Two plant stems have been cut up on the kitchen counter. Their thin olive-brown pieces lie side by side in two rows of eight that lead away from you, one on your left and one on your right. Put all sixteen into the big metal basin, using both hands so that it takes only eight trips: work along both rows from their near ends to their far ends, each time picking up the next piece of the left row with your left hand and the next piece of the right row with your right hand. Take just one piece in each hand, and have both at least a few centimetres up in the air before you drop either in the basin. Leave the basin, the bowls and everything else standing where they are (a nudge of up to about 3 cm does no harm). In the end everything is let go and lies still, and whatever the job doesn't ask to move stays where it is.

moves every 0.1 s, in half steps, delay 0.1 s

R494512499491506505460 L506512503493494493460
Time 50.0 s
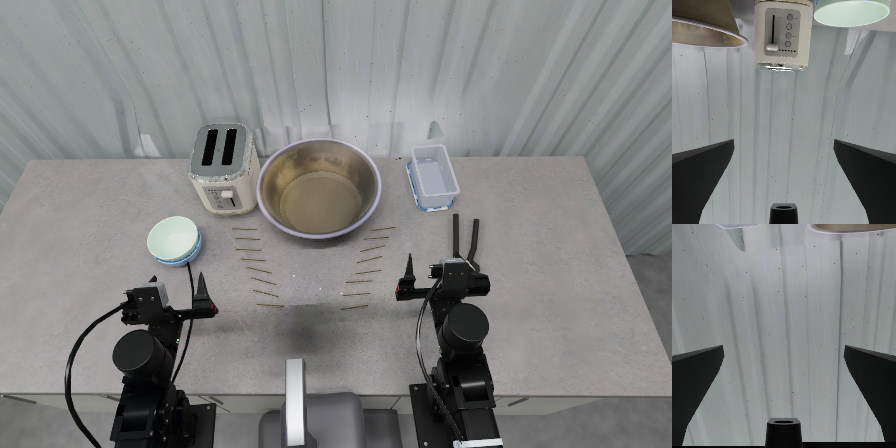C558 R545679341493511599400494494092 L418679332497512599400506496092

R486522499485512513460 L512522503485488487460
R486534499476520518460 L514528503480480480460
R486540499474526522466 L514530503478476478466
R486540497472528524478 L514534505476474476479
R486538497474530526491 L514530505478472474492
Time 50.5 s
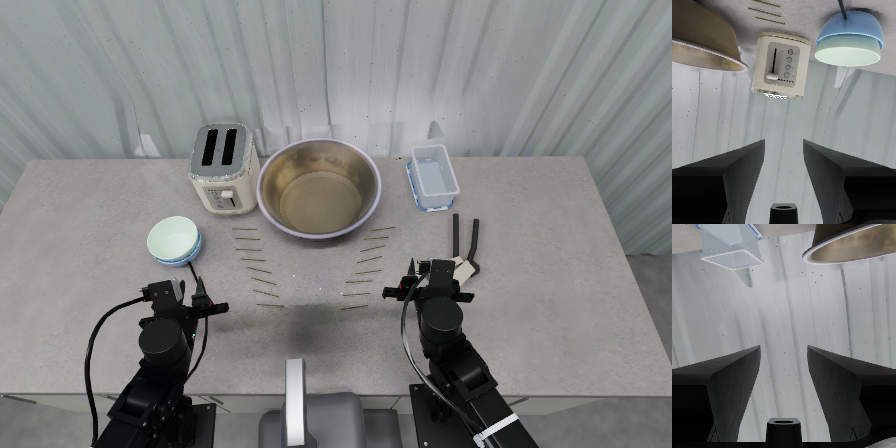C558 R539687341501530595402483506028 L423688333489532594403517483028

R486536497474530526500 L515528507480472472500
R484540497474528526500 L517530508478472472500
R482540496474528526500 L518532506476474472500
R480542496474528526500 L518534504476474474500
R480542494474528526500 L520538502476474474500
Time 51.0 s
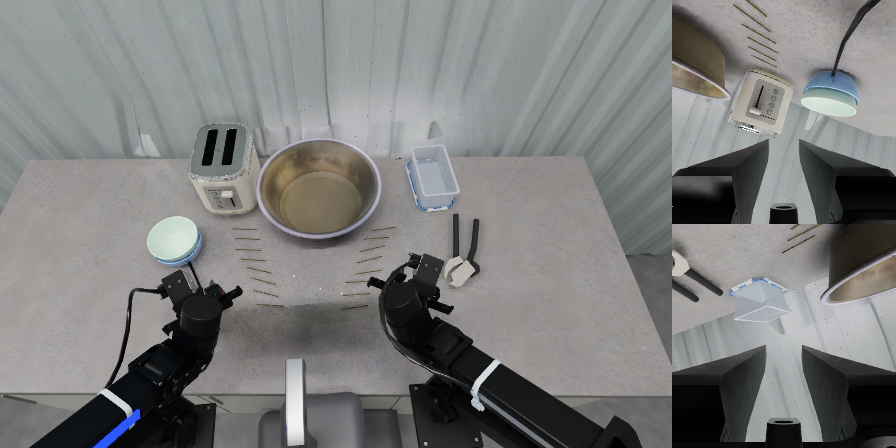C558 R533696340511553584410470531027 L428697334480554582413529460027

R480542494472526526500 L520540502474474476500
R479544492472526524500 L520538504474474476500
R477546492470524523500 L524540502474476474500
R477546492470524523500 L524542502474476474500
R477544492470524523500 L524542500472476473500
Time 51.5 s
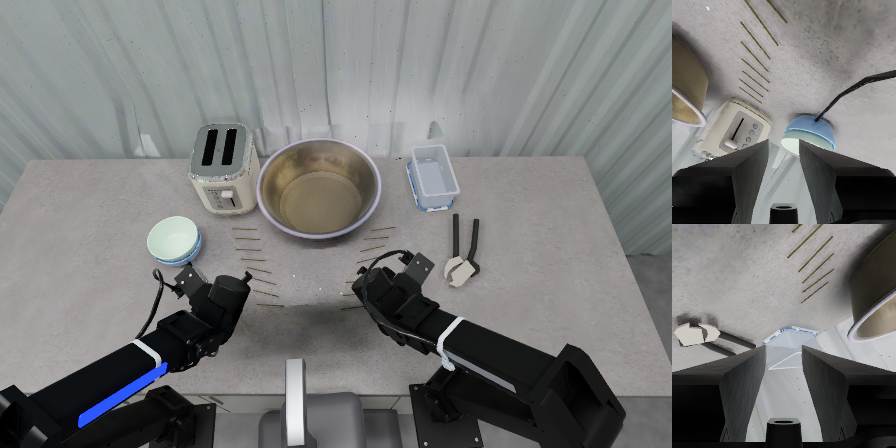C558 R527706339514573567425464555027 L434706335479573565429534438027

R477546490470524523500 L522540500472476475500
R477546490470524521500 L524542500472478475500
R479546490470524521500 L522542500472478475500
R479546490470524521500 L524542498470478475500
R477546488468524521500 L524542498470478477500
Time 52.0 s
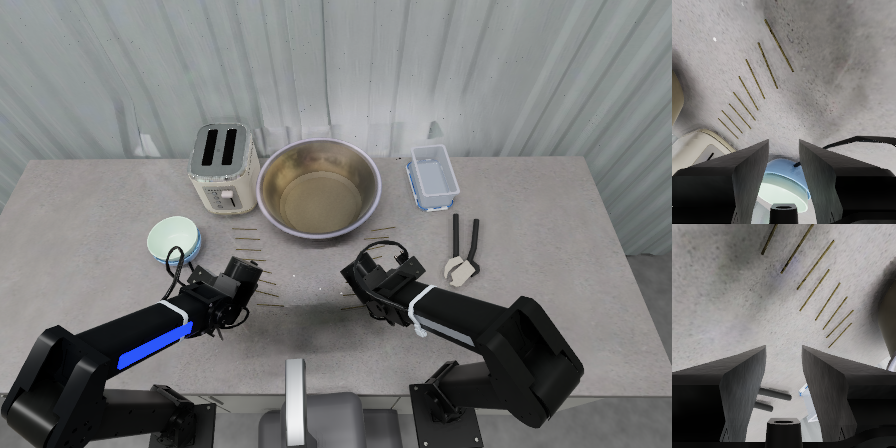C558 R520716338509589545444467576027 L440716337486589544449532420027

R477544488468524521500 L524542498470478477500
R477544488468524521500 L522542498470476477500
R477546488468522521500 L522542498470476477500
R477546488468522519500 L522542496470478477500
R477544488468522519500 L522542496470478475500
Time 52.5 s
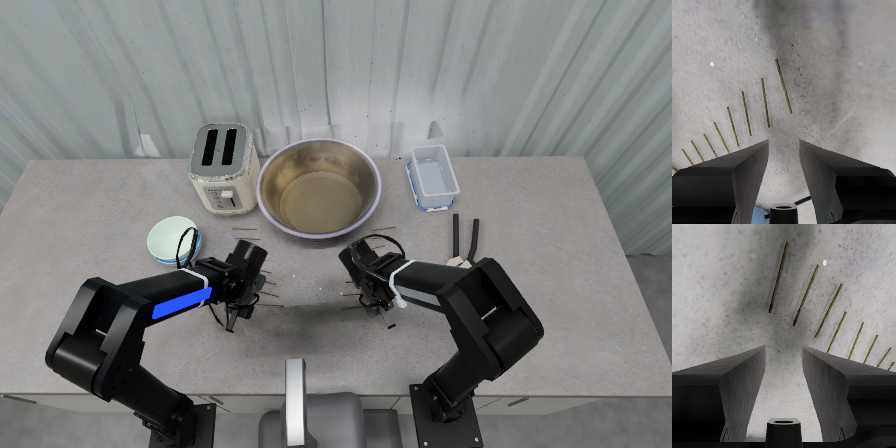C558 R513725336497598522464479591027 L446725338499598522470521407027

R479540488470522519500 L523540494472480477500
R481536488474518516500 L519534494476482482500
R485530489479514512500 L515526493479486486500
R493520489485508507500 L507516493485492493500
R497518490488508505500 L505516492486494495500
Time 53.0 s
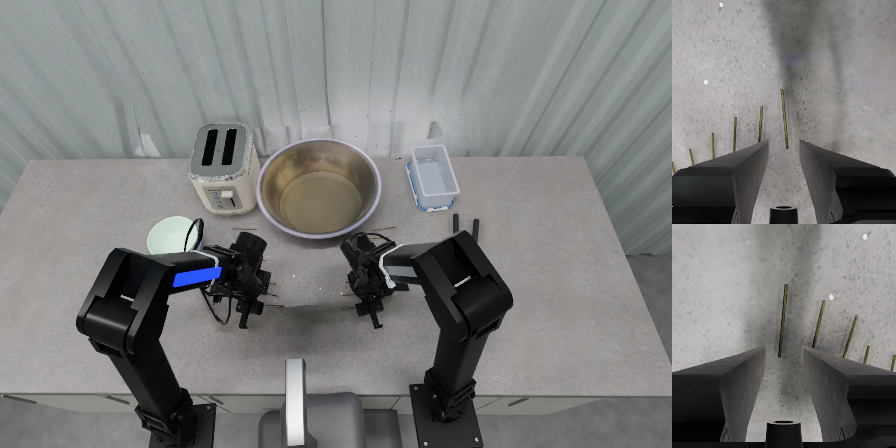C558 R508731336485599506478491597027 L451732339512599508484510402027

R499518492488508505500 L505516492486492495500
R497520490488508505500 L505518492486492495500
R497518490488508505500 L505516492486492495500
R497518490486508503500 L503518492486492495500
R497518490486508503500 L503518492487492493500
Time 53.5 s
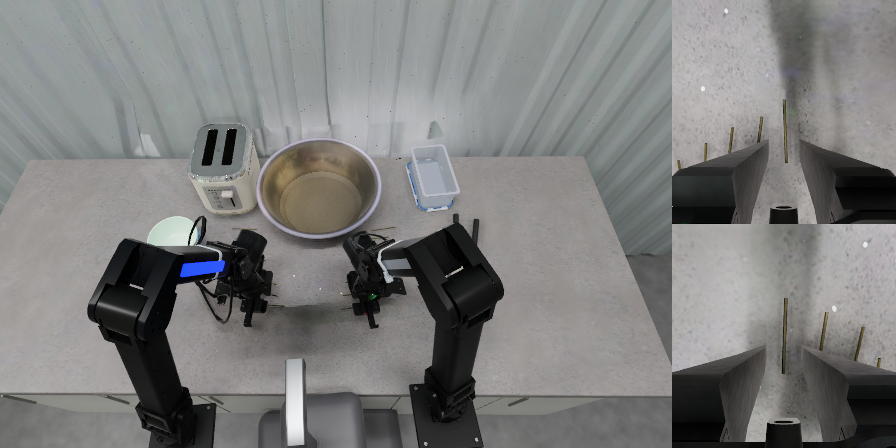C558 R506734336480598500484496599027 L453734339518598502490504401027

R501514488490506501500 L501512490488496497500
R505510488494502499500 L499506492492498499500
R507508491 L497504492
R507506491 L495506489
R507508491494500495500 L495506489
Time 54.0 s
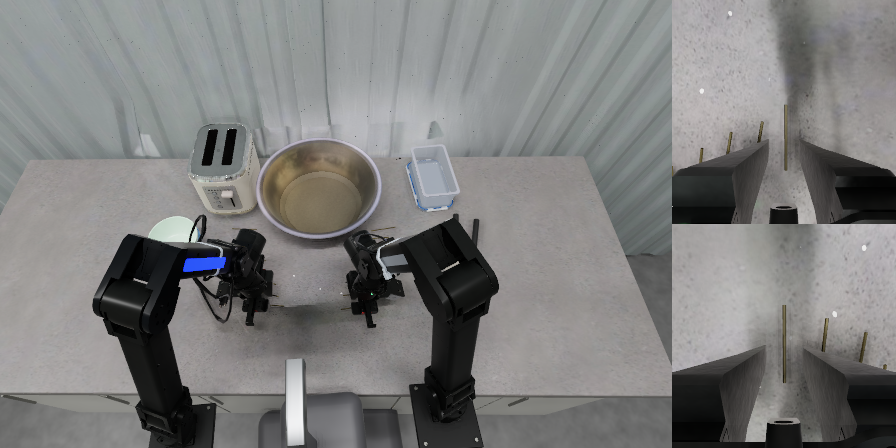C558 R505735336477597498486499599027 L453735340521598500492502400027

R507508491494500495500 L495506489
R505504492 L497504492
R505502492 L498502496
R504502496
hold
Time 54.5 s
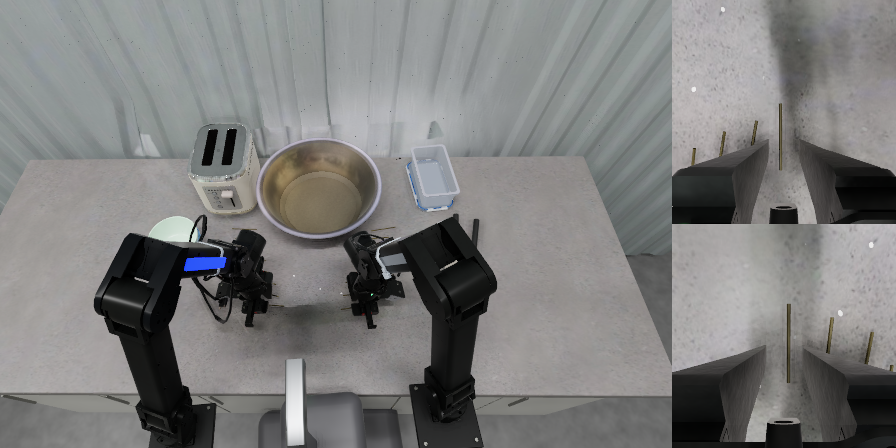C558 R506736335479598496486501599027 L453736338520598497492499400027

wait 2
R500512500 L500510500
R500520500 L500520500
R500516502 L500516500
R498512504 L500514500
R498512504 L500514500
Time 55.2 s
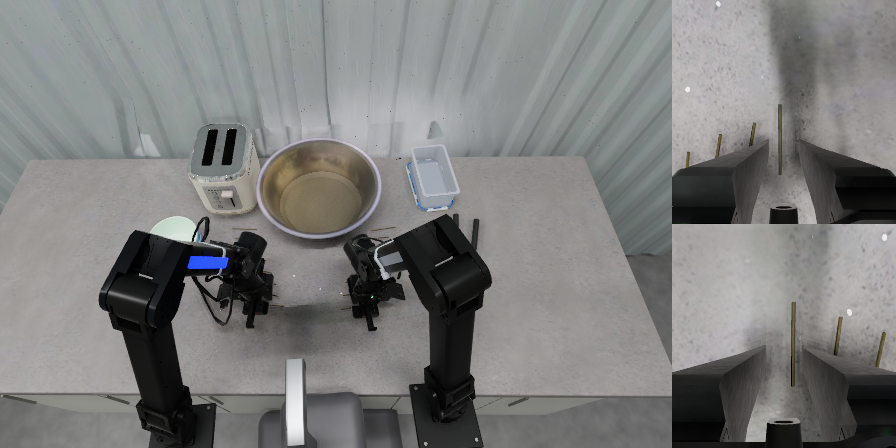C558 R506739334479598496486502599027 L453739338520598497492499400027

R500508502 L498512498
R500508504 L498508498
R500508504 L498510500
R500510502 L498512498
R498512504 L498514498
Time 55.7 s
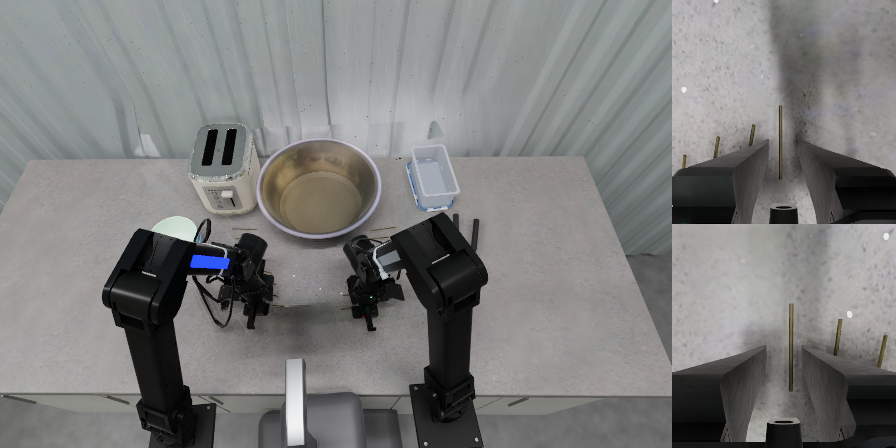C558 R506740335479598496486502599026 L453740338520598497492499400027

R497514506 L498518498
R497518506 L498520498
R497518506 L496520500
R497516506 L496520500
R497516506 L496520500
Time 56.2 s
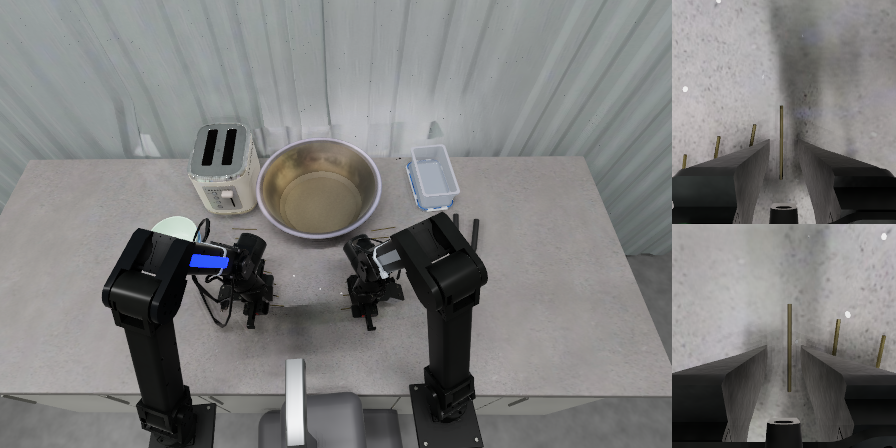C558 R506740335479598495487502599025 L453740339521598497493498400026

R497516506 L496520500
R497516506 L496520500
R497516506 L496520500
R497516506 L496520500
R497516506 L496520500
R497516506 L496520500
R497516506 L496520500
R497516506 L496520500
R497516506 L496520500
R497516506 L496520500
R497508506 L496510500
R497502506 L496502500
R497504506504502500475 L496502498504502504474
R498506504504502500475 L496504498504502504474
R498506498500500500487 L495504491500502504487
R500506498 L495504489
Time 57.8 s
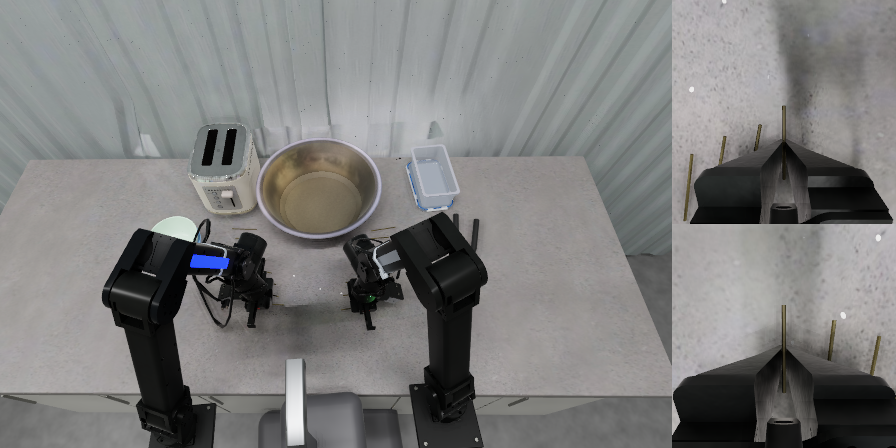C558 R505740335479598497487500599003 L453740340521598499493501400004

R502506498 L495504489
R500506498 L495504489
R500494498 L495492489
R500482498 L497480490
R500460500 L498456498
R500442502 L503436508
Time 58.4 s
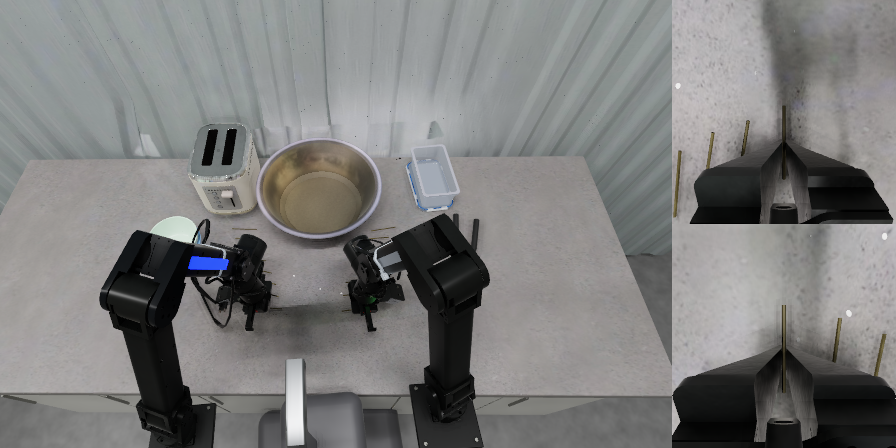C558 R506737335479598497487501599003 L452737337518598496492498400004

R500432500 L505428512
R503432494 L505428509
R503460494 L505452507
R501486494 L503478506
R500498496 L503492508
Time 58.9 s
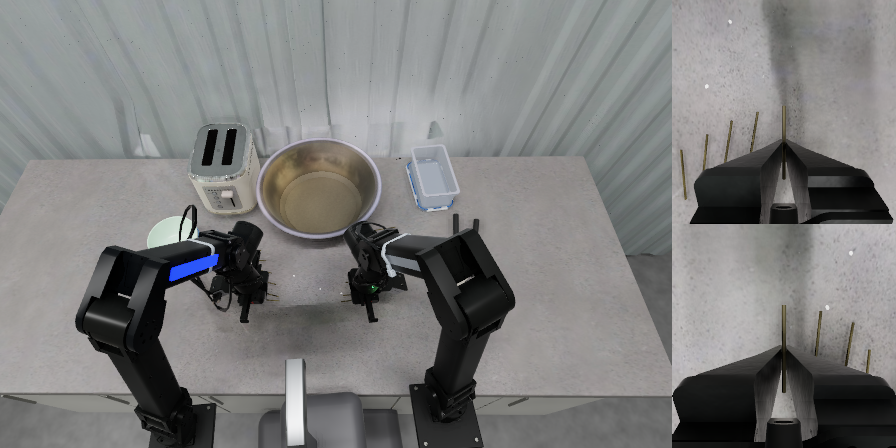C558 R506726335479598497486501599003 L452726337518598496492498400004

L505492511
L505492512
L505492512
L505494511
L503496508
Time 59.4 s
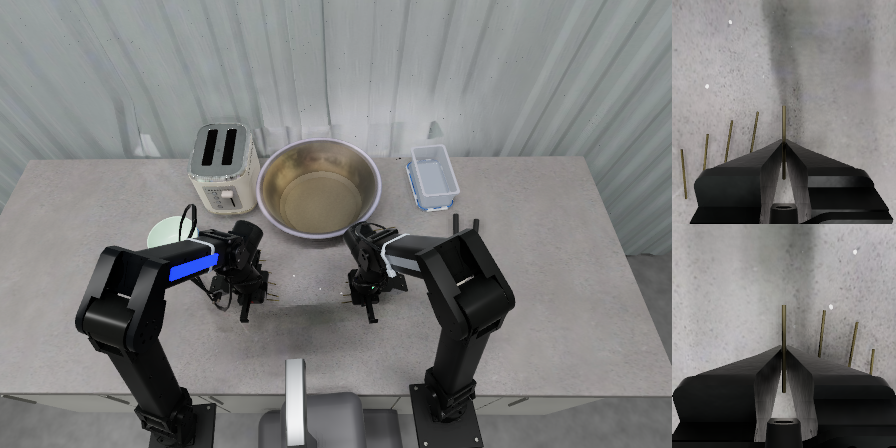C558 R506726335479598496487501599003 L452725338518598497492499400004

L504498504
L502498502
hold
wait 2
R497490516500498500497 L507490515
R495480532502494500497 L511480529
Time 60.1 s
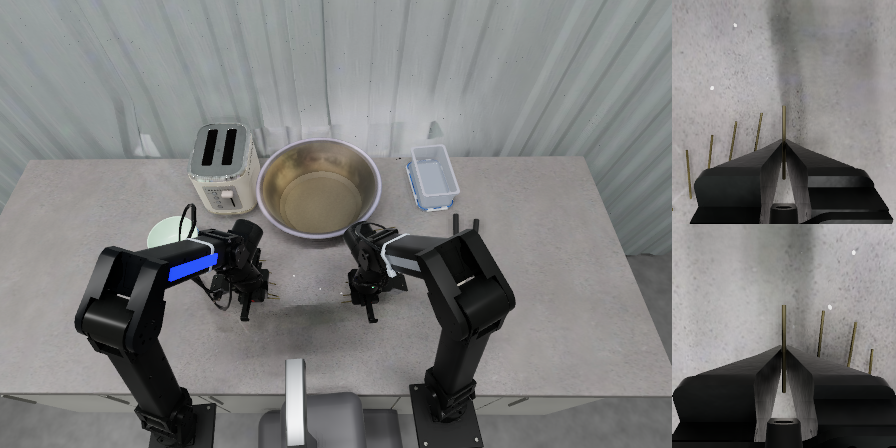C558 R505725336479598497487501599003 L453724339519598499492500400004

R494472548502492500497 L516472540502500500497
R495470552500490498497 L516472540502502502497
R495468554500488498497 L518470544
R497468554500486498497 L516470546502502504497
R497470554500486498497 L516472544
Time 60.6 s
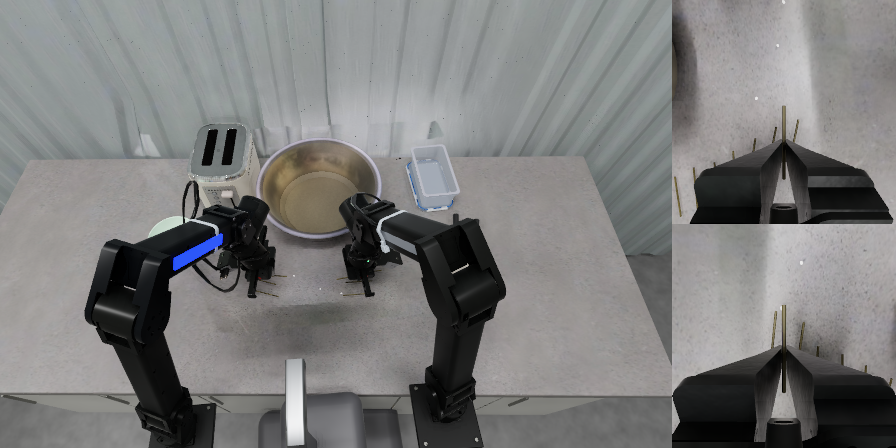C558 R503716350479598498480497598003 L458716352520598503491505401004

R495472554500486498497 L516474546499502506497
R495474556500486498497 L516476546501502506497
R497474556500486498497 L516478546501502506497
R497478558500486498497 L518480550501500506497
R495480558498486498497 L517484552501500506497
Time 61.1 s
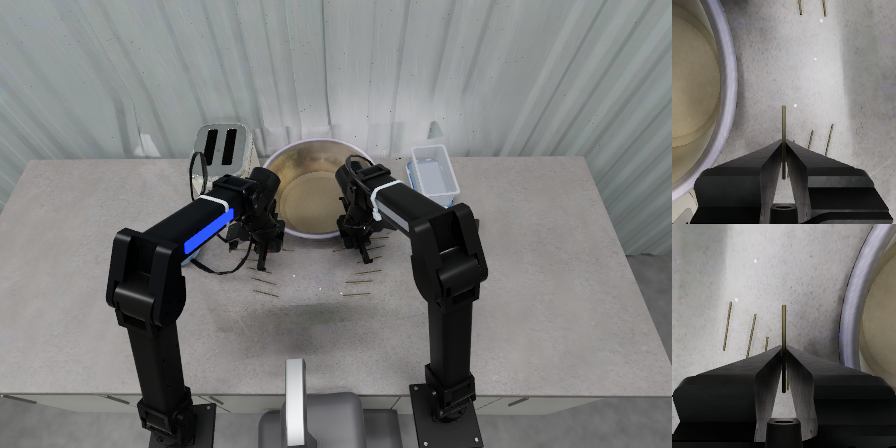C558 R500708365479598499471495595003 L463708365519598506490508401004

R495488560500486496497 L517490554501502506497
R496494562500484496497 L517494556501502506497
R498506562501482494497 L517506558501502506497
R498516562501482494497 L517516558501502506497
R499532558501482494497 L515530556503502508497
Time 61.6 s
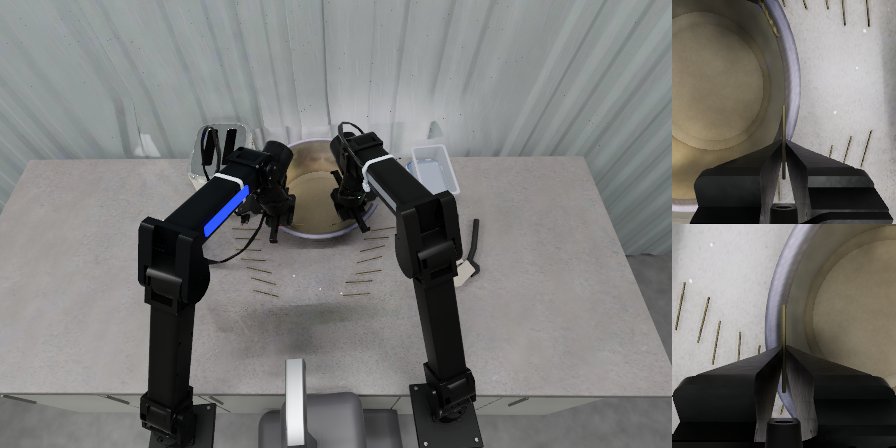C558 R498706381482598499460493591003 L469705381517598510489512401004

R499544554503482494497 L515540554503502508497
R504556547503482492497 L512550549503502506497
R502562544503484492497 L508558545501502506497
R503562538503484494497 L504560541501502506497
R505556529502486496497 L501556530501502506497
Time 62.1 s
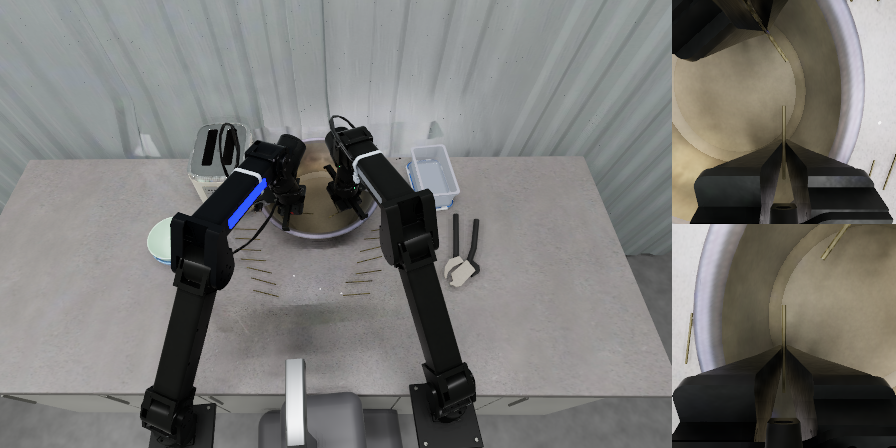C558 R497717392486599500449493586003 L473715393514598514489515402004

R506546523502490496497 L500548522501502506497
R505530516502494496497 L497530516
R503528514502494498497 L497528514
R503528514502494498497 L497528514502502502497
R503530514502494498497 L497532510
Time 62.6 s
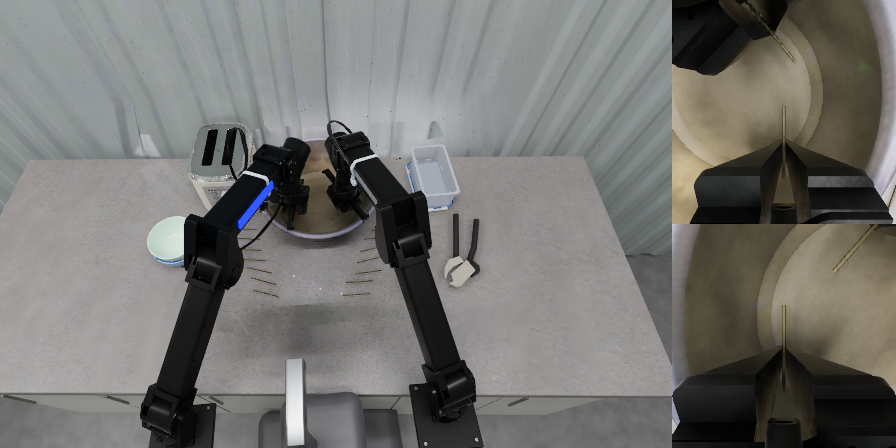C558 R498724395488599500444493583003 L474721396513598515488516402004

R503528512 L497530510
R503524512 L497528508502500504497
R503524512502496498497 L497526508
R505524511 L495526510
R505524511500496498497 L495526508
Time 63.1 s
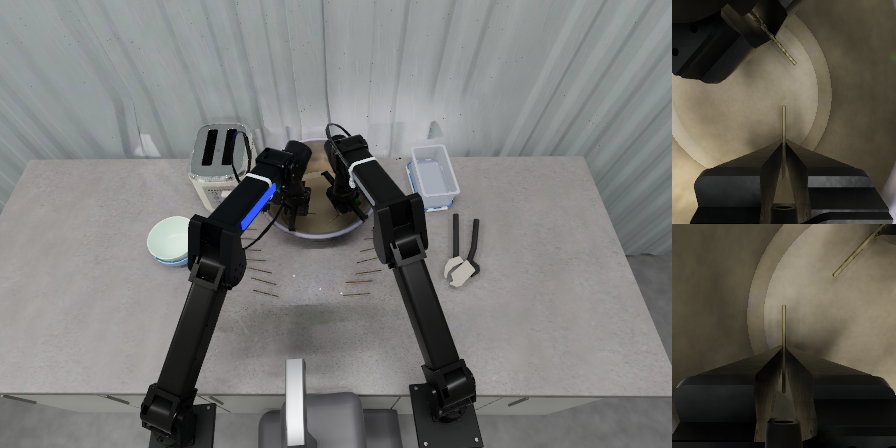C558 R498727397489599501442493581003 L474724398513598516488518402004

R503518506500496498514 L494522503498500504514
R506514503500498498511 L494516499498502504511
R504512500500498498508 L494514497498502504508
R504508502 L494514497
R502504504 L494514499
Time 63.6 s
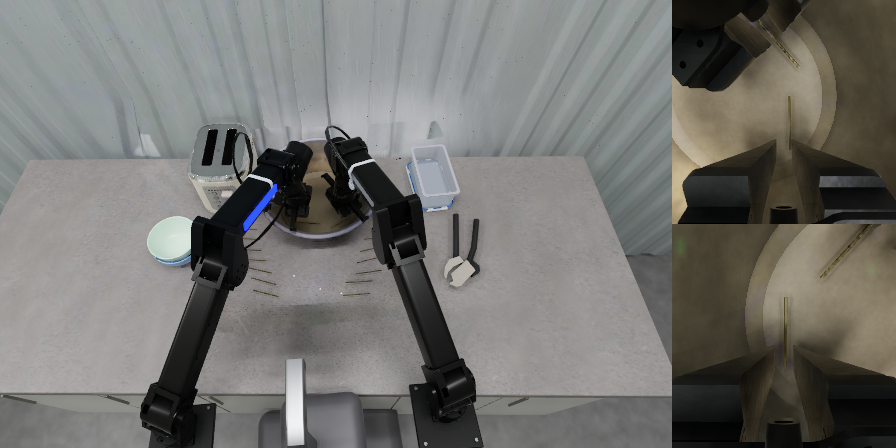C558 R498729397490599500441494581013 L474725399513598516487518402014

R502504504 L494514499
R502504504 L494512499
R502504502 L498506500
hold
R502504500
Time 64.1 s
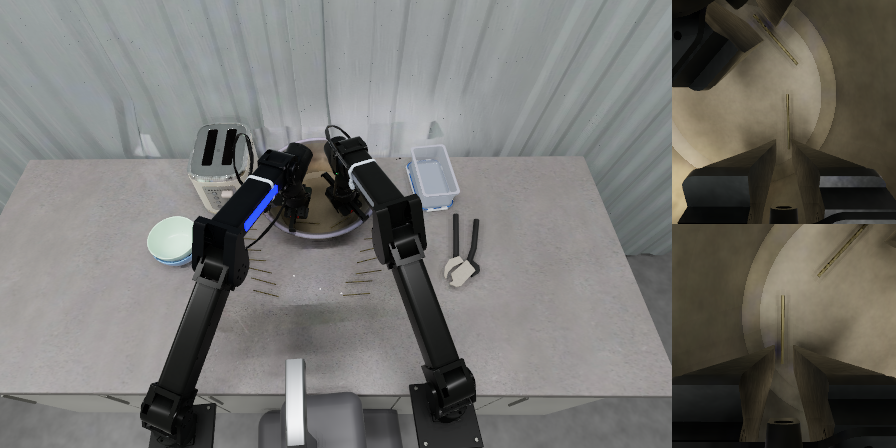C558 R498729398490599501441493580013 L474727399512598515487517402014

R500504498
hold
hold
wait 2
R499474490498506502500 L495474489
R496448482496512504500 L490450481498502498500
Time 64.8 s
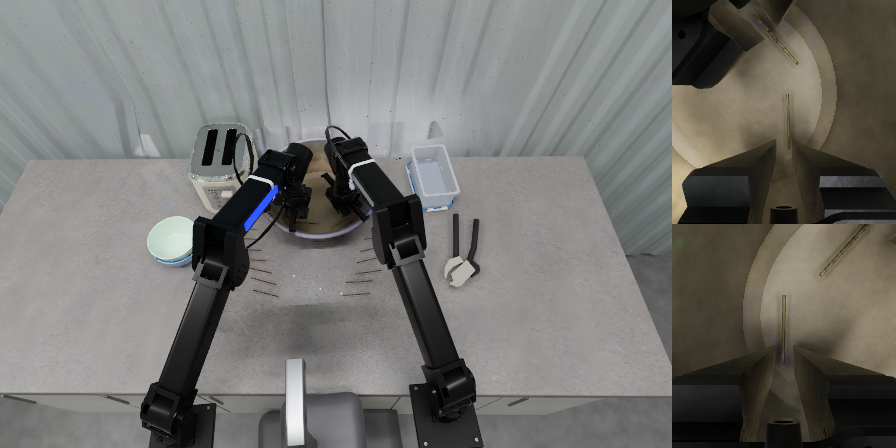C558 R498729398490599501441493580013 L473727398511598514487516402014

R493418469495518506500 L485420470496504498500
R488402459497522506500 L483406462494504495500
R491414447495522506500 L479424448492504495500
R495430441495522508500 L477442440492506495500
R504454438495522508500 L475460440494506495500
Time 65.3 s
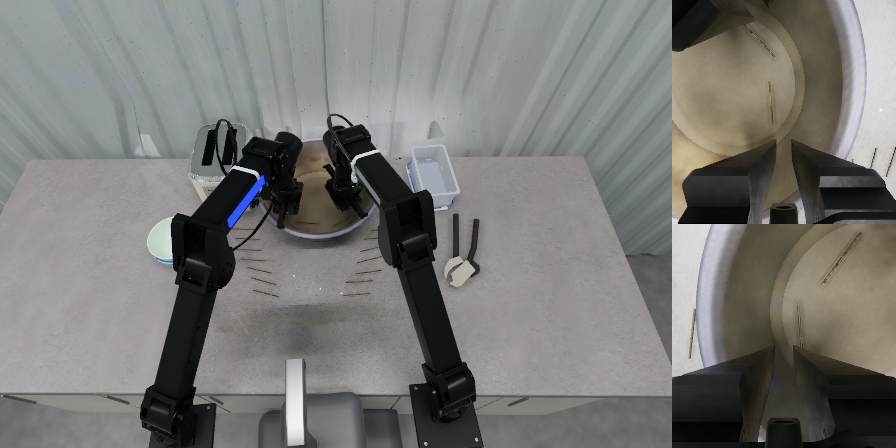C558 R498711387488599498453496588013 L468710388513599509484511402014

R506466438497522508500 L475470440495506493500
R506480436499520508500 L475486440497504494500
R506488436499520508500 L475496440497504494500
R505502440499518506512 L479508442499504494512
R505512442499518506512 L479516444499506494512
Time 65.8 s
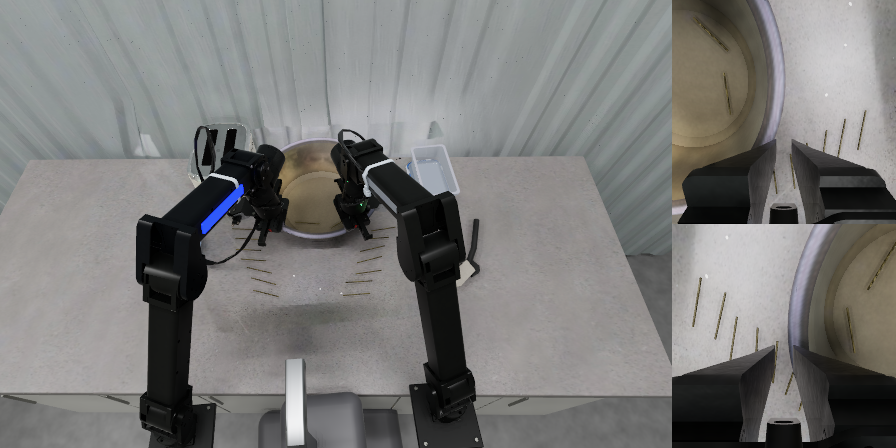C558 R502708371485599497467498595018 L461709373515599503481506402019

R507522444499518506507 L481526448498506496507
R505528450501518508500 L480532452498504496500
R504536454501516508500 L482536454499504494500
R502540458501516508500 L484538456499504494500
R502542460499514506500 L486540461499504494500
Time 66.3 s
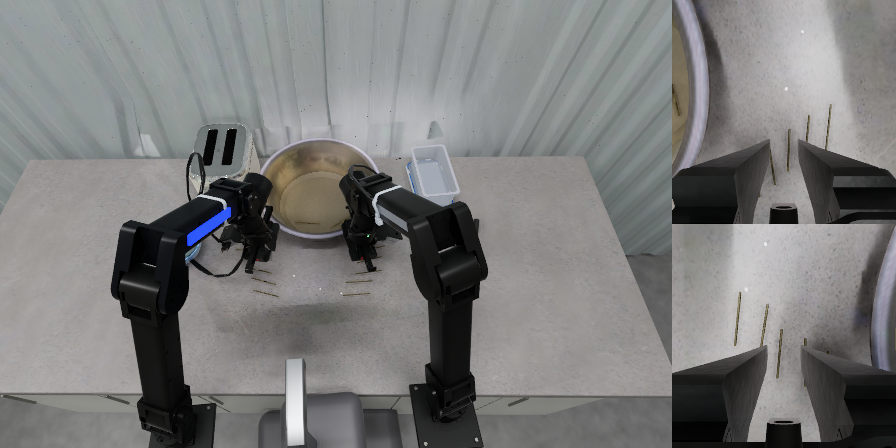C558 R505718357483598496479500598025 L455719360516599498478502403025

R499544462499514506500 L488542461498504496500
R496524480501510506500 L494522477
R495520484501510506500 L496520482
R498522482501510506500 L494522479503502494500
R498528478500508504500 L492526475
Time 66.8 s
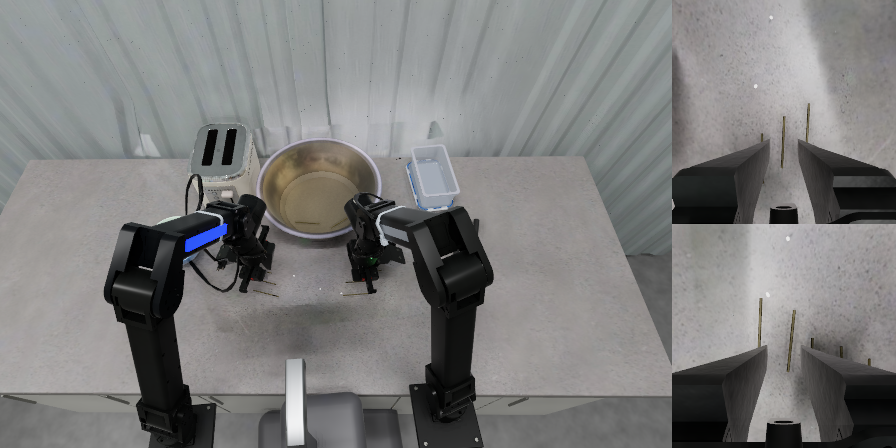C558 R507727349481598497487501599025 L452728352517598496476500403025

R495514488502506504500 L497510488500502496500
R495510493502504504500 L501506492
R497510492502506504500 L499510488
R497512488500506504500 L497512486498500496500
R497510490500504504500 L499508490
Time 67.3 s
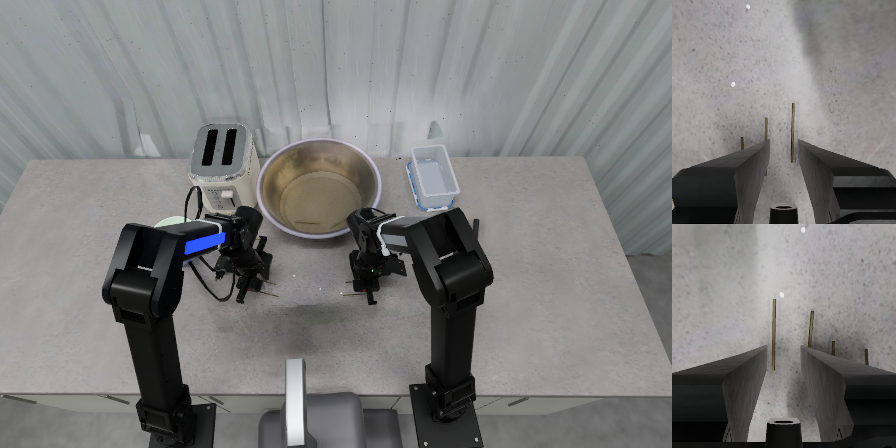C558 R507732346481598497491501600025 L450732349517598495475500403025

R495508491 L501508492
R495508491500504504500 L501510488
R495508491498504504500 L499510488498502498500
R495508491 L499510488
R495504493 L501504492
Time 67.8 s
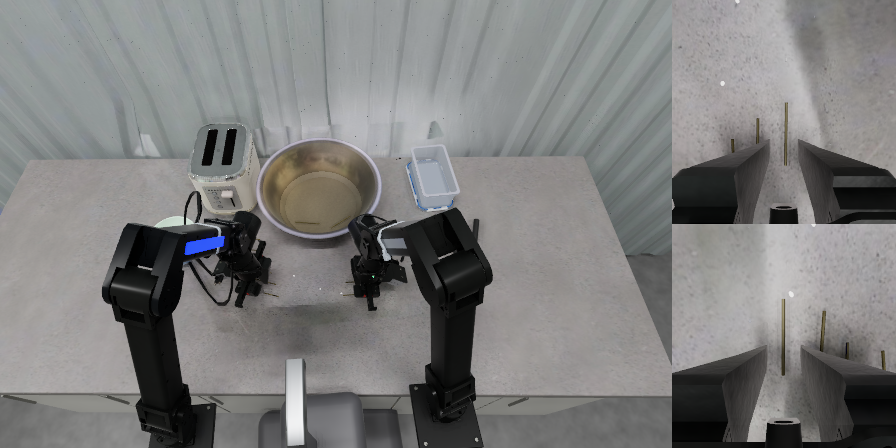C558 R508734345480598497493501600025 L449734347518598494474499403025

R494500495 L503500494
R494496497 L502498496
R494496497 L502498496
R494496497 L502498496
R496496498 L502498496
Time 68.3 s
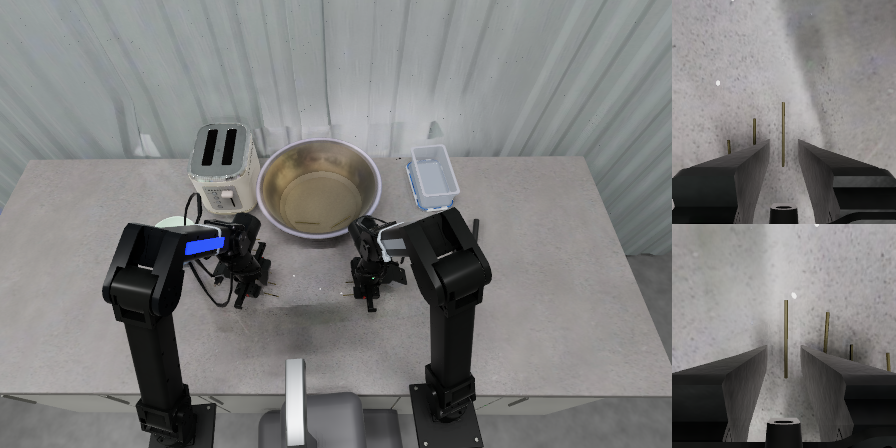C558 R507735344479598497493501600025 L449735347518598494474499404025

R498498500 L502498498
hold
hold
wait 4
R502514500502502500500 L500512500
R502530500 L500526502
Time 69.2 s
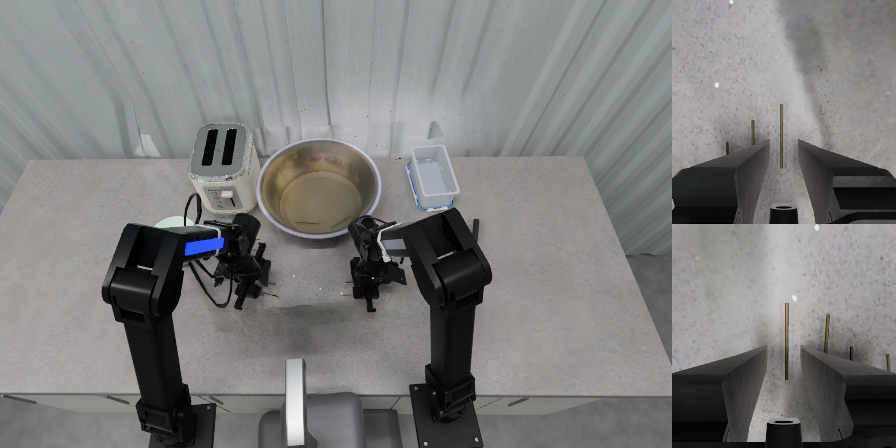C558 R507735344479598497493501600025 L450735347519598494474500404025

R502532502 L500530500
R502524504 L500526498
R502518504 L500520500
R504516502 L500518498
R504512500500500500475 L500512498498500500475
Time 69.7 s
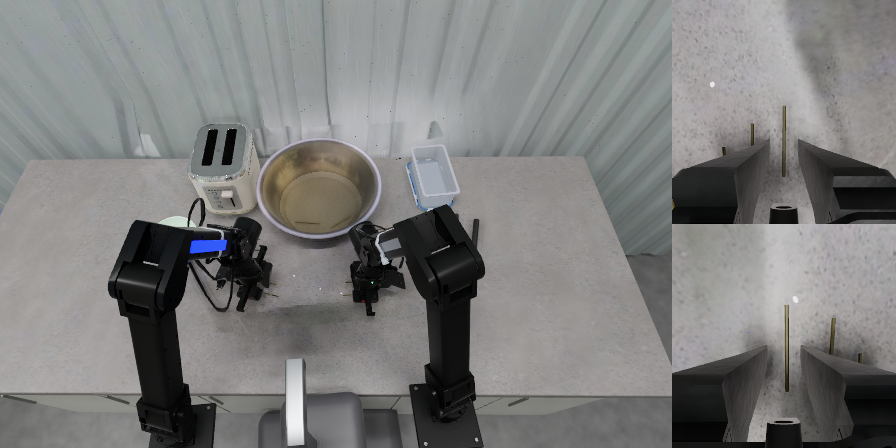C558 R507740344478598498494500600025 L450739347519598495474500403025

R504508500500500500475 L500508498498500500475
R504506496498500498487 L500506498498502500487
R504506496 L500506498
R505506494 L500506498
R505506494 L500506498
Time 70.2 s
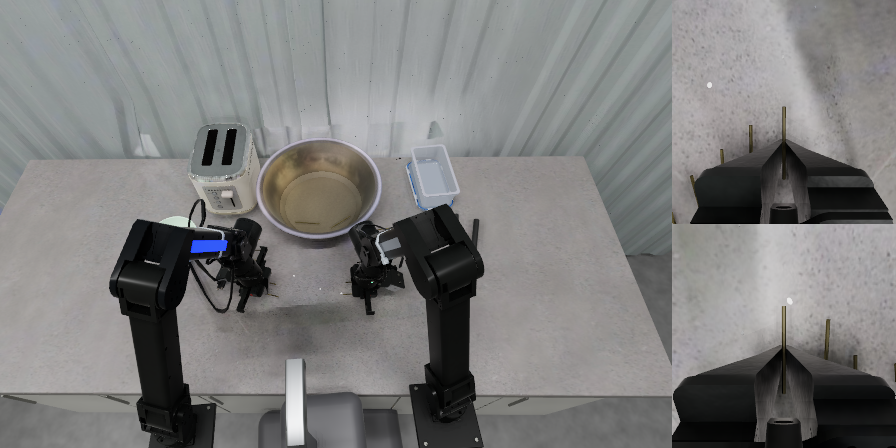C558 R506740345477597499494499600003 L450740347519598494473500404003

R504494498 L500494498
R504482500 L498482498
R504458498 L498458498
R500438500 L500436502
R500430500 L500426504
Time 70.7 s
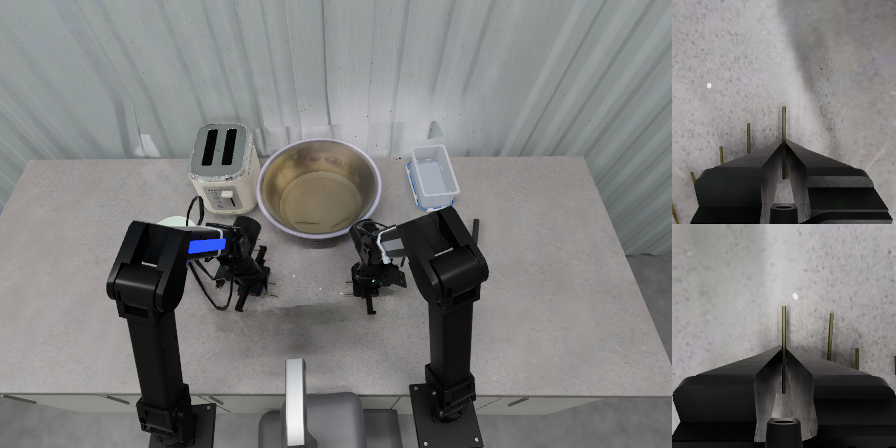C558 R507734345478598499494500600003 L450734347519598494473499404003

R502432496 L500428498
R502456496 L500452496
R500482496 L500478496
R500496496 L498494498
R500496500 L500494500
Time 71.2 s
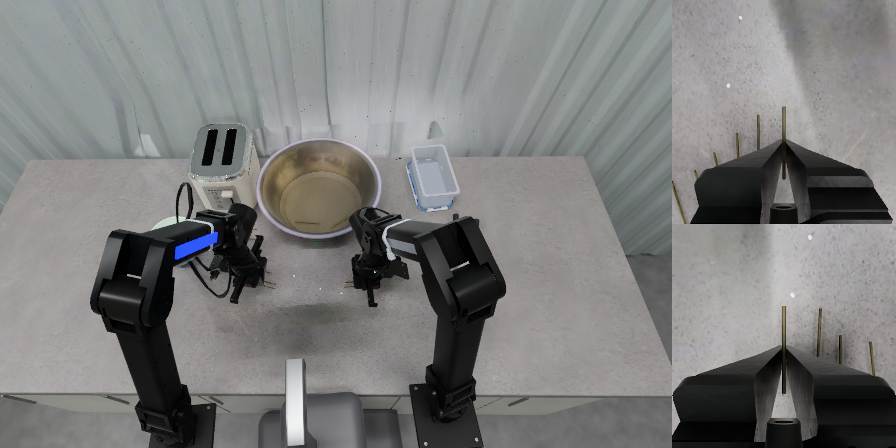C558 R507726344479598498494501600003 L450726347519598493473499404003

R500496502 L500494500
R500496502 L500494500
R500496502 L500494502
R500496502
hold
hold
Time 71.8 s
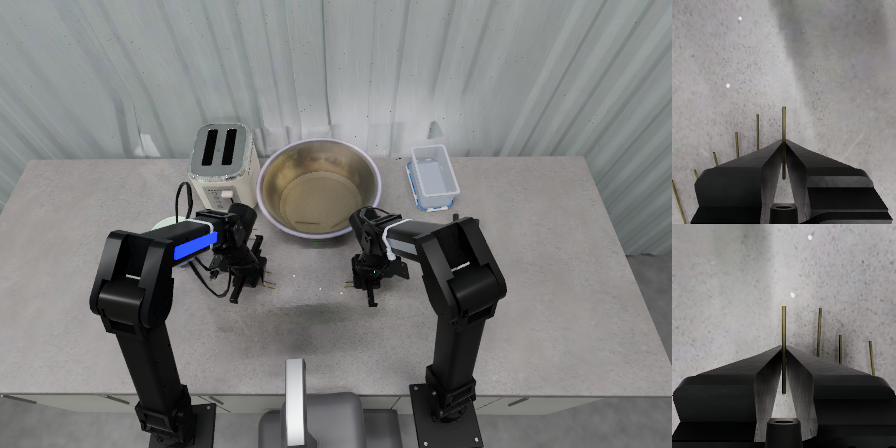C558 R507725344479598498494501600003 L450725347519598494473499404003

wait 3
R497488516502496500497 L507488513502498500498
R493476532502492500497 L514476527
R490466545502488500497 L520466540504496500498
R492462547500486498497 L524466542504496502498
R492462547500484498497 L524466542
R494464548500484498497 L522468544502496502498
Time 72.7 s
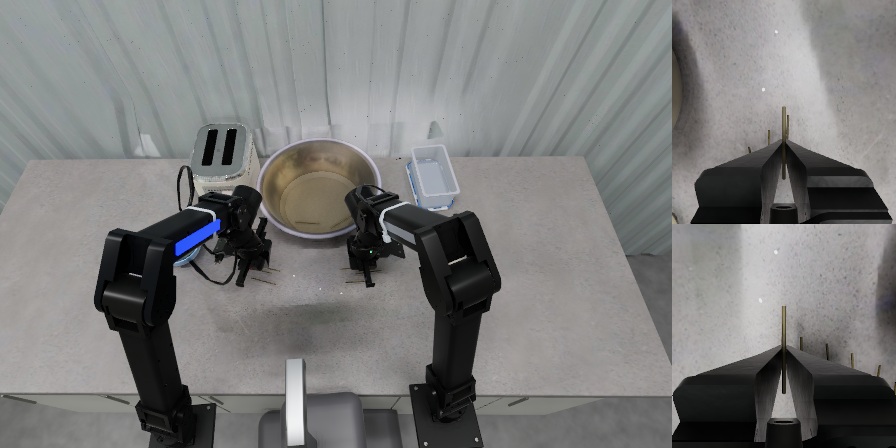C558 R504716356478598500487497599003 L455716357520598499475504403003

R494468548498482498497 L520470542502496504498
R493468550500482498497 L522472544502496504498
R491472551500482496497 L524474546502496504498
R491474553500482496497 L524478548502494504498
R493482556500482496497 L525484551502494504498
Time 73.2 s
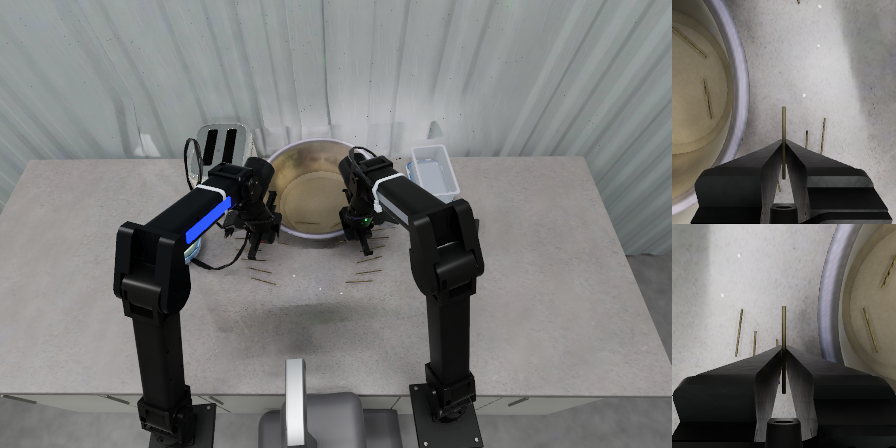C558 R501707370479598500474495597003 L461707370519598504478508403003

R493490558500480496497 L527490553504494504498
R493506560501480494497 L525504555504494504498
R493516560501478494497 L525514559503494506498
R495534556501478494497 L523530556503494506498
R497544552503478492497 L523540552503494506498
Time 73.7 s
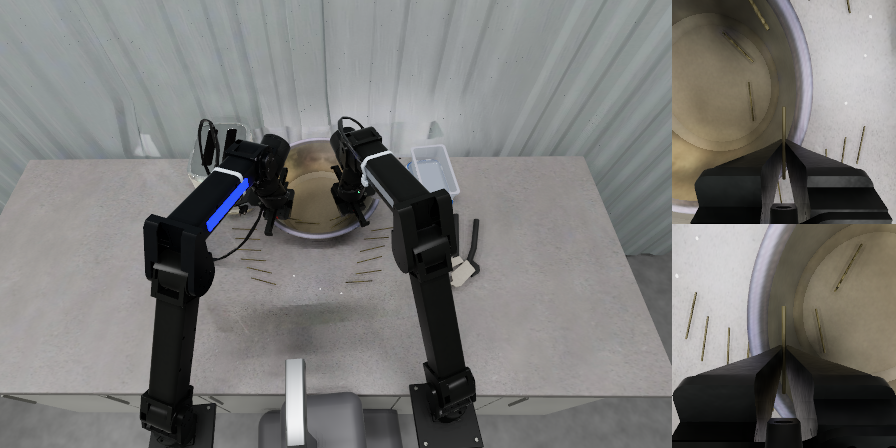C558 R498707385482598500460493591003 L468706385516598510482513403003

R500556544503480492497 L520552548503494506498
R500562540503480492497 L516558544504494504498
R501562536503482494497 L511560537504494504498
R501556528503484494497 L509554533504496504498
R502546522502488496497 L508546527
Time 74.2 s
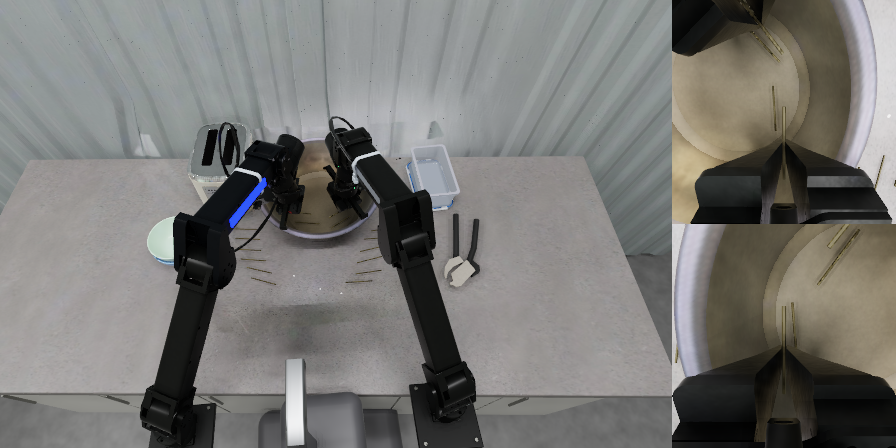C558 R498720394487599500448493585003 L471716394513598514485516402003

R503530514502492498497 L505532514
R503526512502494498497 L503530510502498502498
R503526516502494498497 L503530512
R503530514502494498497 L503532512502496502498
R503528508500494498497 L501532508
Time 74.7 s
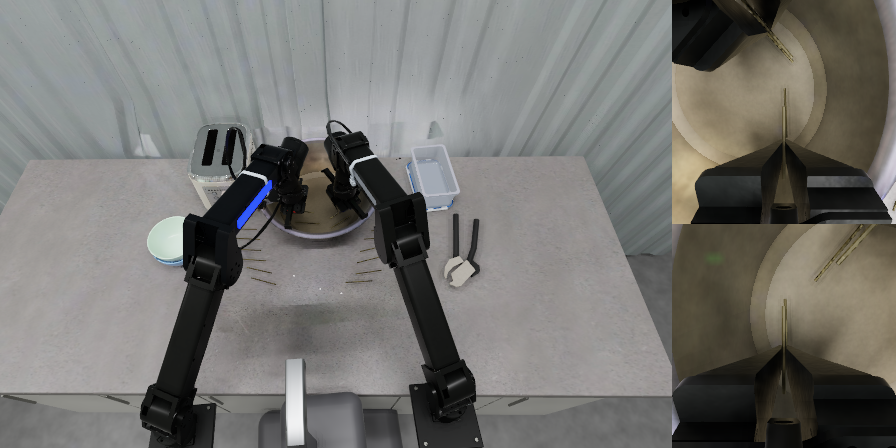C558 R498725396488599500444493582003 L472721397512598515486517402003

R503524510 L503526510
R503524512502496498497 L503526510
R503526508500496498497 L501528508
R503524508500496498497 L501526506500498502498
R503518506500496498514 L500522502500498504514
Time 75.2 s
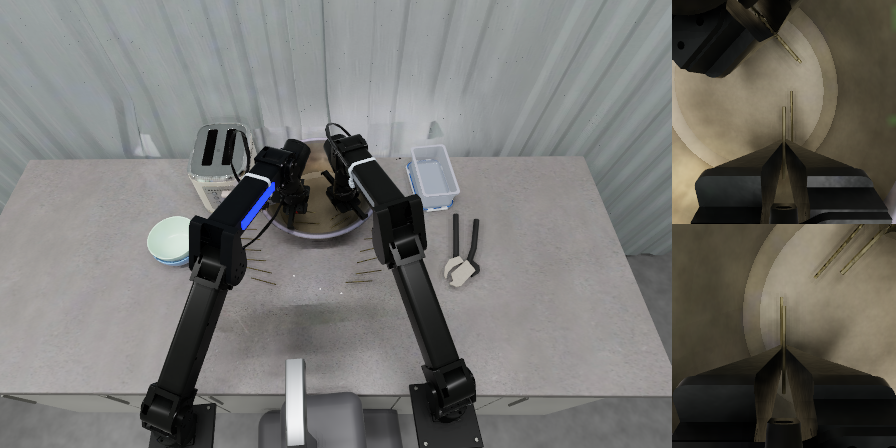C558 R497728398489599501442492581003 L473724399513598517488518402003

R504512502500498498511 L500516500500500502512
R504510502500498498508 L500516498500500502508
R502510502 L500516498
R502508502 L500510500
R502510500 L500506502
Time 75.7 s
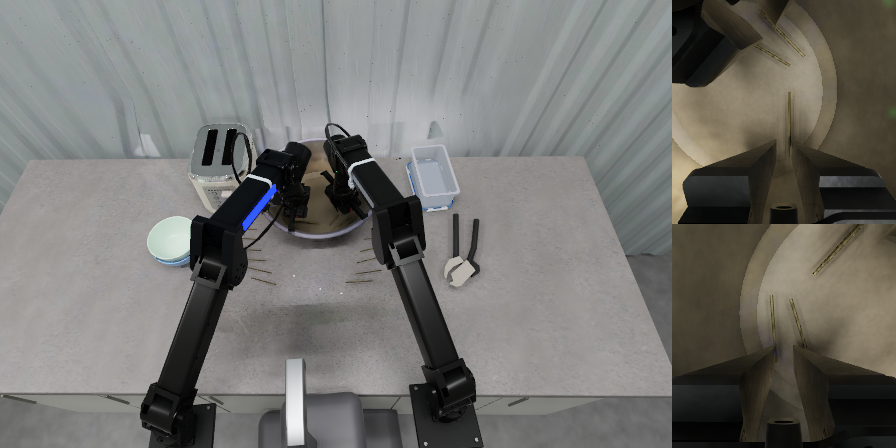C558 R498728399489599501441493581013 L473726399512598517488518402014

R502508500 L500506500
R502506500 L498506500
R500502502 L498504500
hold
hold
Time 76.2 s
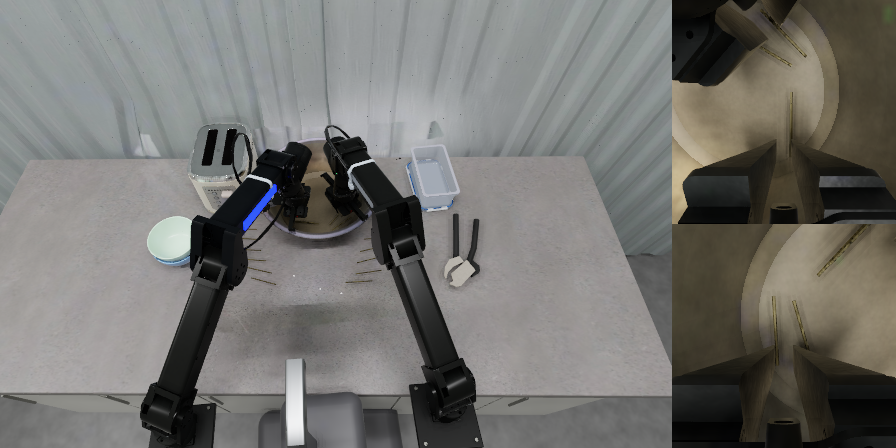C558 R498729399489599501441493580013 L473726399511598517488518402014

hold
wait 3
R501474490498506502500 L493476489496502500500
R500446480498512504500 L488452481494504499500
R499414468497520506500 L481422466492506497500
R497396462497524508500 L476400460495508493500
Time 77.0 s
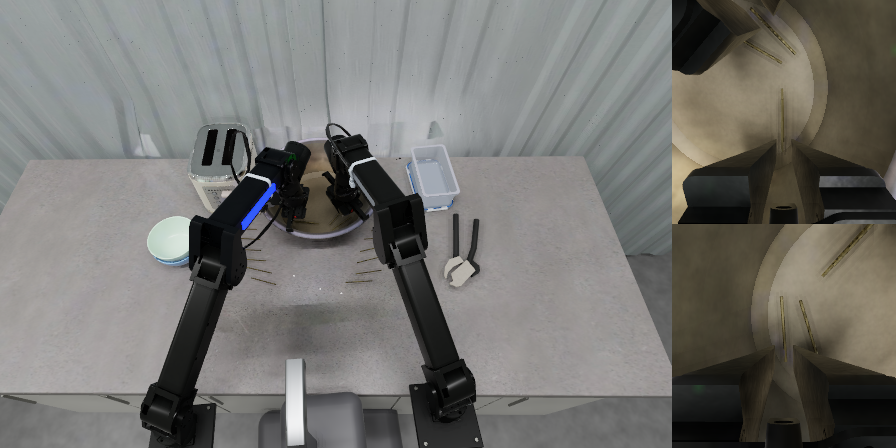C558 R499722396489599500445494584013 L471720396511599513486514402014

R501412450495526508500 L470416451495508493500
R503434440495524508500 L469442443492508495500
R508456436497522508500 L467466439492508495500
R510466439499522508500 L467474439494508495500
R512480439499522508500 L467486443497508494500
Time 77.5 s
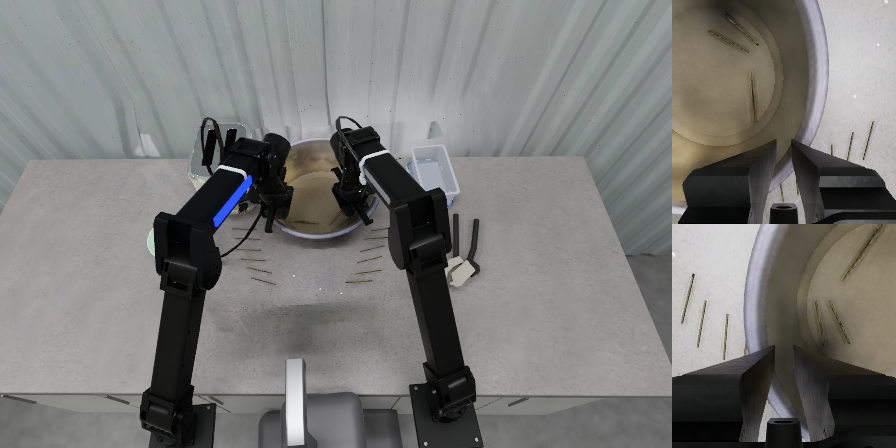C558 R502708381487599498461497592013 L462708382513599506482508402014

R514492437499522508500 L467498443497508494500
R513508441499522508512 L471514445497508494512
R511518447499522508512 L473524447498508496512
R508532455499520508507 L478534454499508494508
R508540461501520508500 L480538460499506494500
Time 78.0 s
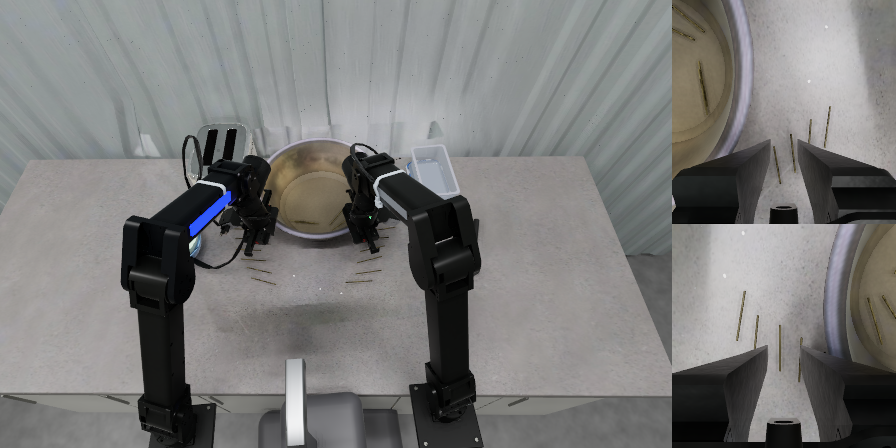C558 R507713365484599496476500597025 L454714368515599500478503403025

R505548466501518508500 L481544464499506494500
R503550472501518506500 L483546466498508496500
R500550478501516506500 L488544473498508496500
R499542484501514506500 L492536479498506496500
R497532488501512506500 L493530483500504496500
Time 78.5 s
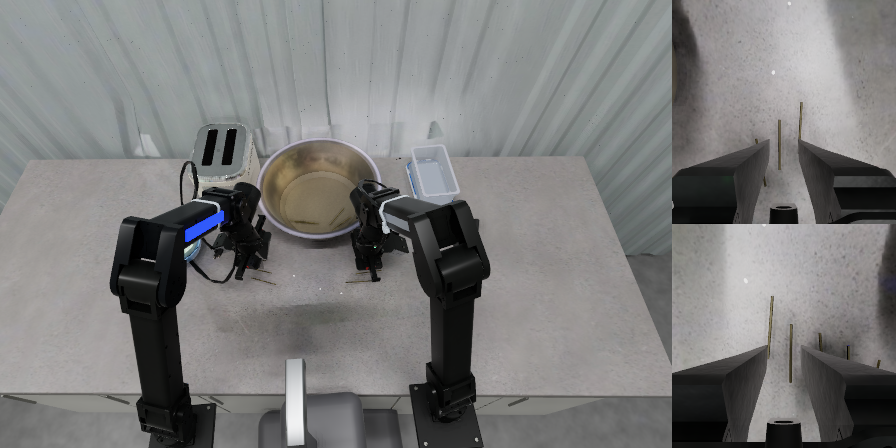C558 R509726356481598497488501599025 L449726360517598495474500403026

R496516496501508506500 L497518490
R494514495500506504500 L499514492500502496500
R497516494500506504500 L501514494498504496500
R497518490500506504500 L499516490
R497512494500506504500 L499512490
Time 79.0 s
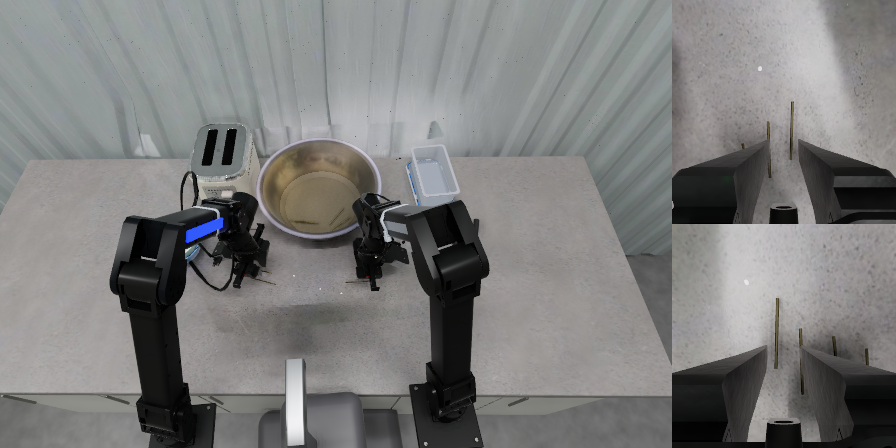C558 R509731354480598498492501600025 L448731357517598494473499404026

R496510498500504504500 L499510492
R496510496500504504500 L499510494
R497510494 L501510494498502496500
R497510494500506504500 L501510492
R496506498 L503504494
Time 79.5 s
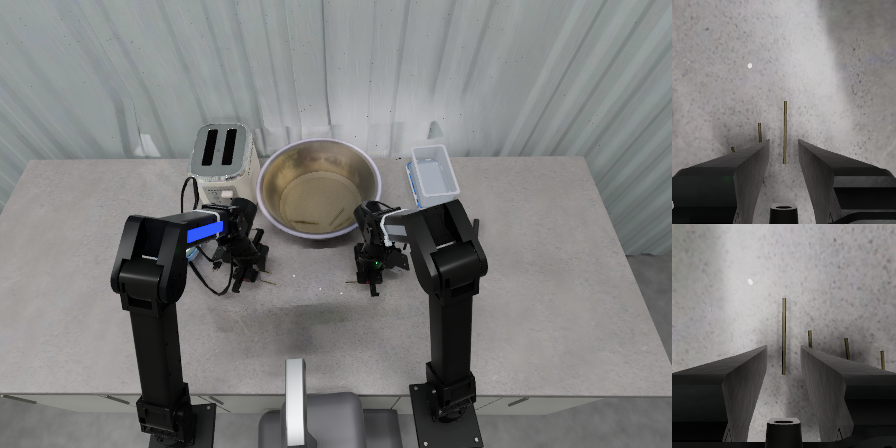C558 R510734353480598498494501600025 L447734356518598493472498404026

R494500499 L502500496
R494496501 L502498498
R494496499 L502498498
R494496499 L504496498
R496496498 L504496496
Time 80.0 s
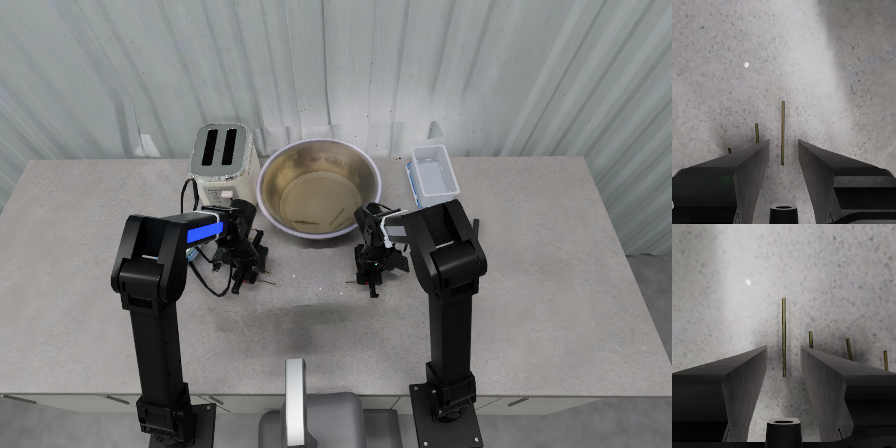C558 R509735353479598499496500600025 L447734356518598493472498404026

R496498498 L502498498
hold
R498496502
hold
hold
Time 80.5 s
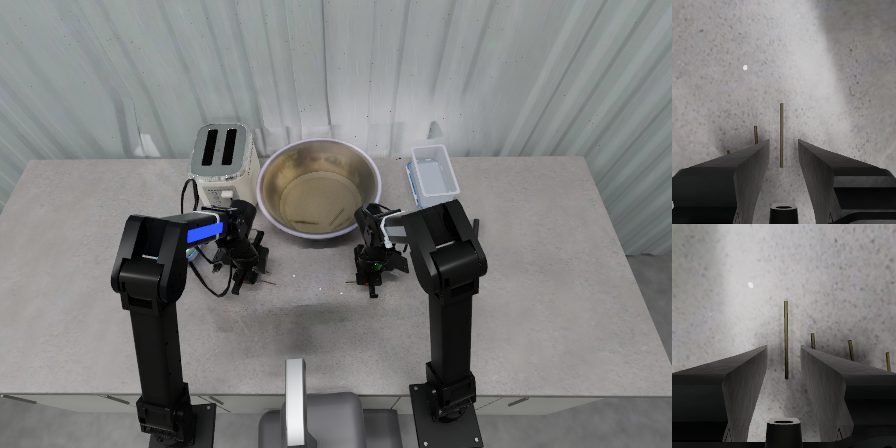C558 R509735353478598499496501600025 L447734355519598493472498404026

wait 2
R500514500500498498500 L500512500
R498530500 L502526500
R500534500 L502530502
R502526500 L500528500
R504518502 L500522500
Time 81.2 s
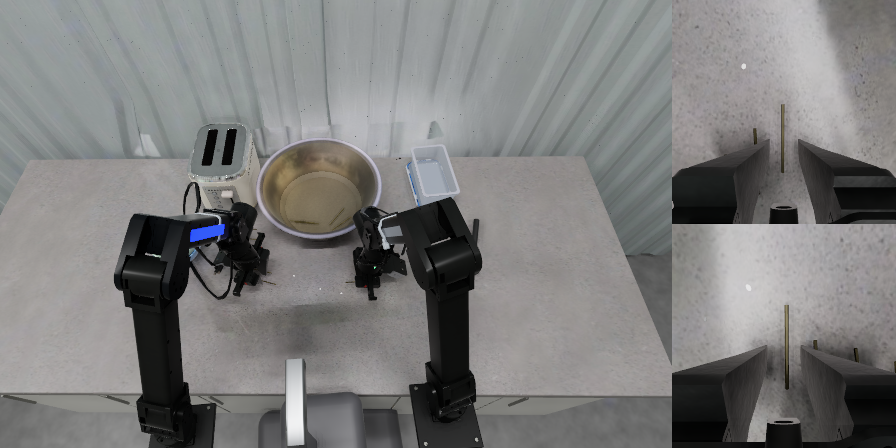C558 R508739353478598498496501600025 L447738356519598493472499404026

R504518500 L500520498
R504512500498498498475 L500514498500502500474
R504510498498498498475 L500508498500502500474
R507510493496500498487 L500506498500500502487
R507508493 L500506498
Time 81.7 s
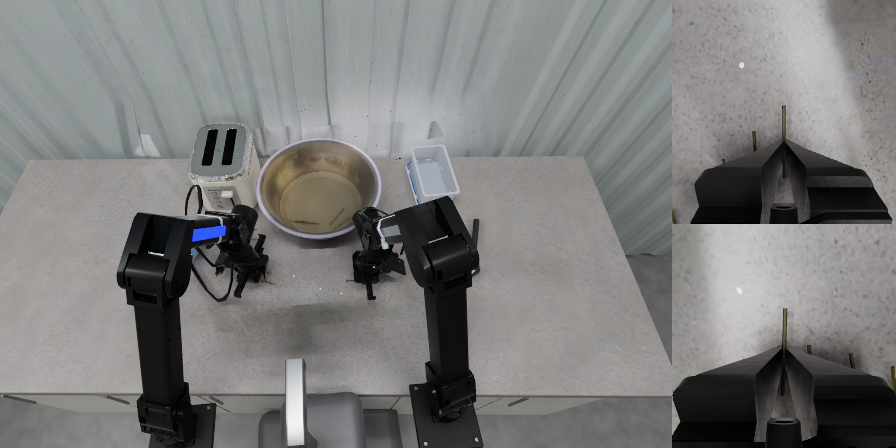C558 R508740354477597499495500600003 L447740356519598493471499404003

R507508495 L500506500
R507508495 L498506500
R507496495 L498494500
R506482497 L498482500
R504458500 L498458500
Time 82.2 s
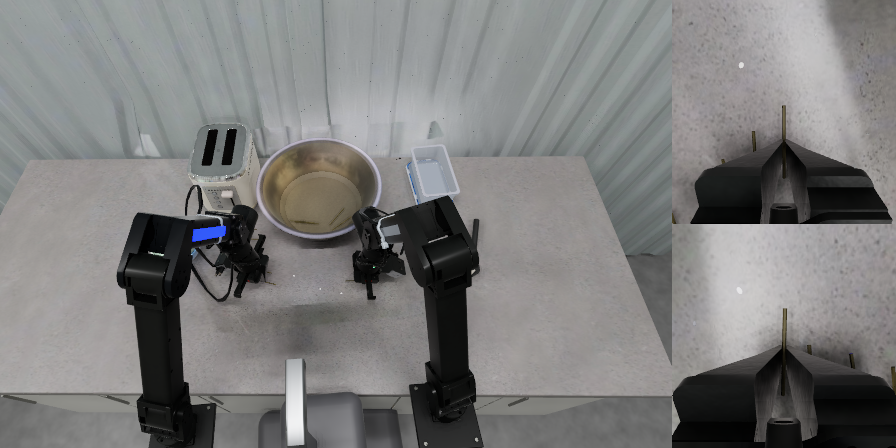C558 R509740353478598498496501600003 L447740355519598493471498404003

R502438502 L500436502
R500428504 L502424504
R500428498 L502426500
R500454496 L500452498
R500480498 L500478498
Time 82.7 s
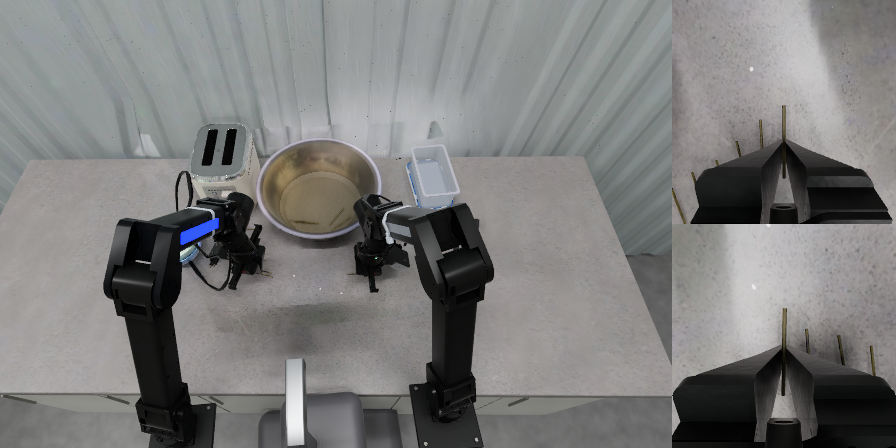C558 R509726354478598498496501600003 L447726356518598493471499404003

R500496496 L500492498
R500494500 L502492500
R498494502 L502492500
R498494502 L502492502
R498494502 L502494502
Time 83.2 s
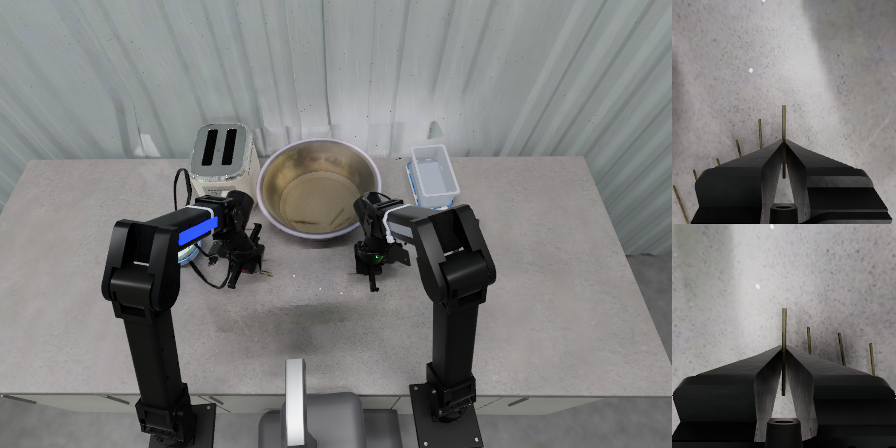C558 R509726353479598497495502600003 L447726355518598493471498404003

R500496502 L500496502
hold
hold
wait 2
R495482514502494500497 L509482515
R491464527502490498497 L520466528504498498498
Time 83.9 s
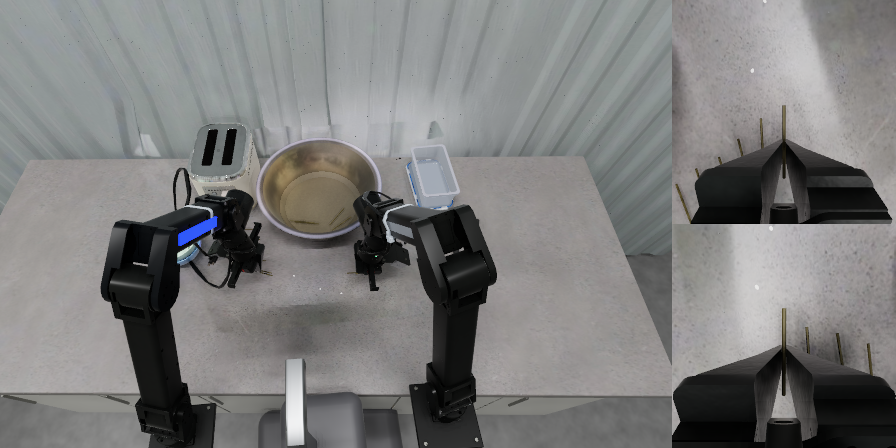C558 R509724354479598498495501600003 L448724356518598493472499404003

R486450541504484498497 L529456539506496499498
R486448541500480498497 L533454539
R486452541500478498497 L534454543502496502498
R488456539498478496497 L531460539502496502498
R488464541498480496497 L531466537502494502498
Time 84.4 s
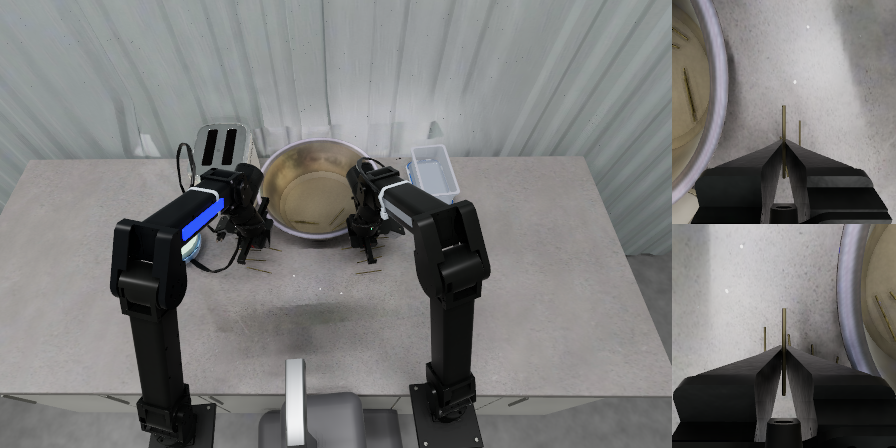C558 R505711366479598500481496598003 L455711368519598500474505404003

R488470543500480496497 L530470541502494502498
R486482547500478496497 L532480545502494504498
R485490551501478494497 L534488547504494504498
R485506553501478494497 L534506549504494504498
R485518553501476494497 L533516551504494504498
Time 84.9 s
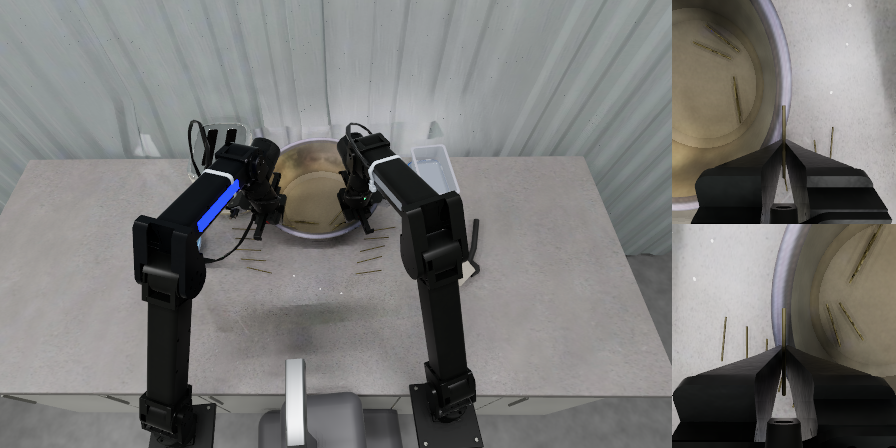C558 R501705380482598499467494594003 L464704381517598507478510403003

R487536549503476494497 L529532551504494504498
R490546545503478492497 L528540549504492504498
R490556543503480492497 L524552544504492504498
R492562539503480494497 L520558540504494504498
R495562532503482494497 L517558534504494502498
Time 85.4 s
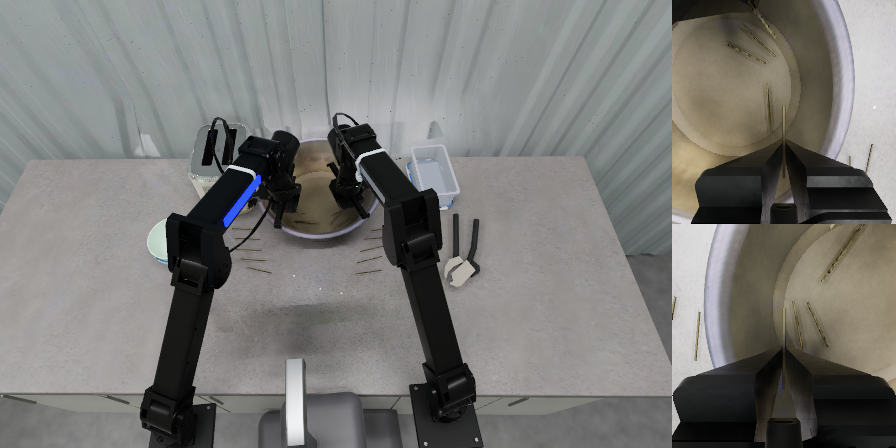C558 R498715392486599500452493587003 L470713392514598511483514402003

R498554526503484494497 L513552529504496502498
R498544522502488496497 L510544525504496500498
R499530512502492498497 L507530515
R499526510500494498497 L505528512
R499526512502494498497 L507528513502498502498
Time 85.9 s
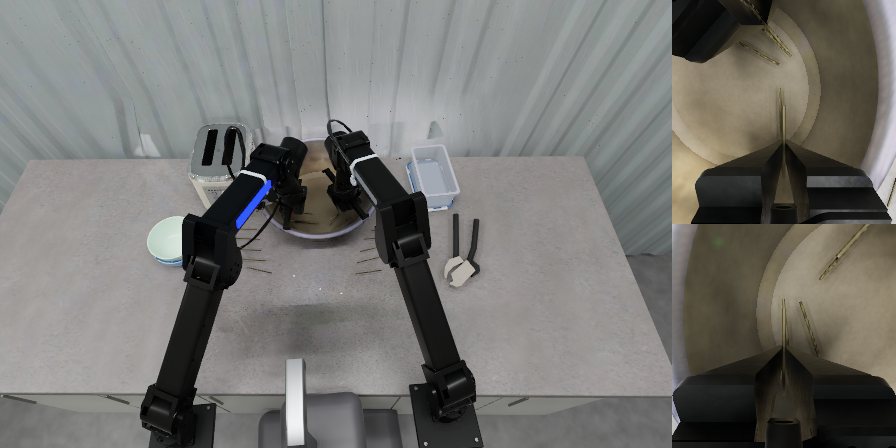C558 R498723396488599500445493583003 L472719396513598514485516402003

R501528510500494498497 L505532511
R501528510 L505528509
R501526508500496498497 L503524508502498500498
R501524506 L503526506
R501524508502496498497 L503526508
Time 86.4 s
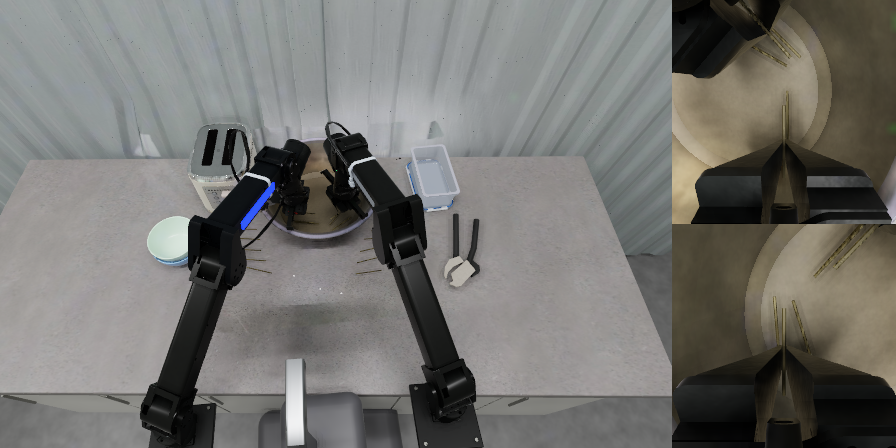C558 R498726398489599501442493581003 L473724398512598516487517402003

R501524506 L503522508
R501518506500496498514 L502520502500500502514
R502514504500498498511 L502514500500500502512
R502512500498498500508 L502512500500500500509
R502510500 L500512500
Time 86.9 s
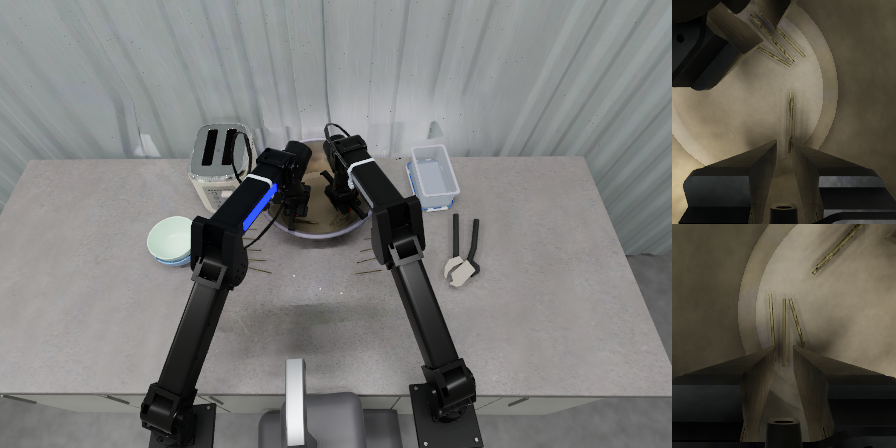C558 R498728399490599501441493580013 L473725399512598517487518403014

R502510500 L500512500
R502512498 L500508500
R500510500 L500508500
L500506498
L500504498
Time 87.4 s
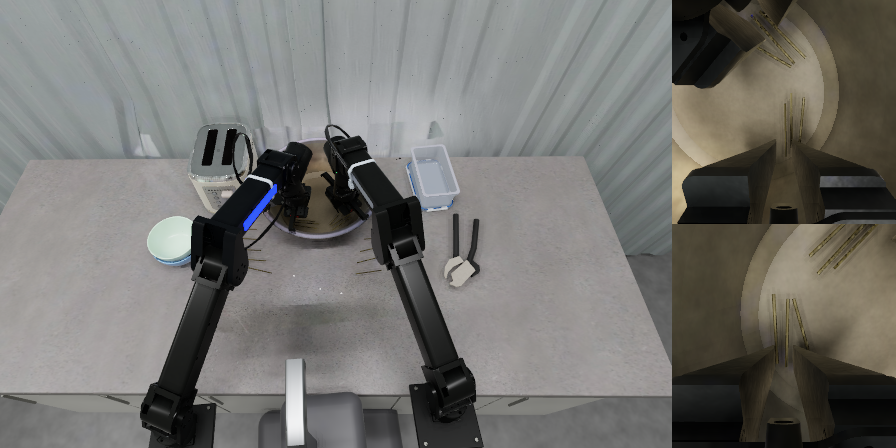C558 R498729399490599501440493580013 L473726399511598516487518403014

hold
hold
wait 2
R501472492500506500500 L493474493498500500500
R503446484498512502500 L483448486496502500500
R506412474500522504500 L472420473494504497500
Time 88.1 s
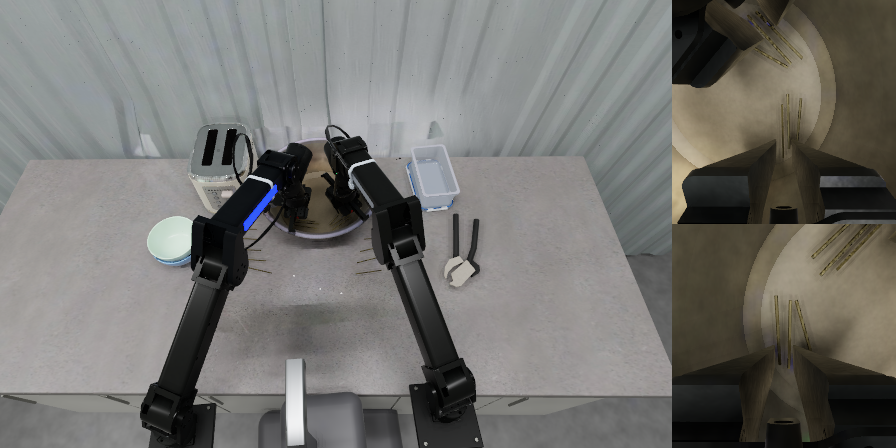C558 R498727397490599499442494581013 L473724397512598514487516402014

R509398467497526506500 L463406468494504497500
R516414459497526506500 L457422460492506497500
R523434450495526506500 L456444450490506499500
R527456446498524504500 L457466446490506497500
R527466446500524504500 L457474446494506497500
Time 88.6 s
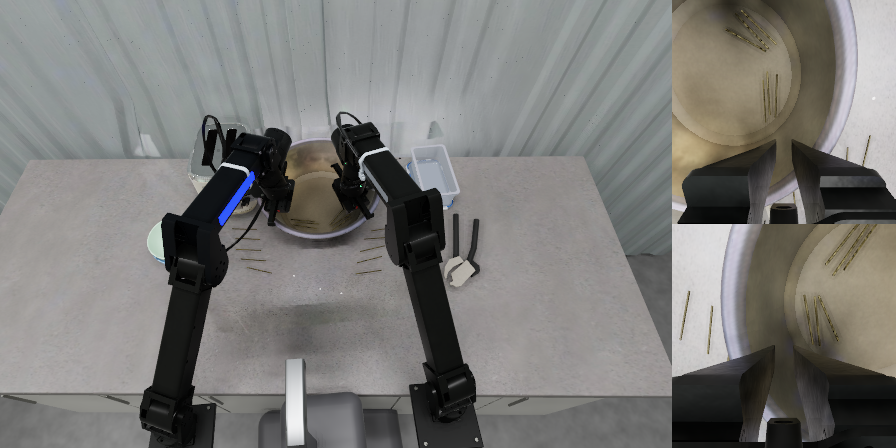C558 R503709386487599497458497591013 L463708388514599507484510402014

R529482446501524506500 L456488450496506498500
R531492447501524506500 L458498452498506498500
R529508450501522506512 L462514454496506496512
R526518452499522506512 L464524457496508496512
R522534458499522506507 L467538461496508498507
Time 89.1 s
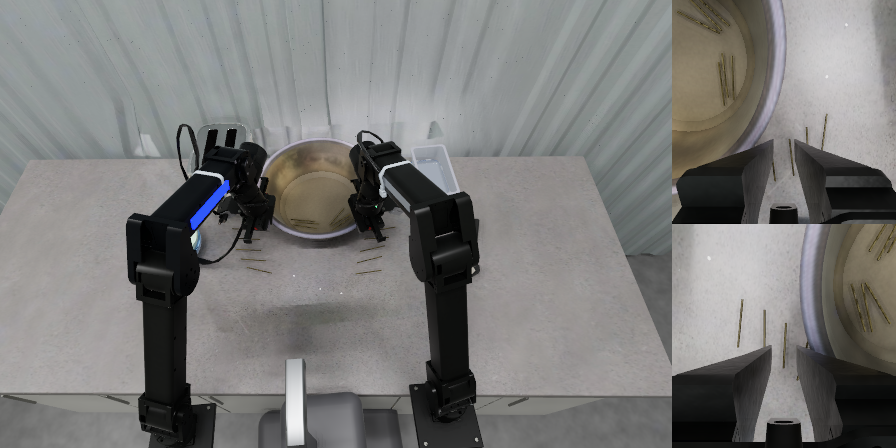C558 R510710371483599497474499597024 L453710375516599501481504402025

R519542464502520504500 L471544465498506498500
R515550471502518504500 L476550472498506498500
R512552479502518504500 L480552478498506496500
R505528492504512504500 L489528491
R502526496504512502500 L493528491
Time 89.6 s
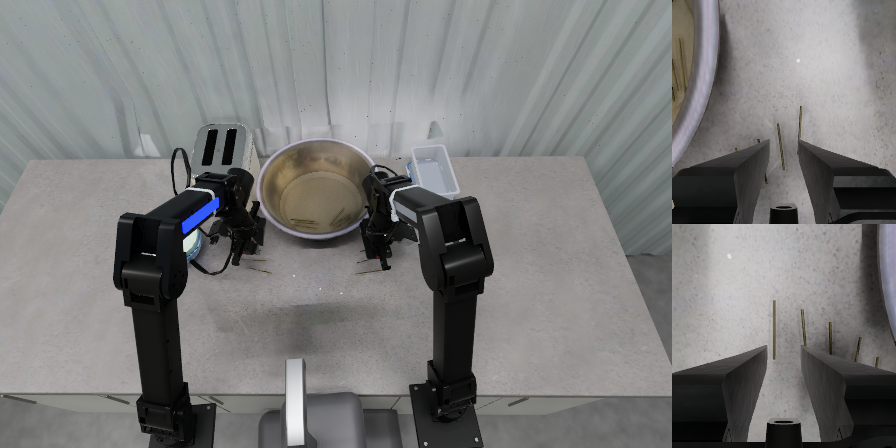C558 R515723362481598497486501599025 L447722368518598497479501402026

R503530494502512502500 L493534489500504500500
R505534488500512502500 L491538485496504500500
R503520494500508502500 L493524493
R502516498502506502500 L493520493
R502516496502506502500 L495518493
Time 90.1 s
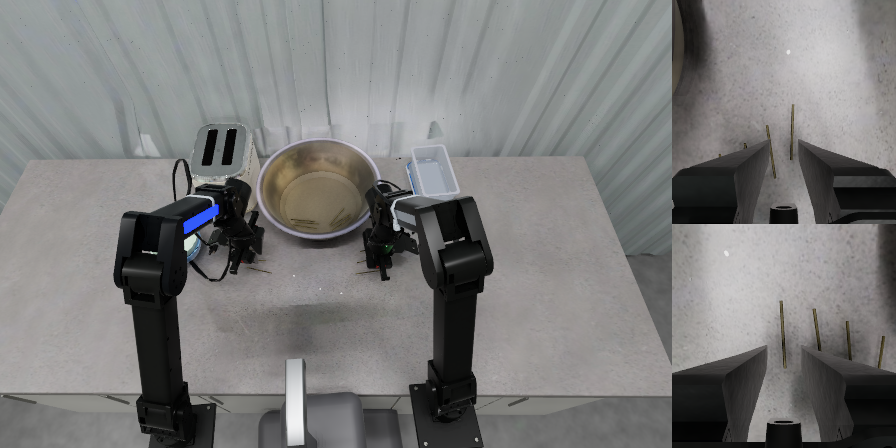C558 R515729360480598498492500600025 L445728366518598496477500403026

R503520494500506502500 L495520491498502500500
R500516496 L497518494
R500512498500504500500 L497516494
R500510498500506500500 L497514494498502498500
R502512496 L497514494
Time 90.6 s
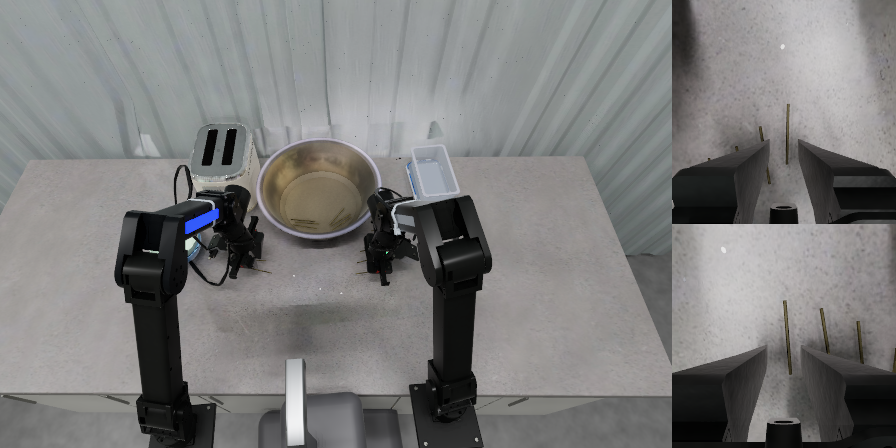C558 R516733359479598499495500600025 L444732364519598495477499403026

R502512496 L497514494
R502506498 L498508496
L498504498
hold
hold
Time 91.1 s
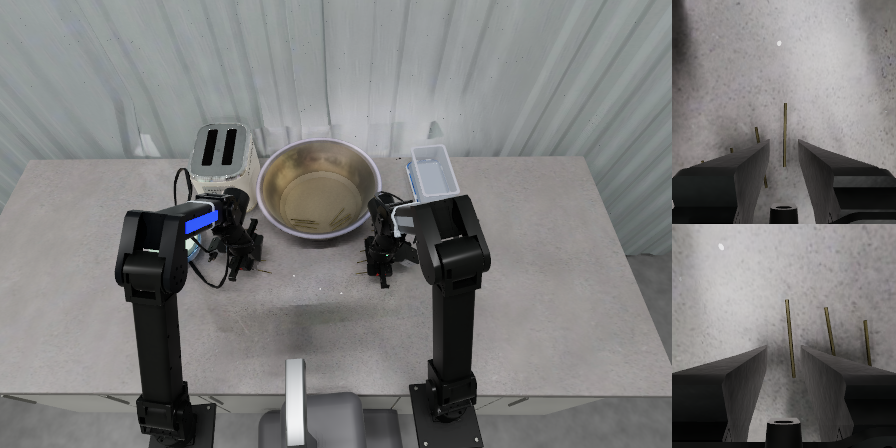C558 R516735359479598499496500600025 L444734364519598495476499403026

hold
hold
R498510504500502502500 L498518496498504500500
R495524508 L499534494
R495528506 L500534496
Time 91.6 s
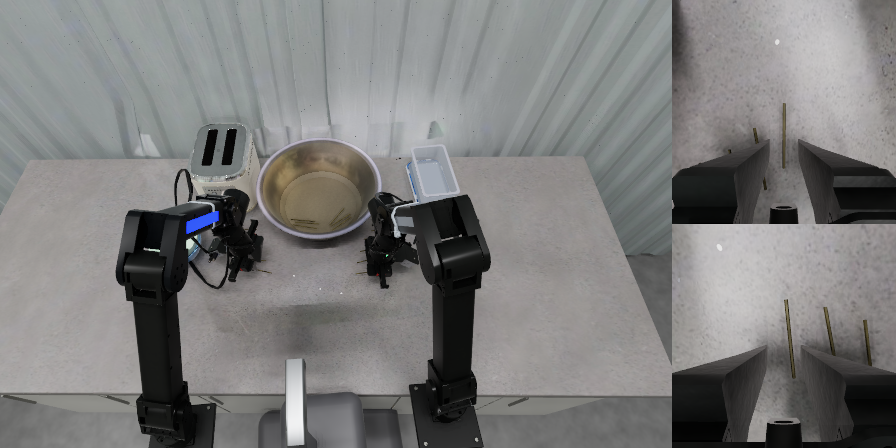C558 R516737359479598499497501600025 L443737363519598493475498403026

R496524504 L500522500
R498518502 L500514504
R498516500 L500512502
R498510498500500500475 L500508500500500502474
R498508498498500500475 L500508500500502502474
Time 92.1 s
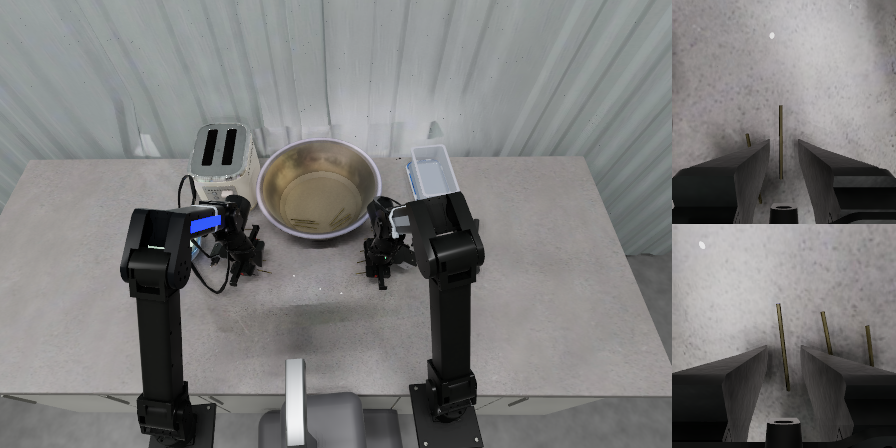C558 R515740361478598500497499600013 L444740364520598495475500403013

R501506494498500500487 L497508494498500504487
R500506496 L495508489
R500506498 L495508489
R500504498 L495508491
R502494496 L495496491
R503482494 L495484491
R505460490 L495460491
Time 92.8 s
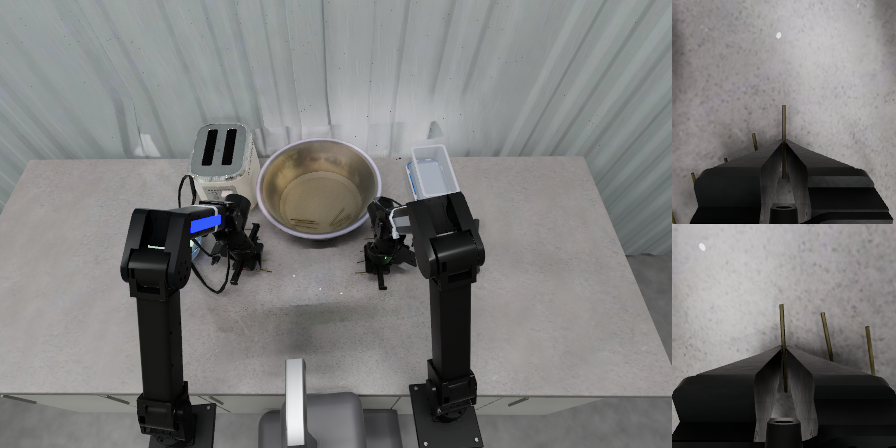C558 R515739360478597499498500600004 L443740363519598493475499403004

R507440489 L498436498
R509432487 L503420508
R509432487 L505418511
R507458491 L503446508
R505484492 L503472506
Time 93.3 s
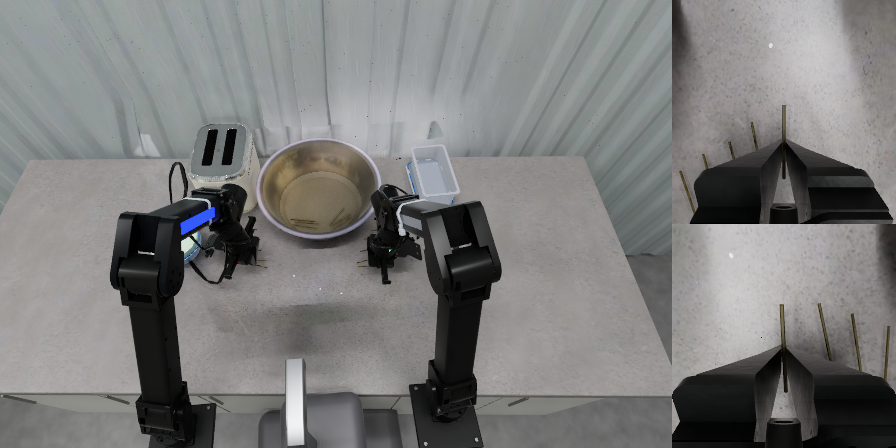C558 R516725358477597500498499600004 L443727363518598492474497403004

R503500494 L503488506
L503488508
L503488508
L503488508
L503490506
L502492504
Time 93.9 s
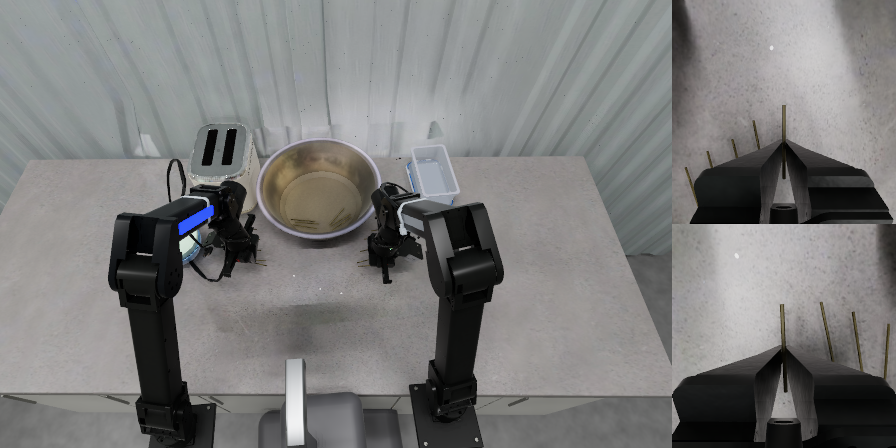C558 R517725358478598499498500600003 L443726363518598493474497403004

L502496504
L502498502
hold
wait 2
R493478515500494500497 L513478511
R483458531502486498497 L524456522504498498497
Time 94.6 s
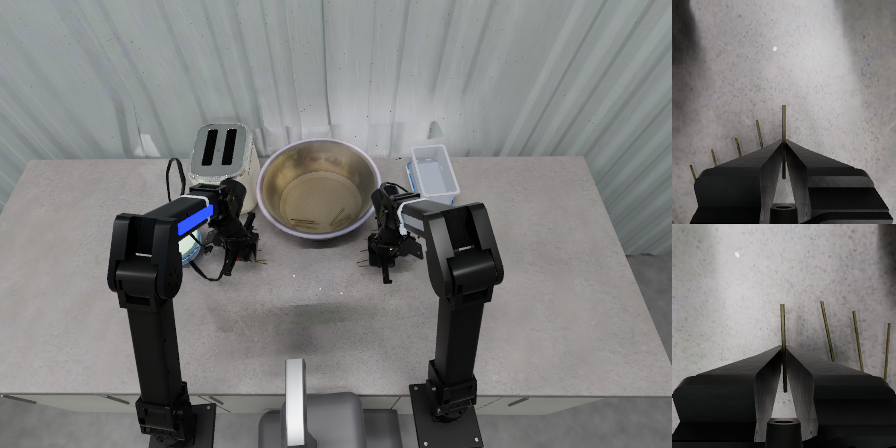C558 R516724359478598499497500600003 L444724364518598494475498403004

R474442542502480498497 L537440534506498499497
R472440540500476498497 L539434534504496500497
R472444542500476498497 L541438538504496502497
R474452542500476496497 L537452534502496504497
R472468544499476494497 L537470534502496504497
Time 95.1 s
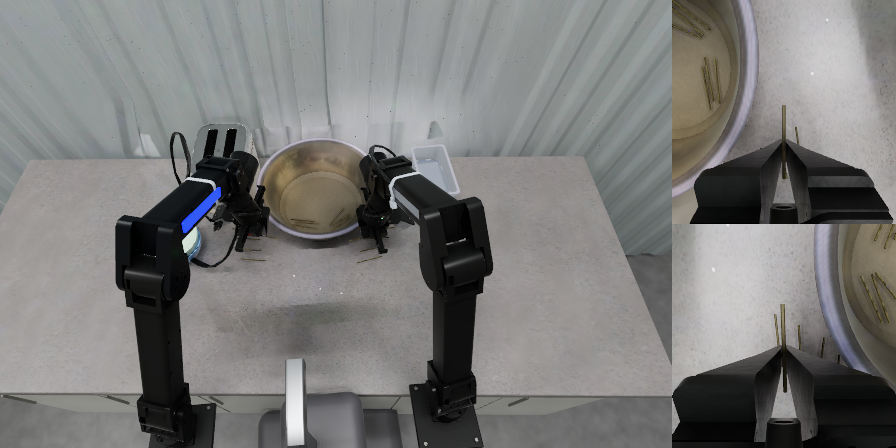C558 R510709372479598500480496598003 L454708375519598502476506403004

R472478548499476494497 L537478540504494504497
R471496550501476494497 L538496546503494506497
R473508552501476494497 L540510548503494506497
R475528552503476492497 L538528546503494506497
R476540548503476492497 L536538545503492506497
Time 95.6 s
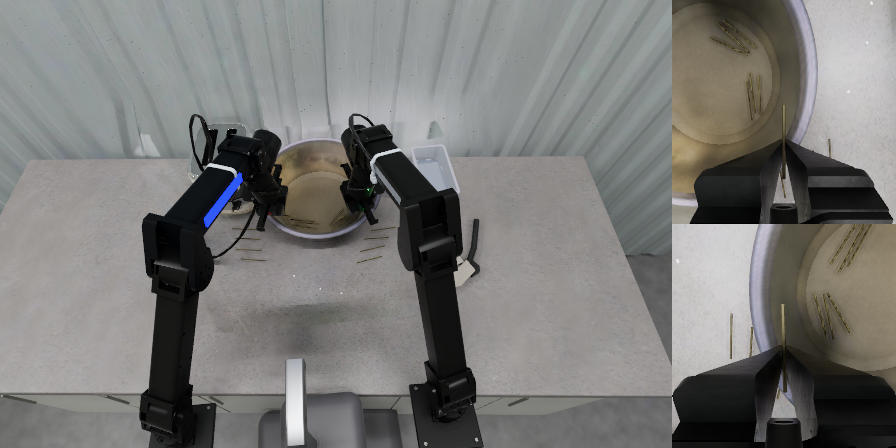C558 R503707386483599500462494592003 L465706386517598508480512403004

R480554542503478494497 L528550543503492506497
R484560539503478494497 L525558538503492506497
R489562533503482494497 L519560534506494505497
R490556523503484494497 L514556527506494505497
R490546519502488496497 L512546525504496502497
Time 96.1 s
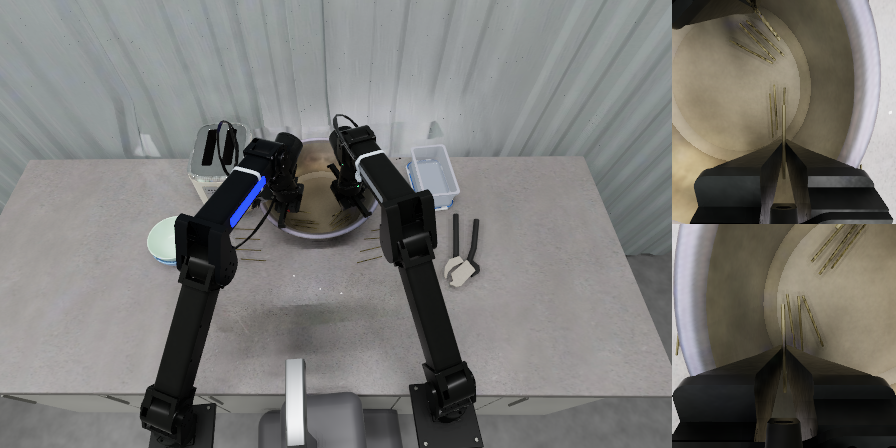C558 R500720395487599499448494585003 L471716395514598513484515402004

R495528514502492498497 L505532516
R497526510502494498497 L503530510502498502497
R497526510502494498497 L503528510
R495528512 L503532510
R495526510500496498497 L501530506500498504497
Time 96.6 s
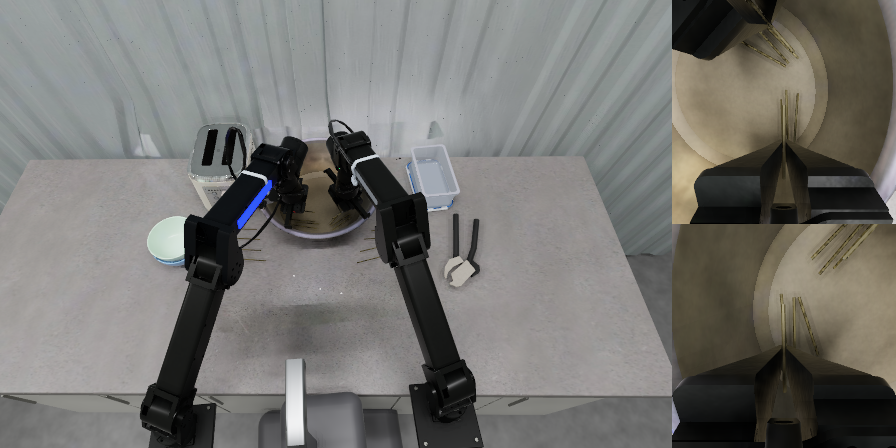C558 R499725397489599500444493583003 L473722398514598515486517402004

R495522506500496498497 L499526506
R498522504500494498497 L501524508
R497522506 L503526508
R497522506 L501526506500498502497
R498518502500498498514 L498520500500498504514
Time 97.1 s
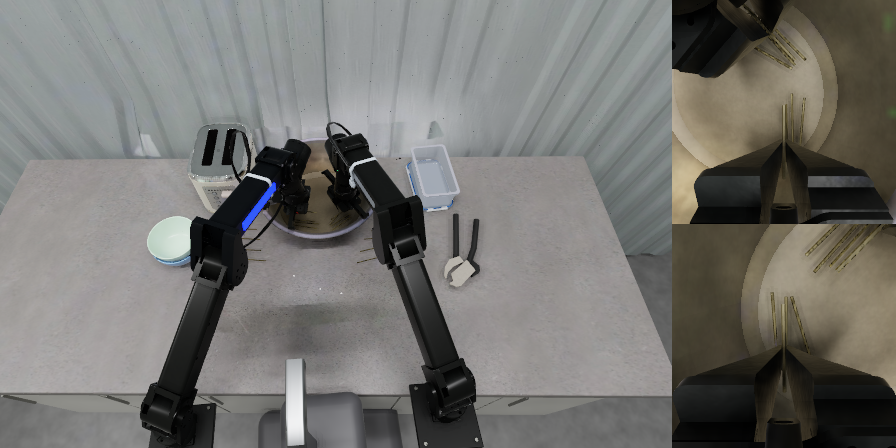C558 R498728399489599501442493581003 L474725400513598516487518402004

R498512500500498498511 L496516500500500504511
R498508500500498500508 L496514500500500502508
R498506500 L496510500
R498508500 L496508500
R498506502
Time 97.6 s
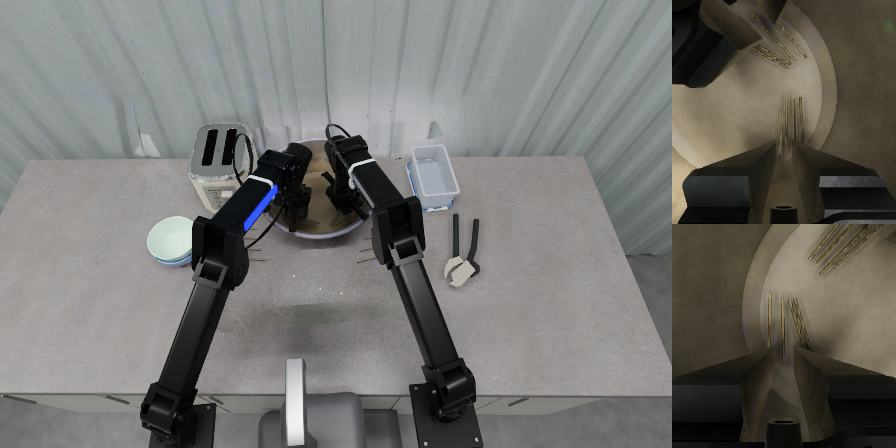C558 R498729399490599500441494580013 L474727399512598516487517402014

R498504502
R498504500
hold
hold
hold
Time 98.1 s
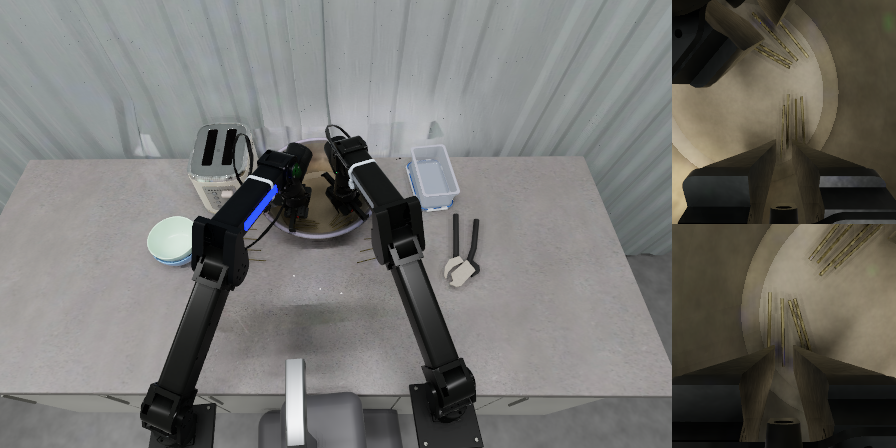C558 R498730399490599500441494580013 L474727399512598516487518402014

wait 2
R504474496498506502500 L490476495498500500500
R507446491495512506500 L479452490494500499500
R516418479493520509500 L464428481492498497500
R524402474493524511500 L456418472490498495500
R531412467493524511500 L453430466490498495500
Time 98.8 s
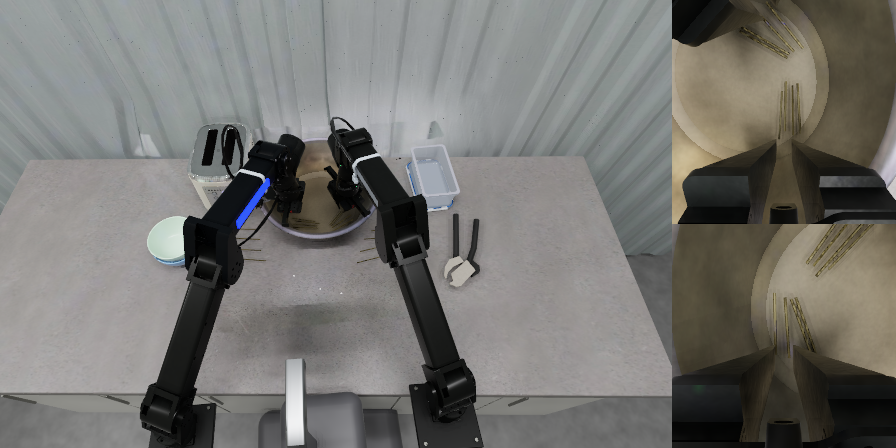C558 R500717396484599499448493585013 L468715397513598514488515402014

R534432457491524511500 L456450458490500495500
R537456451493524511500 L456470454490500495500
R539466451497522512500 L456480456492500495500
R540478453499522512500 L453492460494500495500
R540488453497522512500 L453502460494500495500
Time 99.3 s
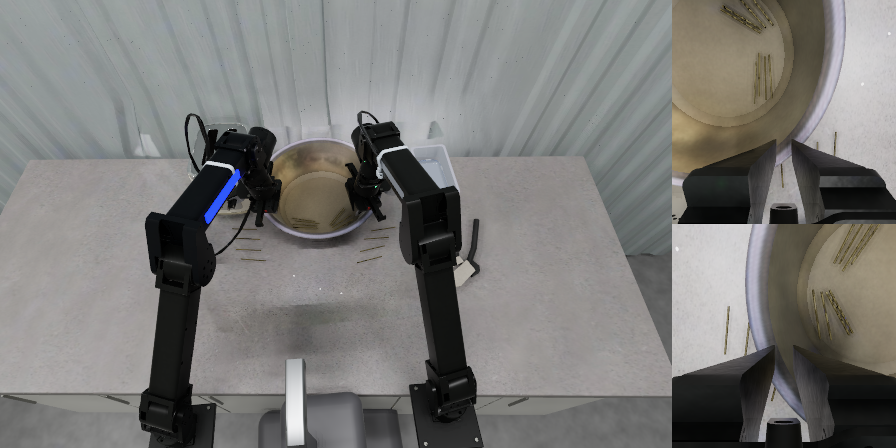C558 R509708383476597495464496593013 L455707387514599507490508401014

R538504455497520512512 L457516460494500495512
R538516455497520512513 L461526460495500493512
R529530465499520510507 L467540467495500493507
R523538472499520510500 L472550473496500496500
R514548483499518510500 L478556478496502496500
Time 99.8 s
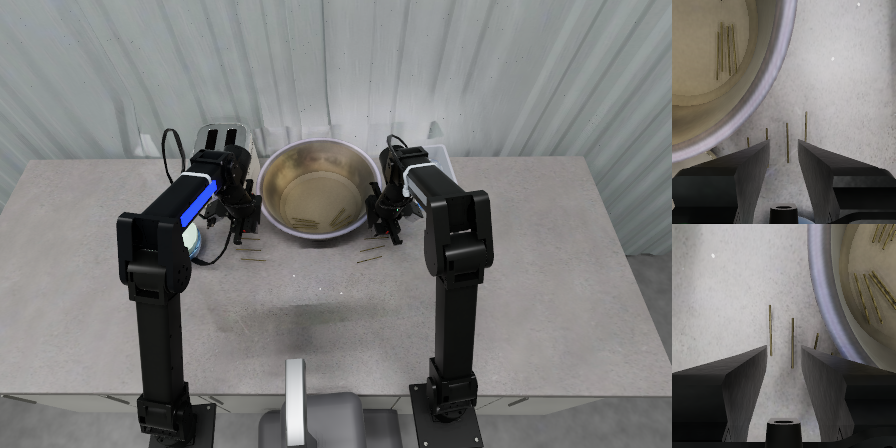C558 R517714372468595494478498598025 L445714377516599502491503400025

R511552489499518510500 L482558482496502496500
R506530499499512506500 L493536491
R502530500499512506500 L495536493498500496500
R500536498499510506500 L495542491496500496500
R503542494497512506500 L495546486494500495500
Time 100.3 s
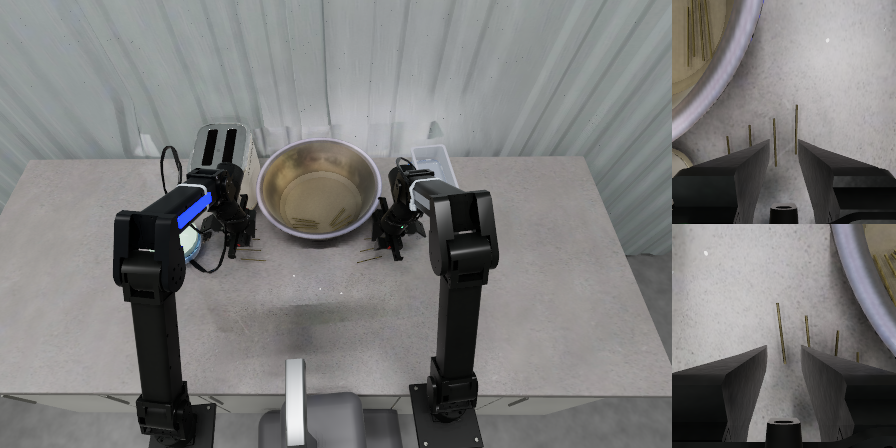C558 R518725370463593497488499599025 L441724374517598500491502400025

R502522498498508504500 L497530492
R502514502500506504500 L499524494
R502516500500506502500 L501526494496502498500
R502520498498506502500 L499528492494500497500
R500516498498506502500 L499524492
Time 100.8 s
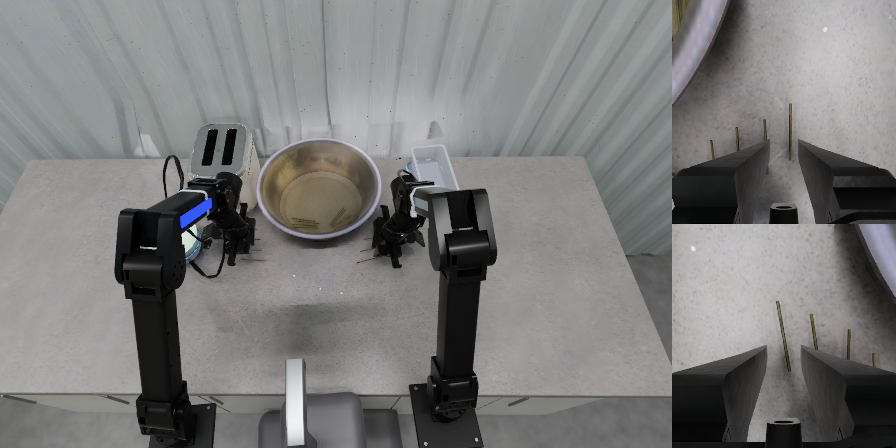C558 R519731369461592497492500600025 L440730373518598498491500400025

R502514498498506502500 L501520494
R502512498498506502500 L501520492
R502512498498506502500 L501522492
R500512498 L499520492496500496500
R500506498 L501514494
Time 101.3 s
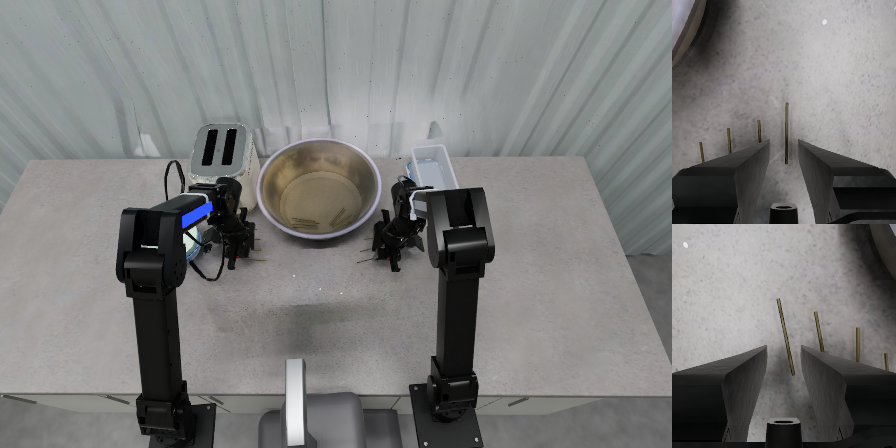C558 R519734369460591497494500600025 L439733372518598498491500400025

L502510496
L504506496
L504506496
L504506496
L504506496
L504504496
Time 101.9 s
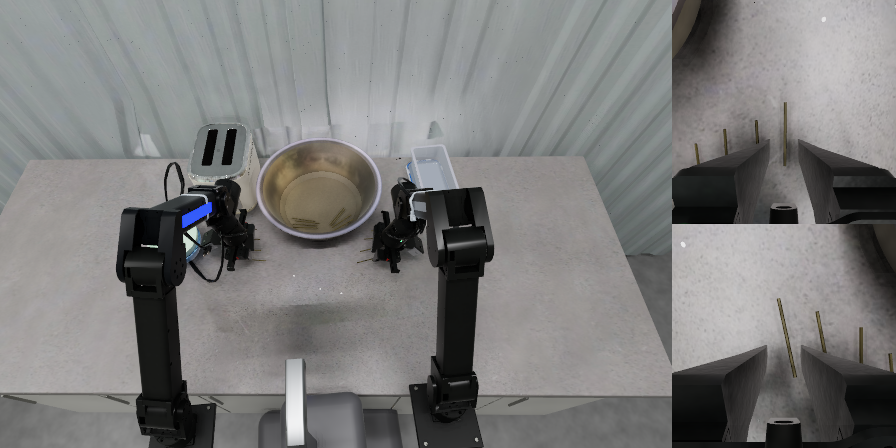C558 R519735369459591497495501600025 L439734372520598497491499400025

L502500498
hold
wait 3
R500514504 L500516500
R497528508500500502500 L500532498
R497532508 L500532500
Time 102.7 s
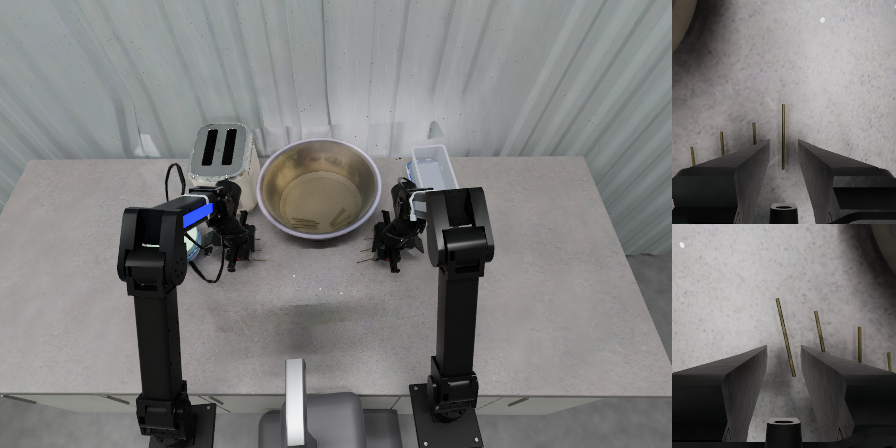C558 R519736369459591497496501600025 L439737371520598497491498400025

R498526504 L500524500
R500520504 L500516500
R500518502 L500516498
R500512500500500500475 L500510498498500500475
R500510498500500500475 L500508498498500500475
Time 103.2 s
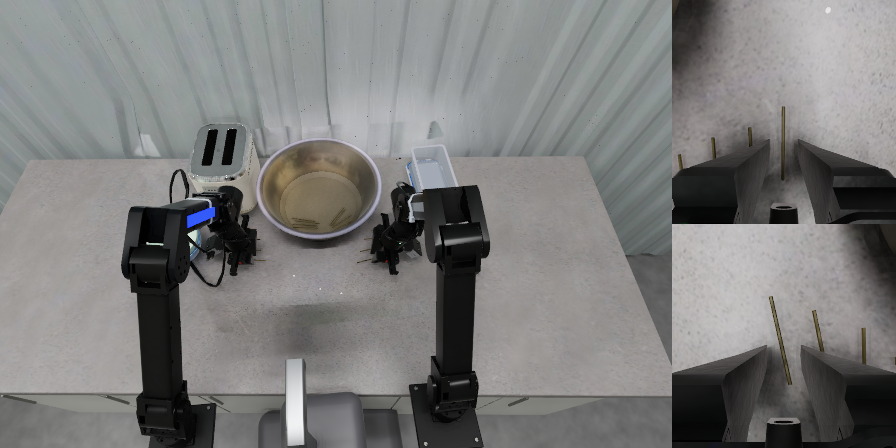C558 R518739371458591499496500600013 L439740372520598498491500400013

R501510494498500498487 L499508492496500502487
R502510496 L499508490
R502510496 L497508490
R502510496 L497508490
R503498494 L497496492
R505486492 L497484492
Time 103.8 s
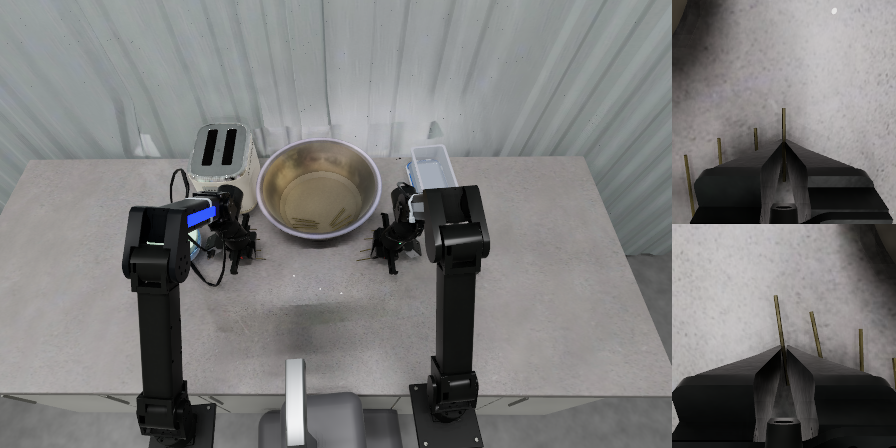C558 R518739370457590498496500600004 L439740372520598498491499400004

R507462491 L497460492
R509438489 L500438504
R507424495 L501418514506500501497
R507426495 L501416514508500501497
R504452496 L501444508
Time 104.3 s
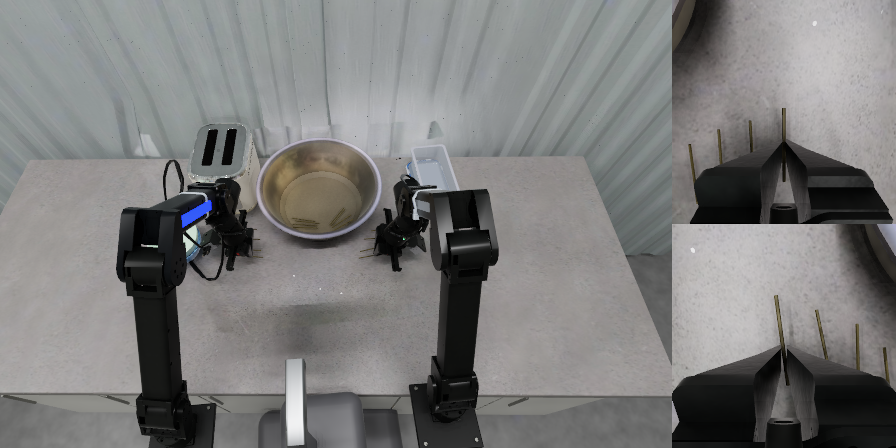C558 R520728368459591498496501600004 L439729370519598494491496400004

R502476498 L501472508
R500492498 L501486508
R500492502 L501486510
R500490504 L501486510
R500490504 L501488510
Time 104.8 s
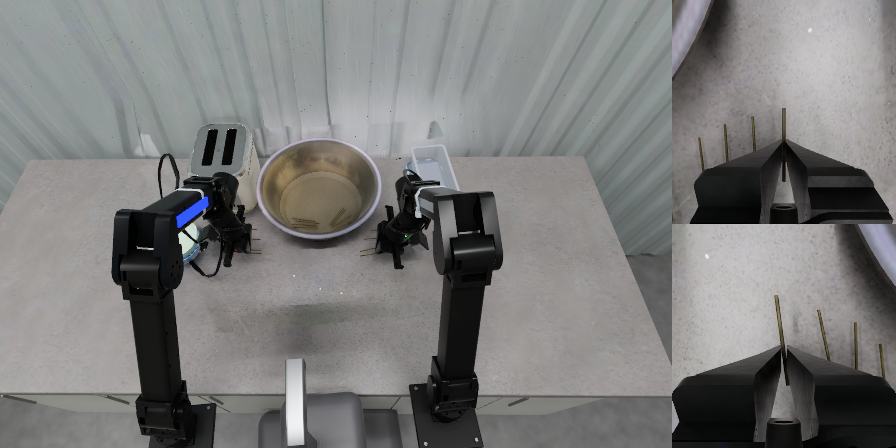C558 R520726367459591497496502600004 L439727370519598495491496400004

R500492504 L501492508
R500496502 L501496506
L500498504
hold
hold
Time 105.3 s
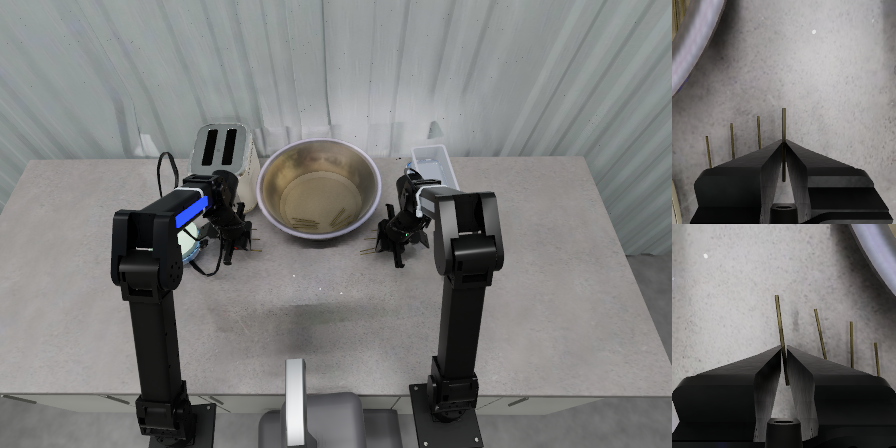C558 R520725368459591498496501600004 L439726371519598496491498400004

hold
R493474505502492500497 L512476505502502500497
R487448511504486498497 L523452510
R478426520507478495497 L537428517506504501497
R474420522505474490497 L543422518506504501497
R474434526505474488497 L546432522506502503497
R473452530503474488497 L548446524504502504497
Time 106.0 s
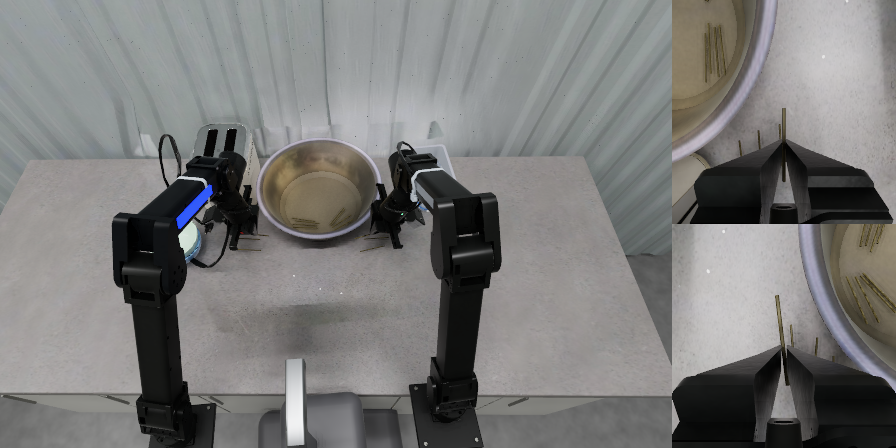C558 R515708375462592498480494598004 L448710377519598503487505401004

R471478535501476486497 L548470528504502504497
R468490541503478486497 L549492531502500504497
R466508545503480486497 L549510537501500506497
R468522547505480484497 L549518539503500506497
R470540541505480484497 L545532536503500506497
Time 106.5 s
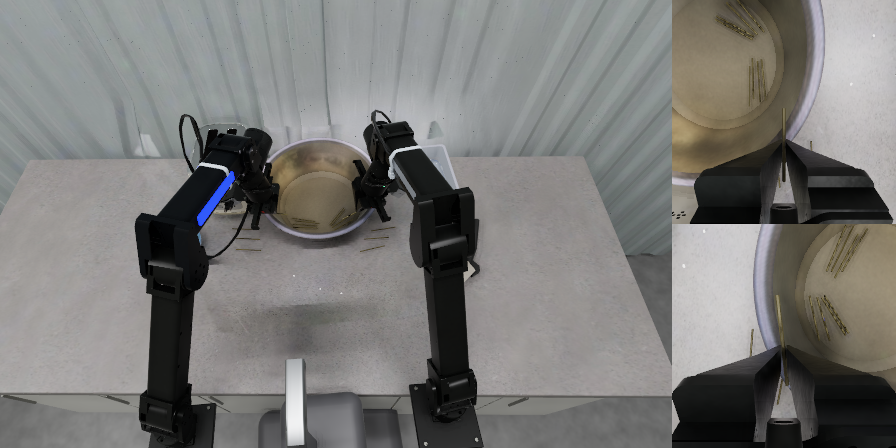C558 R507705386470595497463492593004 L460705387516598509486511402004

R472550540505480484497 L543540536502498504497
R477558534505482484497 L537552534502498504497
R479564530506482482497 L531560529502498504497
R488544517503488488497 L517542516
R493542513503490490497 L513540515502498502497
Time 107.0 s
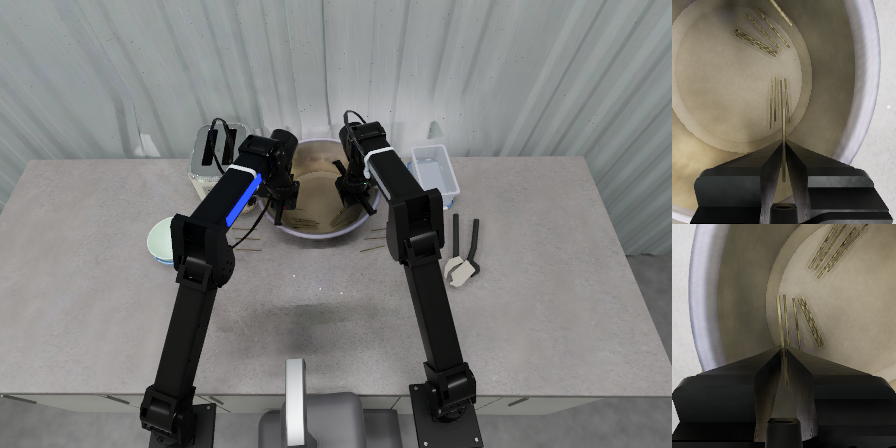C558 R500716394480598497450492586004 L469714394513598512486514402004

R494542518505490490497 L514540517
R492548517505490490497 L517548516502500502497
R491534511503494492497 L512536505
R493526511505494494497 L507528509
R497526510505494494497 L505528511502498502497
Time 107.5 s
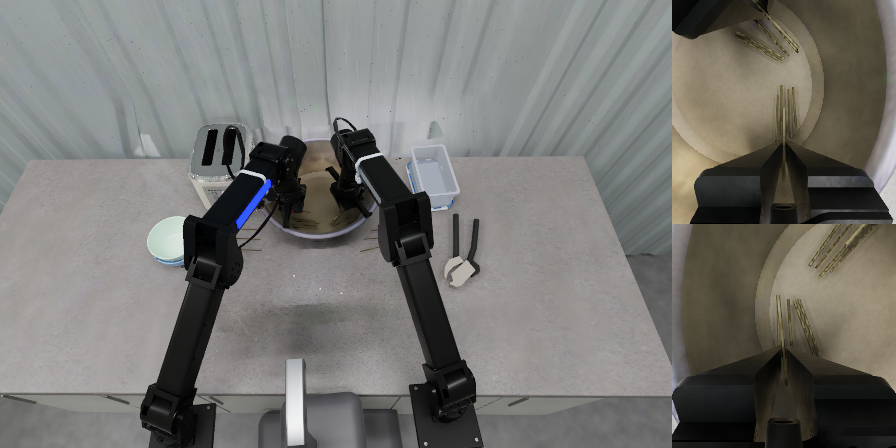C558 R499722397484599499445492583004 L472719398513598515487516402004

R497532510503494494497 L506532505
R495530508503496494497 L506530503
R495526506503496494497 L506530503
R495524508503496494497 L504528504500500500497
R497524508503496494497 L504526502
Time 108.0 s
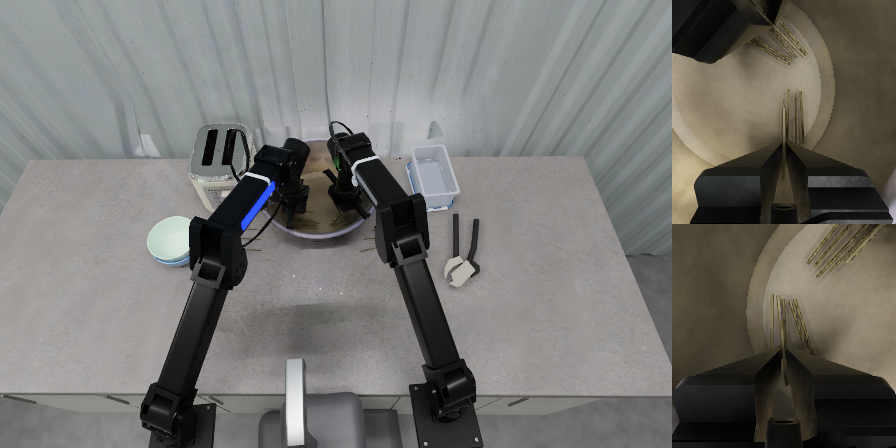C558 R498726398487599500442492581004 L473724399512598516487517402004

R500524504501496494497 L504524502
R500516502500498496514 L504520500500500502514
R500512500500498496511 L502518498498500502511
R500510500500498496508 L500516498498500502508
R500510500 L498514496
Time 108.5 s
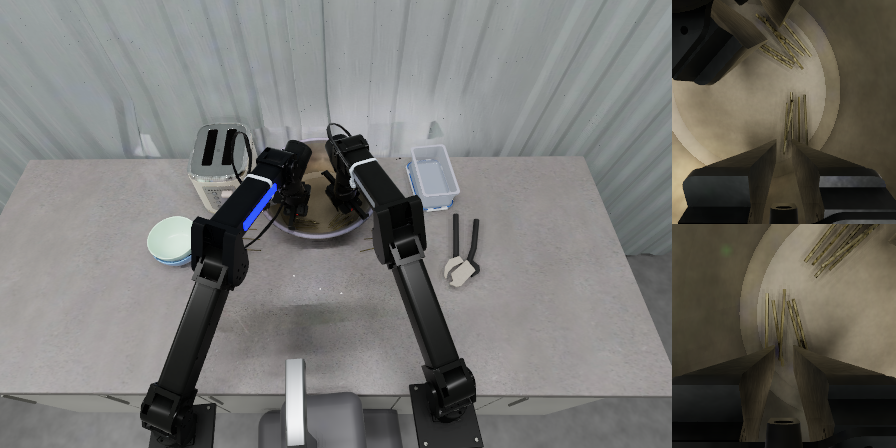C558 R498728399488599501441492580013 L473725400512598517487519403014

R500510500 L498514496
R500512500 L498514496
R500508500 L498514496
L500508498
hold
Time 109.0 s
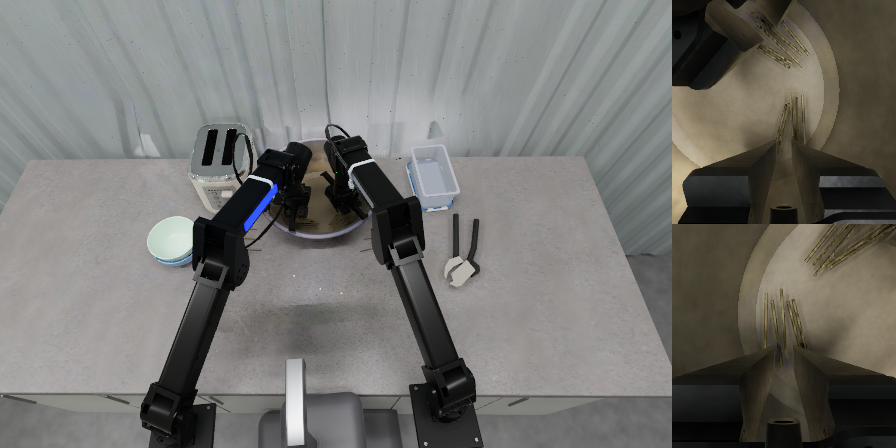C558 R498729399489599501440492580013 L473727400511598516487517402014

hold
hold
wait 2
R506474497498506504500 L486476497
R515448493495512508500 L472452493498498500500
R525418488495522512500 L457424488498496502500
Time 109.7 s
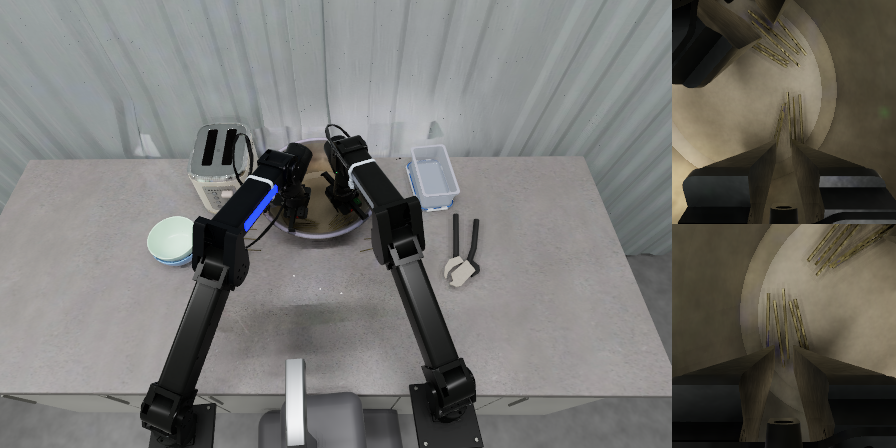C558 R499727398488599499442494581013 L472725398511598514487516402014

R531400487495526514500 L445408487498496502500
R536414477495526514500 L442420481498498502500
R541434468493524513500 L440438474496498502500
R545454464495524514500 L440460470494498501500
R547464466497522514500 L441470468496498502500
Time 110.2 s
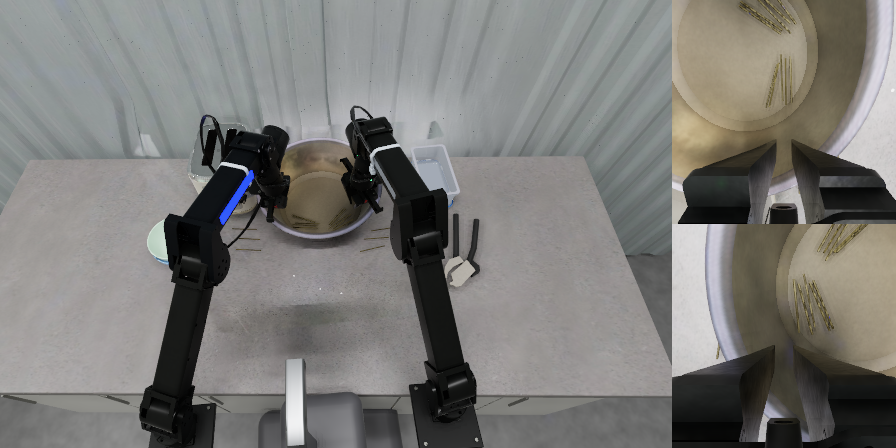C558 R508710391480598496458495591013 L458709394508599512492513401014

R547478464497522514500 L441486466496500502500
R548488462497522514500 L443492469498500502500
R543504464497522514512 L444508473498500502512
R541512468499522514512 L446518473498500502512
R532528475499520514507 L454532476498500502507
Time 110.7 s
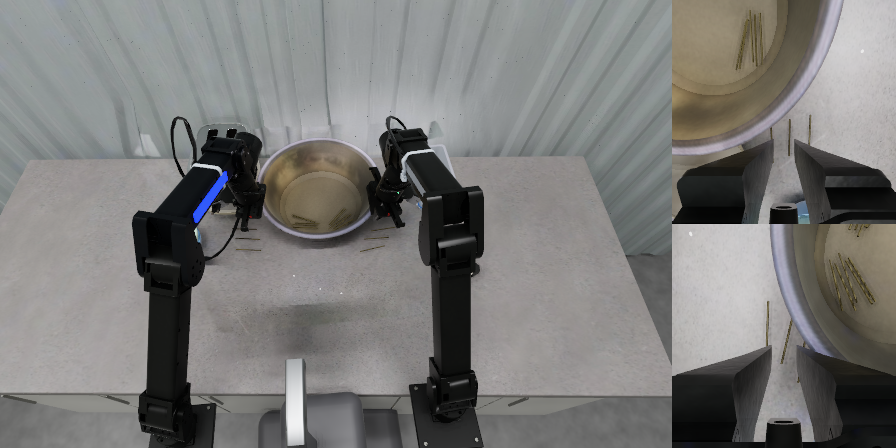C558 R520710380472596495474497597024 L445711385505600506494507400024

R526536482499520514500 L460540480498500504500
R515548489499520514500 L465548485498502504500
R509552495499518512500 L471552487498502504500
R502550502499516510500 L477552492498500504500
R498548504499514510500 L482548494
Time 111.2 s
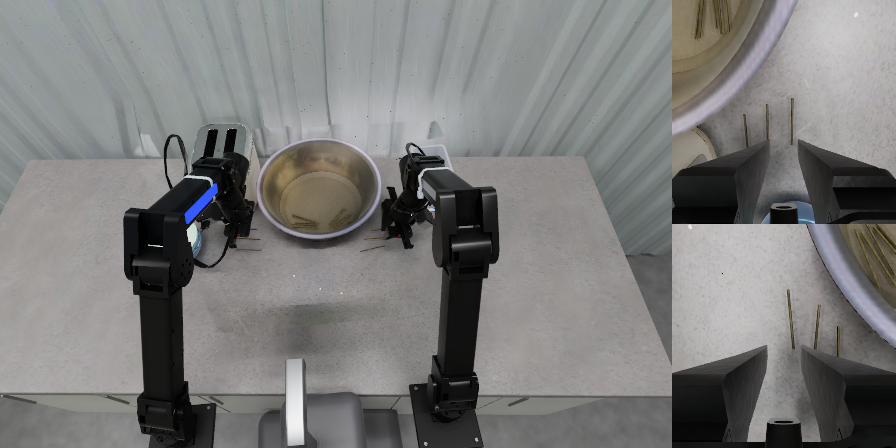C558 R525723376465593496487500599025 L437723381502600502494503400025

R498540504499512508500 L486542495498502504500
R497520506501508506500 L490522497
R498514504499508506500 L494520497
R496516504499508506500 L496520498498500502500
R498518500497508506500 L494522497
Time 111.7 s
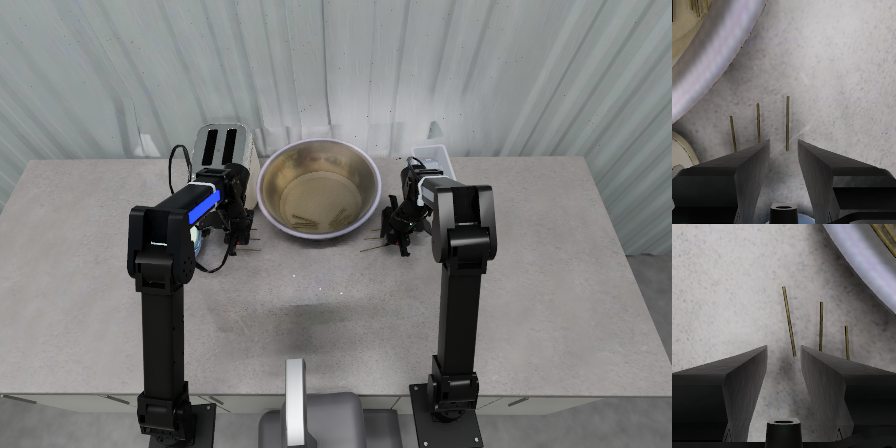C558 R524730376461592498493500600025 L435730380501600501494501400025

R498514502499506506500 L494516497
R498512502500506504500 L496512500
R498512502500506504500 L494516497498500502500
R498512502500506504500 L494516497
R498510502500504504500 L494512497
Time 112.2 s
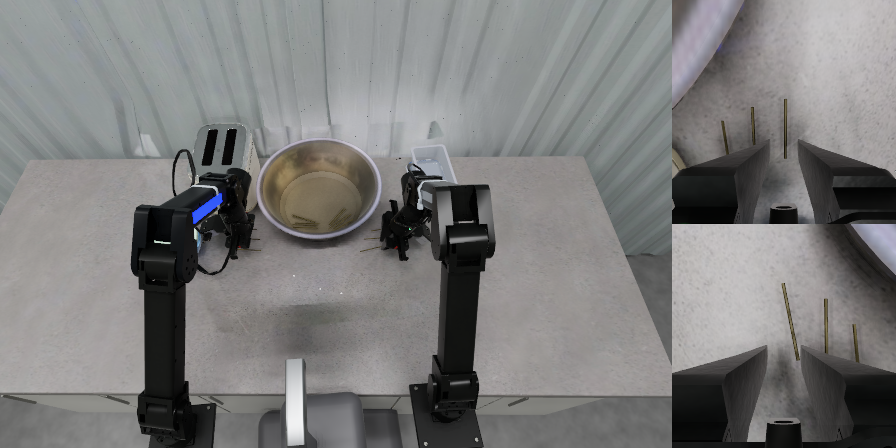C558 R524734376460592498496500600025 L435735379500600499494499400025

R498504502 L496504502
hold
R498496502
hold
hold
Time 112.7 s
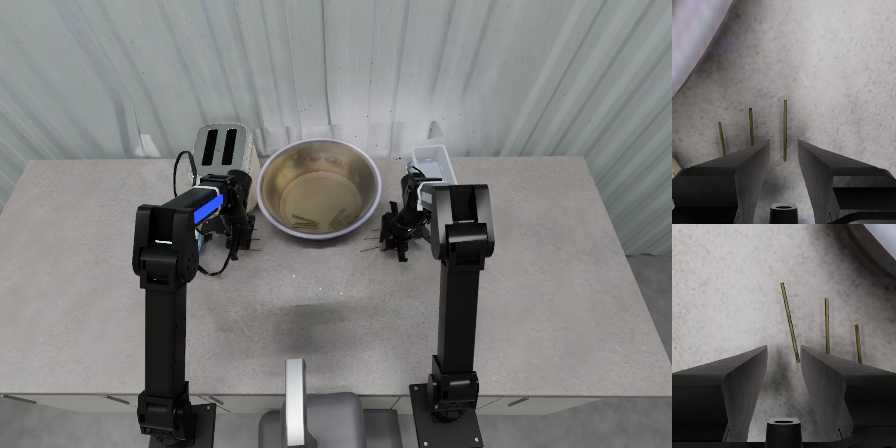C558 R524735376459591498497501600025 L435735379500600499494499400025

hold
hold
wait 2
R493512507500502502500 L500514498
R487524515 L498528498498502502500
R487528511 L498530498
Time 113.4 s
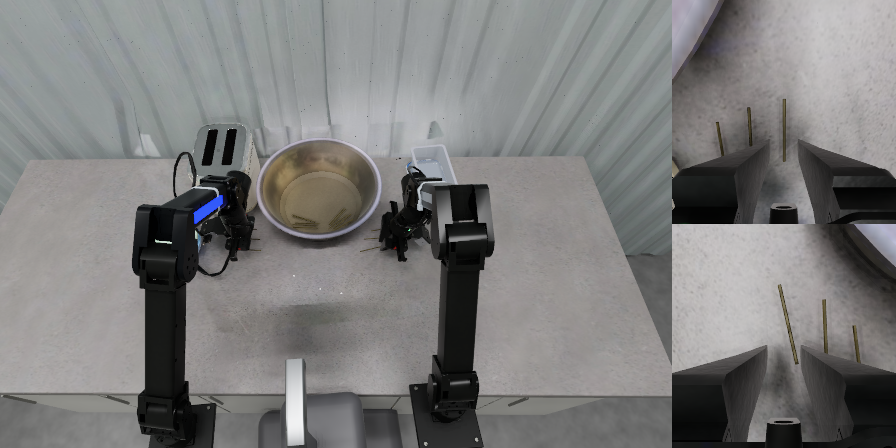C558 R523736378458591499498501600025 L434737379499600499494499400025

R492524503 L500524500
R496518502 L502514504
R498518500 L500514502
R498512498498500500475 L502508502502500500475
R498510496498500500475 L502508500500500500475
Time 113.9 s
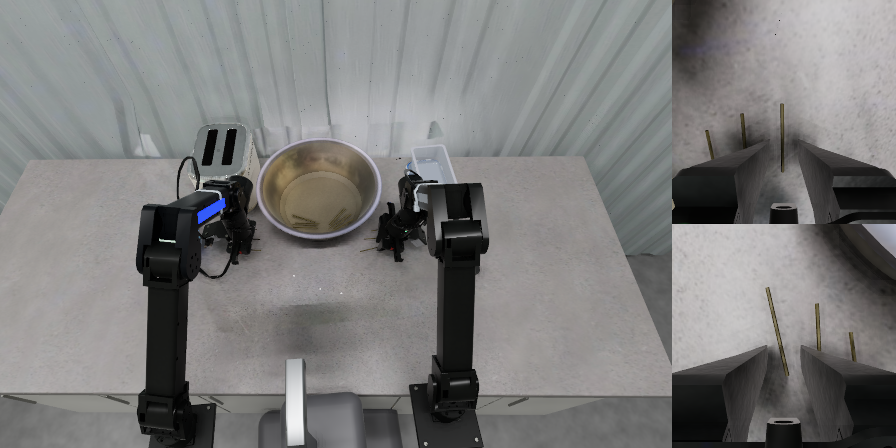C558 R522739380457590500498499600013 L434740380499600500493500400013

R501510492496500498487 L501508492498500500487
R501510494 L499508488
R501510494 L499508488
R501510494 L501508488
R505498492 L501496488
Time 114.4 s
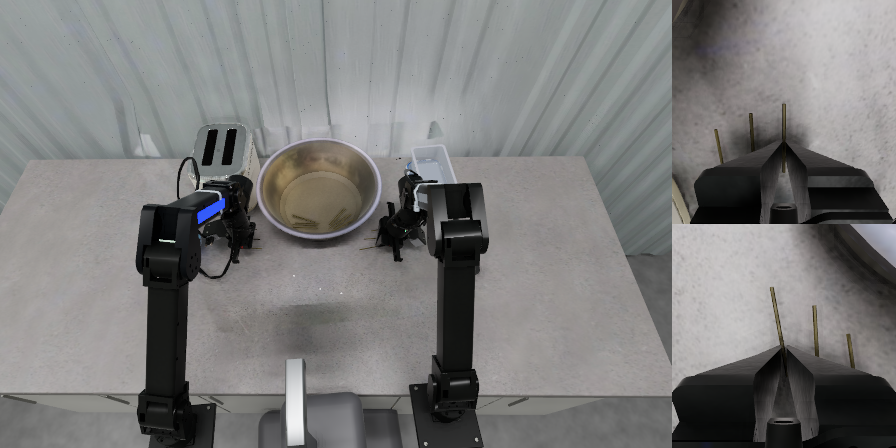C558 R522739379457590499499500600004 L434740380499600501493501400004

R507486489 L499484490
R514462483 L499460490
R522438480 L502436500
R521422488 L503418512
R517424490 L505414516506500499497
R507452493 L503444512
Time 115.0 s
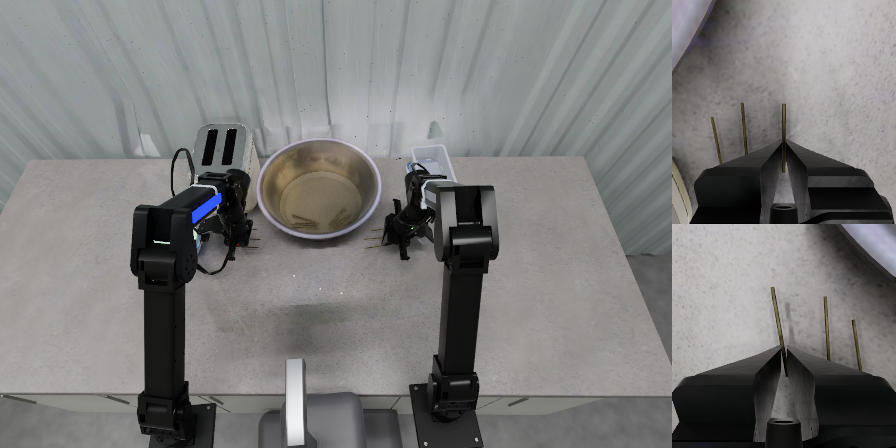C558 R526728375458591498499502600004 L434730378498600496493496400004

R502476496 L503470510
R500490498 L503484510
R500490502 L503486512506498499497
R500490504 L503486514506498499497
R500488504 L503488512506498499497
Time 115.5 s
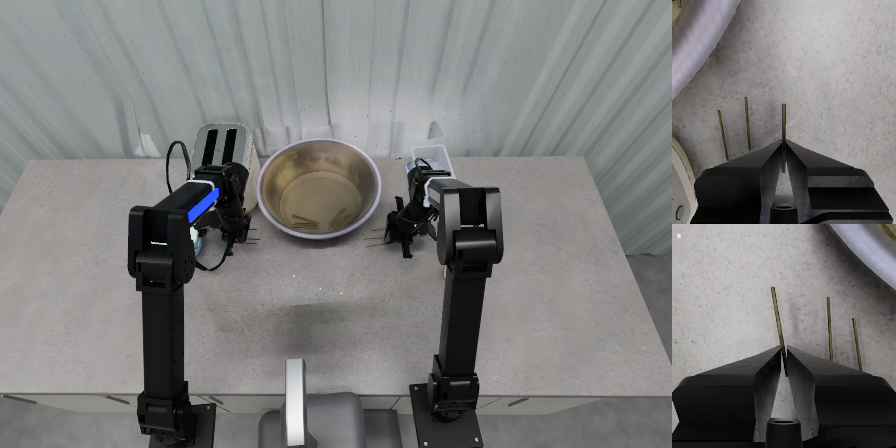C558 R526726374458591497499502600004 L434727378498600496493496400004

R500492502 L503490508
R500494502 L502494504
hold
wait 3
R496474498502492498497 L512474501502502498497
R492448497504482496497 L522450502504504496497
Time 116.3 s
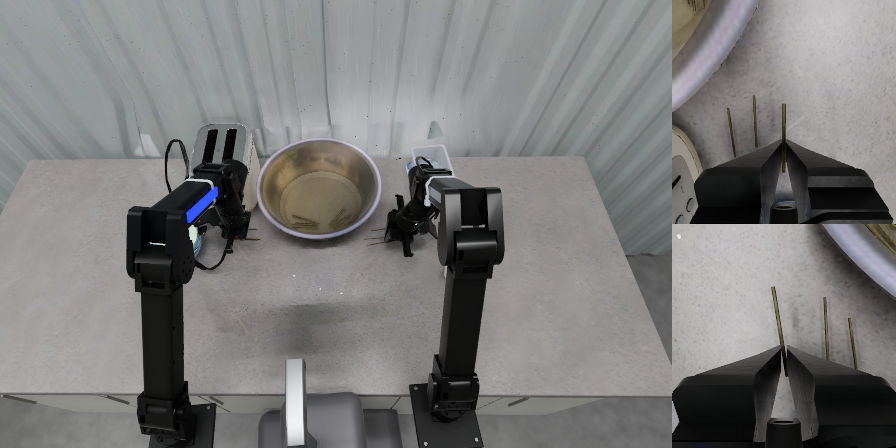C558 R526724375458591498498501600004 L434725379499600498494498400004

R482424502507474495497 L538424505507508495497
R474418504507468491497 L547414508507508495497
R467432513505470488497 L555430513507506495497
R462450521505474488497 L557448515505506494497
R459476530503476488497 L558472521504504496497
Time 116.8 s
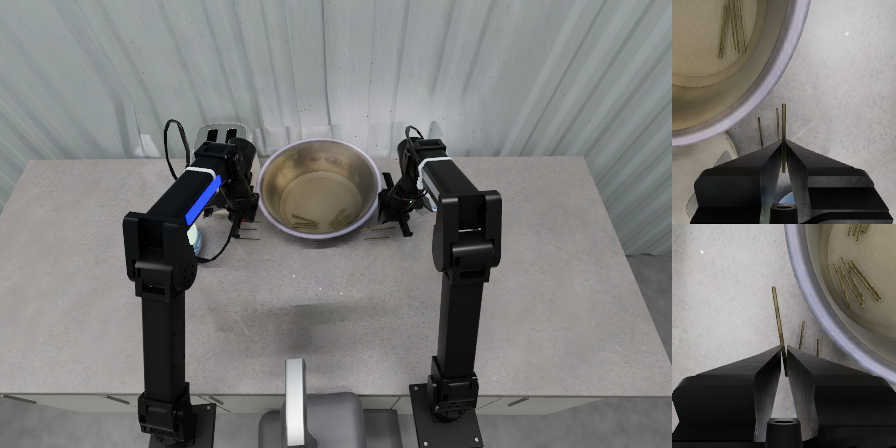C558 R519705379463593497476494597004 L446707384504600507488508401004

R457494534501478486497 L558490525502504498497
R454510540503480486497 L560508528500502498497
R454520540505480486497 L560514530502502498497
R458536538505480484497 L556528529502500498497
R460548537506480482497 L554538529502500498497
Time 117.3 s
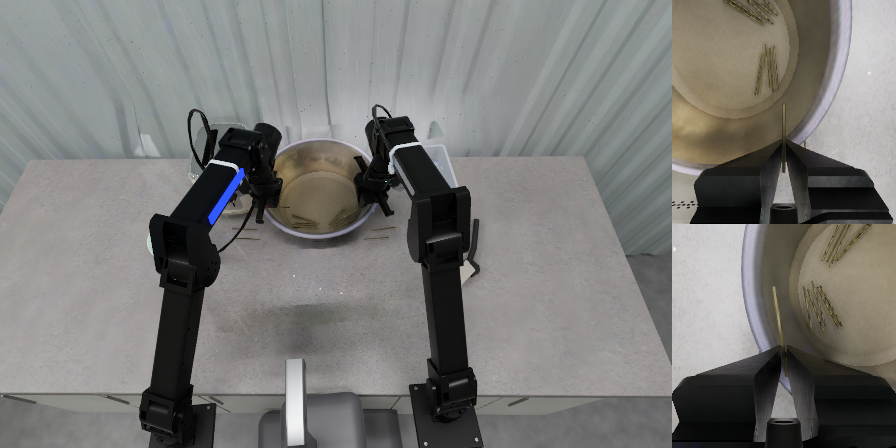C558 R508706390472596497460491591004 L460705392507599512487513402004

R467560531506482482497 L546552526502500498497
R471566527505482484497 L540560522502500498497
R478564524507486487497 L532560521502500498497
R482558518507488489497 L526554518502500496497
R484548517507490491497 L521546514
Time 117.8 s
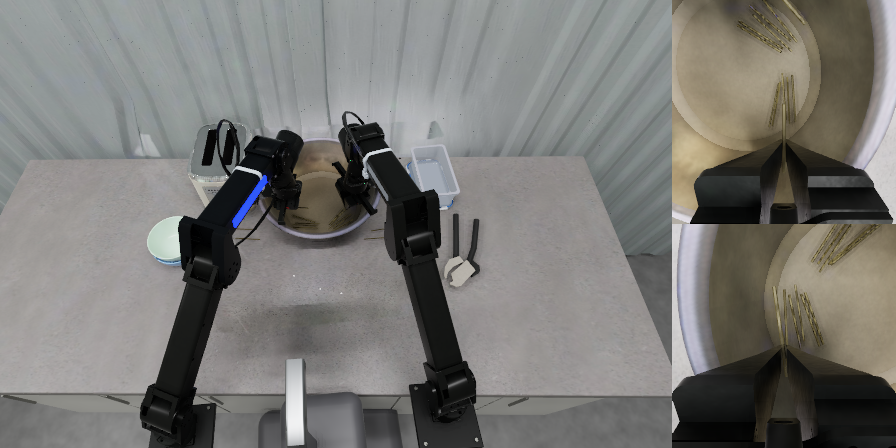C558 R501719395483598497448493585004 L469717397509599514487516402004

R491532513505494492497 L513530509
R495528510503494494497 L510530505500500500497
R495528510503494494497 L510528503
R493530505503494494497 L510532503500502498497
R494528503503496494497 L508532501
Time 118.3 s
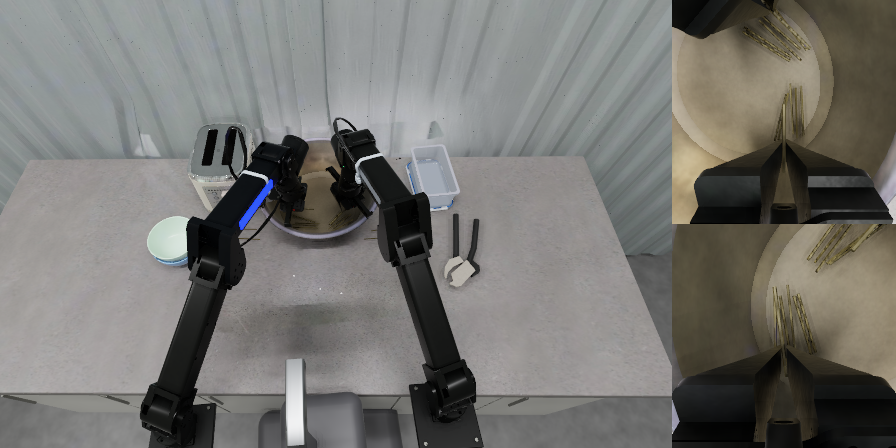C558 R499724397486599499444493582004 L472721399511598516487517402004

R493524507503496494497 L506530503
R495526508503496494497 L506526503
R496526504501496494497 L508526503500500500497
R496524504503496494497 L508524503
R498518502500496496514 L506520501500500500514
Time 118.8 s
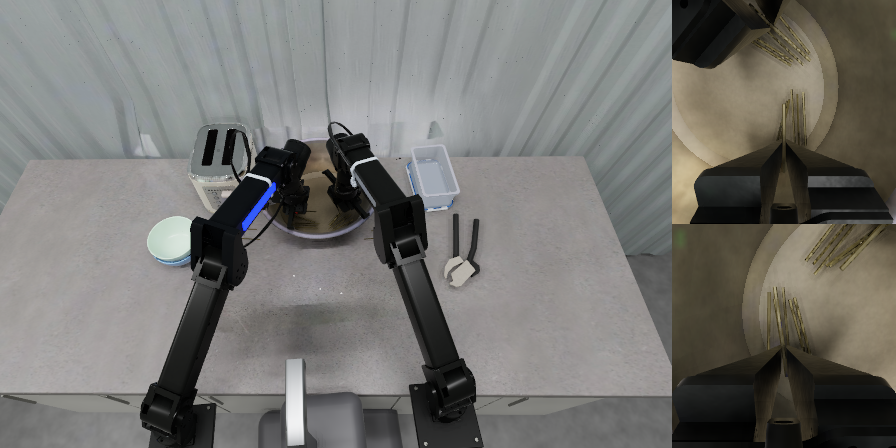C558 R498728398488599500441493581004 L473724400512598517487518403004

R500514502502498496511 L502516498498502502511
R500510502500500498508 L500516496498502502508
R500506502 L498514496
R500504502 L500514496
R502510498 L500508498
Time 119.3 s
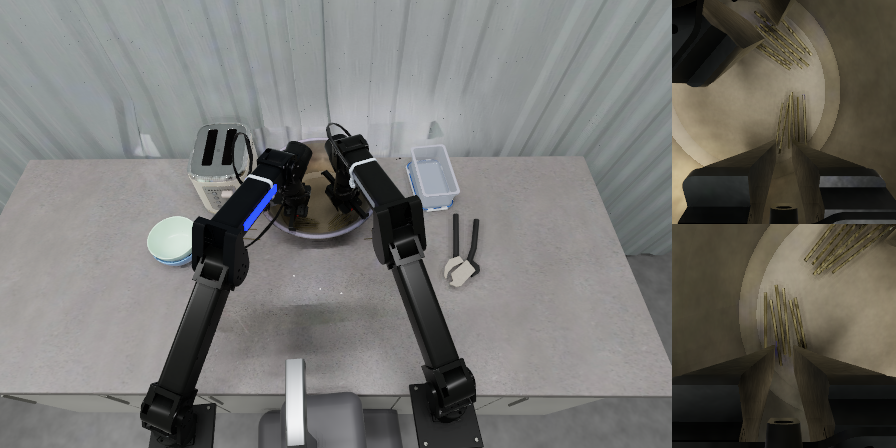C558 R498729398488599500441493580014 L473726400511598517488518402014

R500506502 L500508498
R500504504 L500508498
L500506498
L498504500
hold
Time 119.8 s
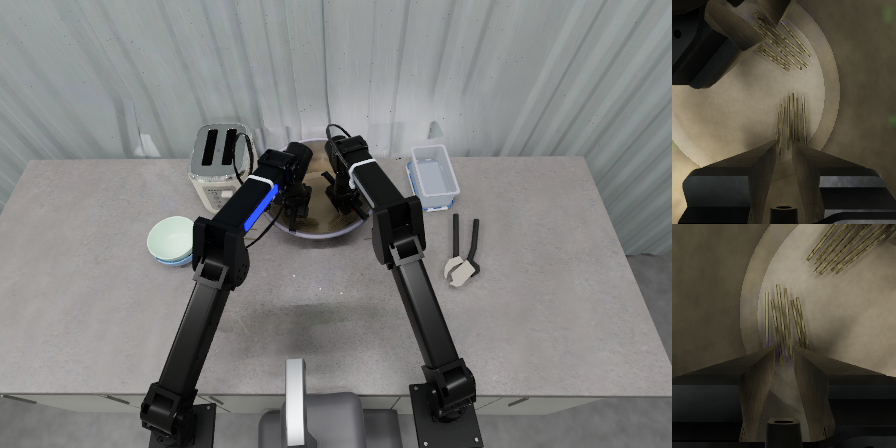C558 R498729399489599501441493580014 L474727400511598516487518402014

hold
hold
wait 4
R508474499500508502500 L488476499498488496500
R516446497497516506500 L478454496497478494500
R530416497497524512500 L465426493497466490500
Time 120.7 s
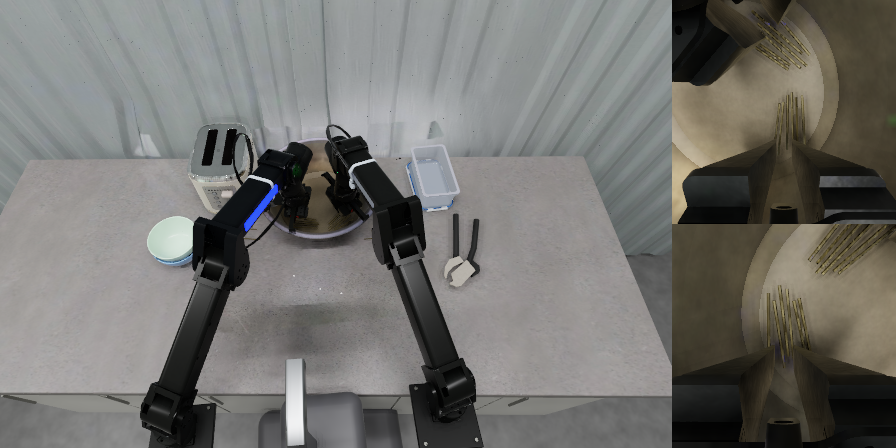C558 R499727398489599500443493582014 L472724399511598515492516402014

R541400496497530516500 L457412492497460486500
R547414486495532516500 L451422483495458486500
R548432476493532513500 L450438475493460485500
R553454471493530513500 L449458469495462486500
R557464471497528514500 L449468467497464486500
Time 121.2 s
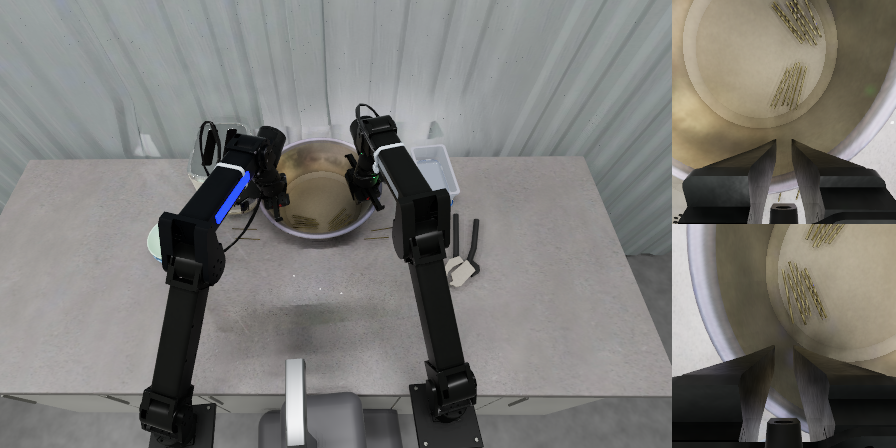C558 R510710394480598498465494593014 L459709394514598516523512403014

R559480473499528514500 L449482469499464486500
R557490473499528514500 L446494471501464486500
R551506475499526516512 L448512473501464488535
R546516476499526516512 L452522478501464488535
R534528485499526514507 L457534484501466488522
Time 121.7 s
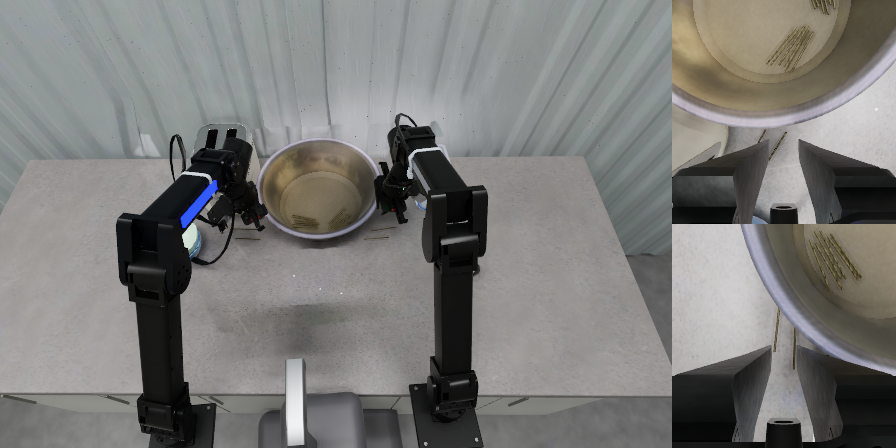C558 R524711385471596499486496599024 L445711386516597518549508413044

R523536490501524512500 L461542488501468488505
R510544497501522512500 L464548495503470488500
R504548504501522512500 L468550499503470488500
R497550510501520512500 L473544508503474488500
R493548507499516510500 L481540510501478490500
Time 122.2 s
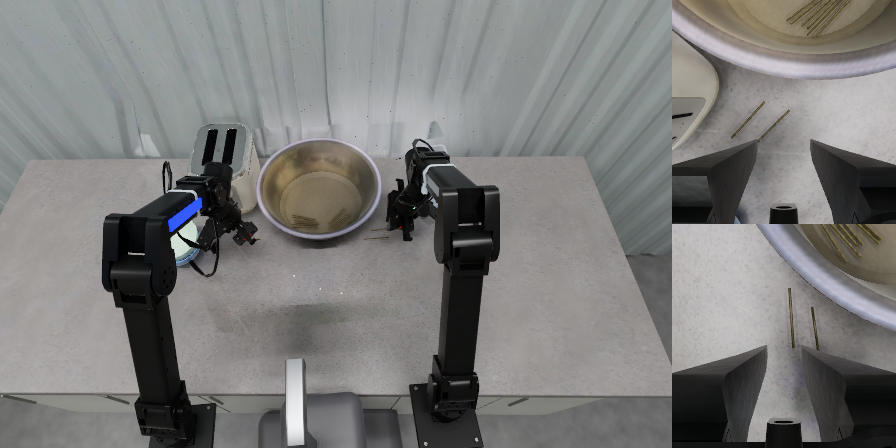C558 R527723383465594503503498600025 L435723384517596522568505427048

R493538505499514508500 L486538505499482492500
R495518506499508506500 L496524500499490494500
R497514506499508506500 L496518504499492494500
R497514506499508506500 L496518504499492494500
R496518502499506506500 L494518503499490494500
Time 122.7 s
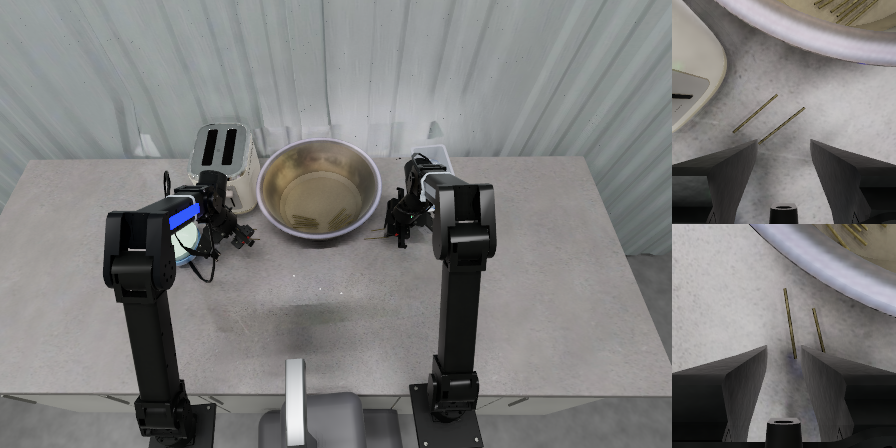C558 R527730384462593504510500600025 L432730385517596522574502433048

R496514502499506506500 L497512506500492496500
R496512504500506504500 L500512504498494496500
R498510504500506504500 L498512502498494496500
R496512502500504504500 L496512502499494494500
R496510502499504506500 L498510504501494494500
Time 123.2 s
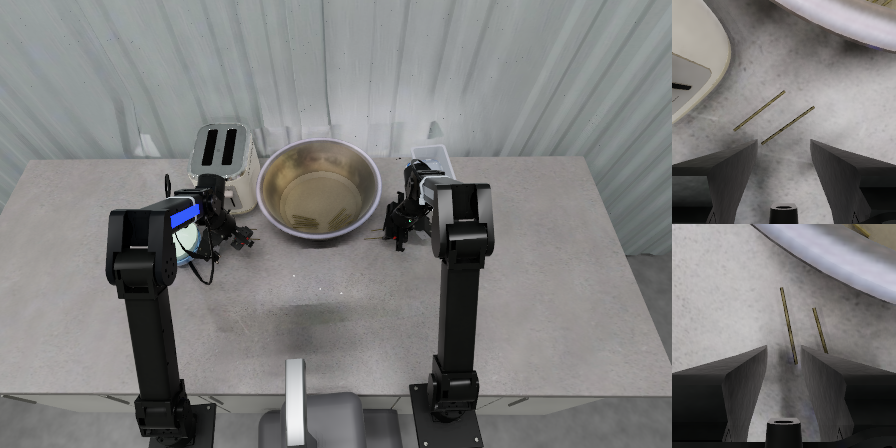C558 R526734384461592505513501599025 L430734386517596523577501436048

R498504502 L502506502500496496500
L506500501
L506498499
L506500499
L506500499
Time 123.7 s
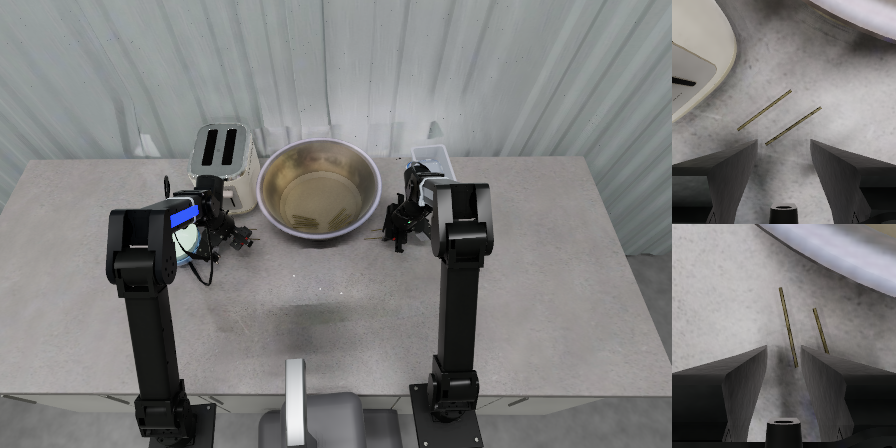C558 R526735384460591505514501599025 L429735387517596523578501437048

L506500499
L504500498
hold
hold
hold
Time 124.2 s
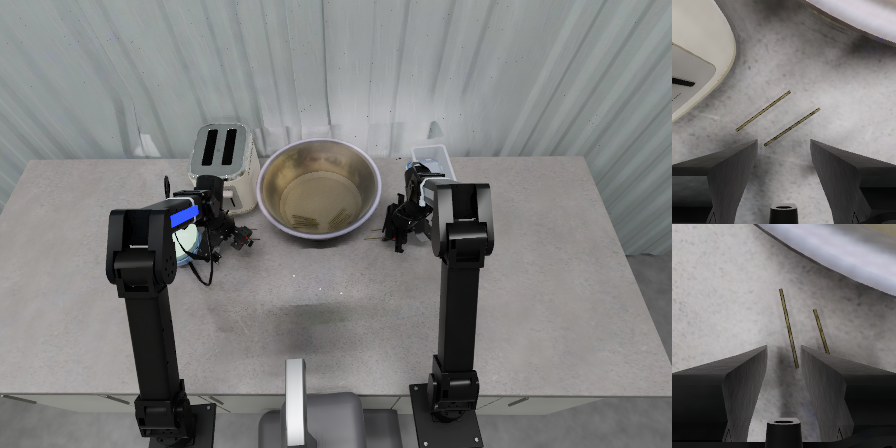C558 R526735384459591505514501599025 L430735386518596523578500438048

hold
R496506504 L514514505498500498500
R489512505500502498500 L529530513
R487518507 L527532511
R488524505 L515522507
R494522503 L503512508
R496520502 L497510508
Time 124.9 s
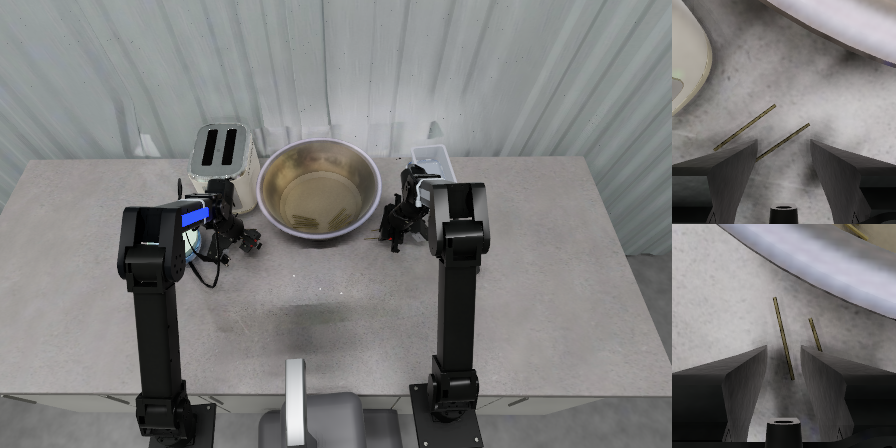C558 R524738386459591506515501599025 L435740388520596522578499437048

R498518500 L500510478
R498516498 L503510450
R500514498 L502510430
R500514498 L503508426494500501500
R500512498498500498475 L501508450494500501460
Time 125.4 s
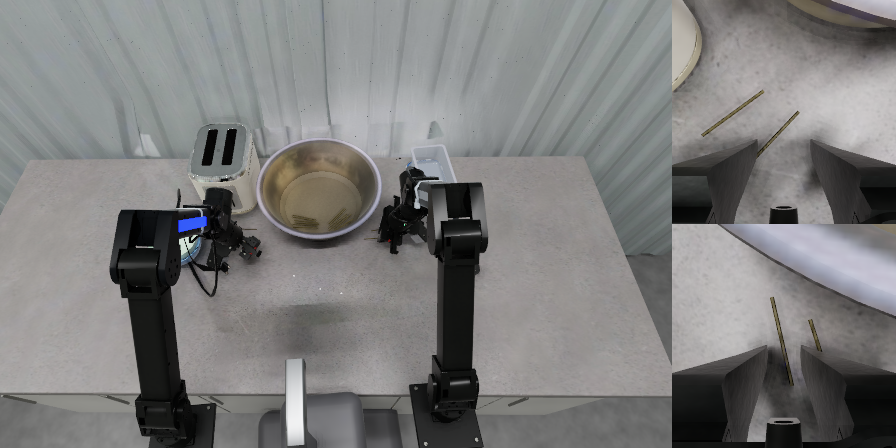C558 R523739386459591506515501599025 L435740380520595525578500438049

R500512498498500498475 L500508474492500501460
R501512494498498498487 L499508486494500501465
R501512494 L499508486494500501484
R501512492 L501508486
R501512492 L501508486
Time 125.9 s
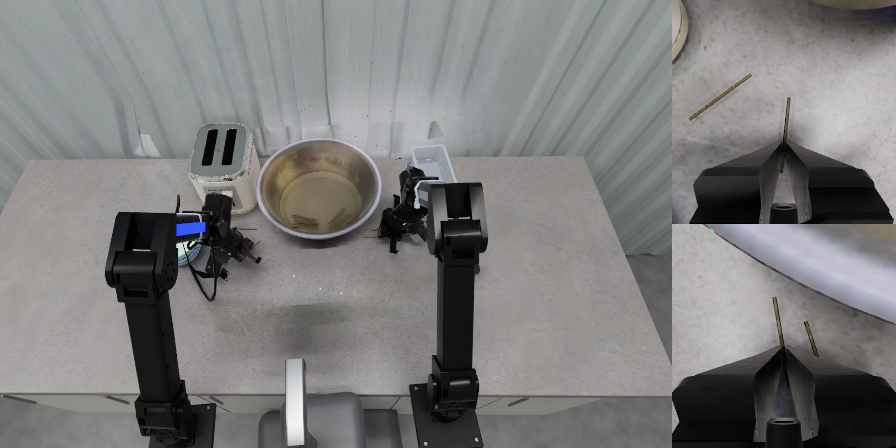C558 R523739387458591507516500599004 L435740378519595525578500438004

R501512492 L501508486
R505498490 L495494486
R509484493 L492484483
R517460488 L472460477
R526440482 L457436484
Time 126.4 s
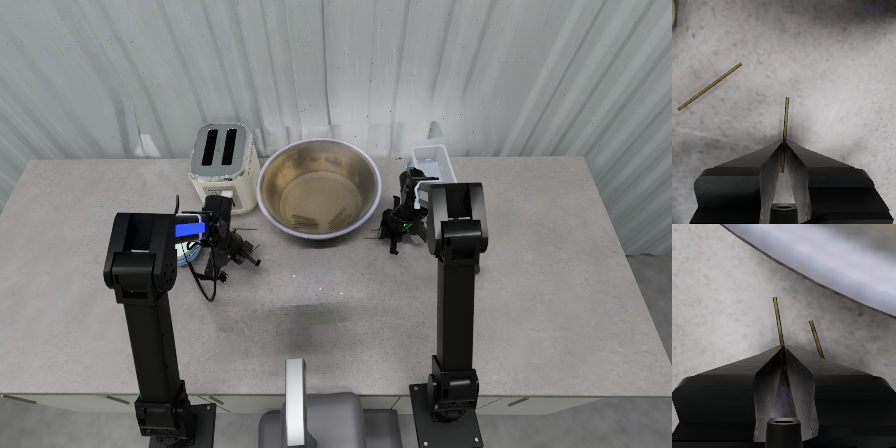C558 R524738384459591504515502599004 L434739373520596518578496438004

R523422492 L456418500508500501497
R516420495 L466418503508502501497
R508448497 L481446506508502501497
R504474498 L493470515508502499497
R502490500 L496484520508500499497
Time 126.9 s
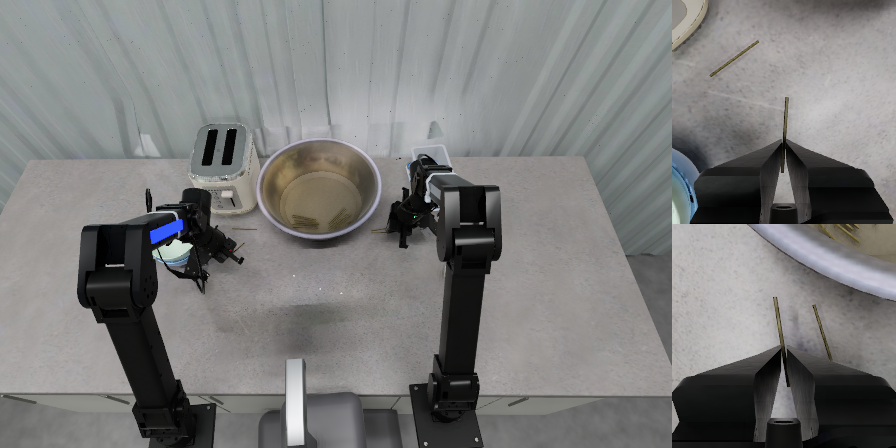C558 R528727382460591505515501599004 L428727370519596518579496438004

R502488504 L496484520510500501497
R501488506 L496484522510500501497
R501488506 L496484522510500501497
R500490504 L496486518508500501497
R500492504 L497490512
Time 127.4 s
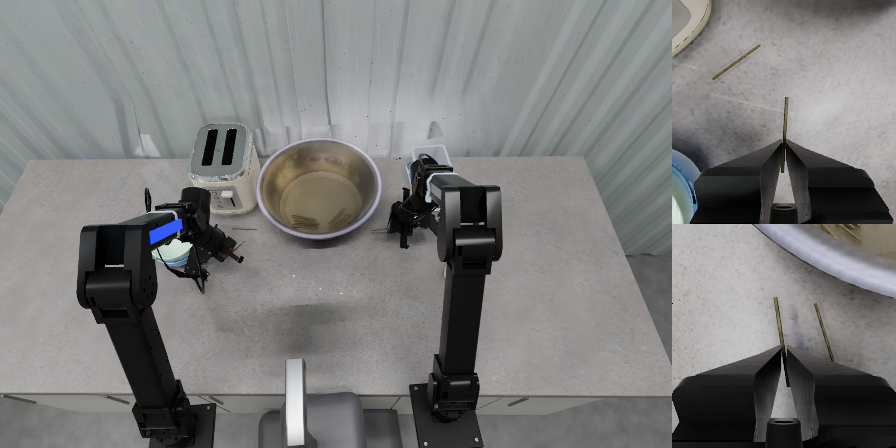C558 R528726383460591505515501599004 L428726371519596521579497438004

R498496502 L497494506
L498496504
hold
hold
hold
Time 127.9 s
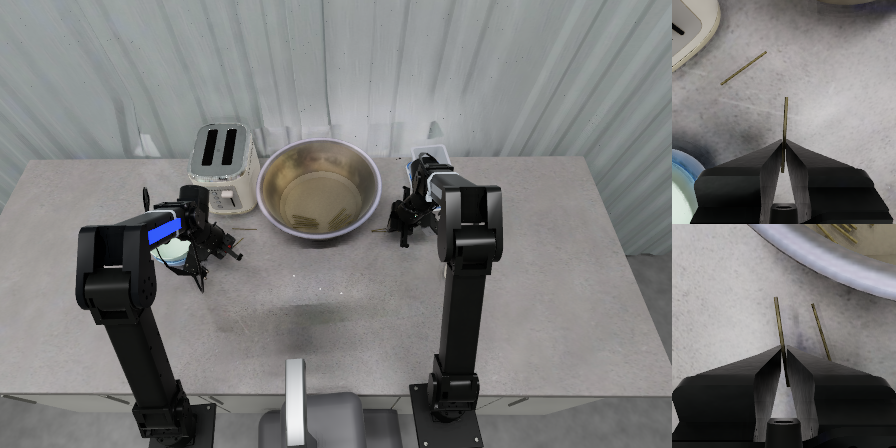C558 R528725383460591506515500599004 L427725372519596522579498438004

hold
R503480490500492498497 L515478507502512502497
R508460481501482494497 L529454515504522504497
R506440478503472490497 L546434520505532509497
R504436480505468488497 L554428521503538510497
R489442489503468488497 L554438521501538512497
R480448500503468488497 L551450519501536512497
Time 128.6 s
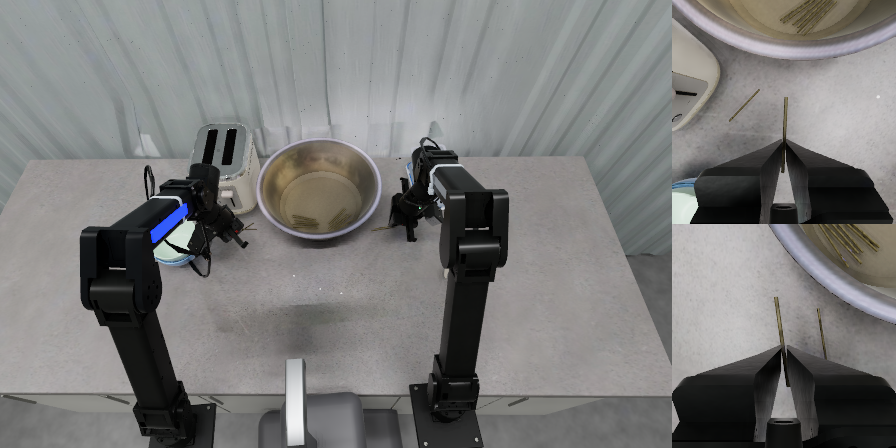C558 R528712380464593502496497600004 L437709379520595524562507422004

R467460511503470488497 L552474519499536512497
R462474517501472488497 L554486523499536512497
R456490524501474488497 L558498527499534512497
R453498528501476488497 L558506529499534514497
R451514532503476486497 L558518529499534514497
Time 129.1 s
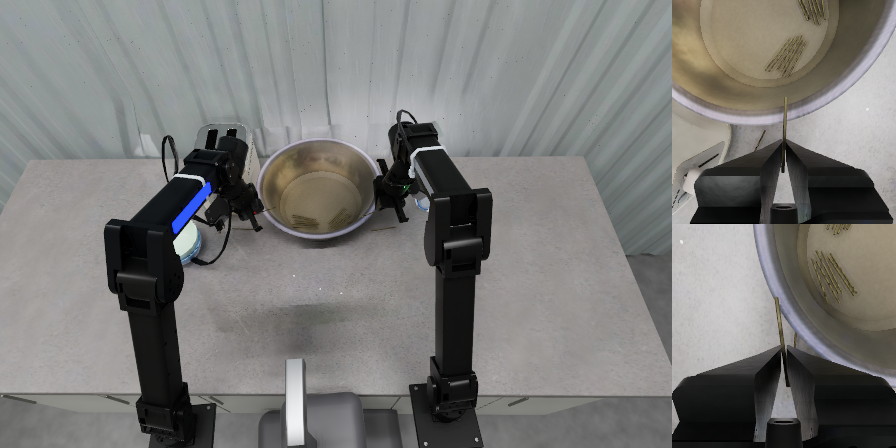C558 R517704387470595499474493596004 L451704387518596521537513408004

R451524532503476486497 L556526529499534514497
R453538532503476486497 L554536527499532514497
R457546530503478484497 L550544527501532514497
R464558525503480484497 L544554522501530512497
R466564521503480486497 L538558520501528512497
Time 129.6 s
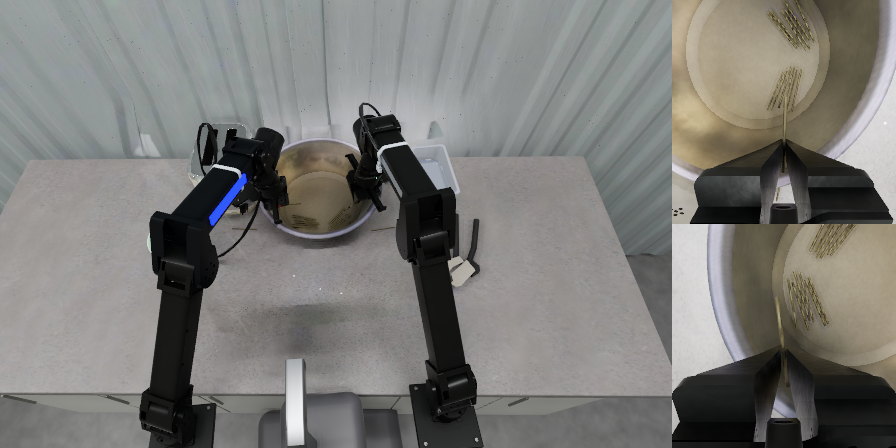C558 R505711395479598499456492590004 L465710395515597518511517402004

R474566518503482488497 L531560515499524512497
R483558514505484488497 L523554510499520510497
R487548513505488490497 L517548508499516508497
R491530511505492494497 L508532505499510506497
R495528510503494494497 L506528503500508504497
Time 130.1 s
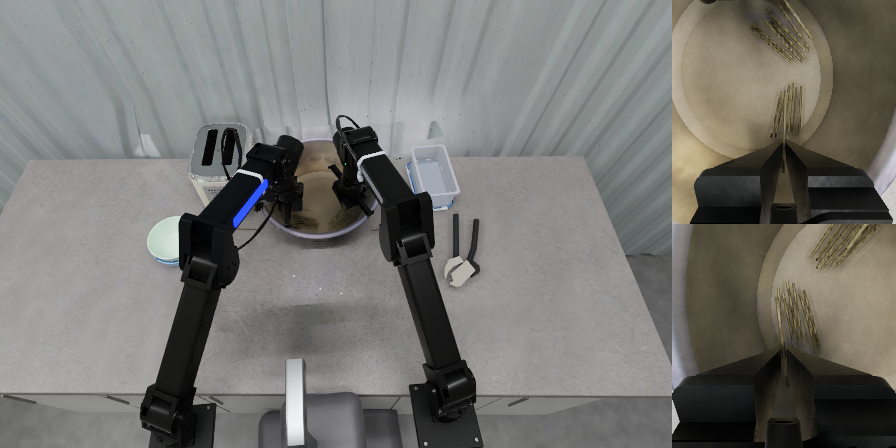C558 R500722397485599498446493584004 L471720398513598517496517402004

R495530510503494494497 L508528505500508504497
R495532506503494494497 L510530505500508504497
R496528504503494494497 L508530501499508506497
R495524508503496494497 L506526501499506506497
R497524506503496494497 L504524502500506504497
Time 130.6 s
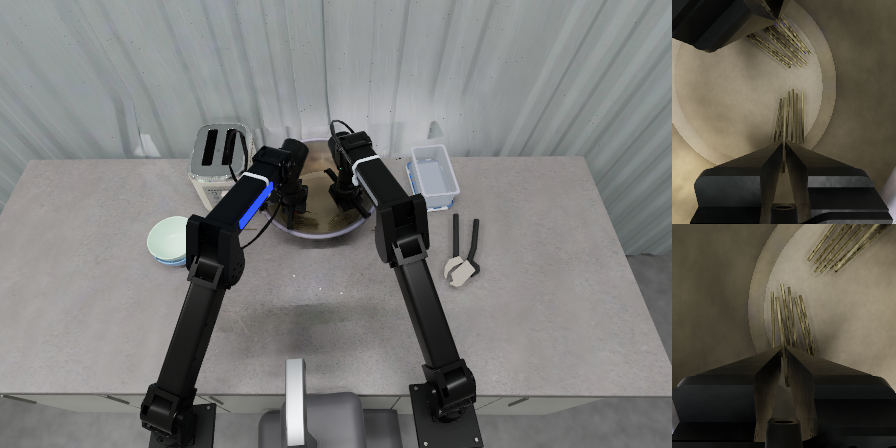C558 R499726398487599500443492582004 L473723399512598517490518402004

R498526502500496496497 L504526500500506504497
R498524504500496496497 L504524500500506504497
R497518506502496496514 L504520500500504504514
R500514502500498496511 L502516500498502504511
R502510500500498496508 L500514498498500502508
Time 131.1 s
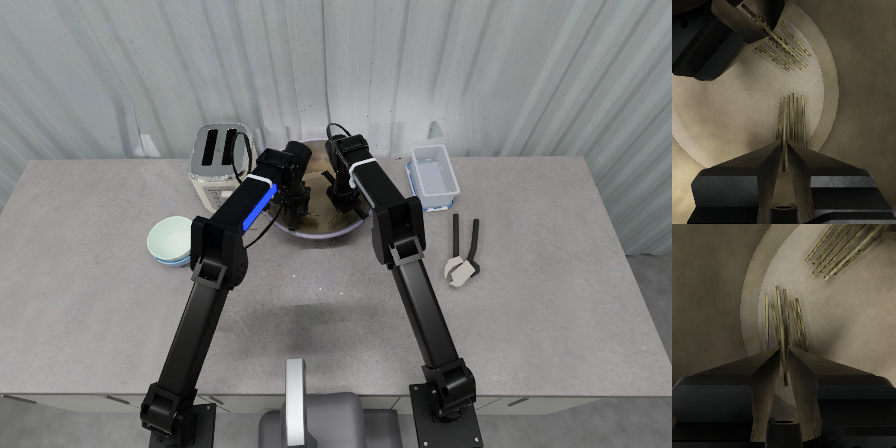C558 R498728399488599500441493581013 L474725400512598517487519403014

R504510500 L496514496
R504510500 L498514496
R504508502 L500506500
R502508500 L500506500
R502506498 L498506500
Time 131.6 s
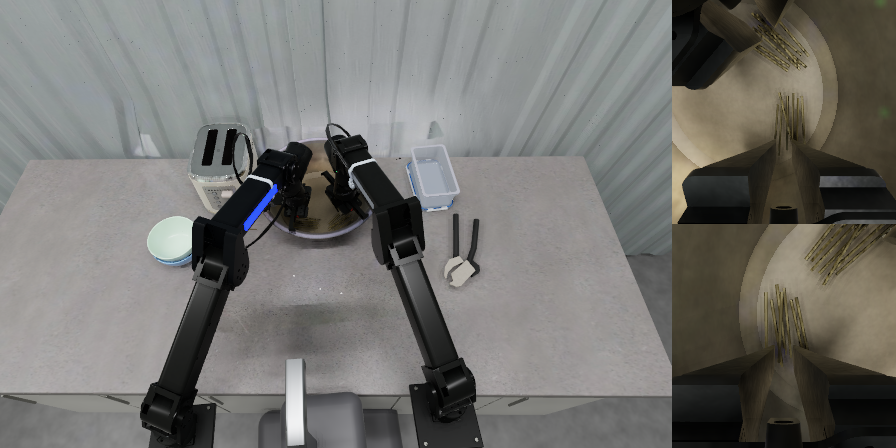C558 R498729399489599500441494580014 L474726399512598516487517402014

L498506500
L500506500
L498504500
L500502498
hold
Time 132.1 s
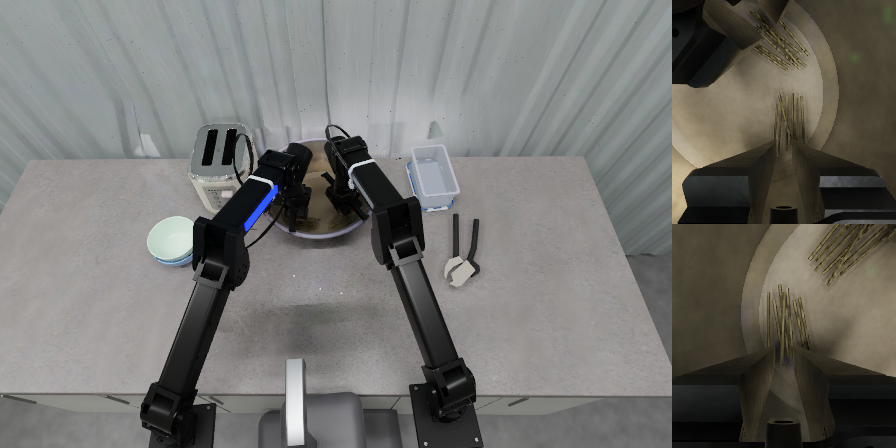C558 R498730399490599500441494580014 L473727399511598516487517402014

hold
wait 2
R508480503500506502500 L490478501500490496500
R516458503499512506500 L480456504501480492500
R526434504499520508500 L471432507501470486500
R532422505499524510500 L461424506500464482500
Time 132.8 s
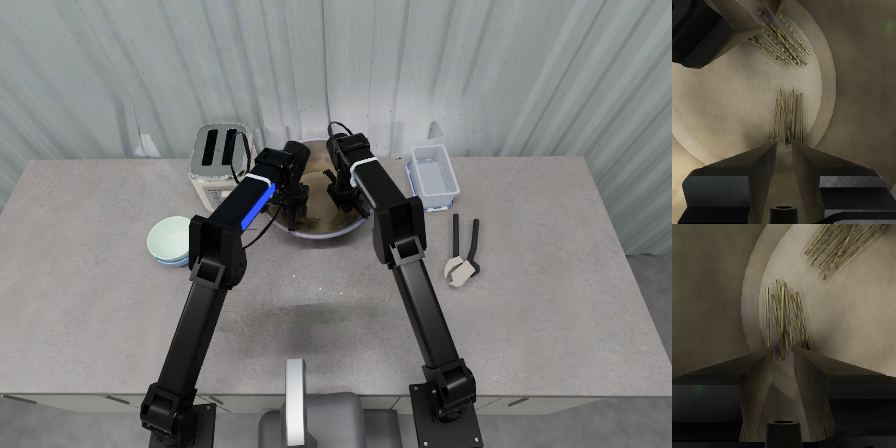C558 R501724400488599501445492583014 L471721399513598517497518402014

R536426501497524510500 L454430498498460480500
R541432496495524510500 L455438492498460480500
R549446488493526509500 L453450488500462478500
R553454487495526510500 L449460483502462478500
R558466485495524510500 L444472481502462478500
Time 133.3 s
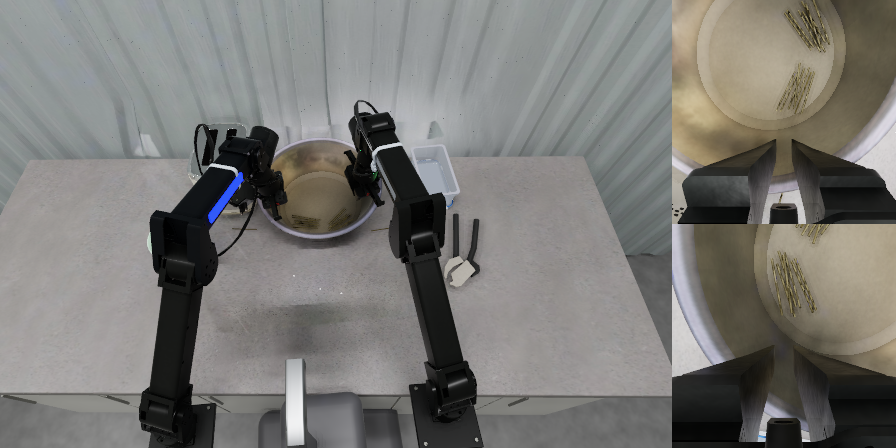C558 R511710398483599501462493592014 L458708396520596521529515405014

R560476485497524510500 L444480481504462480500
R560488483497524510512 L444494481504462480540
R560496485497524510512 L444502481504462480540
R553510489497522510507 L445516485506462480537
R547520488497522510500 L449526487506464482518
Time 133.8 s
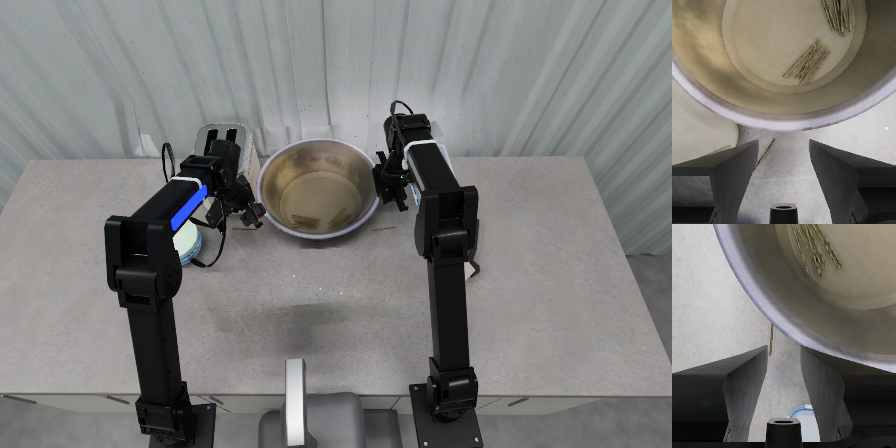C558 R526709394478598500479495598025 L443709390524593529558511419057

R535534491497522510500 L458536496506466482507
R526540496497522510500 L462542501506466482500
R514548501499520510500 L467546511505468484500
R508554503497520510500 L470548515505468484500
R499556506497518510500 L480550522505474486500
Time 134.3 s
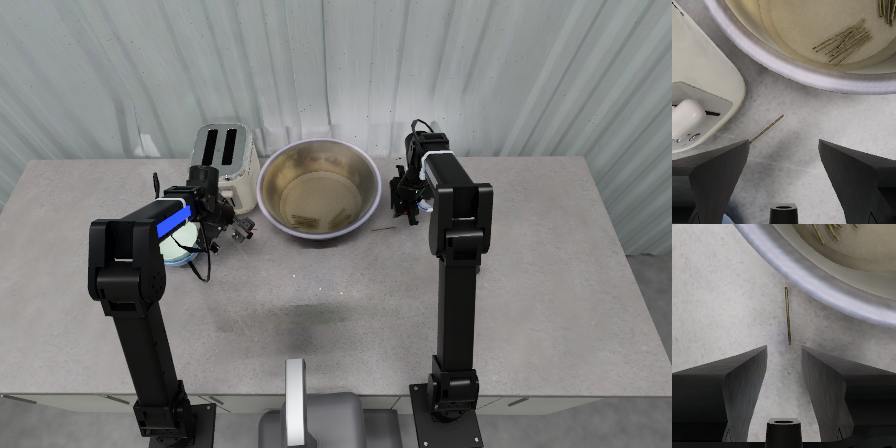C558 R532720392473596501494498600025 L433721389523589539578507437064

R497552506497514508500 L488548521501478488500
R498542504497512506500 L494538522501484490500
R498522504498508504500 L497520514501490494500
R498516504498508504500 L497514514501492494500
R498518502497508506500 L499514516501492494500
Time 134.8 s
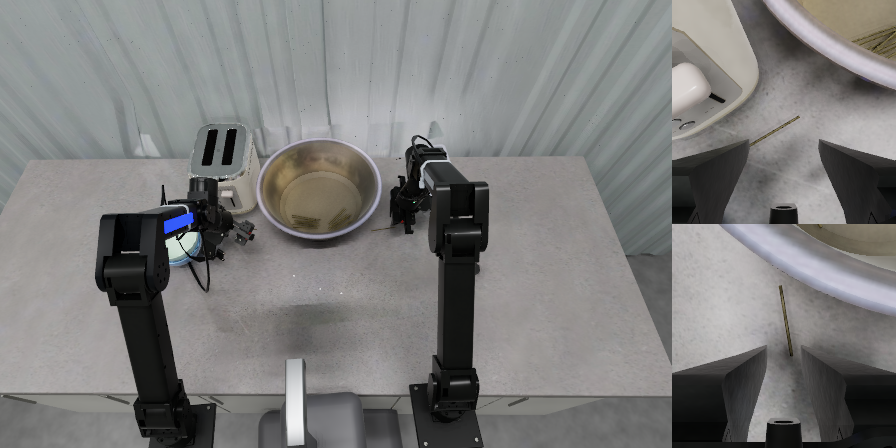C558 R532729393471596501501499600025 L431729392523588541585503447064

R498520500497508506500 L499518514500492496500
R498518500498506504500 L499514512500494496500
R498514500498506504500 L499512514500494496500
R496514500498506504500 L499512512500496496500
R496514500498506504500 L499512510500494496500
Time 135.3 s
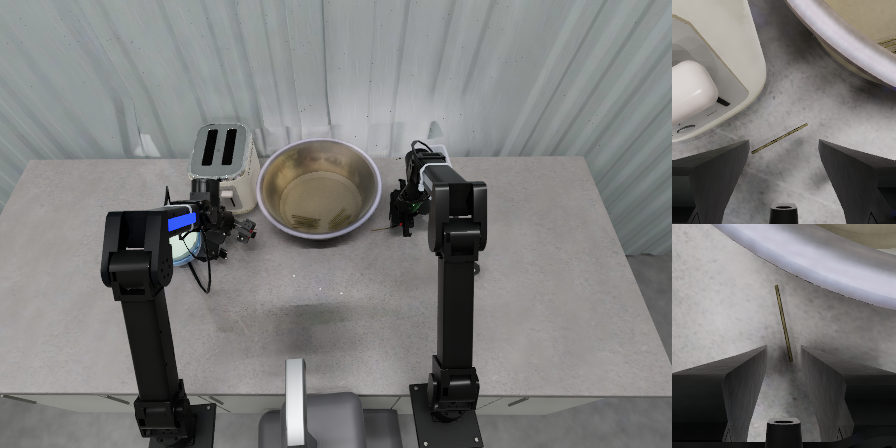C558 R531733393469595502505500600025 L430733394522588542587502451064

R498512500498504504500 L499510510500496496500
R498508498 L499506508
L500502504
hold
hold
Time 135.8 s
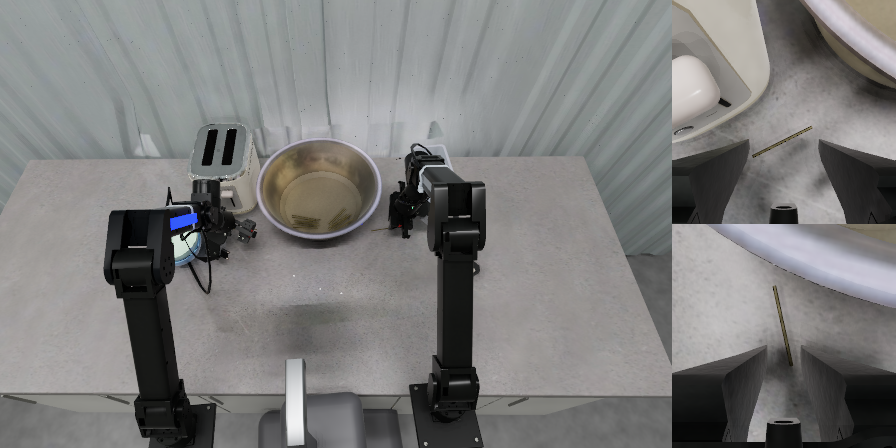C558 R531735393469595502506500600025 L430734395522588542588501452064

hold
hold
hold
hold
hold
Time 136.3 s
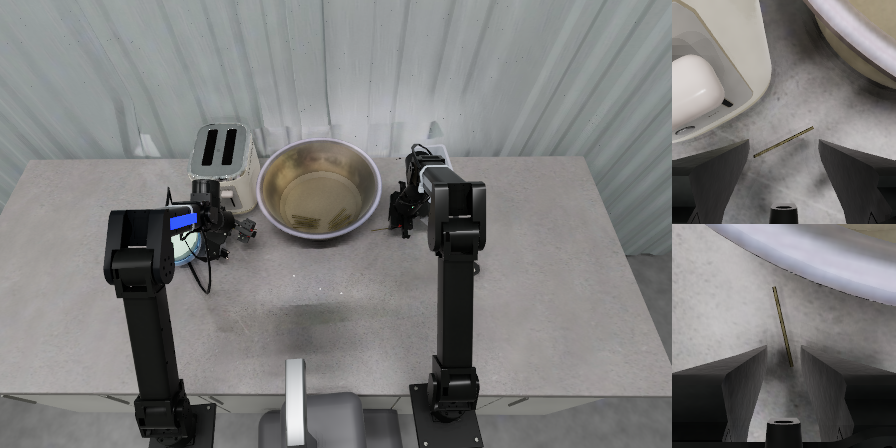C558 R531735393468595502507501600025 L430734395522588543588501452064

hold
hold
R496508502 L510516505500498498500
R491514505498502500500 L519532510
R487518507 L518532506
R486518505 L512522503
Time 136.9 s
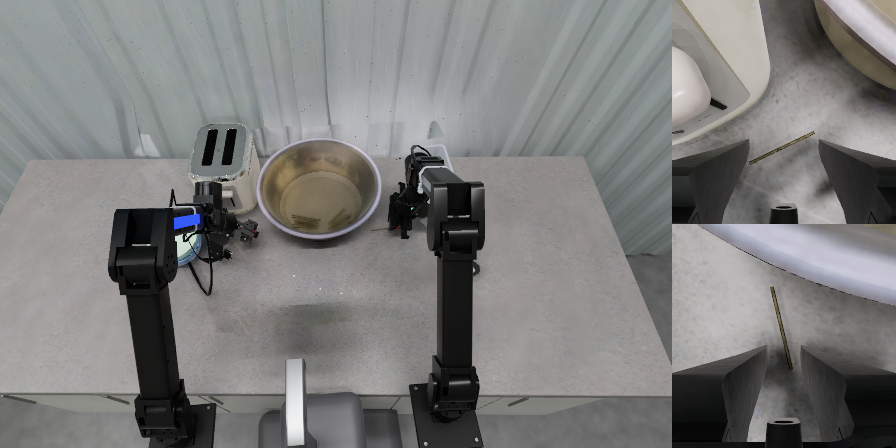C558 R530737394468595501508502600025 L432739396523588542588499453064

R490516503 L504512504
R494512503 L500512502
R496510504 L503512472
R496512502 L505510444
R498512500 L505510422494500501500
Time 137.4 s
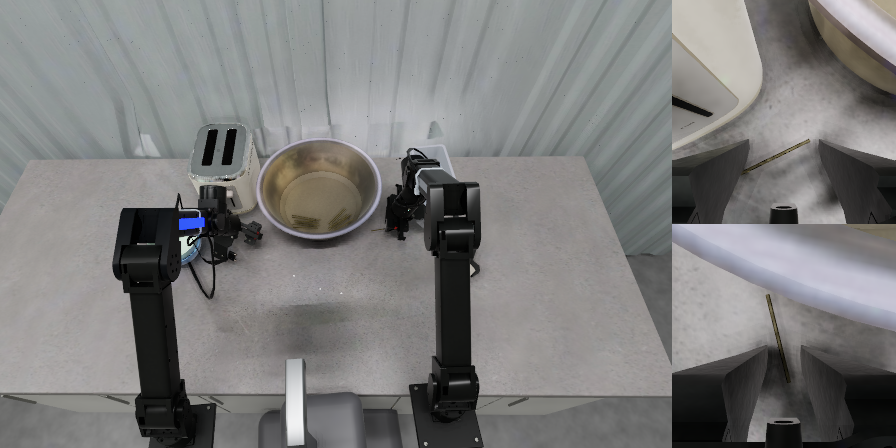C558 R529739394468595501508502600025 L433740394524586546588500453064

R498514498 L505510420494500501500
R498514498500498498475 L505510446494500501460
R498514498500498498475 L503508472494500501460
R499514490496498498487 L502510482494500501460
R501512490 L501510484494500501468
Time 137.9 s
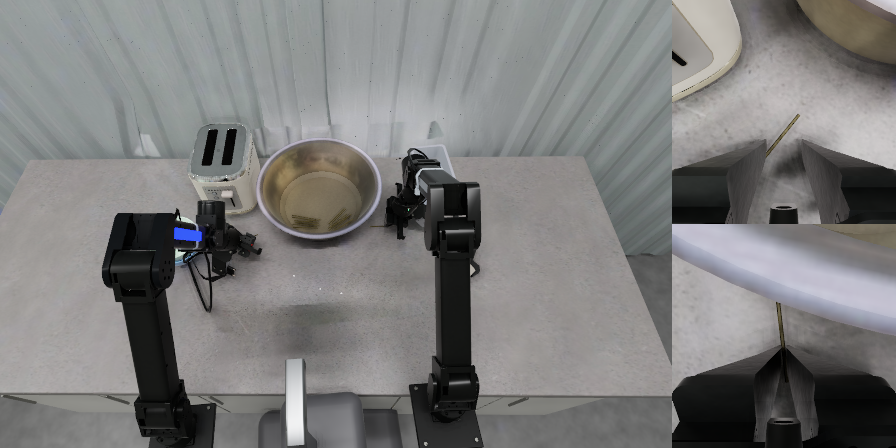C558 R529739395466594503508500600004 L433740386524586546588500453020

R501512490496498496500 L501508484494500501481
R501512490 L501510484494500501500
R501512490 L501508484494500501500
R501512490 L501508486494500499500
R503500488 L497496488
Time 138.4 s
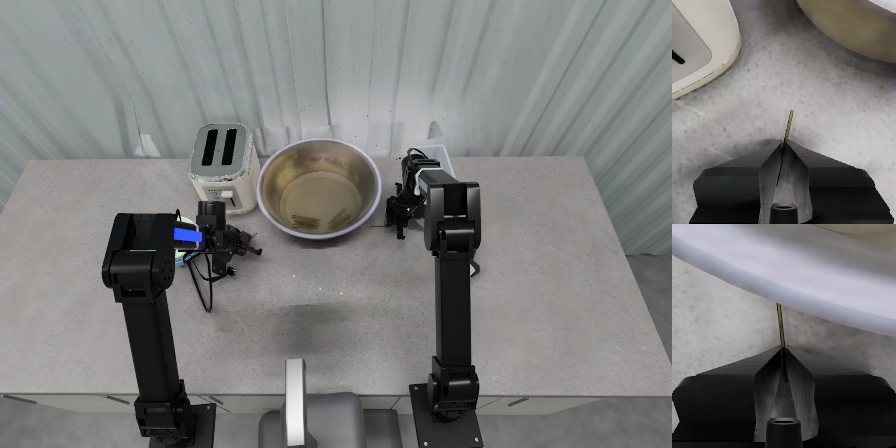C558 R529739395466594503508500600004 L434740386523586545588500453005

R507488489 L493484487
R517462486 L481460488
R528442482 L472436499
R529420495 L469418513510500501497
R524416500 L476414516510502501497
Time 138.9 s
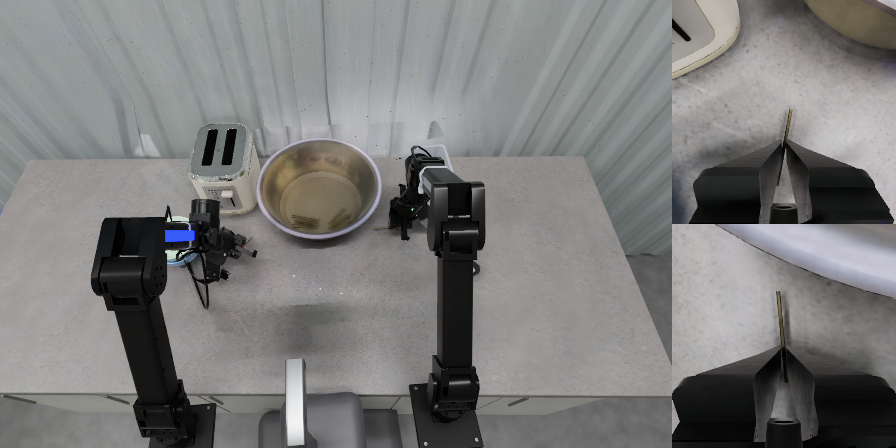C558 R532733392468595500508503600004 L430733380523589539589497455004

R510444499 L488440517510502501497
R504472500 L496466520510502499497
R502486502 L498482520510502499497
R502486504 L498482520510502499497
R501486506 L496482522510500501497
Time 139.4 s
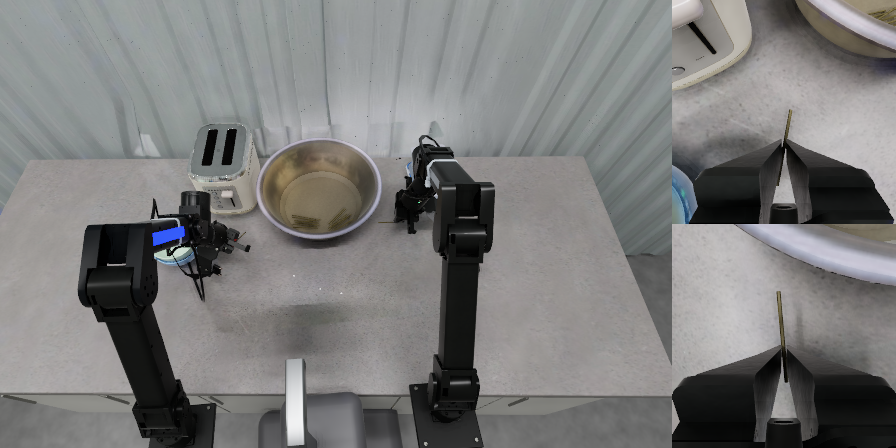C558 R534727391468595500508503600004 L429728380524589539589497454004

R501486506 L496482522510500501497
R501488506 L496484520510500501497
R500492504 L497486516508500501497
R500496502 L497492508
L500496504
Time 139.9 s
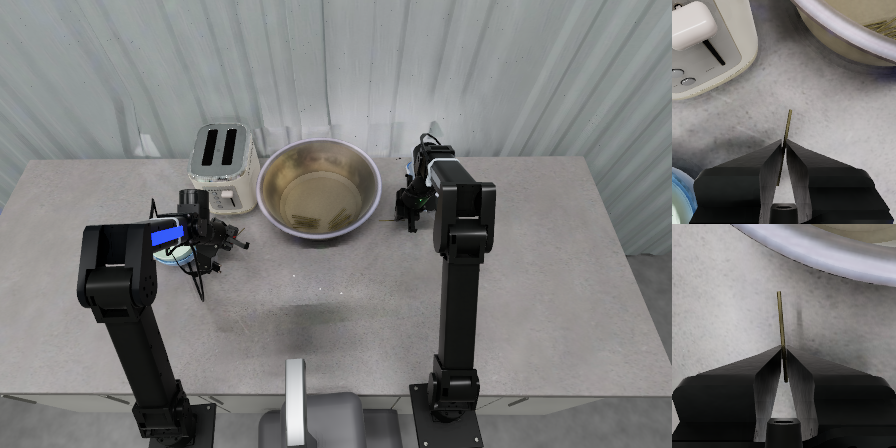C558 R534726392468595501508502600004 L429726382523588542589499454004

hold
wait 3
R503482490502492498497 L508476501500512504497
R508462483502484496497 L514452501501522508497
R506444478503476492497 L524432502501532512497
R504440476503472490497 L532430501499540516497
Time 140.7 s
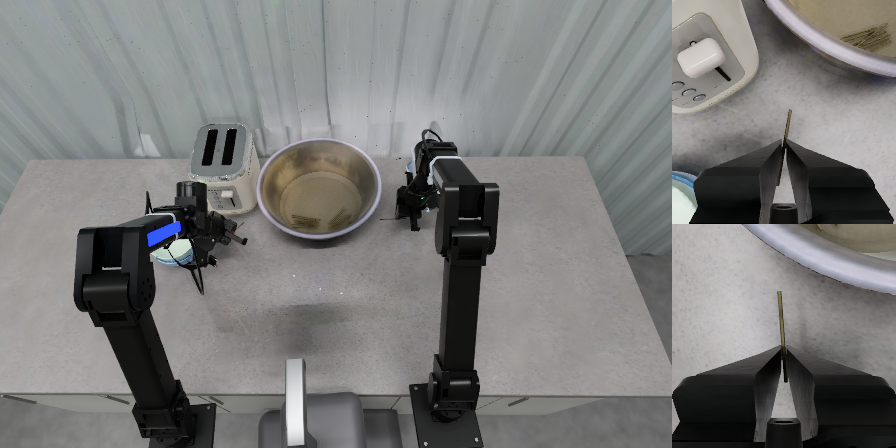C558 R535719390469595500500500600004 L430717384524588542583504445004

R488442481503470490497 L540438500496542518497
R475446488503470490497 L542448500496542518497
R460458498503472490497 L548468504494542520497
R451466506503472490497 L551482511494542522497
R443482513503474490497 L557504511492542521497
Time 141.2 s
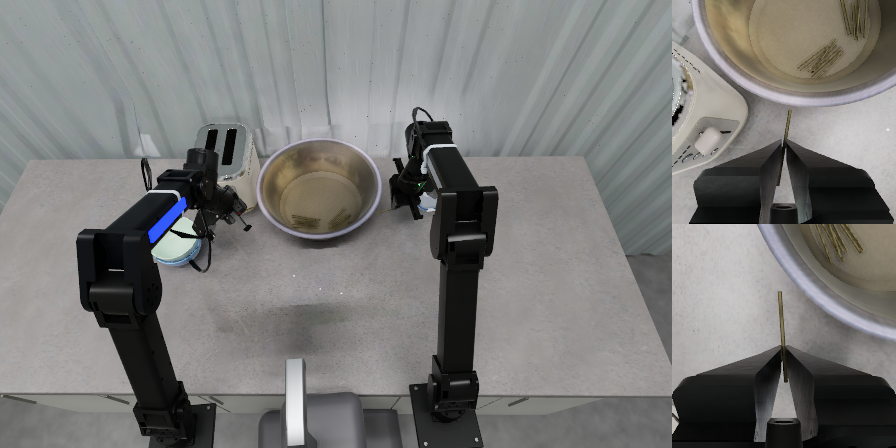C558 R528705389475597499477495597003 L441703388525590534559514421004

R438498514501476490497 L561512514494540522497
R436512518503478488497 L563524518494540522497
R438522522503478488497 L563532518494540522497
R440536523503478488497 L557542515494538522497
R444546519503480490497 L555548515494536522497
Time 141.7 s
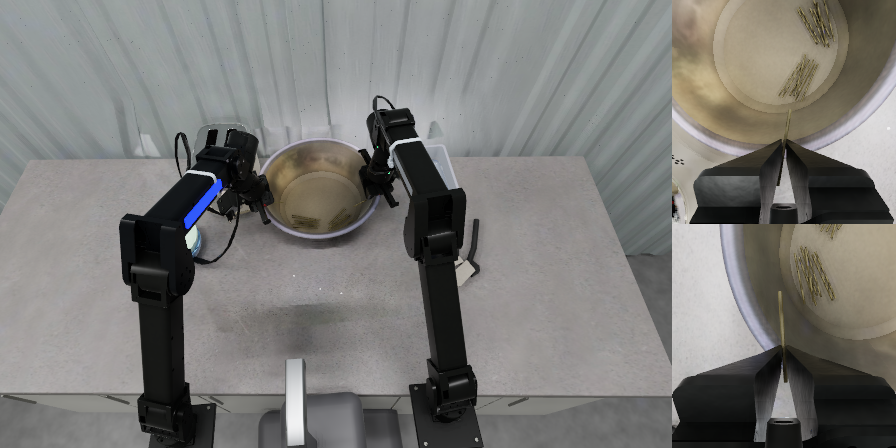C558 R512707395481598499459493591003 L457706394521594525528519406004

R452556516503482490497 L549554513494534520497
R456562518505482490497 L545560510494534520497
R466566515505484490497 L535562507494530518497
R473560512505486492497 L526556502497524516497
R479548512505490494497 L518548500497520512497
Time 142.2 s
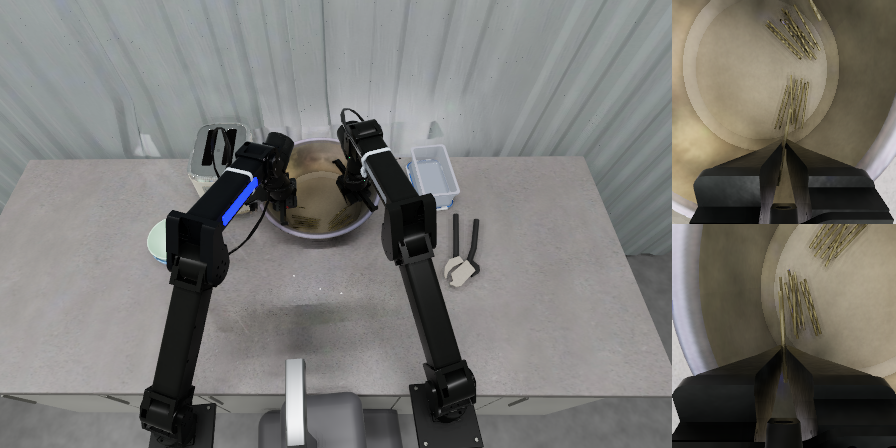C558 R502719397487599499447494585003 L469717398516597519502519402004

R489532509502494496497 L508532501497512510497
R491528507502496496497 L506530501497510508497
R491530505502496496497 L506530499497508508497
R489532505502494496497 L508532497497508508497
R492530503502494496497 L506528497497508508497
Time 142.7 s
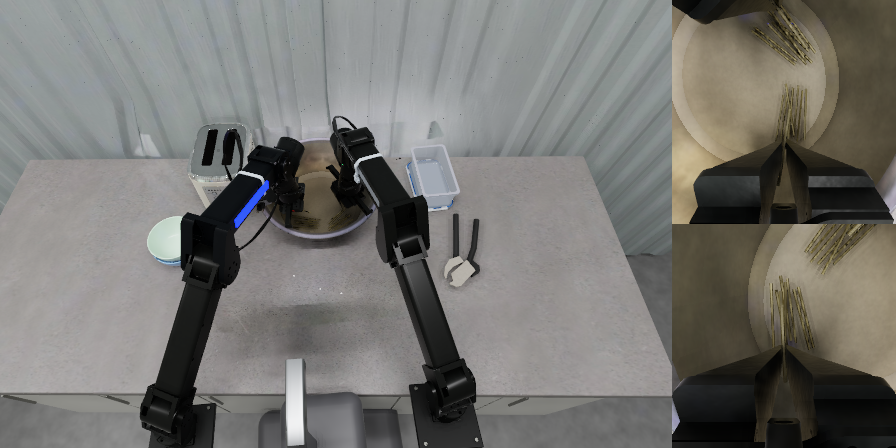C558 R500724399488599500444493582003 L472722399514597518493519402004

R493526505502496496497 L504526498497508508497
R493524505 L502526498497506506497
R494524503502496496497 L504526496495506506497
R494524503502496496497 L506526497497506506497
R496520504502496496514 L503522494497504506514
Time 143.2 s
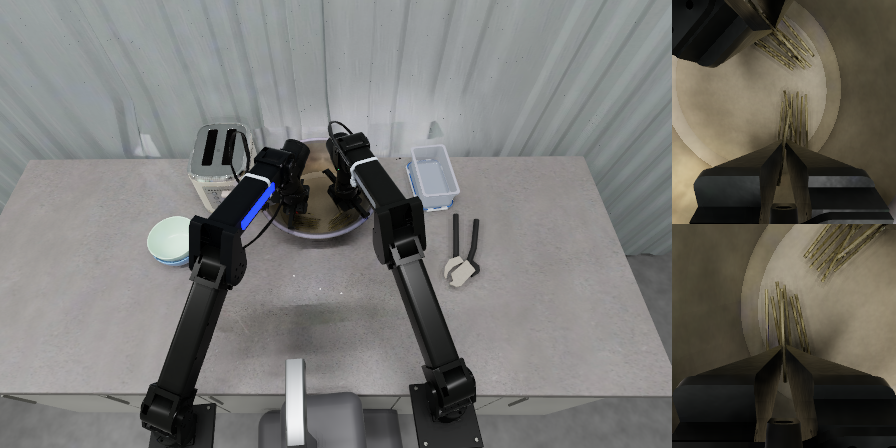C558 R498728399488599501442493581003 L474725400513598517488519402004

R498514502500498496511 L498518496497502506511
R500510502500500496508 L494516495497500506507
R502512500 L494516495
R502512498 L494514495
R500512498 L496514496
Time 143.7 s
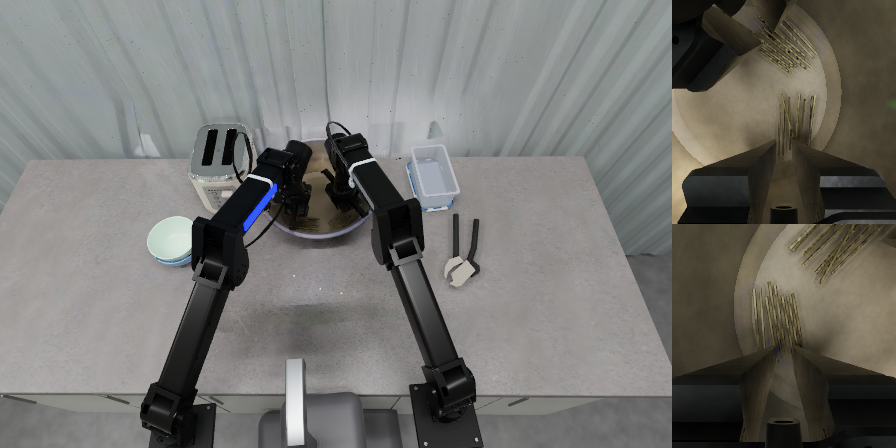C558 R498729400489599501441492580013 L474725400512598517487519403014

R500508498 L496512496
R500506500 L498506496
hold
hold
hold
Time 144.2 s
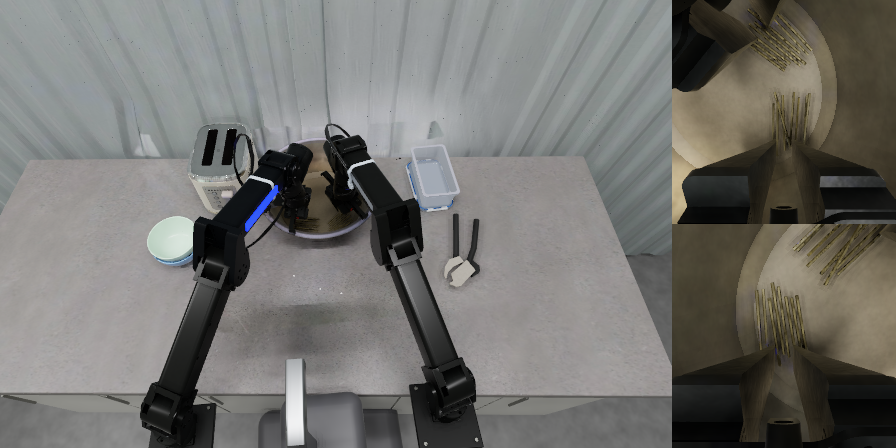C558 R498730400490600501441493580013 L473727399511598515487517402014

hold
hold
hold
L502496502
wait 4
R501474494 L495476493
R501448488 L491452485
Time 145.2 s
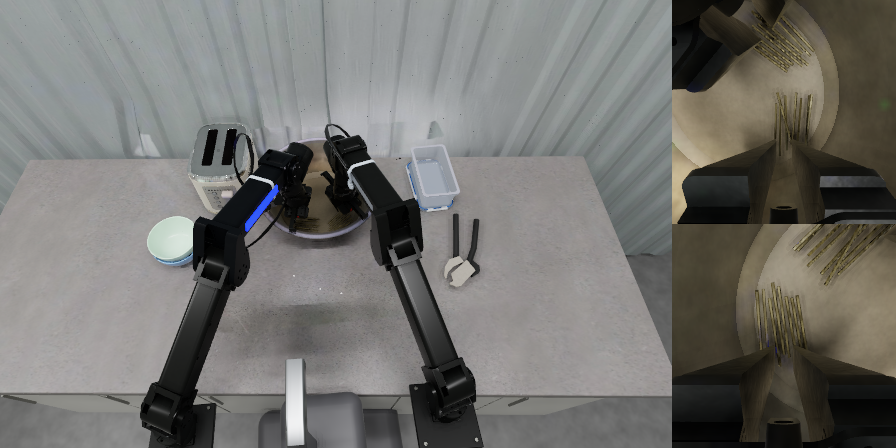C558 R498730399490600500441494580013 L473726399511598516487517402014

R500416478500500502500 L486424475498500498500
R499400472 L483414468
R502414458 L480428454
R505432448 L481446446
R509450447 L481464444
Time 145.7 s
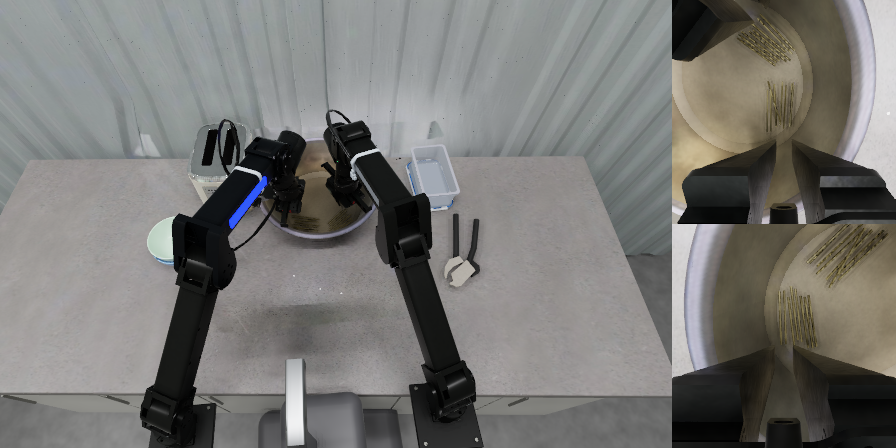C558 R500712390491600498441496581013 L470709390510598515487516402014

R511460447 L483474446
R515472445504500502522 L483484446502500498521
R515478445506500503522 L483488446502500498521
R515482445506500503512 L483490446502500498513
R515484445506498503500 L483492444
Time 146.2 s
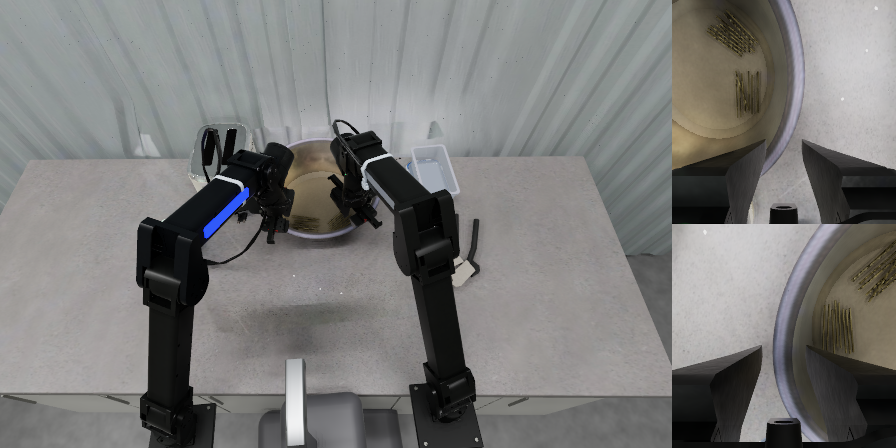C558 R505707375491600498441496581034 L464705376510598514487516402034

R517486451506498503500 L485496448
R514488459 L486496459
R509490469 L489496467
R504490482 L496498482
R503492486 L495498486
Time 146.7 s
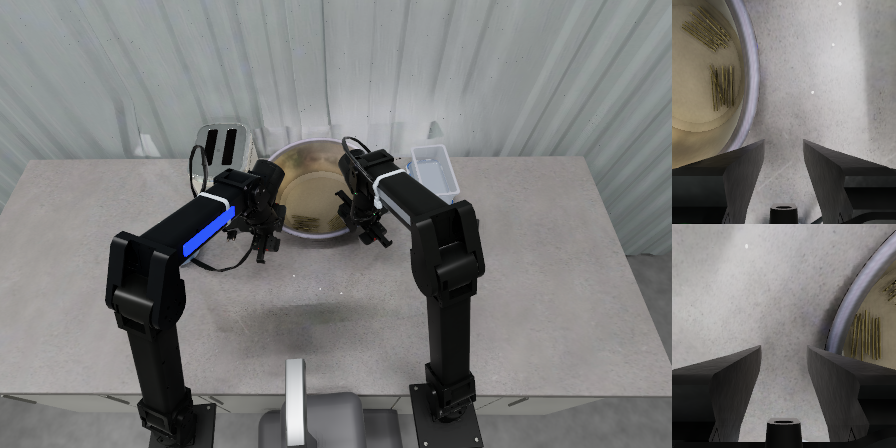C558 R508706365491600499441495580034 L461704366511598515487516402035

R503492484 L495498484
R503490484 L496496482
R503490488 L495498486
R503490488 L495498486
R503492488 L495498488
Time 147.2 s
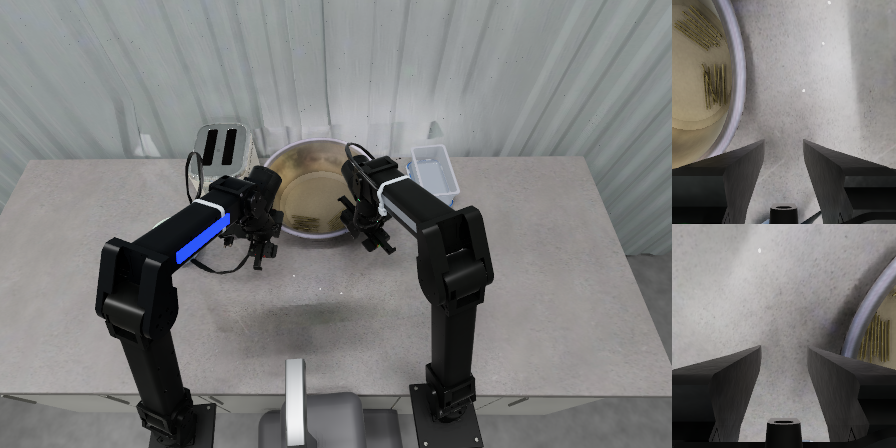C558 R510706361491600499441495580034 L460704362511598515486516402035

R503492488 L497498488
R501492492 L497498490
R498492498 L499498494
R498492502
R498492502
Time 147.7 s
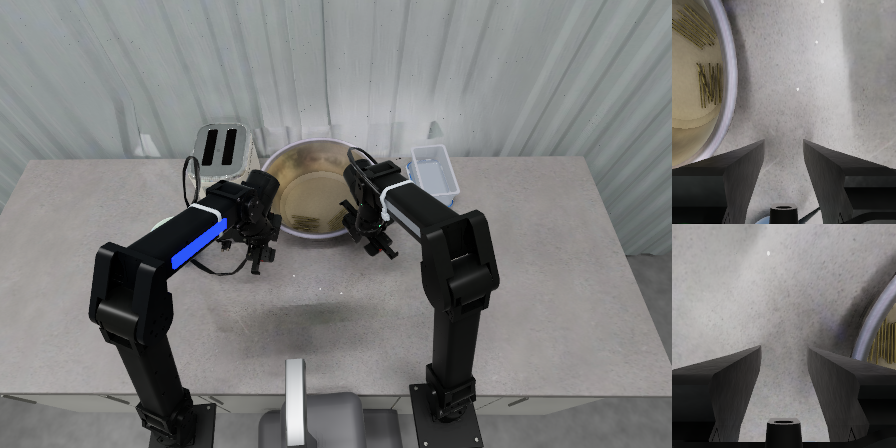C558 R511706359491600499440495580034 L459704360511598515487517402035

R498492502
R498492502
R498494502
hold
hold
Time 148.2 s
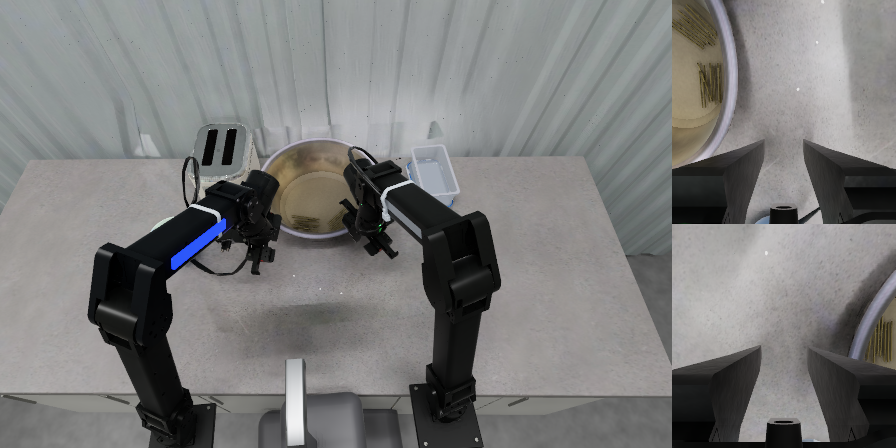C558 R510705359490600501440493580034 L459704360511598515487517402035

hold
hold
hold
hold
hold
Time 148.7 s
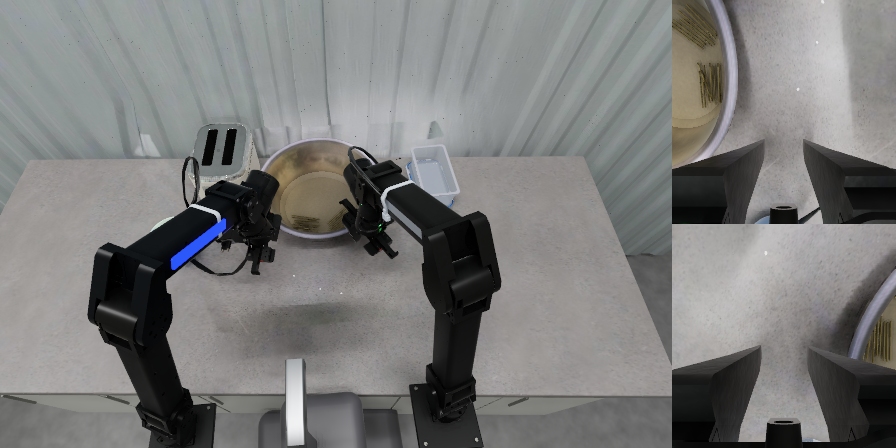C558 R510705359490599501440493580034 L459704360511598515487517402035

hold
hold
hold
hold
hold
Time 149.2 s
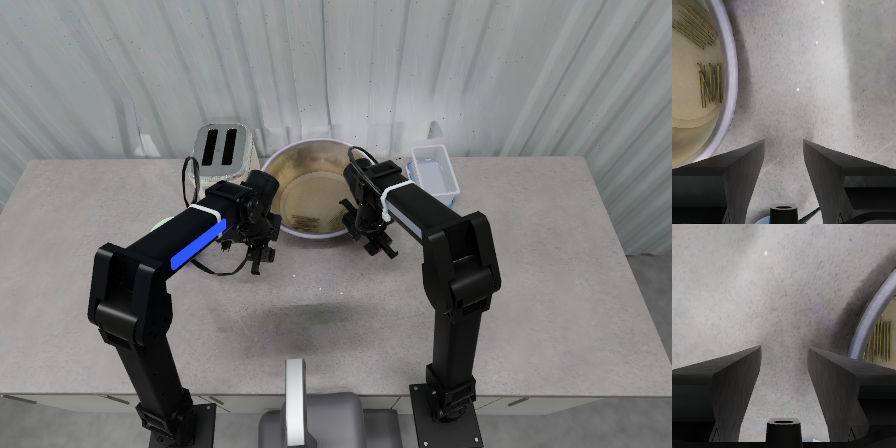C558 R510705359490599501440493580034 L459704360511598515487517402035

done
